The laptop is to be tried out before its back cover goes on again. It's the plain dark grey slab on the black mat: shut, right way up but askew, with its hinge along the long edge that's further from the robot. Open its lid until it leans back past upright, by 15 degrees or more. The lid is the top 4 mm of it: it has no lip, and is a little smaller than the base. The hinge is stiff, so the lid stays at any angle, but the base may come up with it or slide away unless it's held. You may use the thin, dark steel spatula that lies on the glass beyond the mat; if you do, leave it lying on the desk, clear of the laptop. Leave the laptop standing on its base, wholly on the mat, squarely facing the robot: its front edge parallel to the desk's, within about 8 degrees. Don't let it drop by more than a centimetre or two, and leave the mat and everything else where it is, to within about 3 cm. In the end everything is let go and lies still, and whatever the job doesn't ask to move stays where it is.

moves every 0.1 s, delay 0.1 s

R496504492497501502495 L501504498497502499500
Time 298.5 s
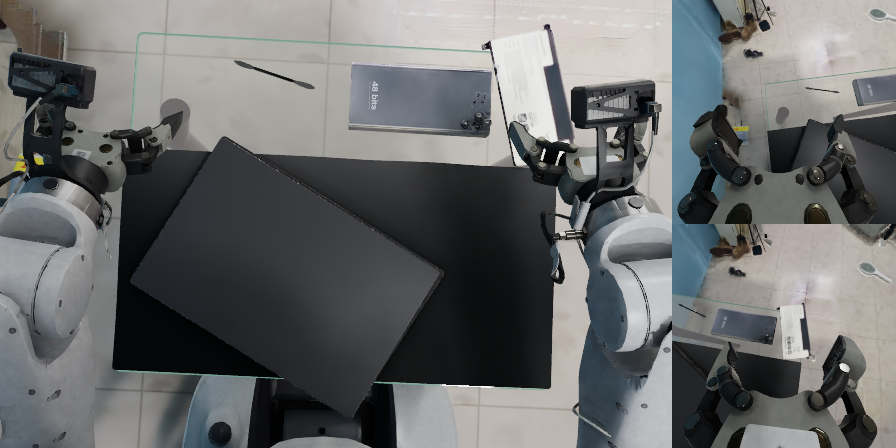C587 R567667291491556583599498512121e575665168 L443667294513560579598501482120e432661171

R492508484495502504495 L501508495493504499500
R486512476492503507489 L500511493490505499488
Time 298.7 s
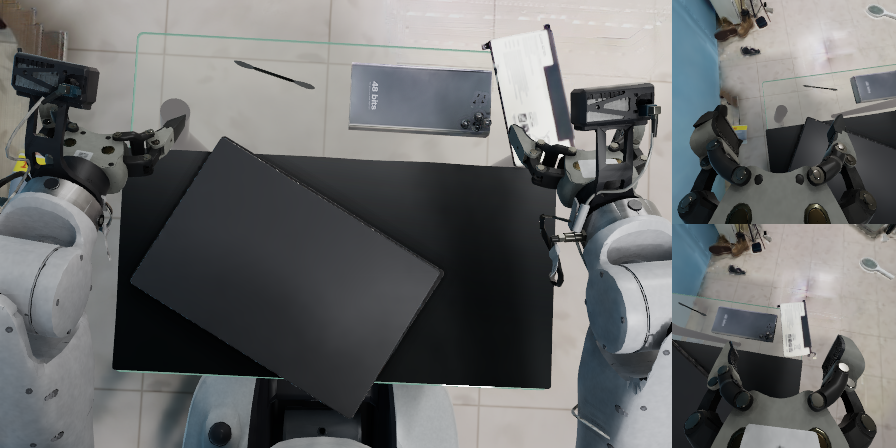C587 R566668288491558581599501511117e574665167 L444669292517564575598499479120e431661172

R483515472490504508491 L500513493489506499488
R484512476492503507495 L499511495491505499492
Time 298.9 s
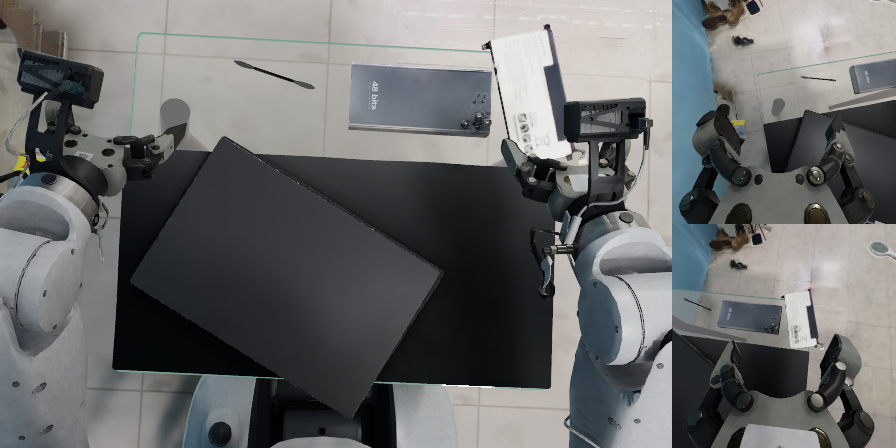C587 R563671282490564577599507507110e571665164 L445672290521570569597496475110e430661174

R485512475492503506491 L499511495491505499490
R484514472491504507491 L501513493489506498491e475494512
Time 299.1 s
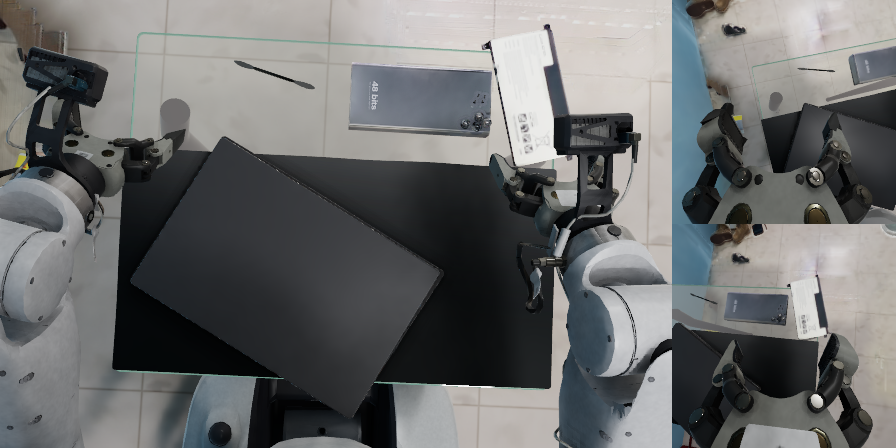C587 R560674277489567573599512504106e569665161 L445674289524574563596494471106e427660177

R485512475492503507494 L500511494491505498495e470492510
R485513475492503507491e499497484 L499512493490506500491
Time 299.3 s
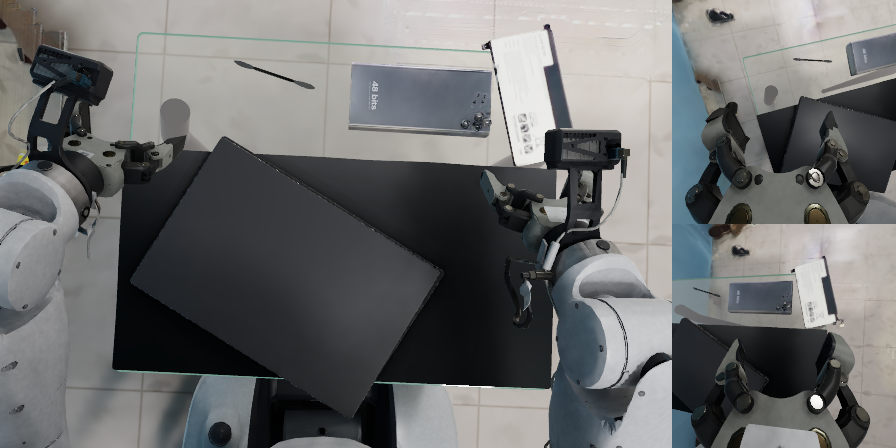C587 R557677272487571569598517501101e567665158 L445677288527578557594490468101e423659179

R484514472491504508492e500496482 L501514491488507499492
R486513474492502506494 L501511495491506499495e475490511
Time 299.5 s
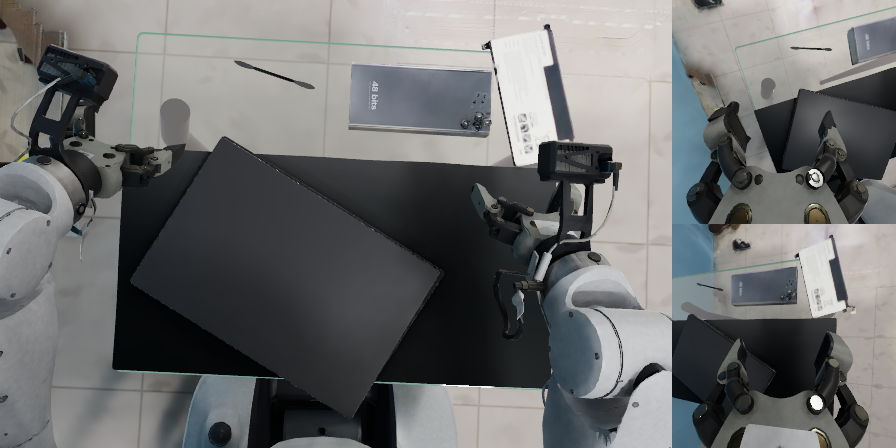C587 R554679267485574565597523496094e566664155 L446680285531582548592486464094e418658181

R486513474492503506490 L500511494491505499490e470487511
R484514471490504508491 L499515491489507499491
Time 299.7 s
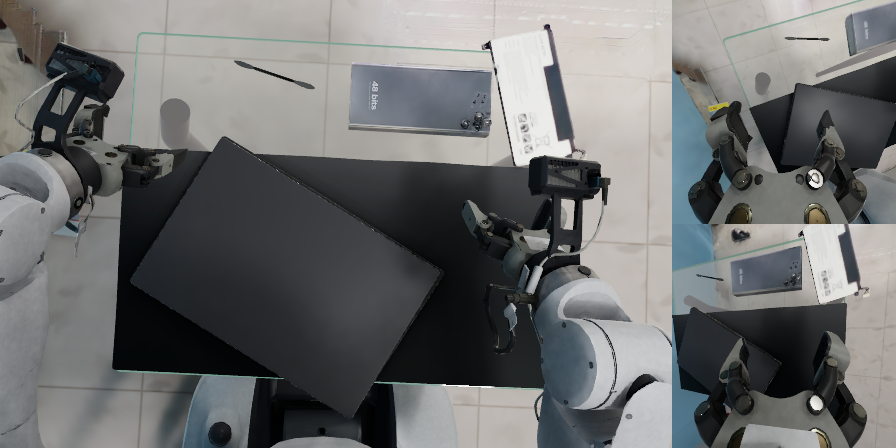C587 R551682262483577562596527493090e565663151 L446682284533585541591483462090e414656184

R485512475491503507495e500495486 L500513493490506499494
R485512475492503507491e503494485 L501512494490505499491e475485514
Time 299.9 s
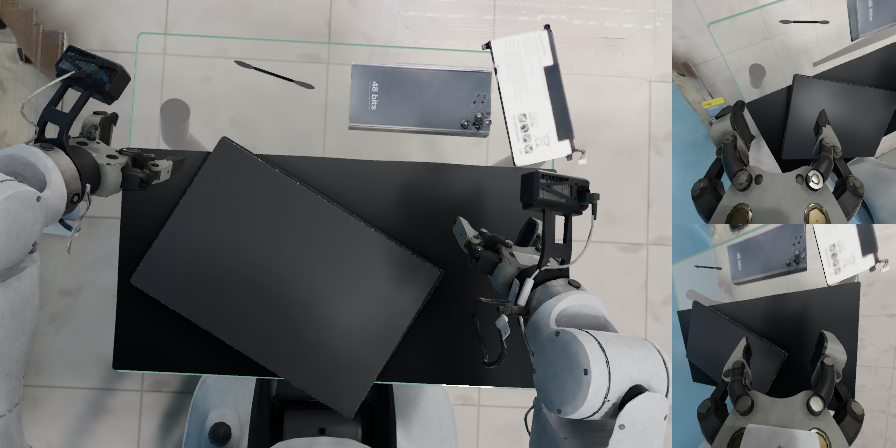C587 R548684257480580557594532488085e564662148 L447685282536587533589479459085e410653187

R485514471491503506491 L501513492489506499491e469479516
R486513474491503506494 L498513493490506500495
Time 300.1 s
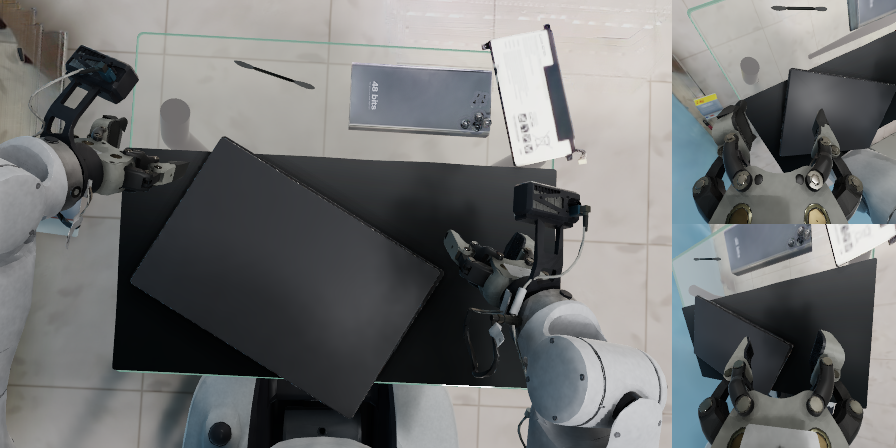C587 R545687251478582553592535484078e563661145 L447688280538589524587474457078e406651190

R485513475491503507491 L499512494490506499491
R484514472491504508492e502491483 L501513492489506498491e480480519
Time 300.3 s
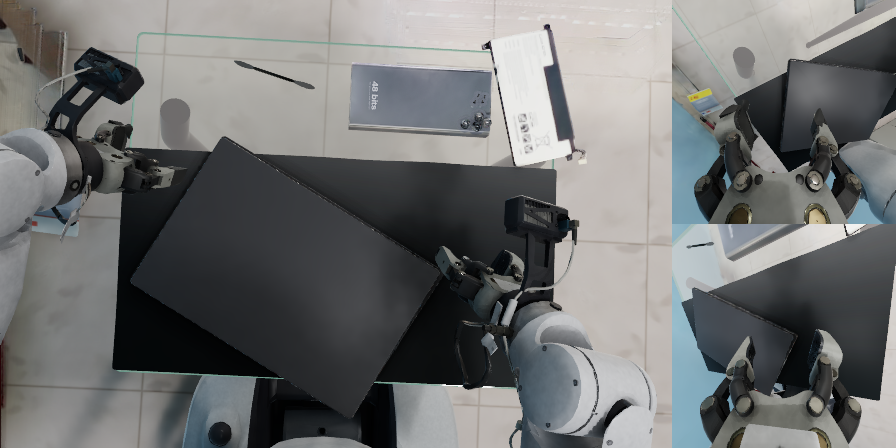C587 R542690247475584548590538480074e562659142 L448690279541590516584470455074e402647193

R486512474492503507495e508492484 L498512493490505500494e482481517
R487513474491503505490 L498513493490506500490
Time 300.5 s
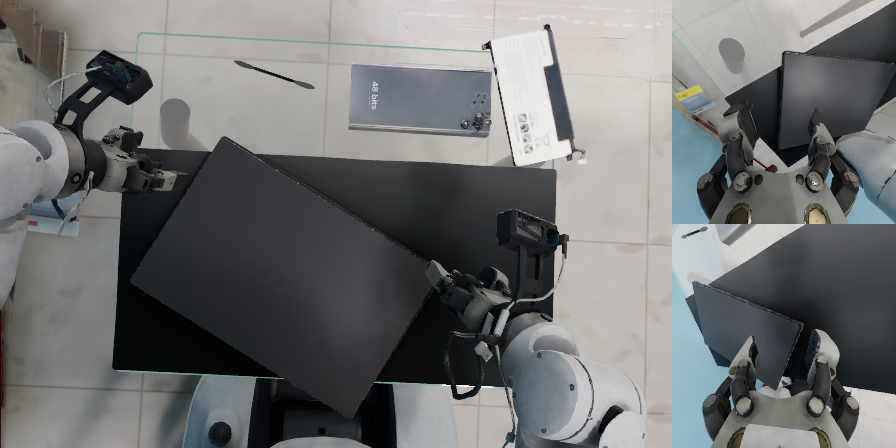C587 R539692241471585544587542475069e562657139 L448693277541591507582466455069e399644197

R485514472490504507491 L501513492488507499491
R486512474492503507494 L500512494490505499495e491482520
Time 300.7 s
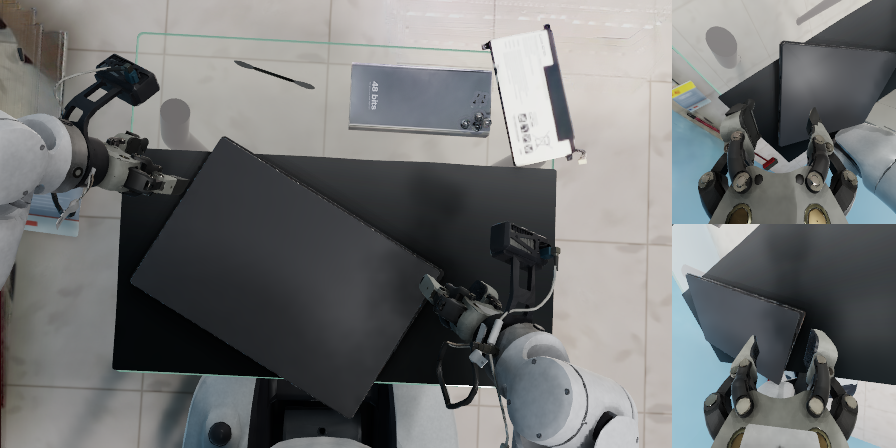C587 R536695236468586539584545470061e562656136 L449696275543590497579461454061e398641200

R488512477492503506491e507491487 L498510495492505500491
R489511479492503505491e512493490 L498510494492505500491
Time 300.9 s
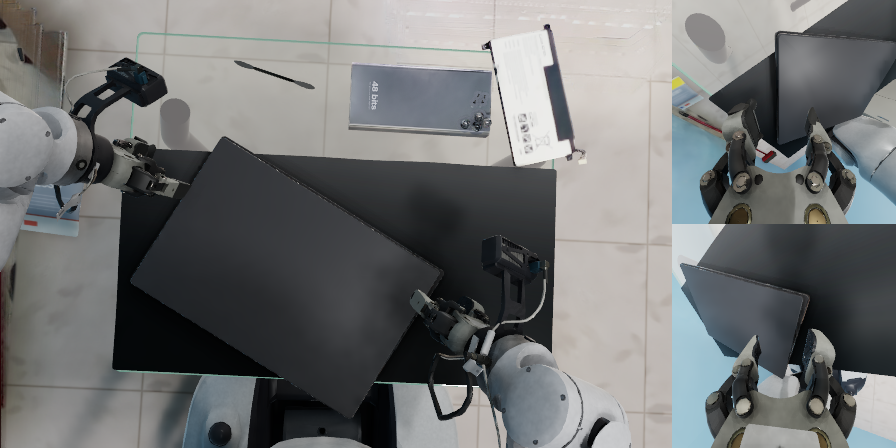C587 R533697232465587535581548465058e562654133 L449698273543590490578458453058e397638204

R492510481494501503494 L500509495493504499495
R493508484495502503500 L499507497494503500500
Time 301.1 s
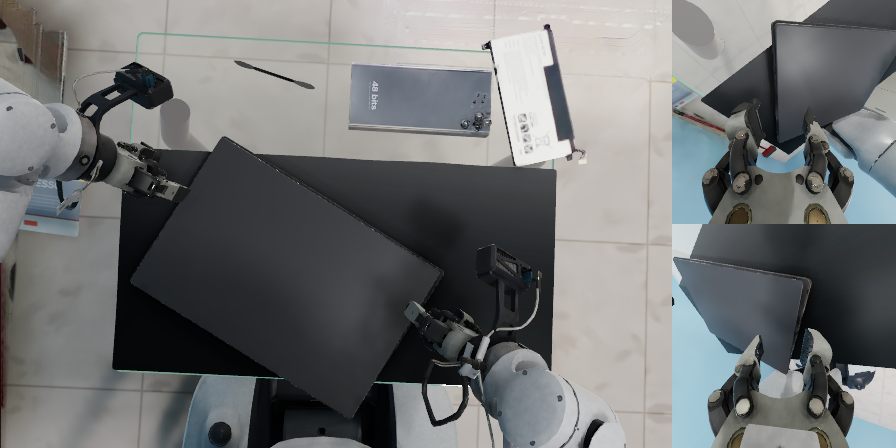C587 R531699228463587532579548462052e563653131 L449700272543589484576455453053e397636207

R493507487496502503500 L498505497495502500500e497488512
R494505490497501503500e510496496 L498504498496502500495
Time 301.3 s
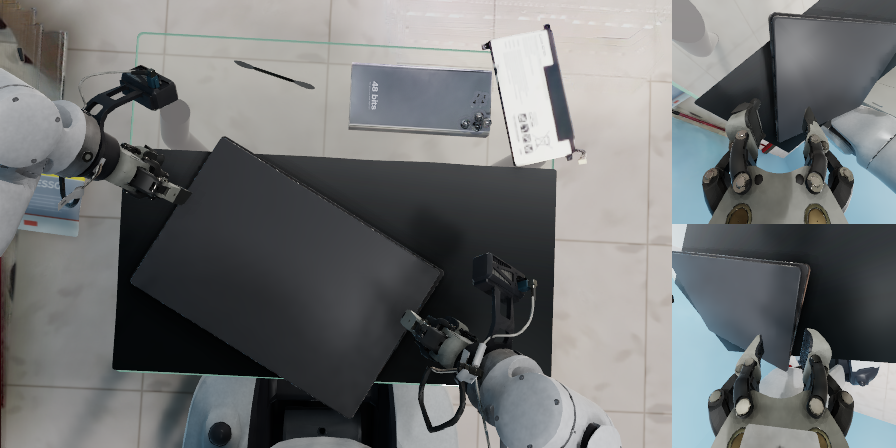C587 R530700226462587530578548459052e563652130 L449701271544588480575452453053e397635209

R495504492497501502500e514498498 L497504499497502500495
R498505492498500501500 L500502499
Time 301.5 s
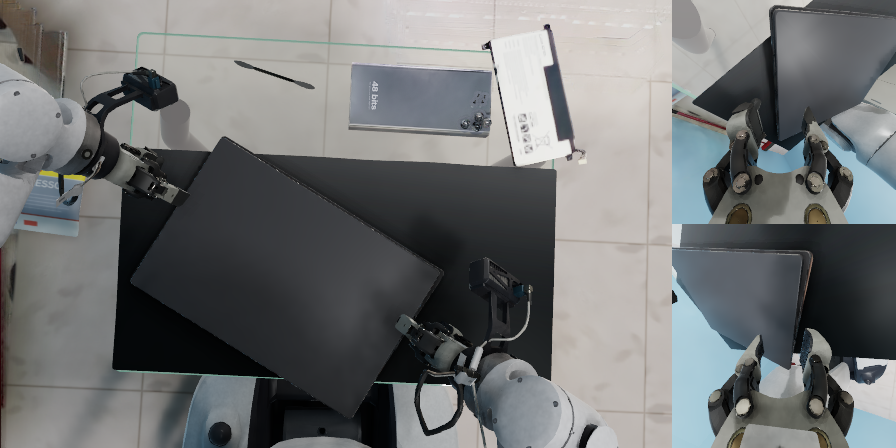C587 R529701224460587529576549458052e564651129 L448702271543587477574452453049e397634211

R496504493498500502500 L501502498498501500500e496489508
R497504493 L501503498497501500500e495486510
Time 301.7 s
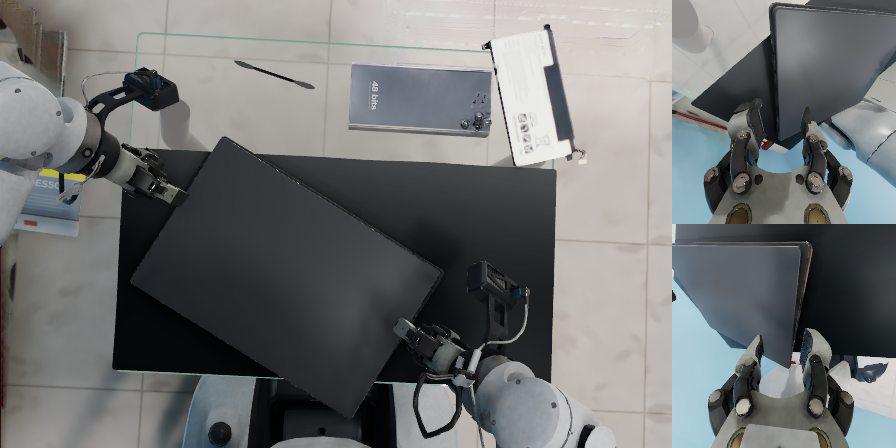C587 R528701223459587528576550457052e565651128 L450702270544587476573450454049e396632212

R497503494498501501500 L497503499497501501500
R497503495e507499499 L498502500
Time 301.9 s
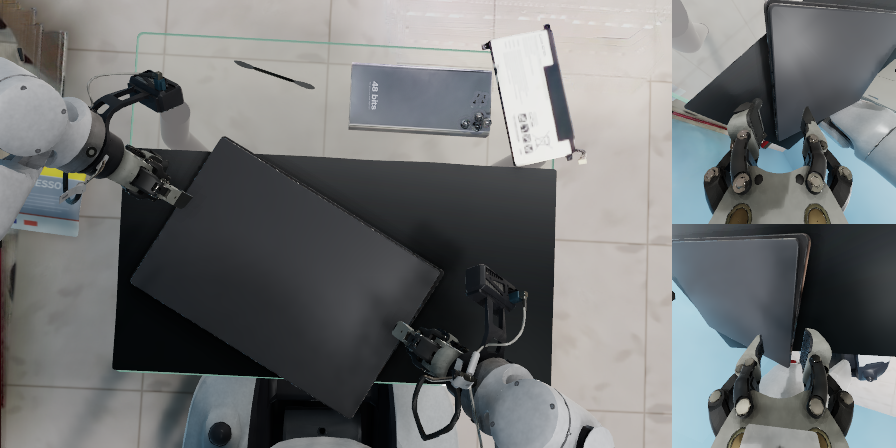C587 R528702222459587527575549456052e565650128 L449703270543586474573450454049e396630214

R498501497e508500500
R501501498 Le497494503
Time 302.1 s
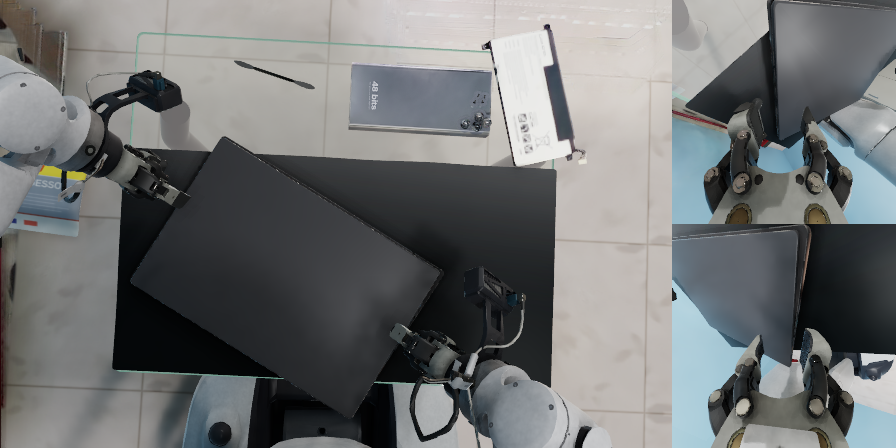C587 R527702221458587527575550456052e566650128 L449703270543586473573450454049e396630214

Le497494503
L497499500
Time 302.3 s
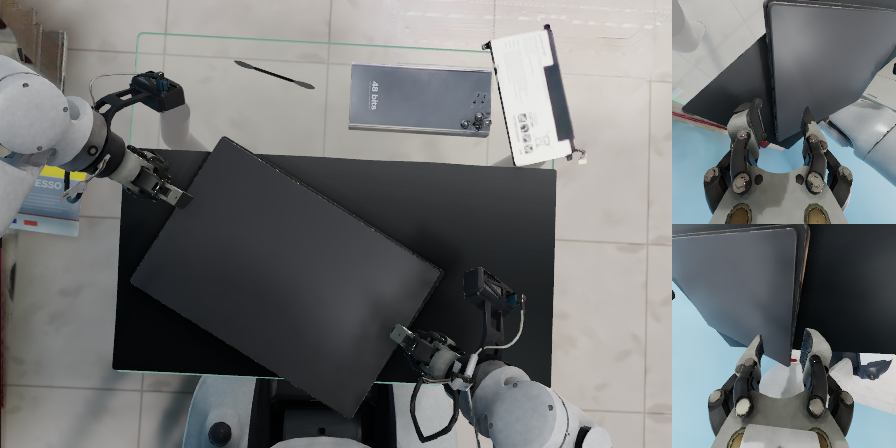C587 R527702221458587527575550456052e567650128 L449703270543586473573449454049e396629214

hold
hold
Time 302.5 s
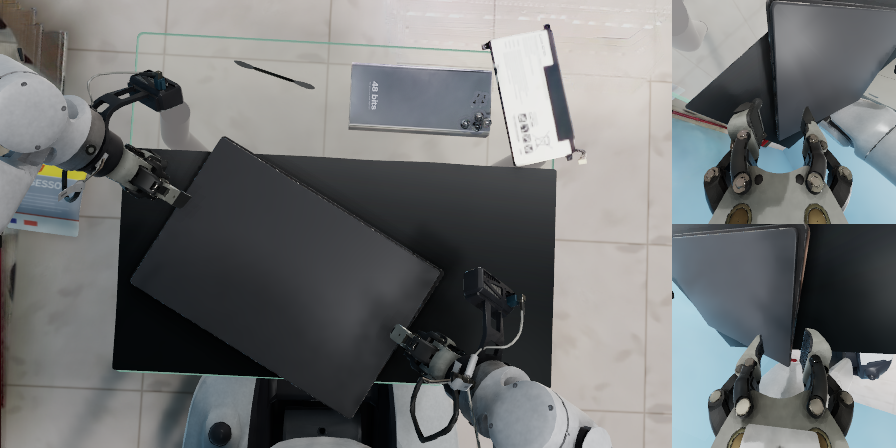C587 R527702221458587527575550456052e567650128 L449703270543586473573450454049e395629215

hold
hold
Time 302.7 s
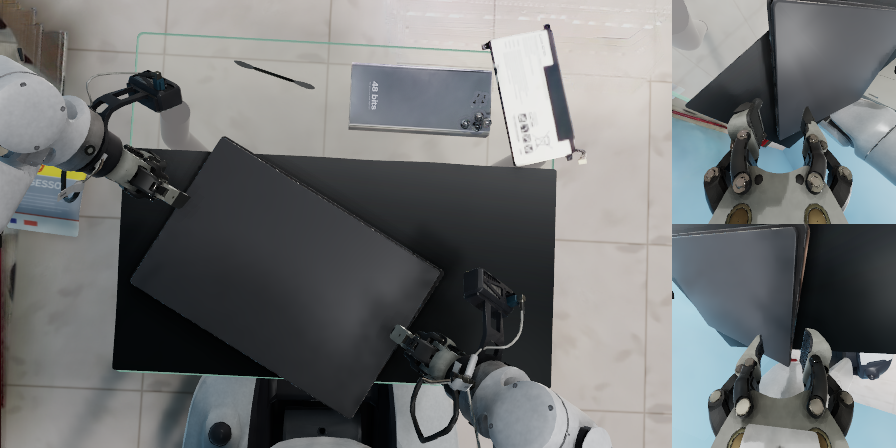C587 R527702221458587527575550456052e567650128 L449703270543586473573449454049e395629214

hold
hold
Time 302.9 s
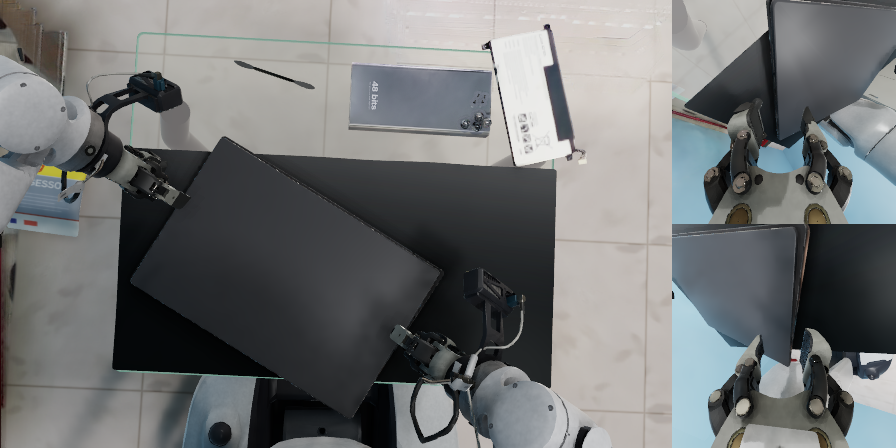C587 R527702221458587527575550456052e567650128 L449703270543586473573449454049e395629215

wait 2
R496507501 L504507497
R493513502499500501500 L507512495
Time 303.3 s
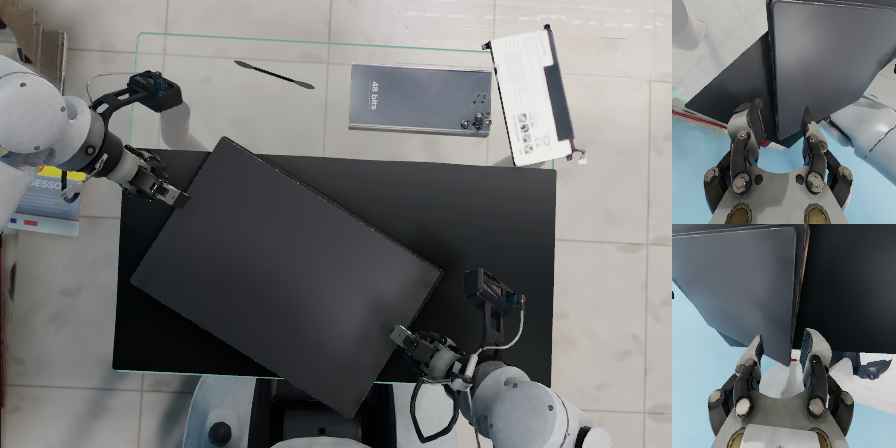C587 R527703221459587527575549456052e566650128 L449704270543586474573450454049e395629214

R493510501 L506511494
R496509502 L504510496e499493506
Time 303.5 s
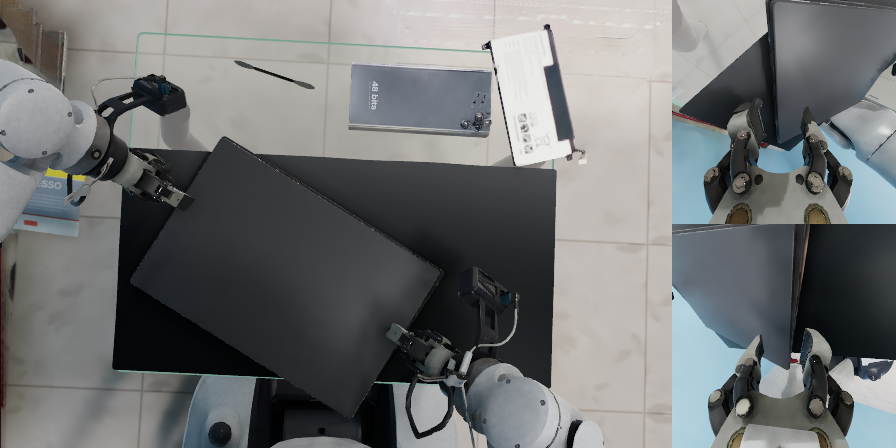C587 R526706221458587526574549455052e566650128 L450706269543586473573450454049e395629215

R497509501 L503511498e498491507
R497509500 L497511498
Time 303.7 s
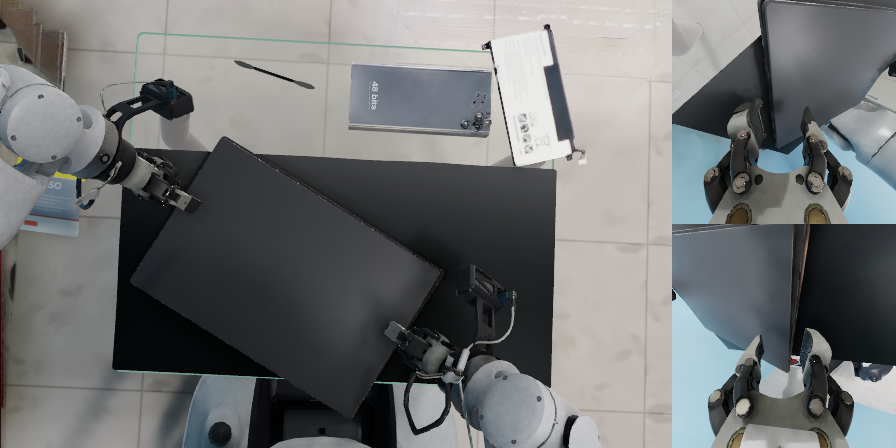C587 R526708222458587526574550455052e565651128 L452708268543586473573449454049e395628215

R497507500 L499508499
R498507501 L500507499
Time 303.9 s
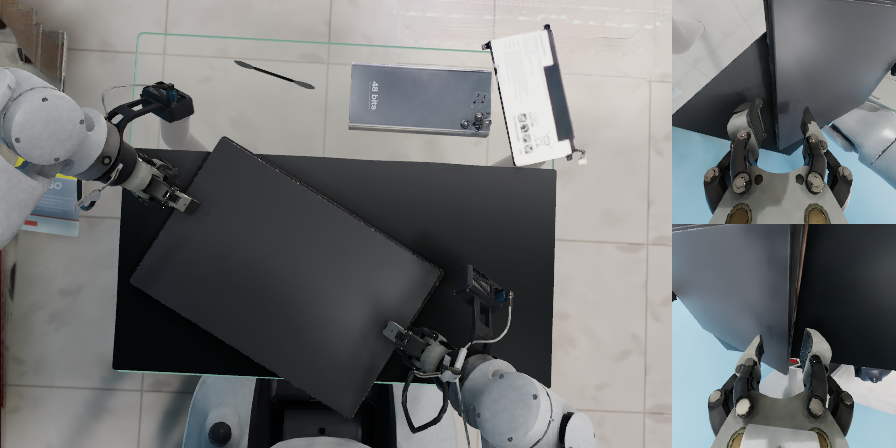C587 R525709222458587526574549455052e565651129 L451710268543586473573450454049e395628216

R498507501 L501508499e501495506
R499505501 L500507499e500493506
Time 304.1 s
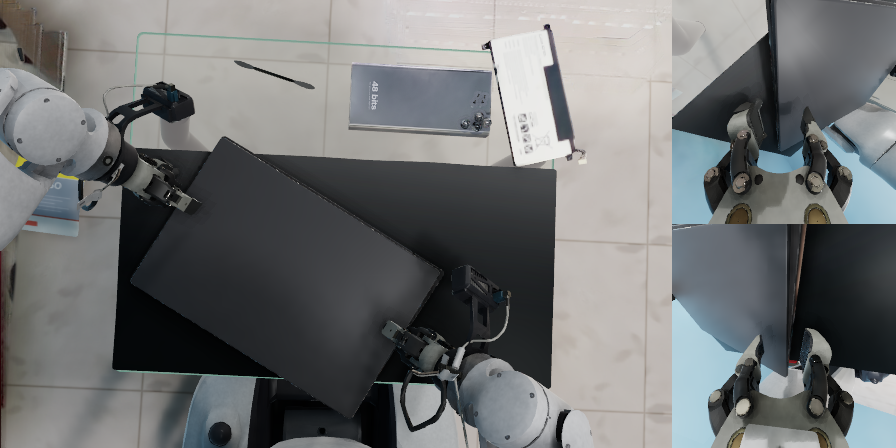C587 R525711222458587526574550455052e565651129 L452711268544586473573449454049e396627217

R500504500 L497505500
R500506500 L497504500
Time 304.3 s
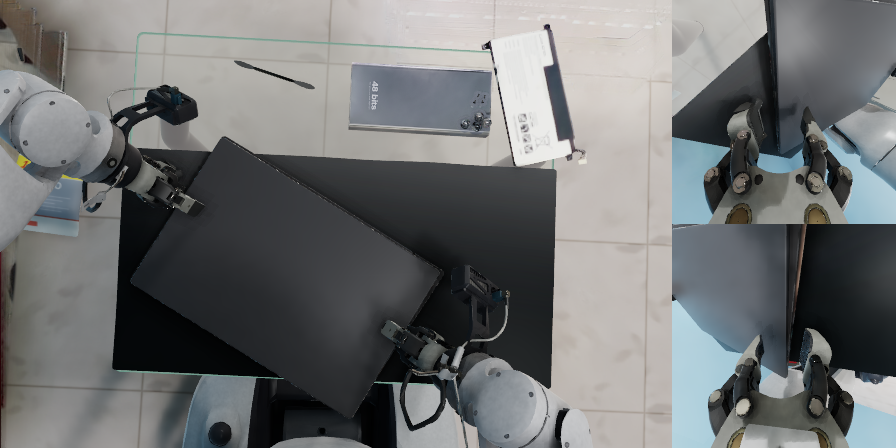C587 R525710222457587526574550456052e565651129 L452712268543586473573449454048e396626217

R500506500 L498504500
R500506500 L498504500
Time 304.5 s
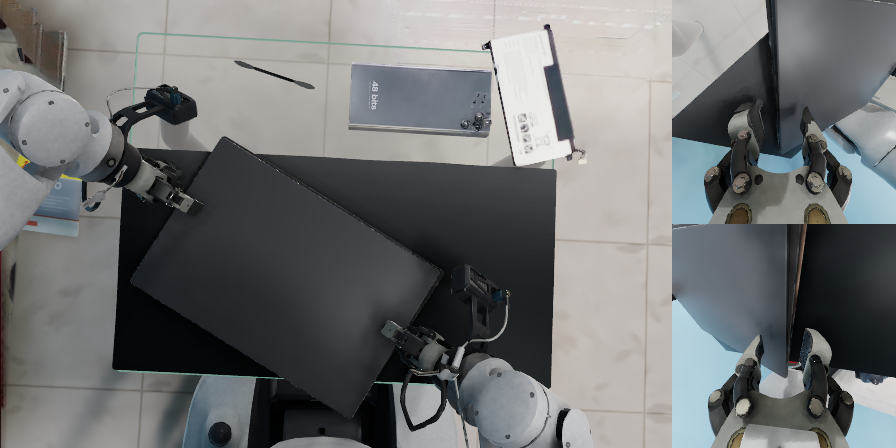C587 R525710222457586526574550456052e565651129 L452712268543586473573449454047e396626217

R500506500 L498504500
R500506500 L498503500
R500506500 L498503500
R500506501 L498503500
R500506501 L498503500
R500506500 L498503500
R500506500 L498503500
R500506500 L498503500
R500506500 L498503500
R500506500 L498503500
R500506500 L498503500
R499501502 L500500500500501501500
R498497503 L502496500
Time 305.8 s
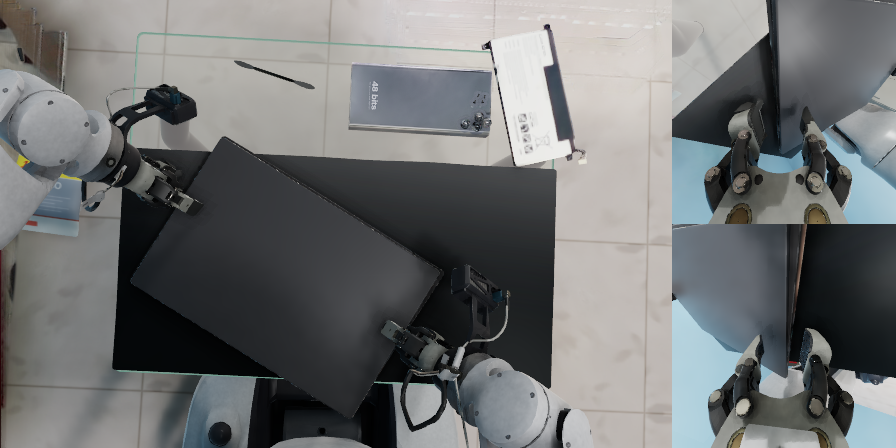C587 R525710222457587526574550455052e564651129 L452712268543586473573449454047e396626217

R493497506 L506496498
R489497507 L510497495
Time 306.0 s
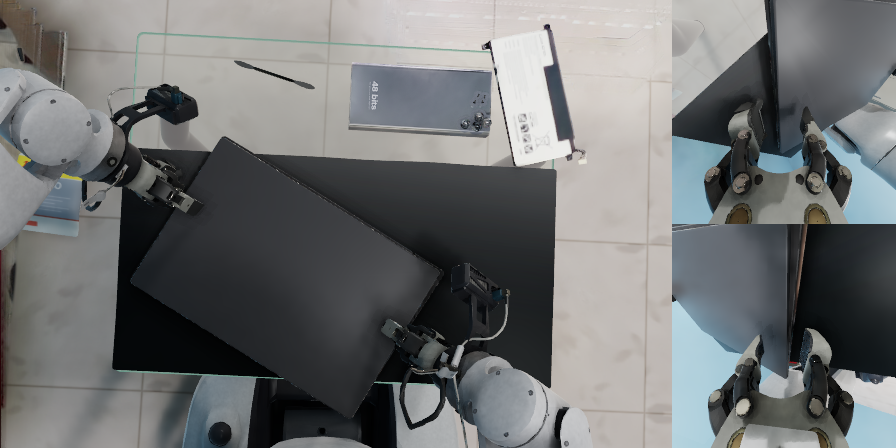C587 R524710223458587526574549455052e564652130 L453711268542586473573450454047e396626218

R488498506 L509499494e497494501
R489500505 L508501493e497493502
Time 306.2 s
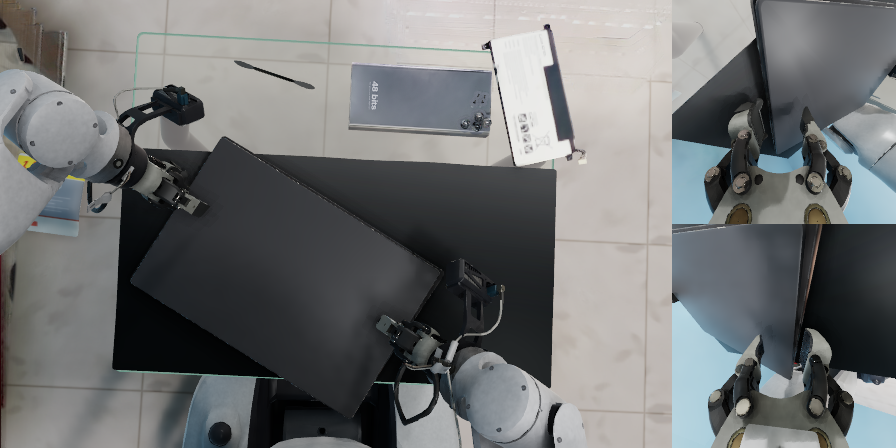C587 R522710224458587526574550455052e564653131 L455710267543586473573450454047e395625218

R491500504 L506500494
R491498504 L508499494
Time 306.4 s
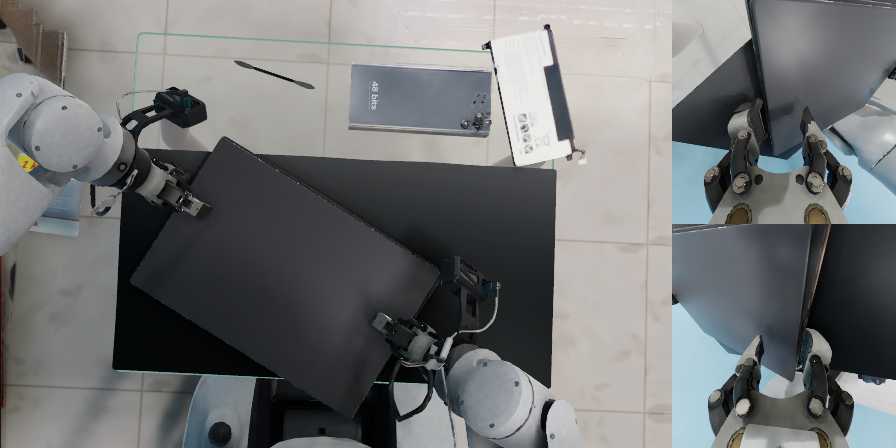C587 R522710224459587526575548455053e563653132 L455710267542587474574451454049e395624218

R491494504501500501495 L507497494
R492490503501500502494 L507494494
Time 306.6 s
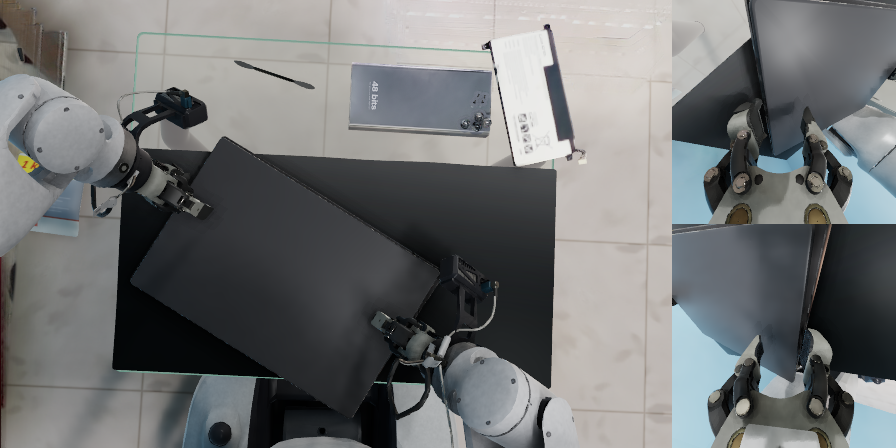C587 R522711225460588525575547454054e563653132 L455710267541587474574451454050e394624218

R493487504501498502495 L507491494499500498500
R495485506501497502500 L509489496e495491501
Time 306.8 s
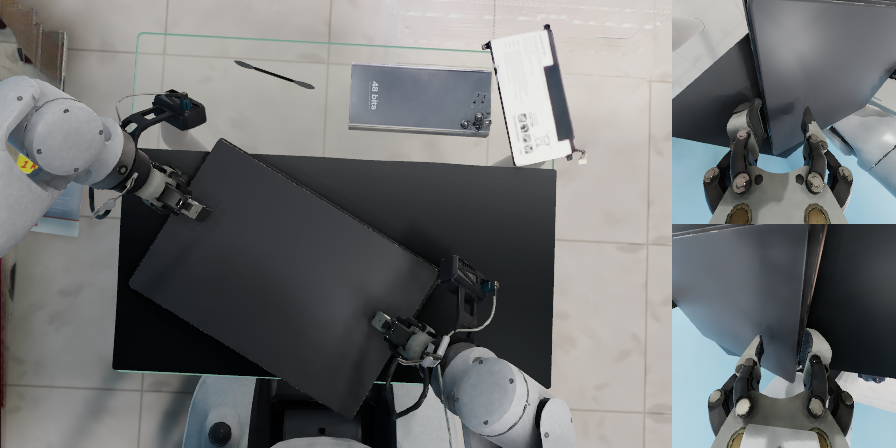C587 R522710224460588525575547454052e563654133 L454710266541588474575452455050e393623218

R499488511502496502500 L511491496500498497500e494491500
R501491513502494502500 L511494494500497498500
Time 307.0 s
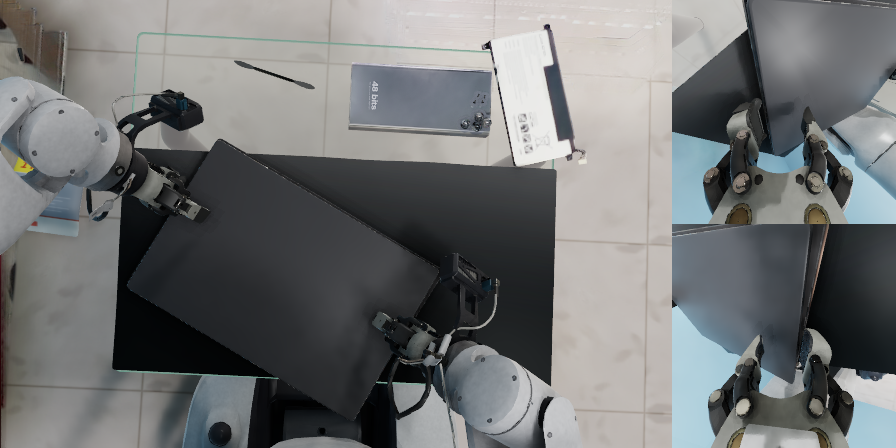C587 R522708225459588524576547455052e565655135 L454708266542588475576452457050e392621217

R506493517502491502506 L512496489499494497500
R510495520502489502500 L514496487499491497500
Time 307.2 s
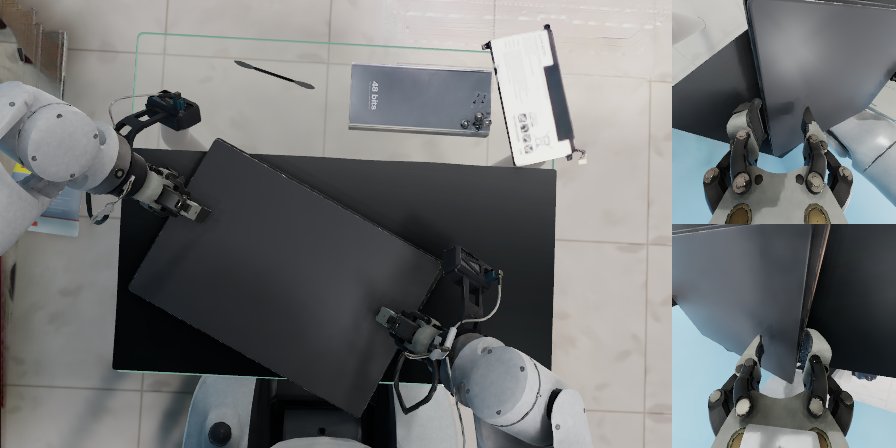C587 R524708228457588521578548460052e568657138 L454708265543588478578452461050e390620216

R512495523502488502500 L515496485499490497500
R511495523501488502500e536510539 L516495486500491497500
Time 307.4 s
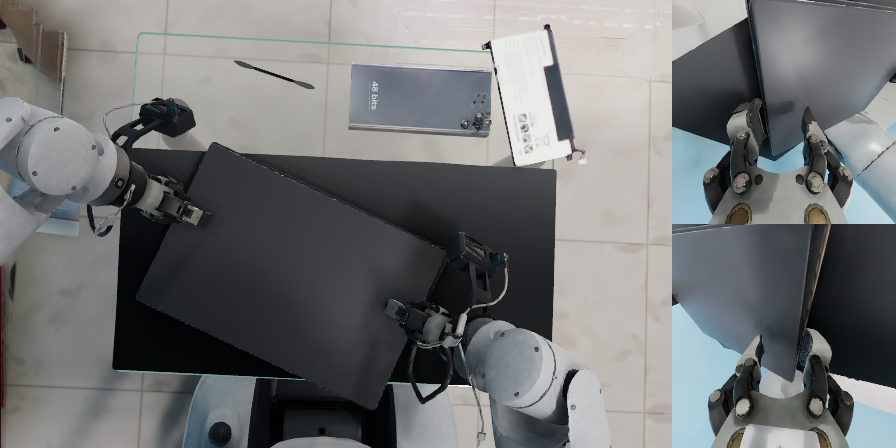C587 R528708231455588518581548467052e573659144 L455708263544588482582452468050e388620213

R510494523501488502500e540506541 L516495485500491497500
R511495523502487500500 L519495485500491496500
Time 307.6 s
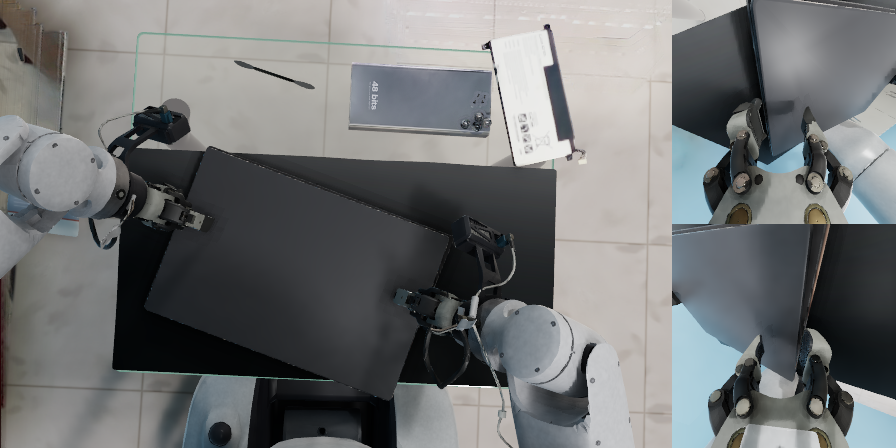C587 R531707235453587514583549473052e579661151 L456708261545588486584453475050e386619210

R509496522502488500500 L519495484499491496500
R507495521501488502500e526498537 L518495485499491496500
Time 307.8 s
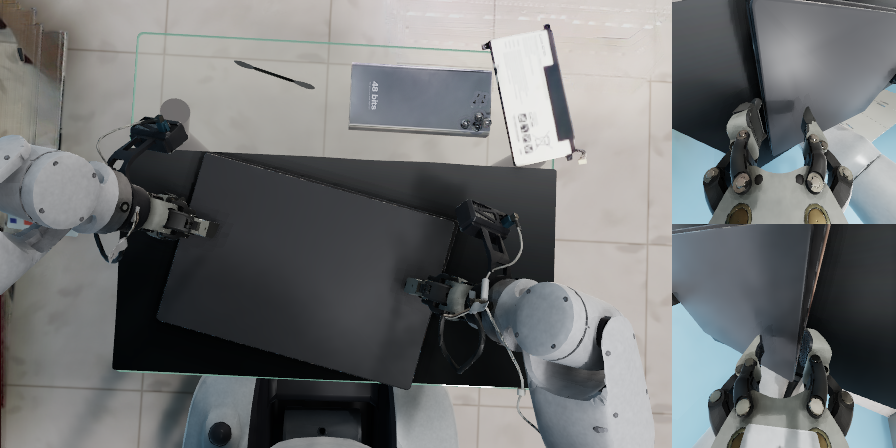C587 R534708239453588511586548481052e585661158 L457709258546588490586452482050e384619207

R507495521500488502500e529495538 L520494485500491496500
R509496521501487501500 L522493484500492496500
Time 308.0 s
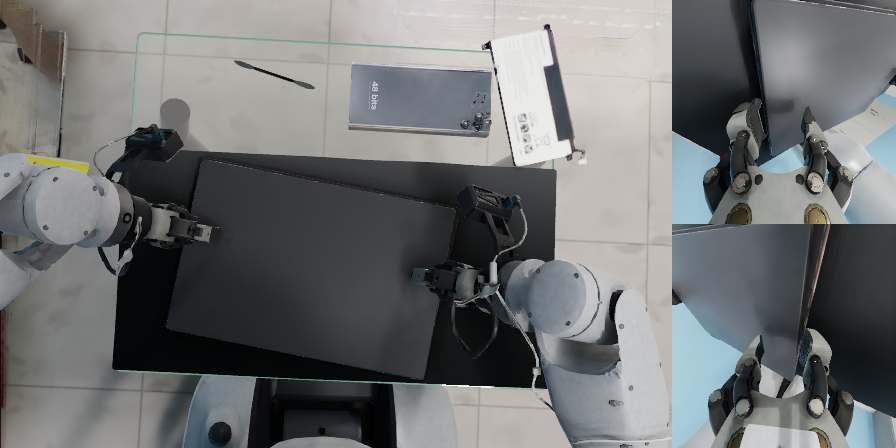C587 R537707243452587507586549487052e590661165 L458709256547588494587452489051e382619204

R504496516501490501500 L520493486500494497500
R500495512500493501500e517492524 L517494490500496497500
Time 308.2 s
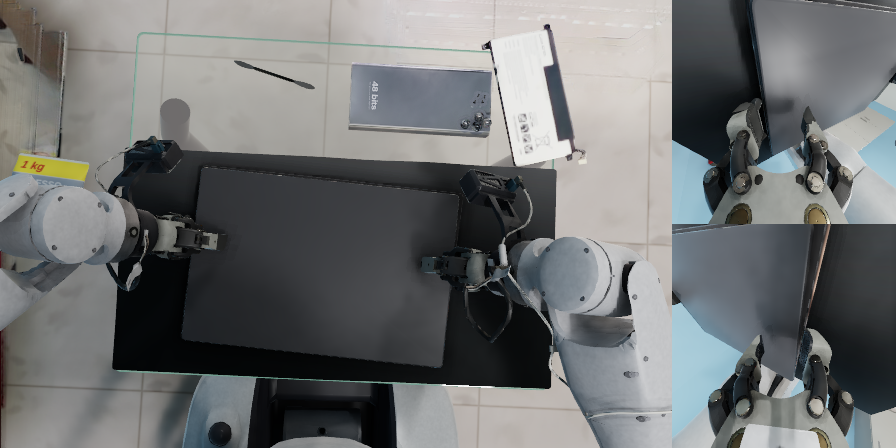C587 R539708247452588504587548493052e594660171 L460709253548588497588452494051e381618202

R496498506500495502500e518491517 L514497494500499497500
R496502502501497501500 L513499497500501496500
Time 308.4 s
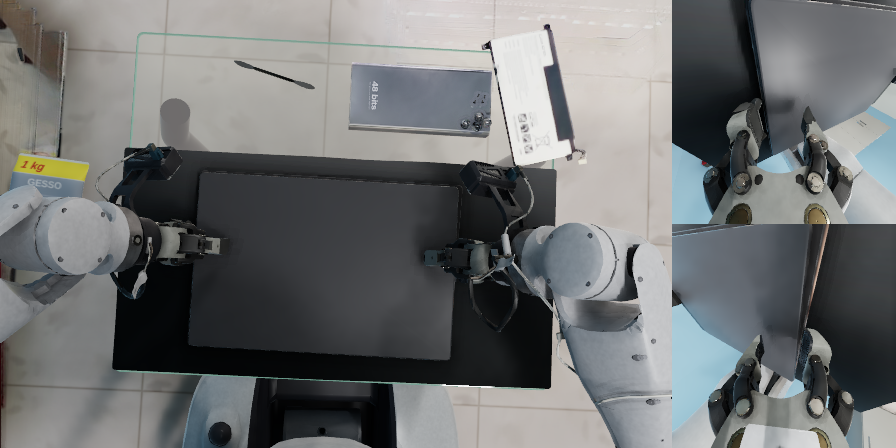C587 R540708249452587503587549496052e596658174 L461709252547588498588453497051e381618201

R496504499 L511500498500501496500
R496502498e512493505 L508500499500501497500
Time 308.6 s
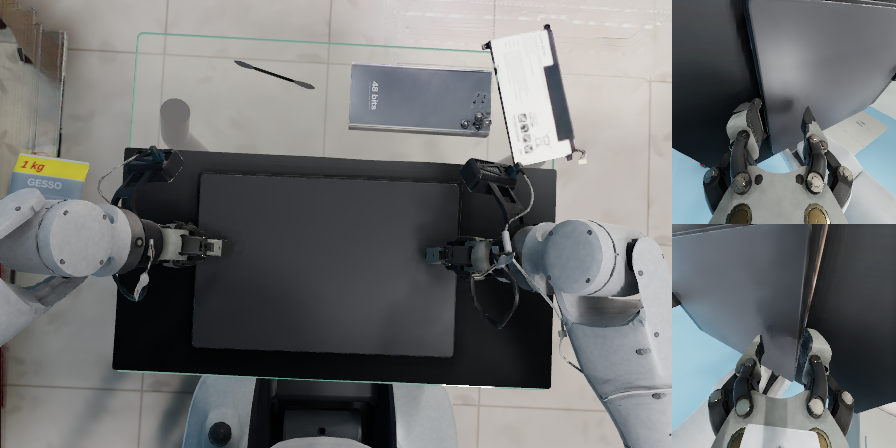C587 R540709249452588503588548497051e599657175 L461710252548588497588452497050e381619201

R501500498e519489505 L503500499501501497500
R507499498 L498500499
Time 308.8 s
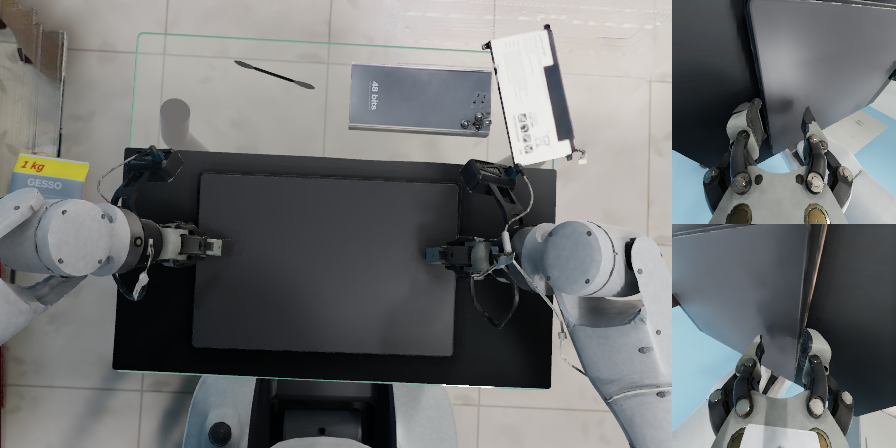C587 R540709248451587503587549497051e601656175 L461710252549587498587451496050e381619201

R510497493 L493498493
R512496489e521485493 L490497487
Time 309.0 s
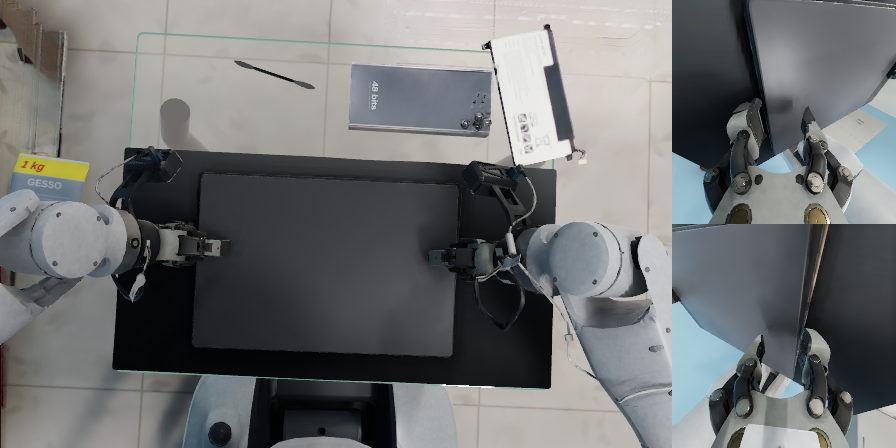C587 R542709247450587502587550497048e604653174 L460709251551586498586449495049e380617200

R507497476500500500514e526481486 L493497476
R506500466 L498498467
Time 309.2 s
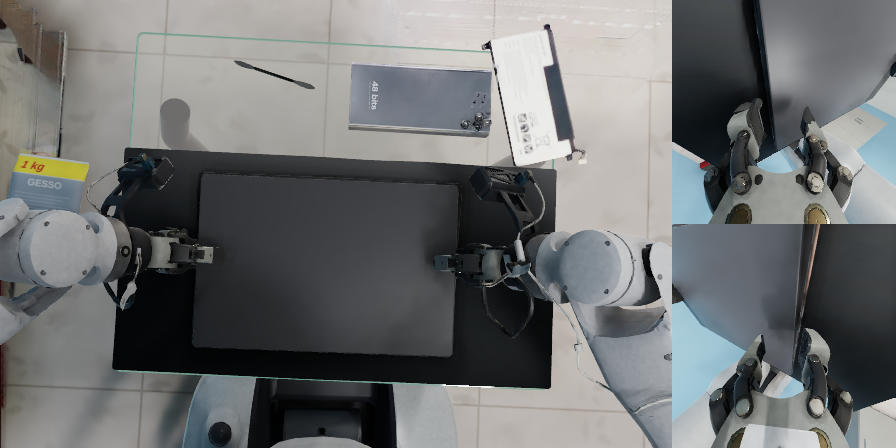C587 R543707244450586504586550497053e608651171 L458708248551586499586449495049e378615197

R502501464499499499495 L499499465
R501500470499500500488 L499501469
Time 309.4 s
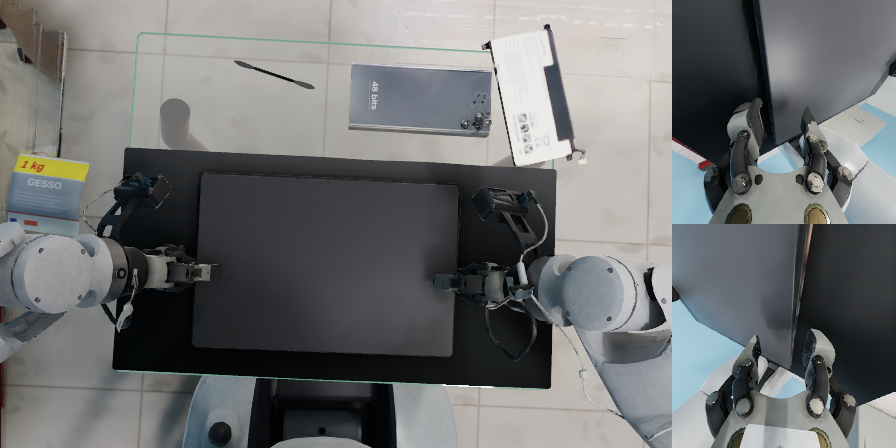C587 R543708237450587503587550498057e611648166 L458708241551586498586449495049e376612194

R501500475499500500491e513485485 L500501474e496496487
R501501479e513486489 L501501478e497497488
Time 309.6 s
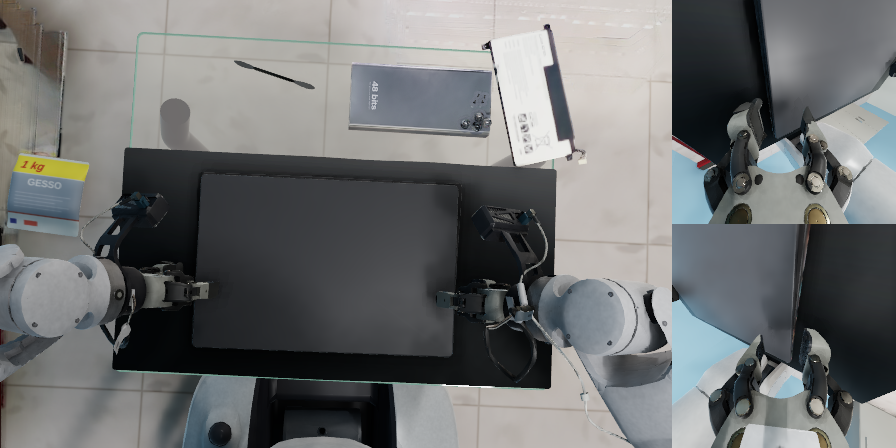C587 R543707233450586503586550497050e612646164 L458708237551586498586449495049e375611192

R501502482 L500500483
R499501485 L500500487
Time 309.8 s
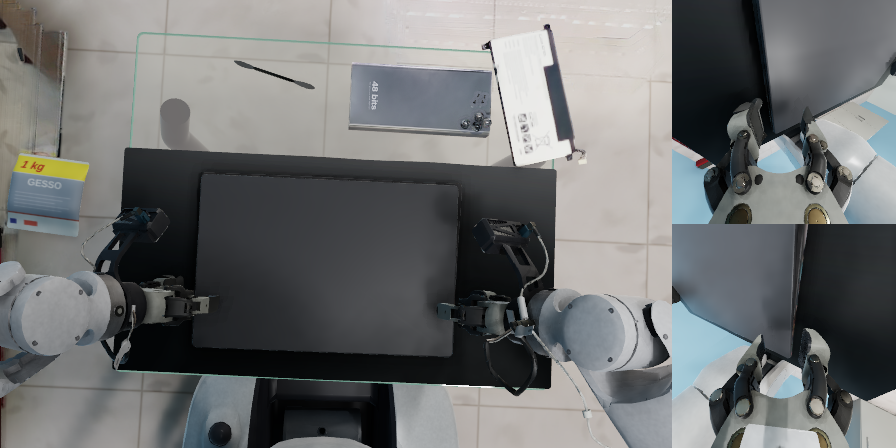C587 R543708228450587502587550497048e615643161 L458708232551586498586449495049e374610189

R500500490 L500501490
R500500492 L500501491
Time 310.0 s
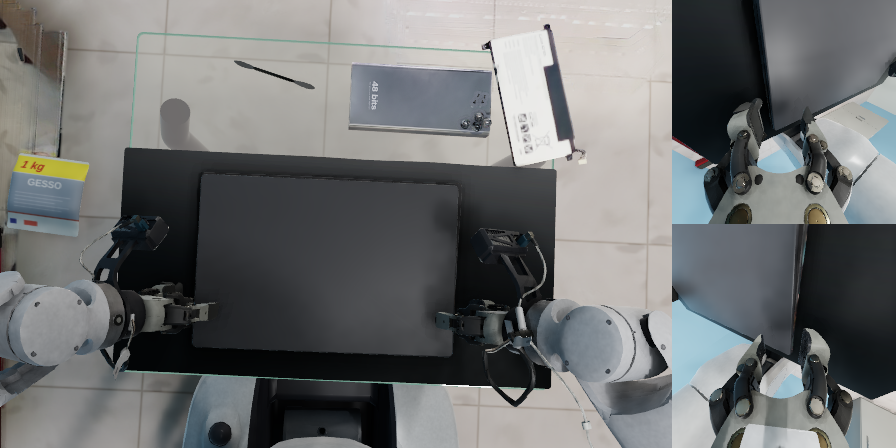C587 R543708226450587502587550497048e615642159 L458708231551586498586449495049e374609189

R500500492 L500501491
R499500492 L501501491
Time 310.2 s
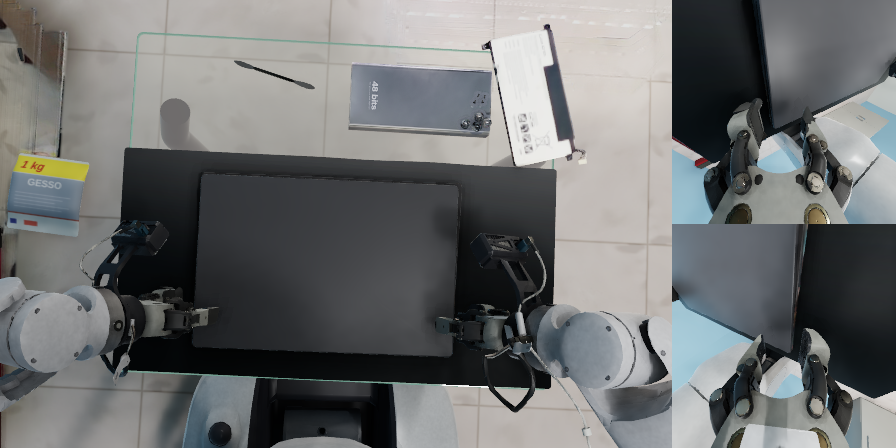C587 R543708225450587502587550497048e616642158 L458708229551586498586449495049e374609188

R499500493 L501501491
R499500494 L501500492
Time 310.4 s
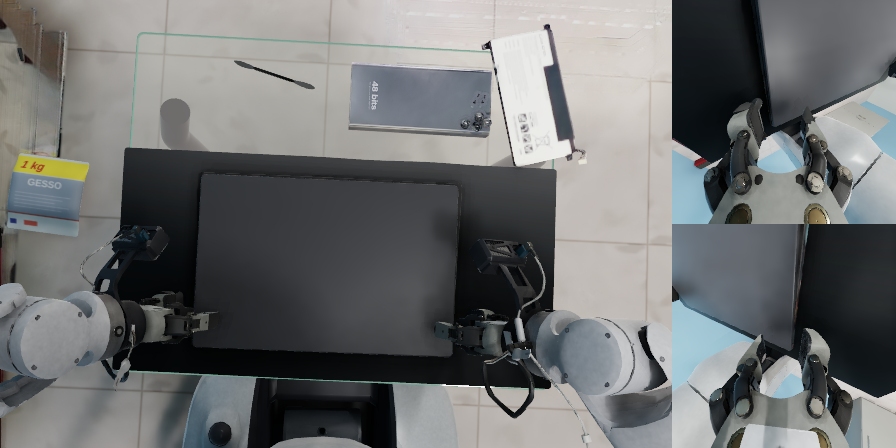C587 R542708223450587502587550497048e616641157 L458708228551586498586449495049e374608188

R500500496 L501500495
L500501497
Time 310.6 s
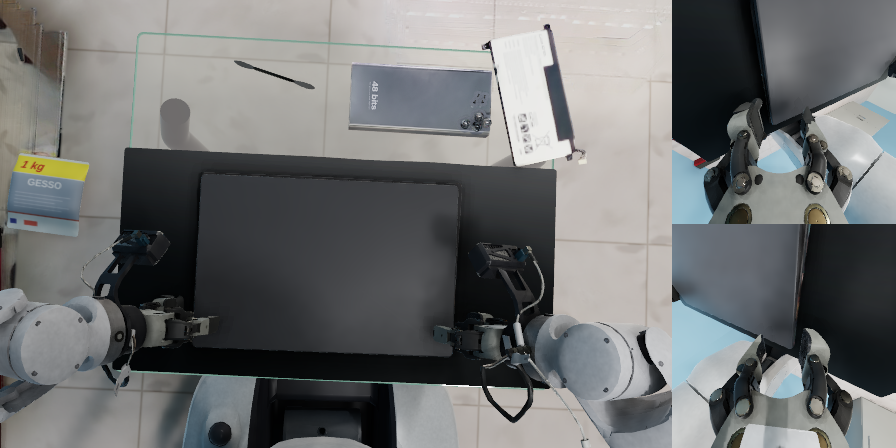C587 R542708222450587502587550497048e616641157 L458708227551586498586449495049e373608187

hold
hold
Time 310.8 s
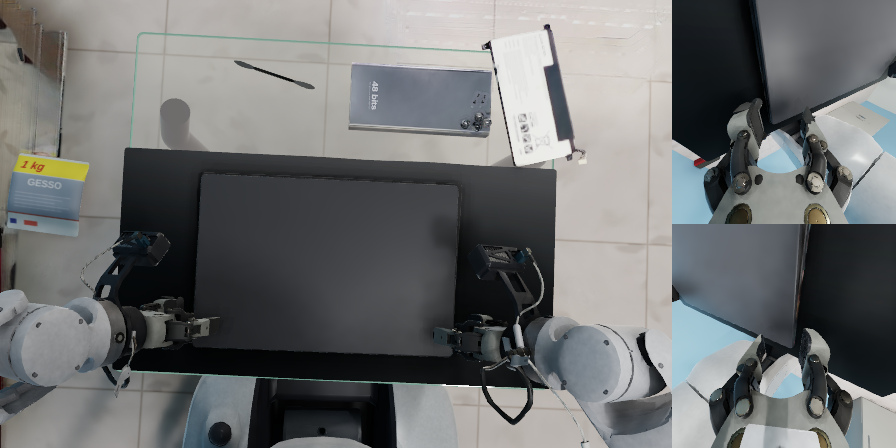C587 R542708222450587502587550497048e616641157 L458708226551586498586449495049e373608187

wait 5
R497500501 L502500501
R493500502 L504500501
R491499501 L506500501
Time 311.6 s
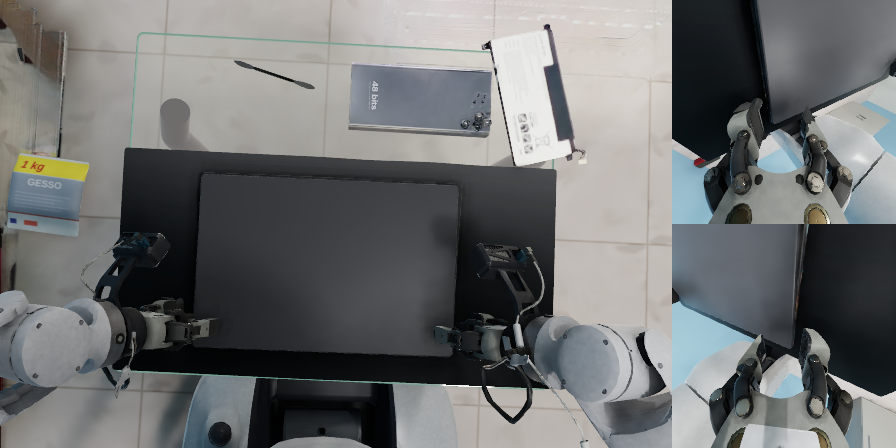C587 R542708223451587503587549497048e616641157 L458709226551586498586449496049e374608187

R492499499 L506499501
R493500499 L507499501
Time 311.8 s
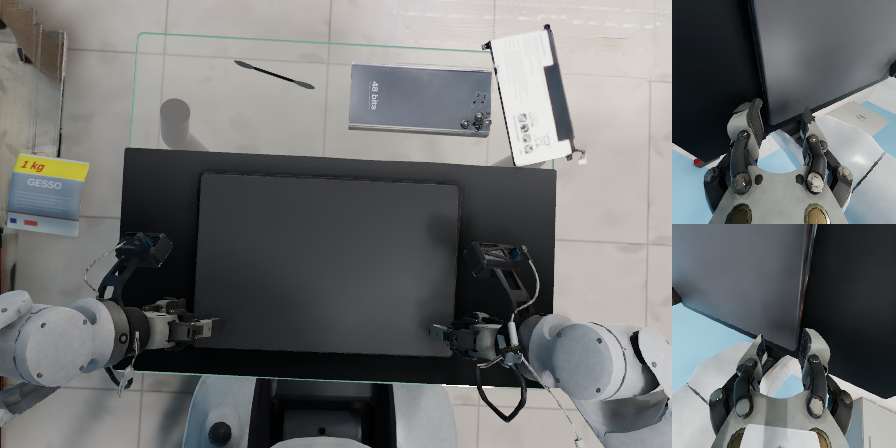C587 R540708223451587503587549497048e615642157 L459709226551586498586449496049e374609188

R493500499 L507499501
R493500499 L507499501
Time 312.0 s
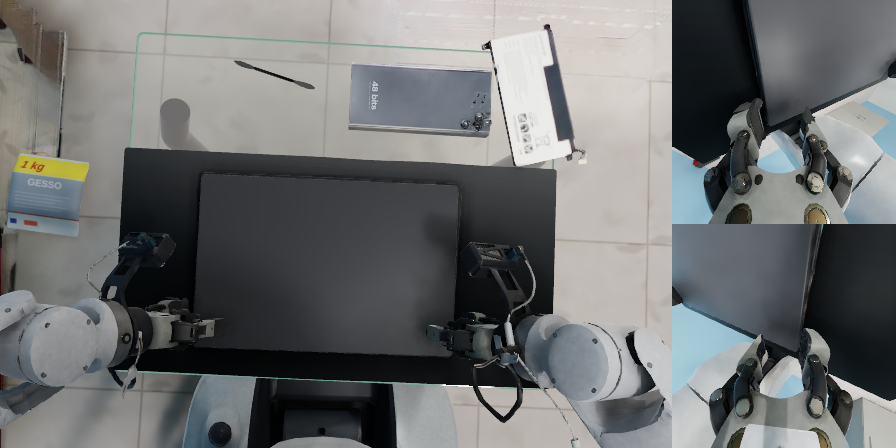C587 R539708223451587503587549497048e615642158 L460709226551586498586449496049e374610188

R493500499 L507499501
R493498499 L507498501
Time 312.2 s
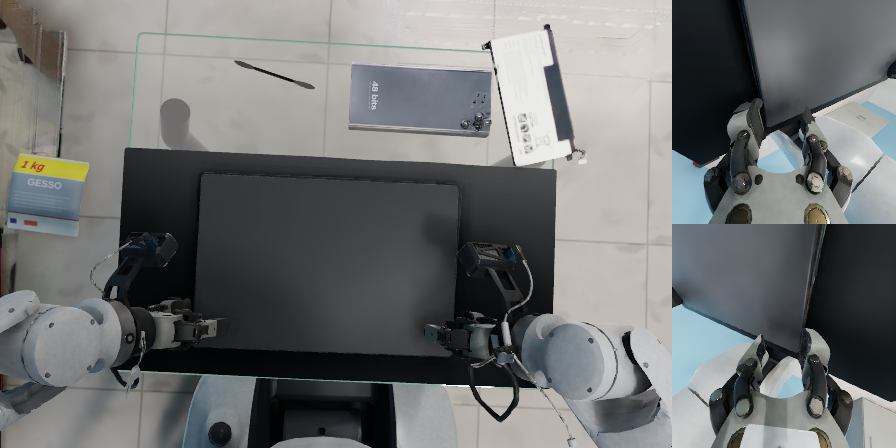C587 R539708223452587503587548497049e614643158 L460709226550587498587450496049e374610188

R493497499 L508497501
R493495499 L507495500
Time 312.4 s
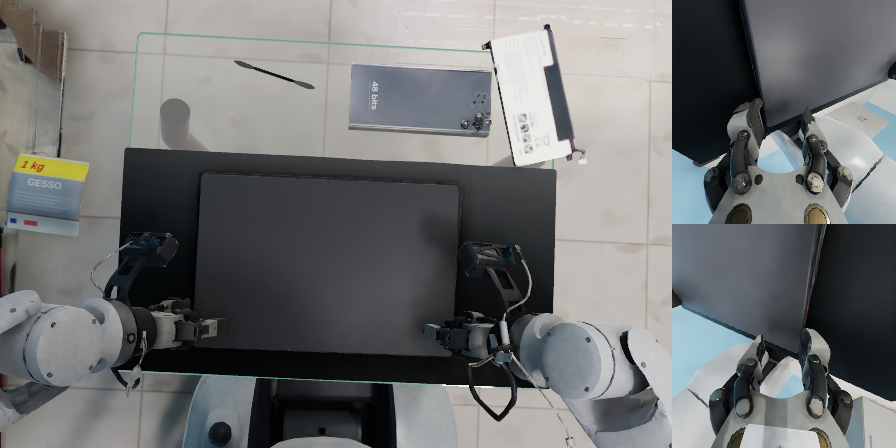C587 R539708223452588502588548496049e614643158 L460709226549587498587451496049e374610188

R493492499 L507492500
R494487499 L507487501
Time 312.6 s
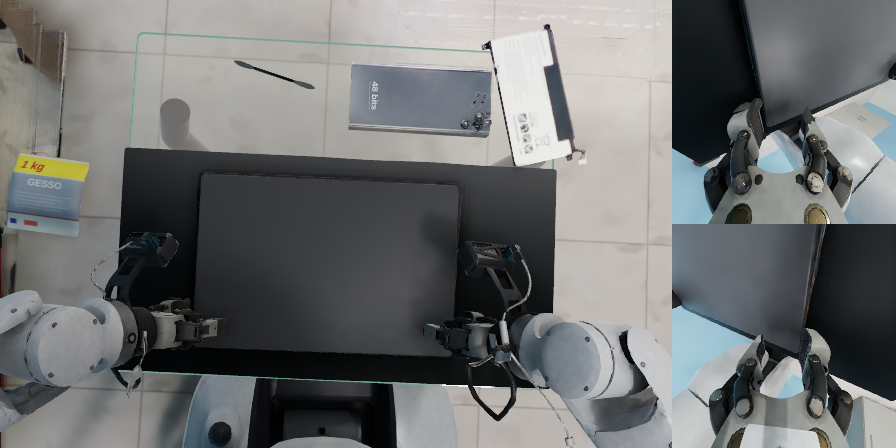C587 R539708223452588503588548496050e614643159 L460708226549587498587451496049e374610188

R494484499 L507484501
R494480500 L507480502
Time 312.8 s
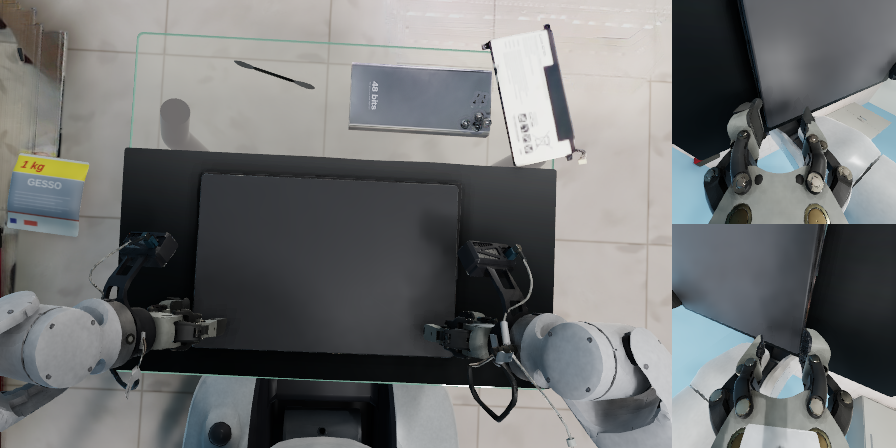C587 R539705223452588503588548496050e615643159 L460706226549587498587451496049e374608188

R494477500 L507477502
R494476502 L507475503
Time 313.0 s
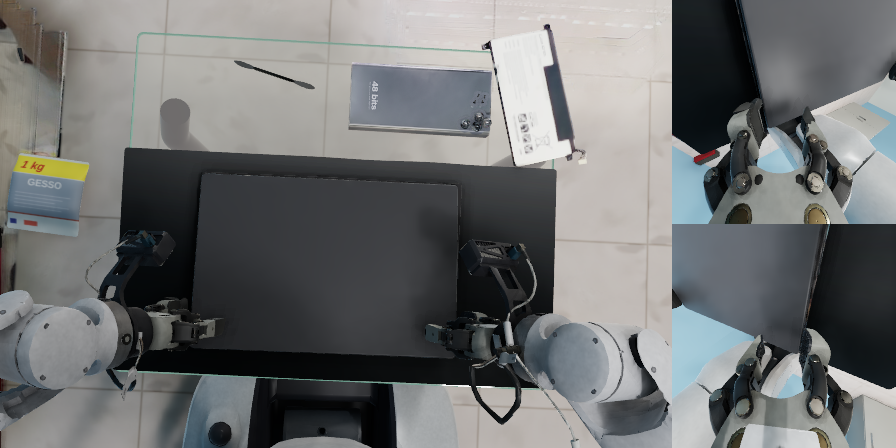C587 R539701223452588503588548496050e615642159 L460703227549587498587451496049e373607188

R494476503 L508475504
R494478503 L508477505
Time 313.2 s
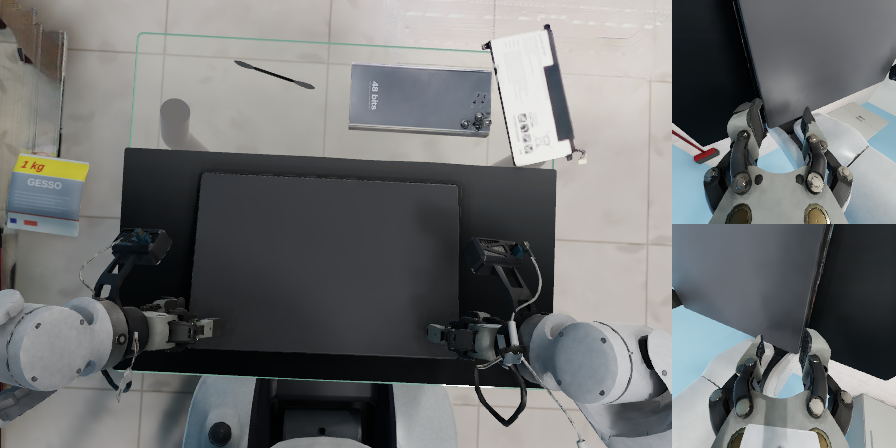C587 R539698224452588502588548496050e616642161 L460699227549587498587451497049e373605187

R494480503e507494510 L508479505
R494484503e508493510 L508483504
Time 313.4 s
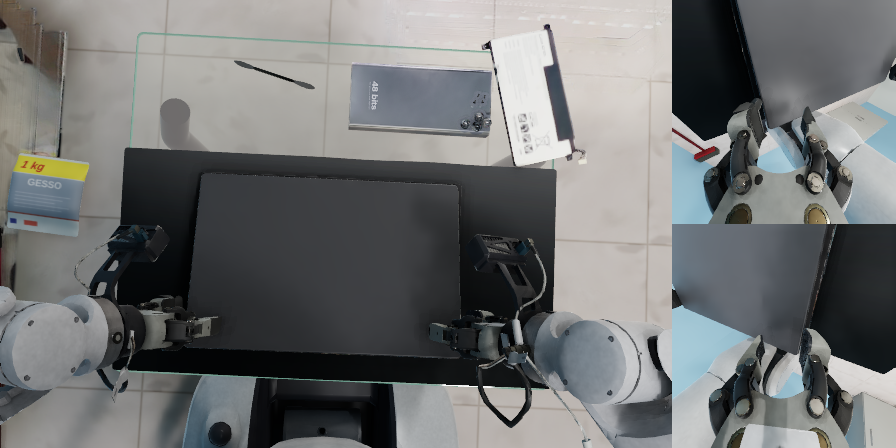C587 R539694225452588502588548495050e617640162 L460695228549587497587451497050e372603187

R495488502 L508487503
R494496499 L507495501
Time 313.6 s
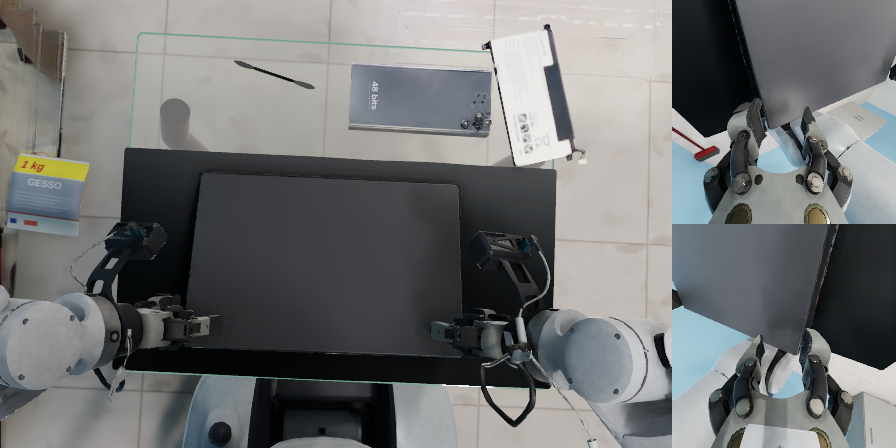C587 R539693225452588502588548496050e619639164 L460694229549587498587451497050e372602187

R494501497 L507500499
R494503497 L507502499
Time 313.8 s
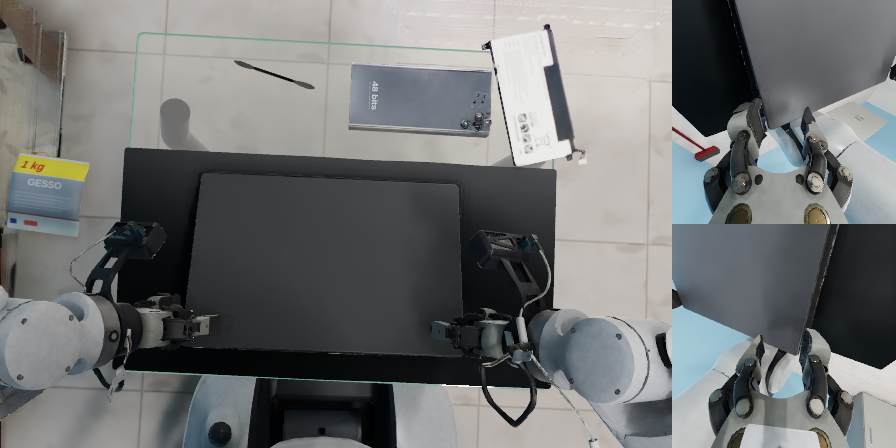C587 R539693225452588503588548496051e619639164 L460694228549587498587451496050e372602187

R494504496 L507503498
R494504496 L507503499
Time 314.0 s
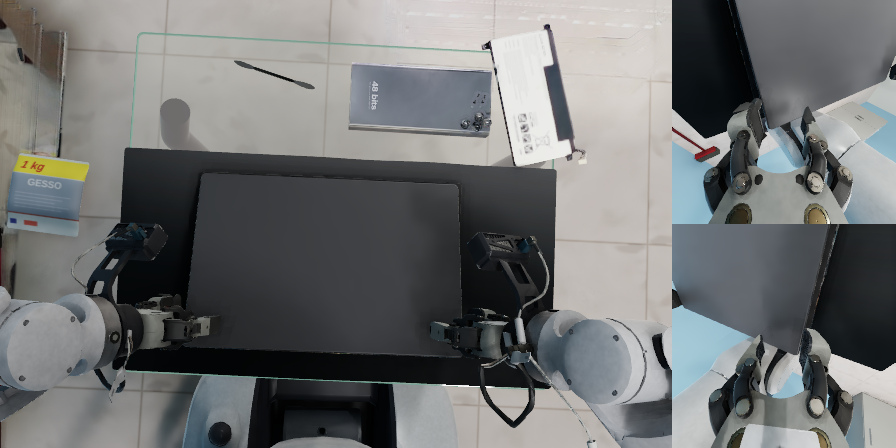C587 R539694225452588502588548496051e619639163 L460696228549587498587451496050e372603187

R494504497e501498499 L508503499
R494505497e501499499 L508503499
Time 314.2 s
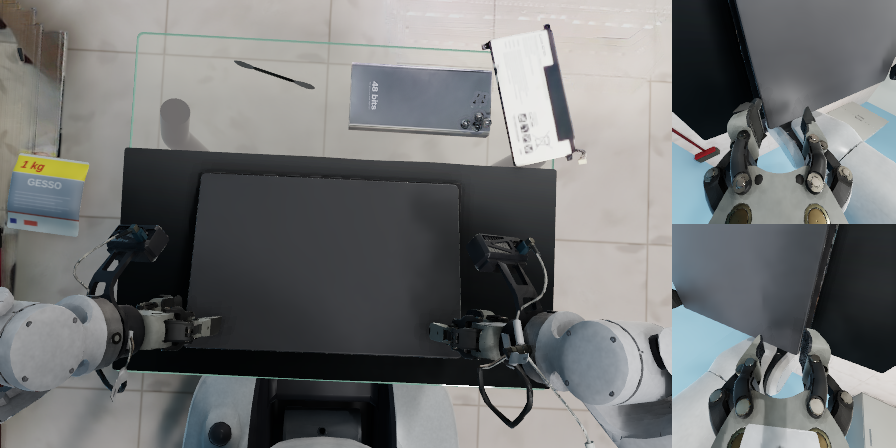C587 R539696224452588503588548496051e619639163 L460697228549587498587451496050e372604187

R495502497 L508500499
R495499498 L508497500
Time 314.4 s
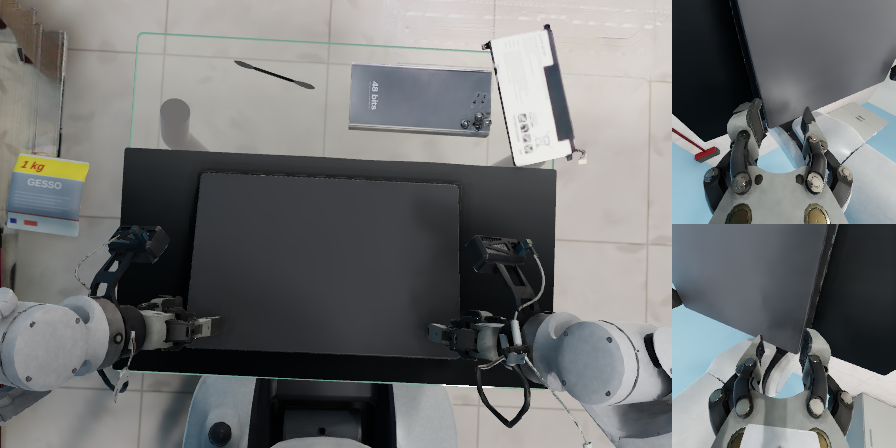C587 R539697224452588502588548496051e619639163 L460698228549587498587451496050e373604187

R495498499 L508496500
R495498499 L508496500
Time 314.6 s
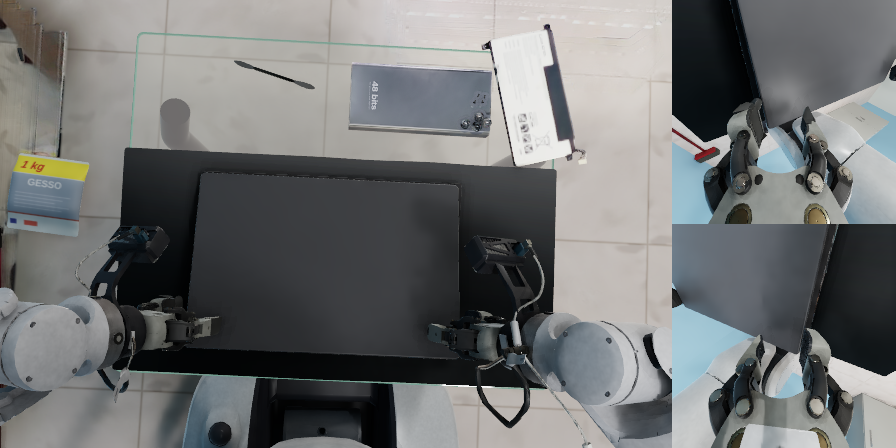C587 R539697224452588502588548496051e619639162 L460698228549587498587451496050e372604187

R495498499 L508496500
R495498499 L508496500
R495498499 L508496500
R495498499 L508496500
R495498499 L508496500
R495498499 L508496500
R495498499 L508496500
R495498499 L508496500
R495498499 L508496500
R501498498501499504500 L502496499500502496500
R507498498501499506500 L496497499500502494500
R510500498498500508500 L493499499498500491500
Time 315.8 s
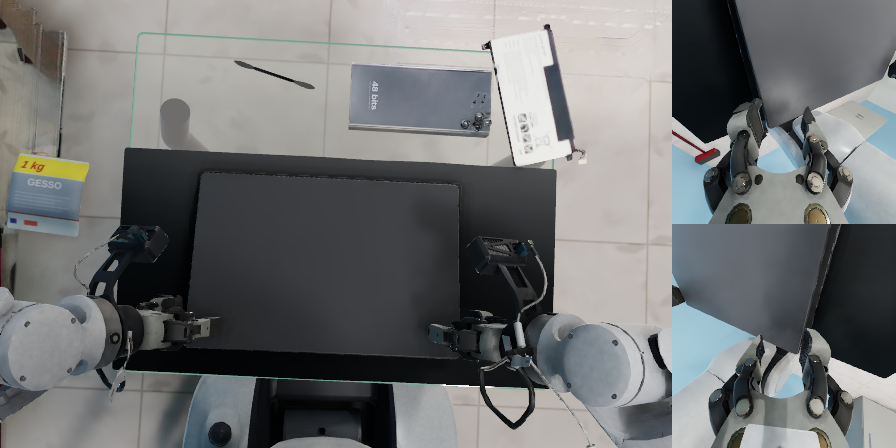C587 R539696224447585503585553498049e620637160 L460697227553585497585447494050e372603186

R512504498496501510500 L490502500496499489500
R510508500496501512500 L489507501496499489500
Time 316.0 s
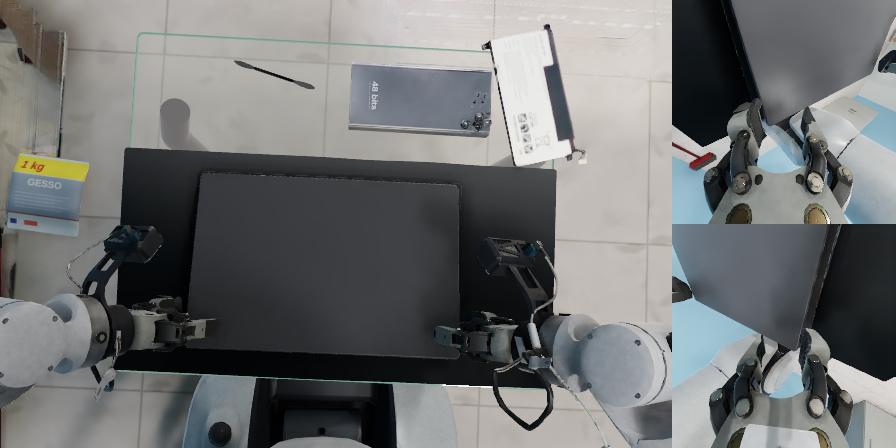C587 R541696224441581501581559498048e620636158 L459697227561579495579439496049e372601186

R507511500496501513500 L491510501496498488500
R503510500495502514500 L496511500495498487500
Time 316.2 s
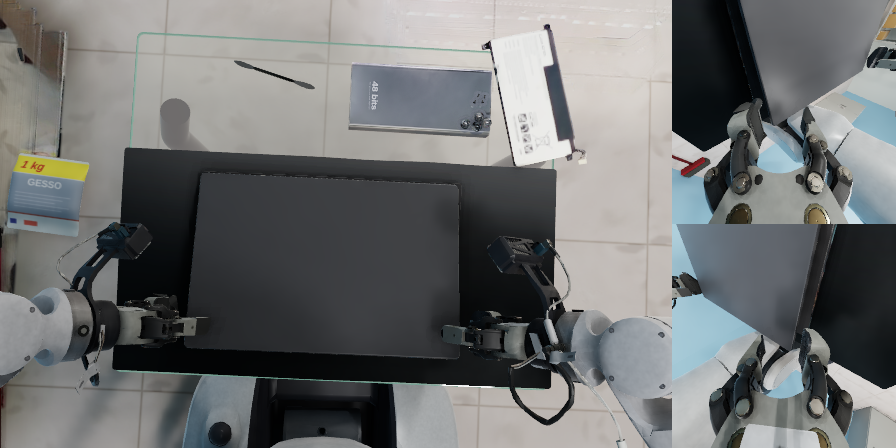C587 R542698224433575500575567497048e619636156 L457698228568573493573432498049e372602185

R501510500495502514500 L499511501495499487500
R497507501495502513500 L503508501495499488500
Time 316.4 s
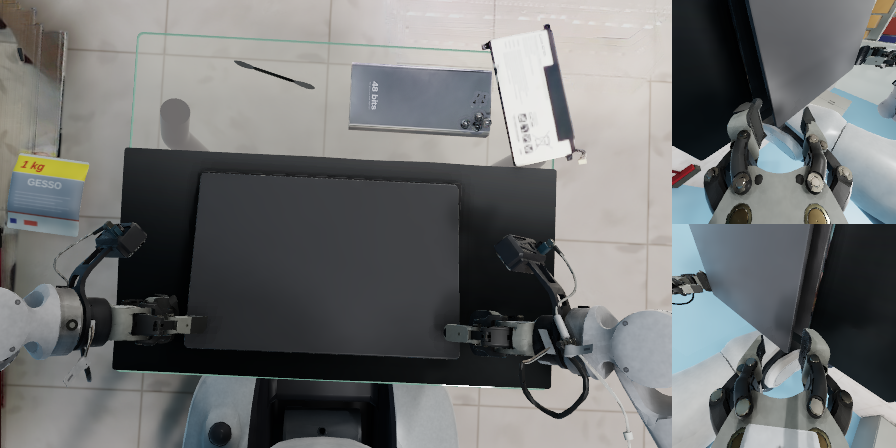C587 R543699224426567499567574494048e617638155 L457700228575566491566425501049e373605186

R493504501495502512500 L506506501495498489500
R489502501495501511500 L509503501495498490500
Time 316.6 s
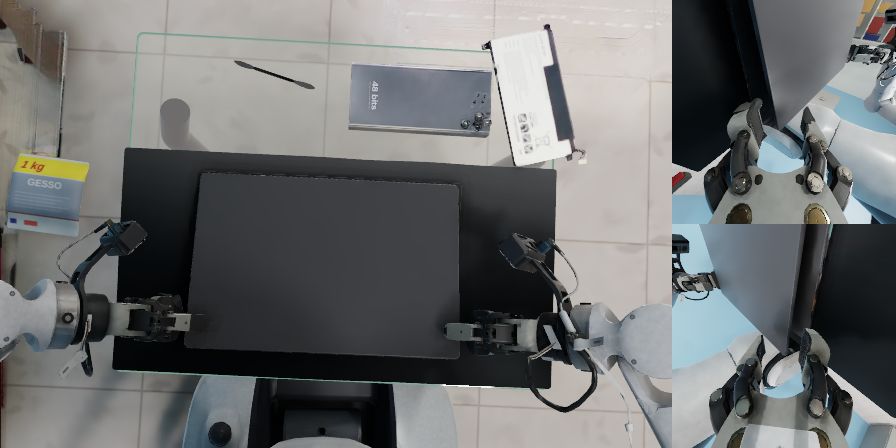C587 R542700224420561498561579490048e616640155 L459700228580559490560420504049e374608187

R489501501495501510500 L510502501495498491500
R490499502496501508500 L510500502496499493500
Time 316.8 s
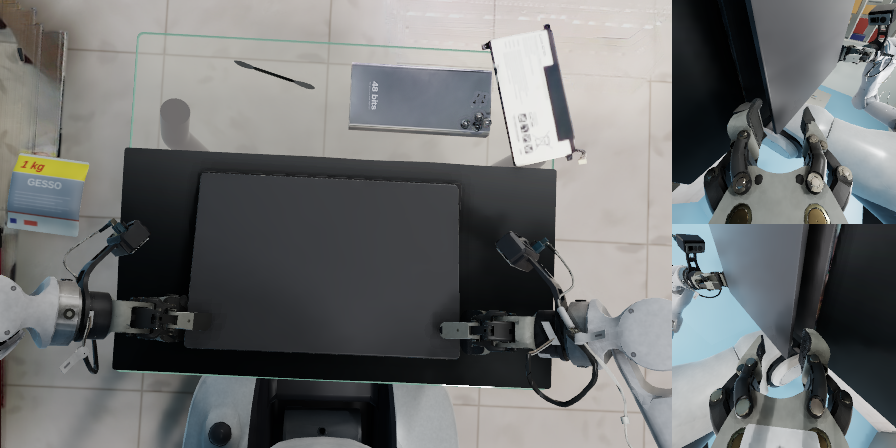C587 R540700224416555496555583487048e614643156 L461701228584553489554416508049e374611188

R492498502496501506500e501501508 L508500502496499495500
R495493503495501505500e506497511 L505493503495499495500
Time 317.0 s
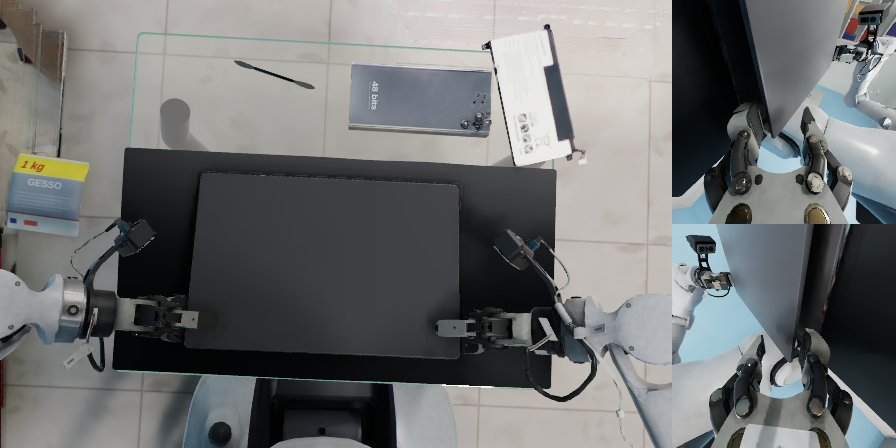C587 R537700225414550496550585484048e614643157 L462701228586550487551415511049e375613188

R500490503494500504500 L501488504493499496500
R502482506490501505500 L499481509490499495500
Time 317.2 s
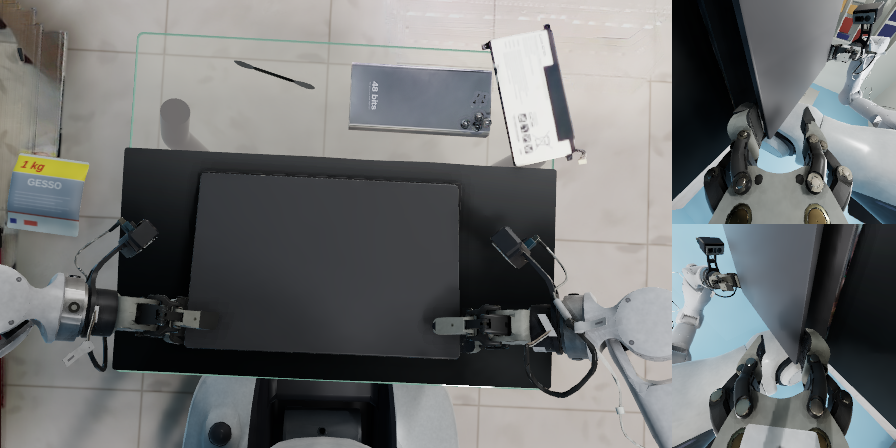C587 R538698225412548494548585480048e614643159 L463699227587546485549414517049e376614189

R501475509487502507500 L500475512488498494500
R501470513486502508500e508495520 L500471516487497493500
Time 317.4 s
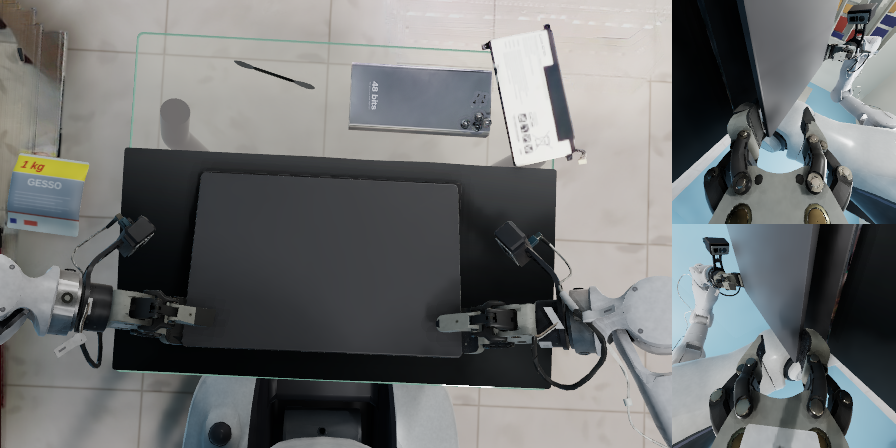C587 R538693226410543491544585471048e615643161 L462694229589541482545414526049e376614190

R502468516484503508500e510493522 L500469518485497492500
R502469518485503508500 L499470521485496492500
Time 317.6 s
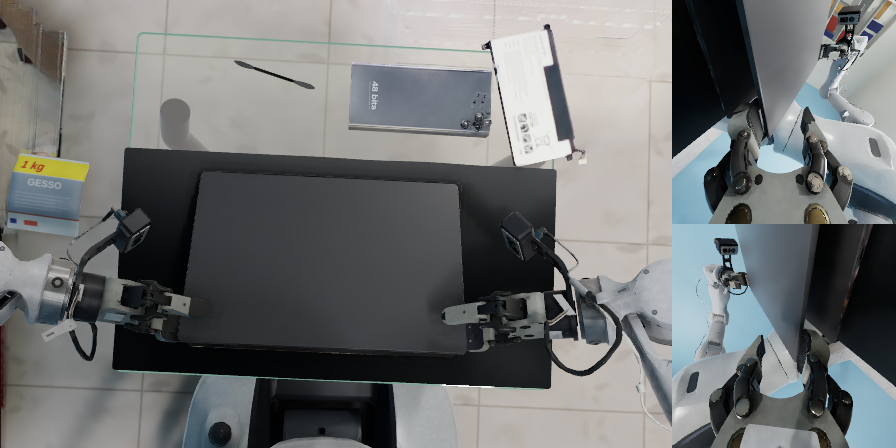C587 R538687229407536488537583459049e616642165 L462687232592534479540416537049e376614191

R502470519487503508500 L499471522487496493500
R501471521488505508500 L499472523489495493500
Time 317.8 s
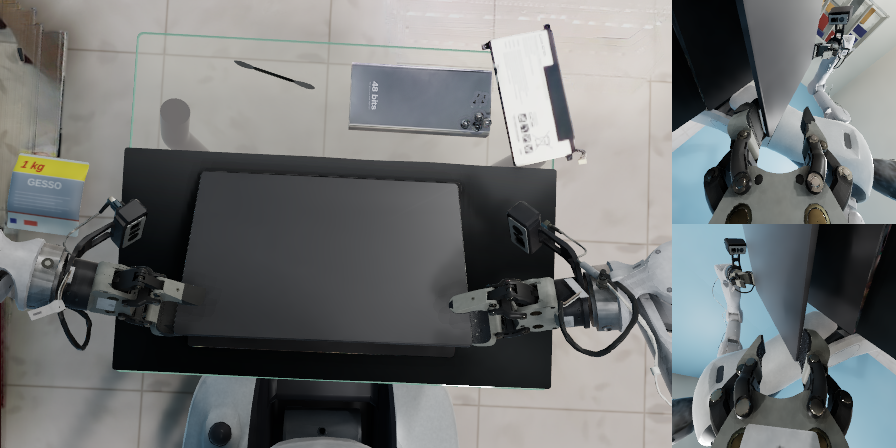C587 R539681233405529487532580450049e617642168 L462682235594527478535419548049e377615192

R501472523489505508500e505494516 L499473525490494493500
R501474525490507506500e508491515 L499475526490493495500
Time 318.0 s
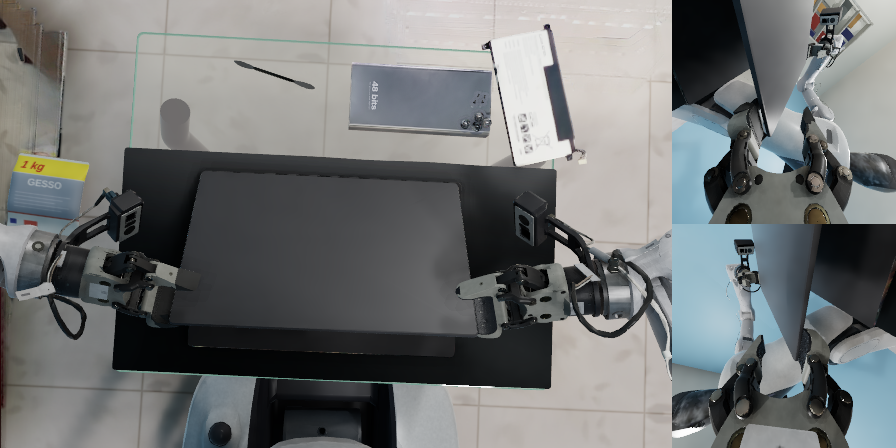C587 R539676237403522489525577442049e617642171 L462677240596521480529422556049e377615193

R502476525490508504500 L499476527490491496500
R502477525490508503500 L499477529490491497500
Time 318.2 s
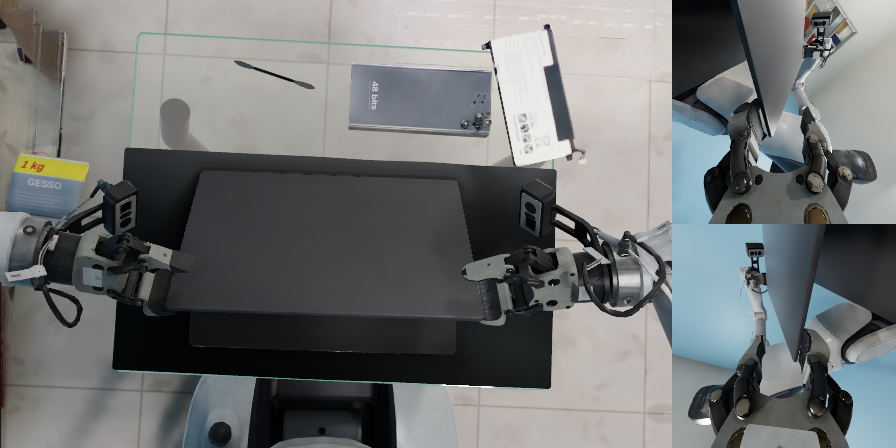C587 R540671242402519493519573434049e618641173 L462672244597517484523427564049e377615194

R502478528491509502500 L498477530491491498500
R502479530491509501500 L498479532491491499500
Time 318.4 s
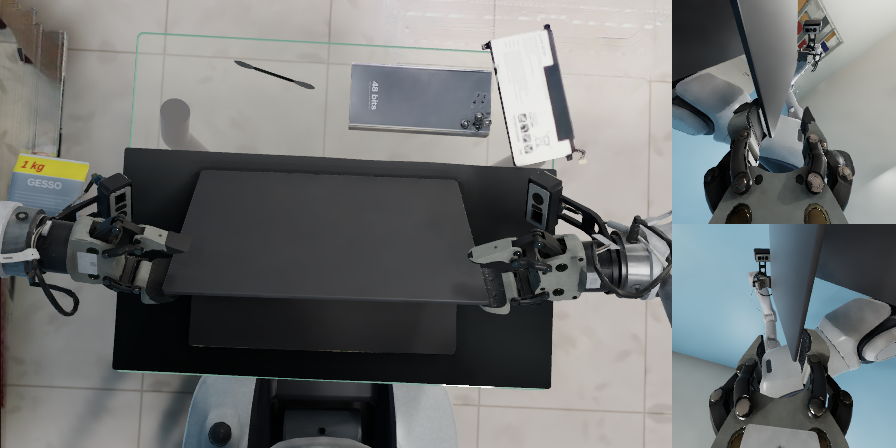C587 R540667247402518497514567427049e618641174 L462668250598515489518432571049e377614194

R502481530491508501500e503496513 L498481532491492500500e501503502
R501482532491508501500e503495516 L498482534492492501500e503505504
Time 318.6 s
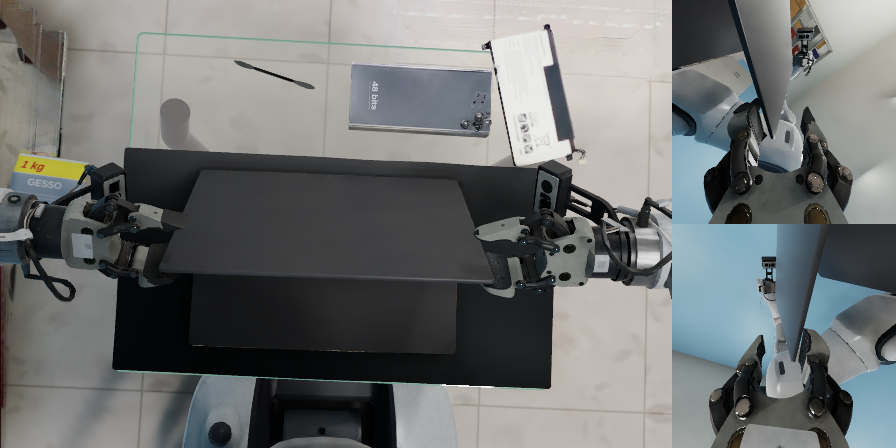C587 R541664253401517502509562422049e618641176 L462665256599516493515438577049e377614195

R502485531491507499500 L499484534492492500500
R502488531491507499500 L499486534491492500500
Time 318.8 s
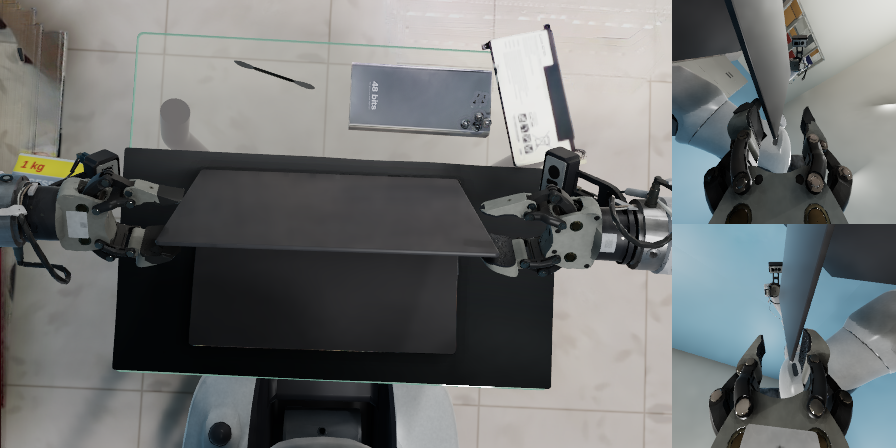C587 R541661259402518506505555417049e618641179 L462663261599516497511445582049e378615196

R501488533491507500500 L499487535492492501500
R500490533491507500500e508484524 L499489536492493502500
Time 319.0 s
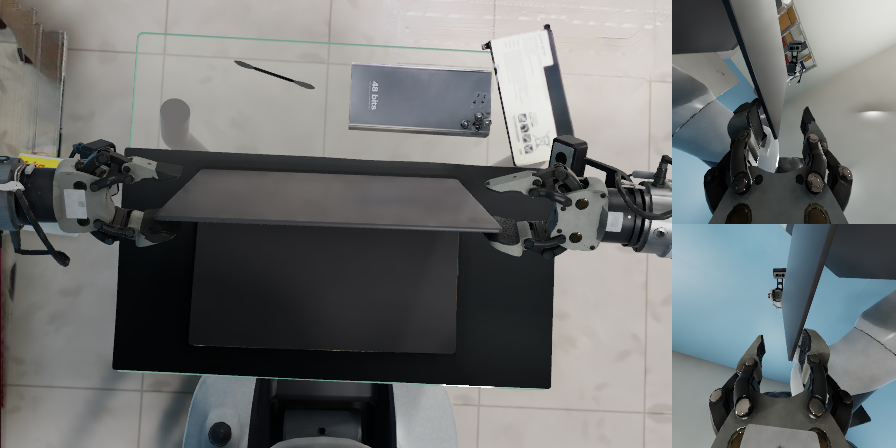C587 R542659266402519510501549413049e618640183 L462661268598518502507451587049e379616198

R501493532492506498500 L499491535492494502500
R502496532492505497500 L500493535492494502500
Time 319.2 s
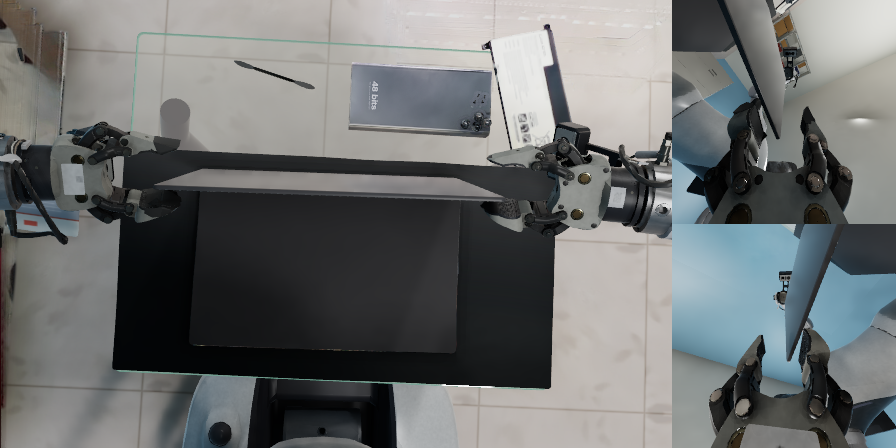C587 R542658272403520513497543410049e619637188 L462660274598520504505458590049e380617200

R502498533491505497500e507476530 L500494535492494502500
R502500533491505496500e505475530 L499496535492494502500
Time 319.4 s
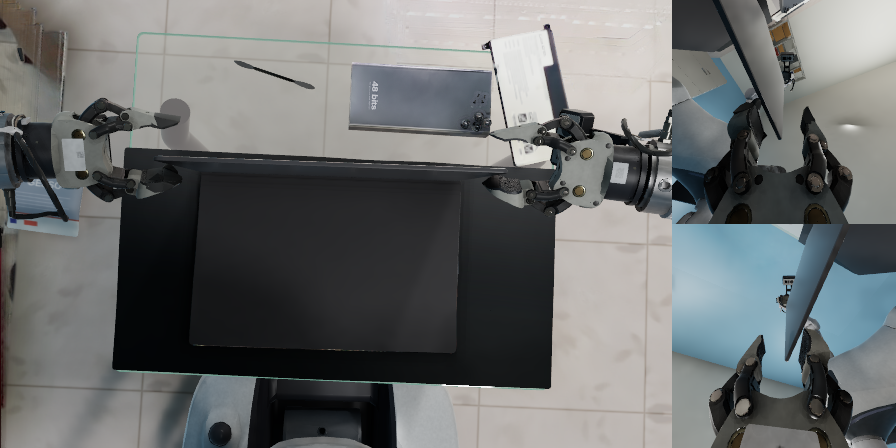C587 R542657278404522515494536407049e621633193 L462660280597523506502465593049e382618204

R503502533491505496500 L499498536492494502500
R503504533491504496500 L499500536493495502500
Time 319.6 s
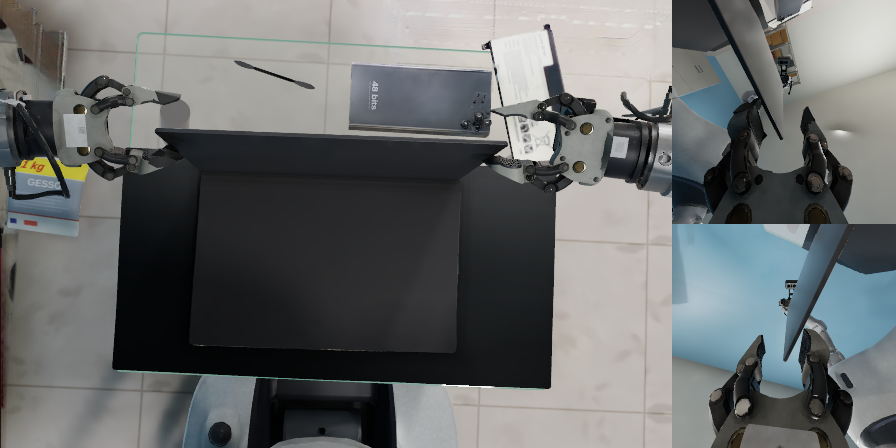C587 R543658285405526517491529405048e621628199 L462661287596526508499471596049e385620208

R501505532491503496500 L500501535493495503500e513492529
R501507532492503496500 L500504535492496503500e512480534
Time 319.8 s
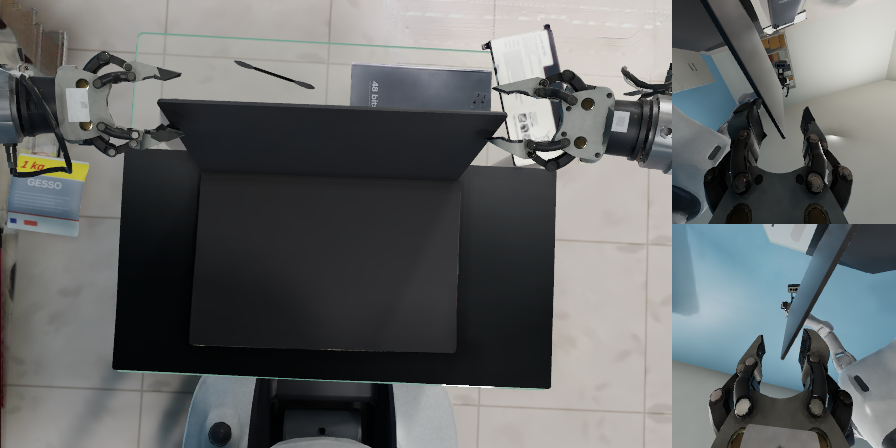C587 R543660291406529517489522403048e620624205 L462662293595528510496477597049e388619213

R501508531492503496500 L500506532492497503500
R500505520495502497500 L500503521496498503500
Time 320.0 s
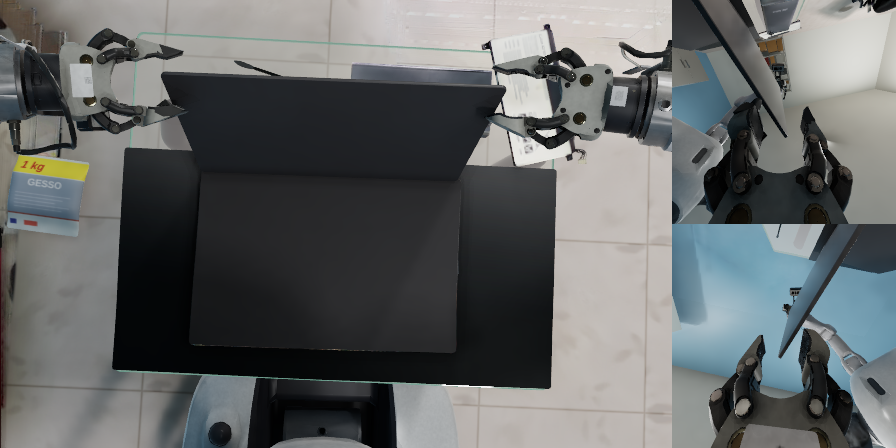C587 R544661297407532517487516402048e619620211 L462664299595531510494484598049e390615219

R500504516497501497500 L500503517497499502500
R500506517495501498500 L500504518495498501500e515484524
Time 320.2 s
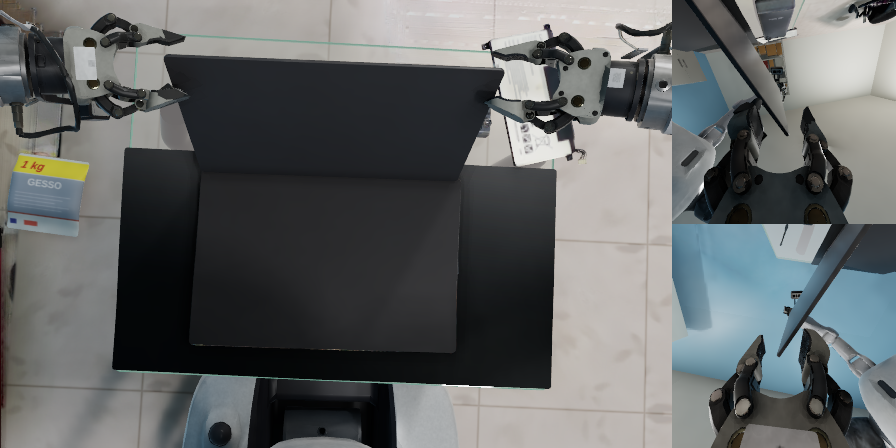C587 R544662300408534517487514402048e617617216 L462664302594532510494486599049e393613223

R499505513497501499500 L500503514497499502500
R499503509498501499500 L500501510499500502500
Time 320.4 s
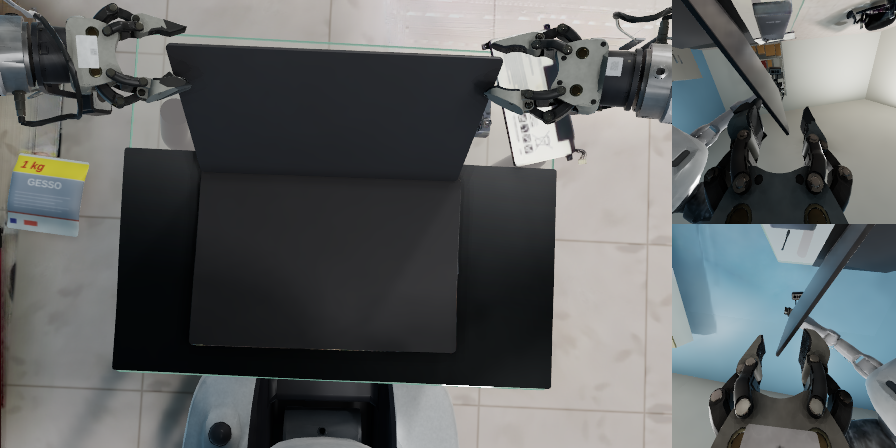C587 R544664302408536517486511402048e615615219 L462666305593534510493489599049e395611227

R499503508498501499500 L500501509498499501500
R499500502500500499500 L500498503500500500500
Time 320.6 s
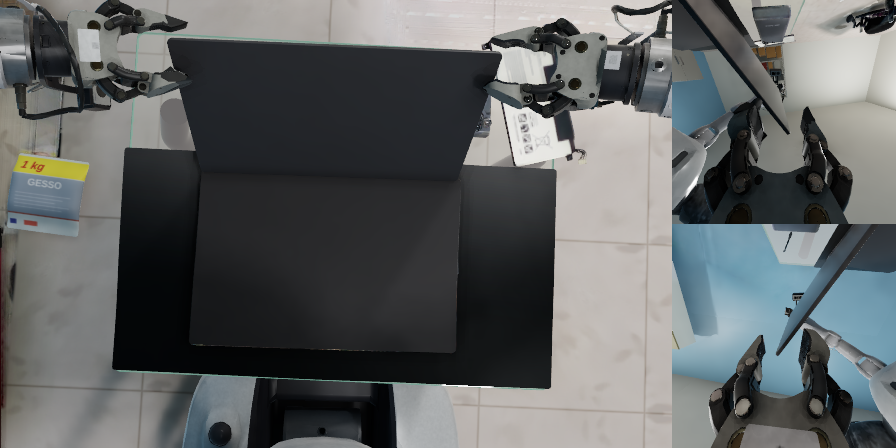C587 R544665304408536517485509402048e614614220 L462666306593535510493490599049e396610228

R499496496502499501500 L501495497503501500500
R500496495e504488500 L501495496
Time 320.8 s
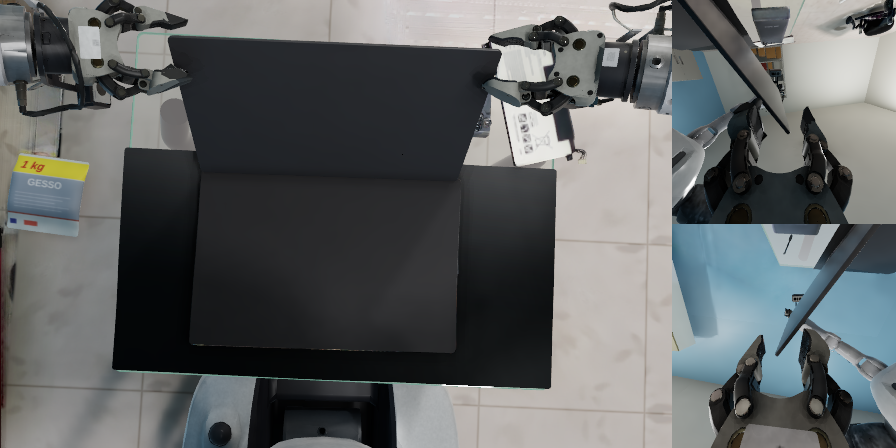C587 R544664303408536517486511402048e614613220 L462666306593535510494489599049e396609228

R501497495502500501500e504486500 L501495495502500499500e495489499
R501497494 L501495495e495487500
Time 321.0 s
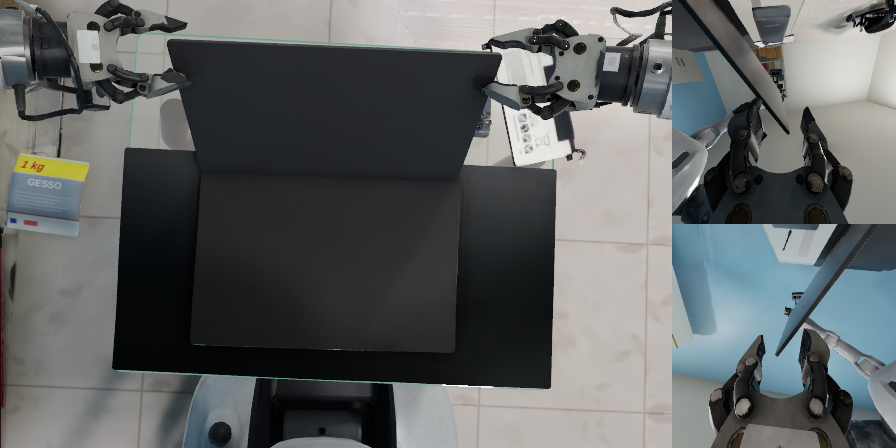C587 R544663302408535517486512402048e615611220 L462665305593534511493487599049e395607228

R501496495502500500500 L500495493502501499500
R500496495503499501500 L500495494
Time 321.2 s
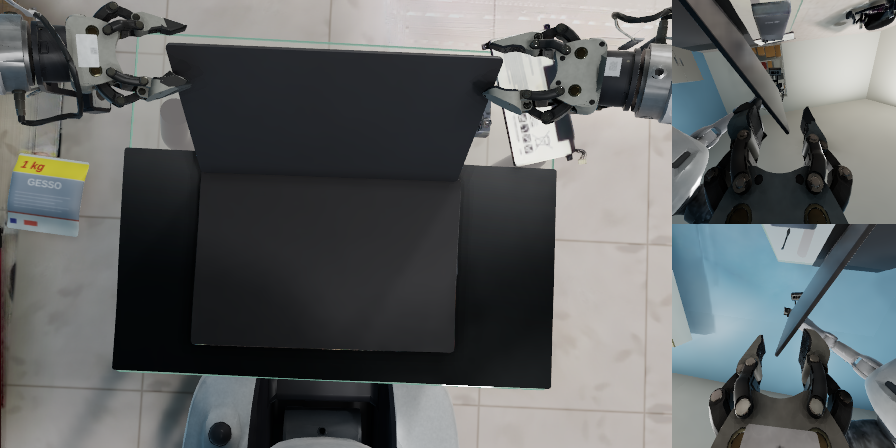C587 R544663301408535517486513402048e616610219 L462664304594533511493486599049e394605227

R501497496 L500497496501501499500
R500499498e501493501 L500498499
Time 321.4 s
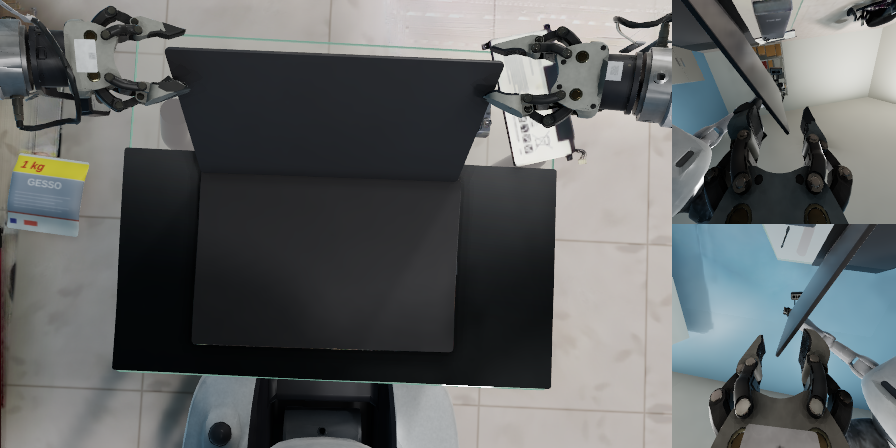C587 R544662300407534517487514402048e617609219 L462664302594533511494485599049e393605226

Re500493502 Le501495502
Le501495502
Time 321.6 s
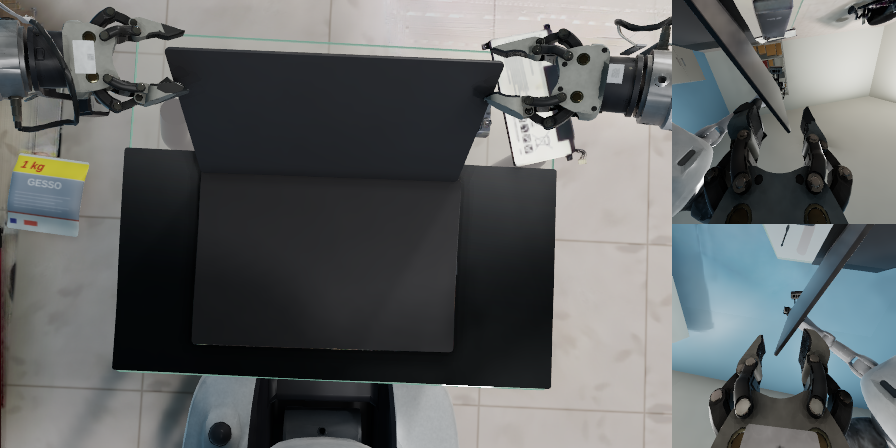C587 R544663299408534517487514402048e617609219 L462664302594532511494485599049e393605227

R499498501 L501498501
R499498501 L502497501
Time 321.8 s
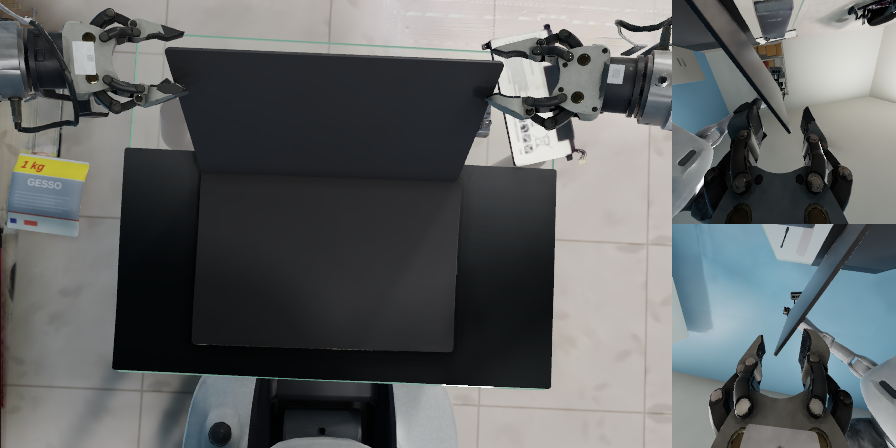C587 R544662300407534517487515402048e617608219 L462664302594532511494485599049e393604227

hold
hold
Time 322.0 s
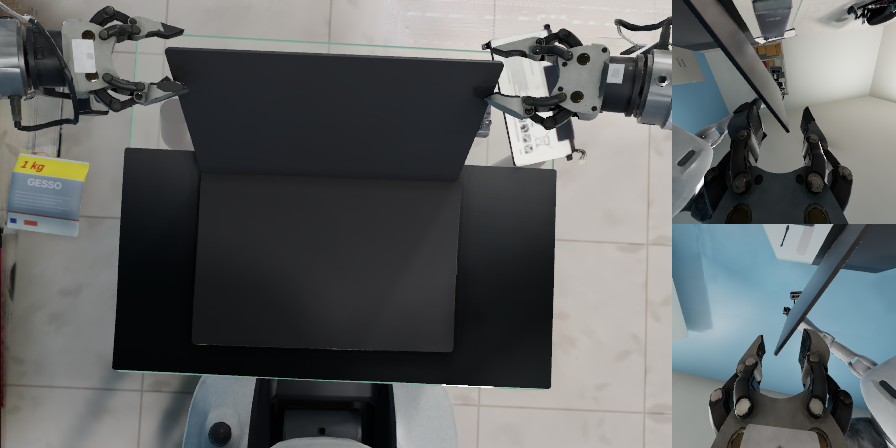C587 R544662300407534517487515402048e617608219 L462664303594533511494485599049e393604227

hold
hold
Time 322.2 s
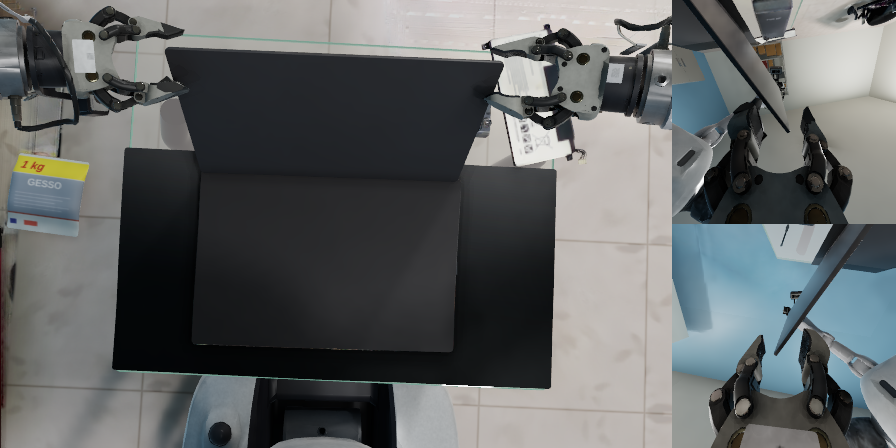C587 R544662299407534517487515402048e617608219 L462664302594533511494485599049e393604227

R504499498500501500506 L497499497501500500506
R508498495500501500506 L492498495501500500506
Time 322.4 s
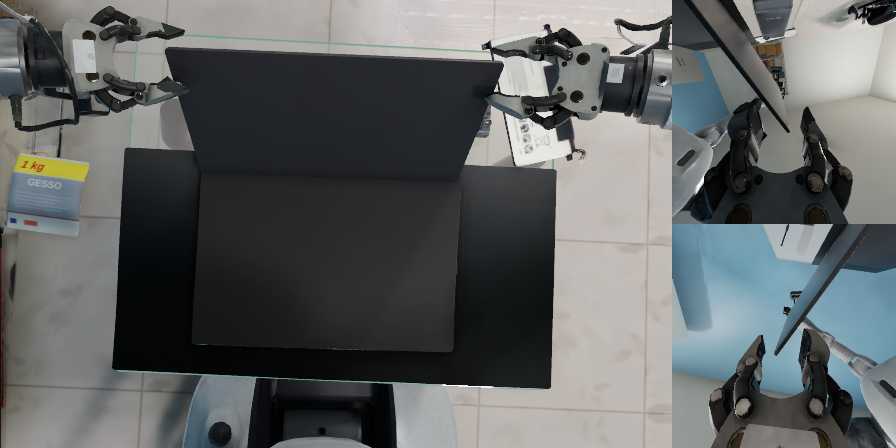C587 R544662299407533517487515402050e618608218 L462663302594532510494485599050e393604227

R522497494500500499522 L477497495500500501522
R532496495500500499519 L468496497500500501519
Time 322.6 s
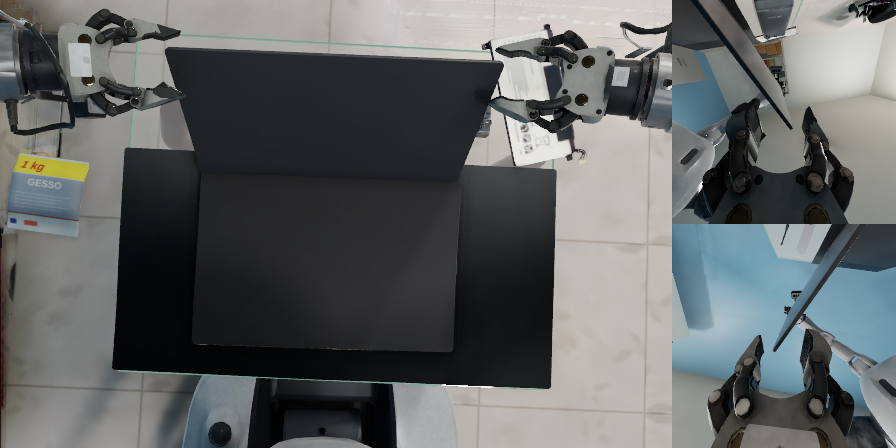C587 R547661298407533517488515402060e619607217 L459662300594532509495485599061e391603226

R525498499500501500511 L474498501500498501511
R521497500500501500520e503490499 L479496501500498501520
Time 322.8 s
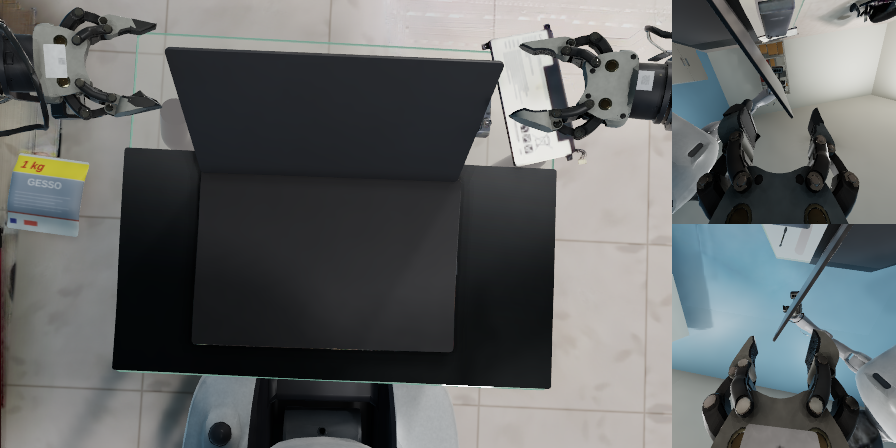C587 R553660297407533518487515402071e620606216 L453662301594532511494484599071e391602225

R519495498499500499519e503488500 L480493499500500500519e499490501
R520494500500500498512 L478494501500499500511e500489502
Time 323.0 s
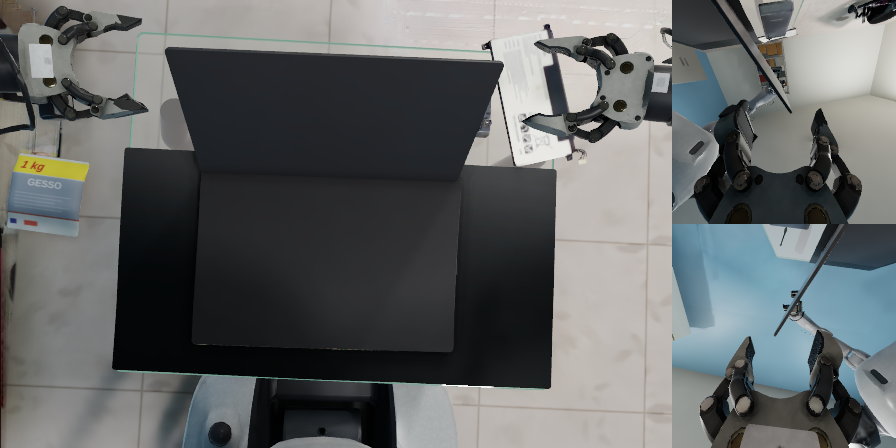C587 R556659297407533517487514402088e621605215 L450660300594531510494485599088e390601225

R517494500 L482497501
R512497500 L489497500
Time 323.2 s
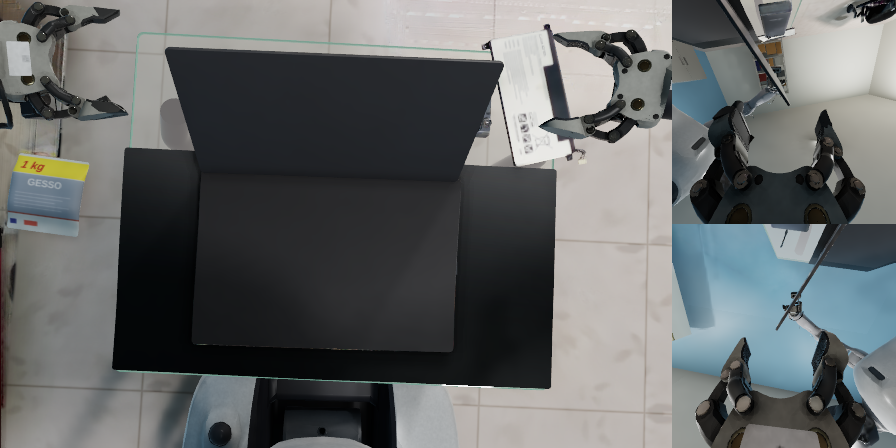C587 R559658297407534517487515402090e621603215 L447659301594532511494485599089e390600225

R512492499500501500506 L488492500500500501507
R514486498500500500506e504486497 L484486500500500501507
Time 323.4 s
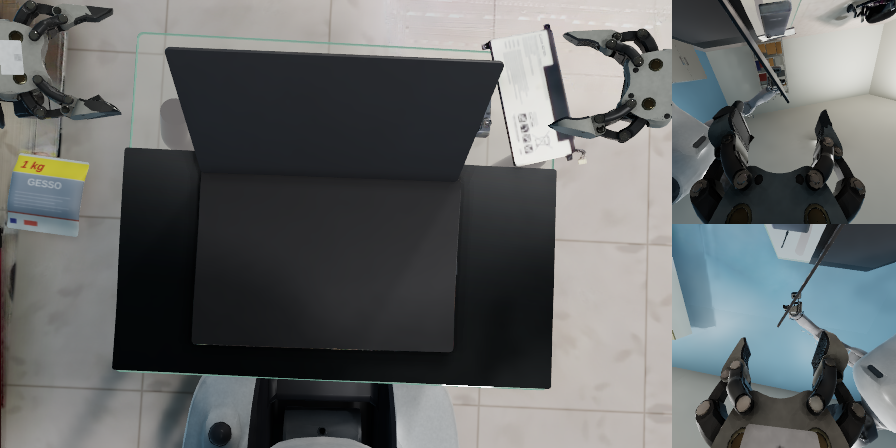C587 R561656296407534517487515402092e622602214 L445658300594532510495485599092e390599225

R511490499e502488499 L488489501
R505497501 L494497501
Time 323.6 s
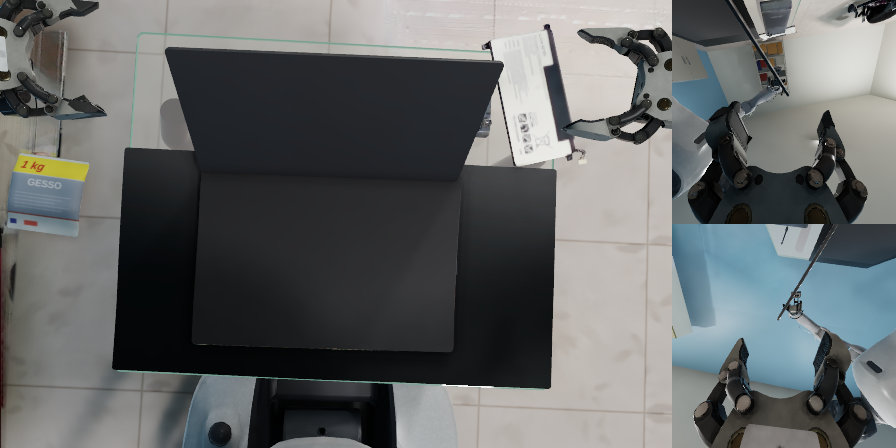C587 R564654296407533517487515402095e622601214 L443655301594532510495484599096e389598224

L498501500
L498501500
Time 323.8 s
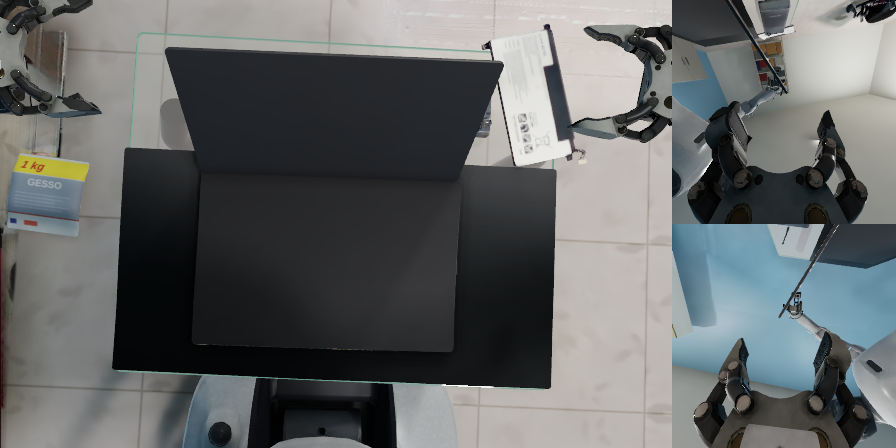C587 R564654296407533517487515402095e622600214 L443655301594532510495484599096e389597224

L498501500
L498501500
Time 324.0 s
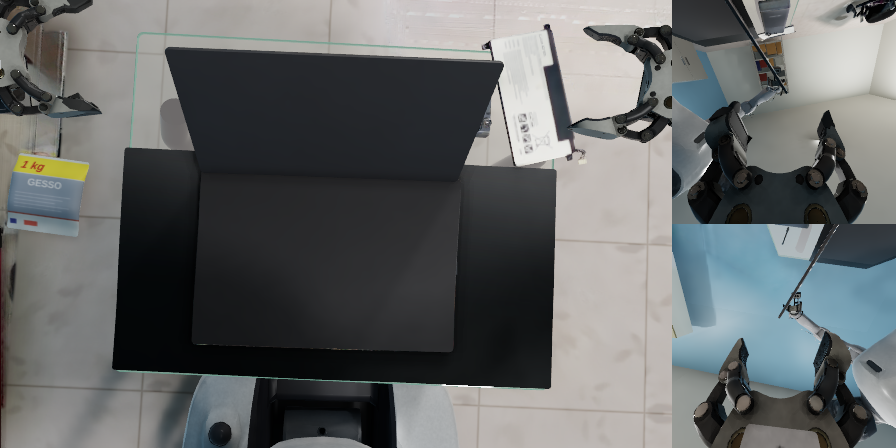C587 R564654296407533517487515402095e622600214 L443655301594532510495484599096e389597224

hold
hold
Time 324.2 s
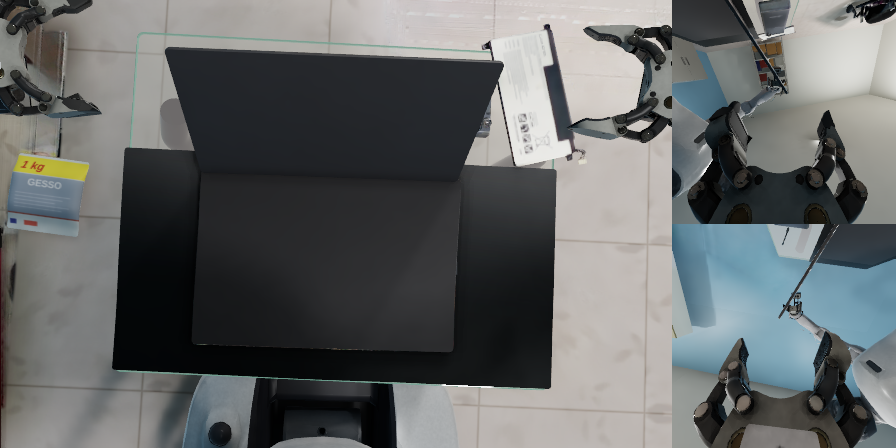C587 R564654296407534517487515402095e622600214 L443655301594532510495484599096e389597224

hold
hold
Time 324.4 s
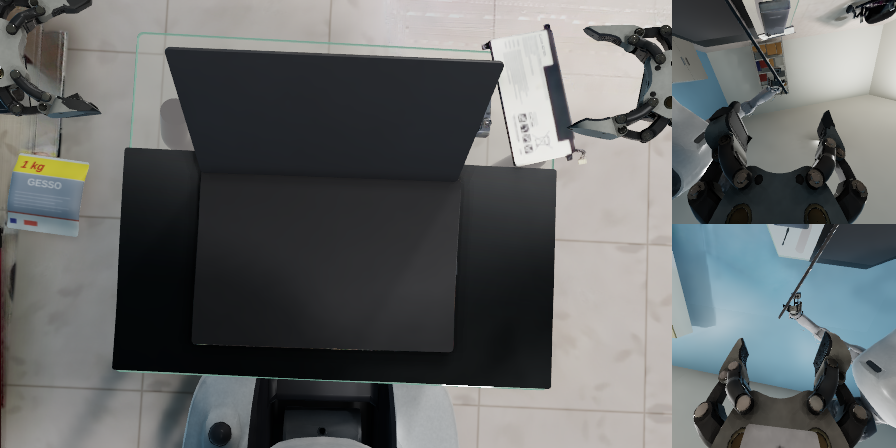C587 R564654296407534517487515402095e622600214 L442655301594533510494484599096e389597224

hold
hold
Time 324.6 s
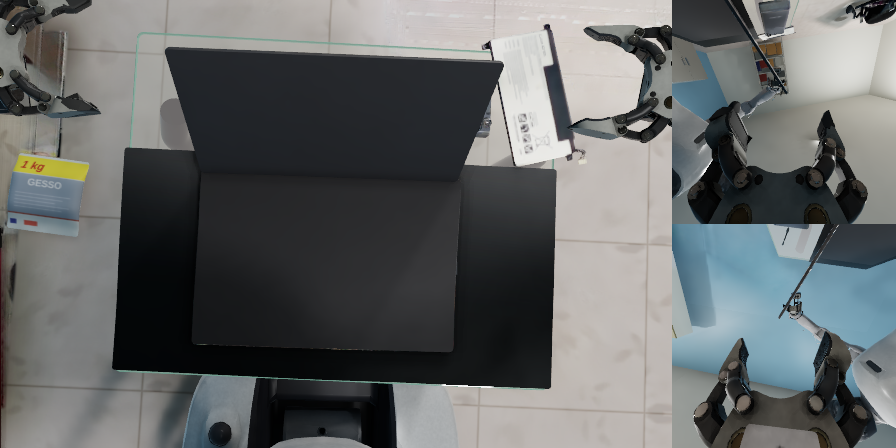C587 R564654296407534517487515402095e622600214 L442655301594533510494484599096e389597224

hold
hold
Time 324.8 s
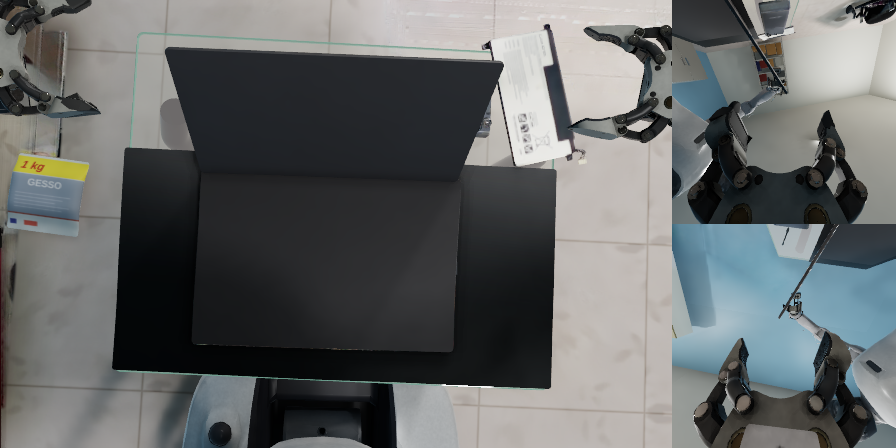C587 R564654296407534517487515402095e622600214 L442655301594533510494484599096e389597224

done
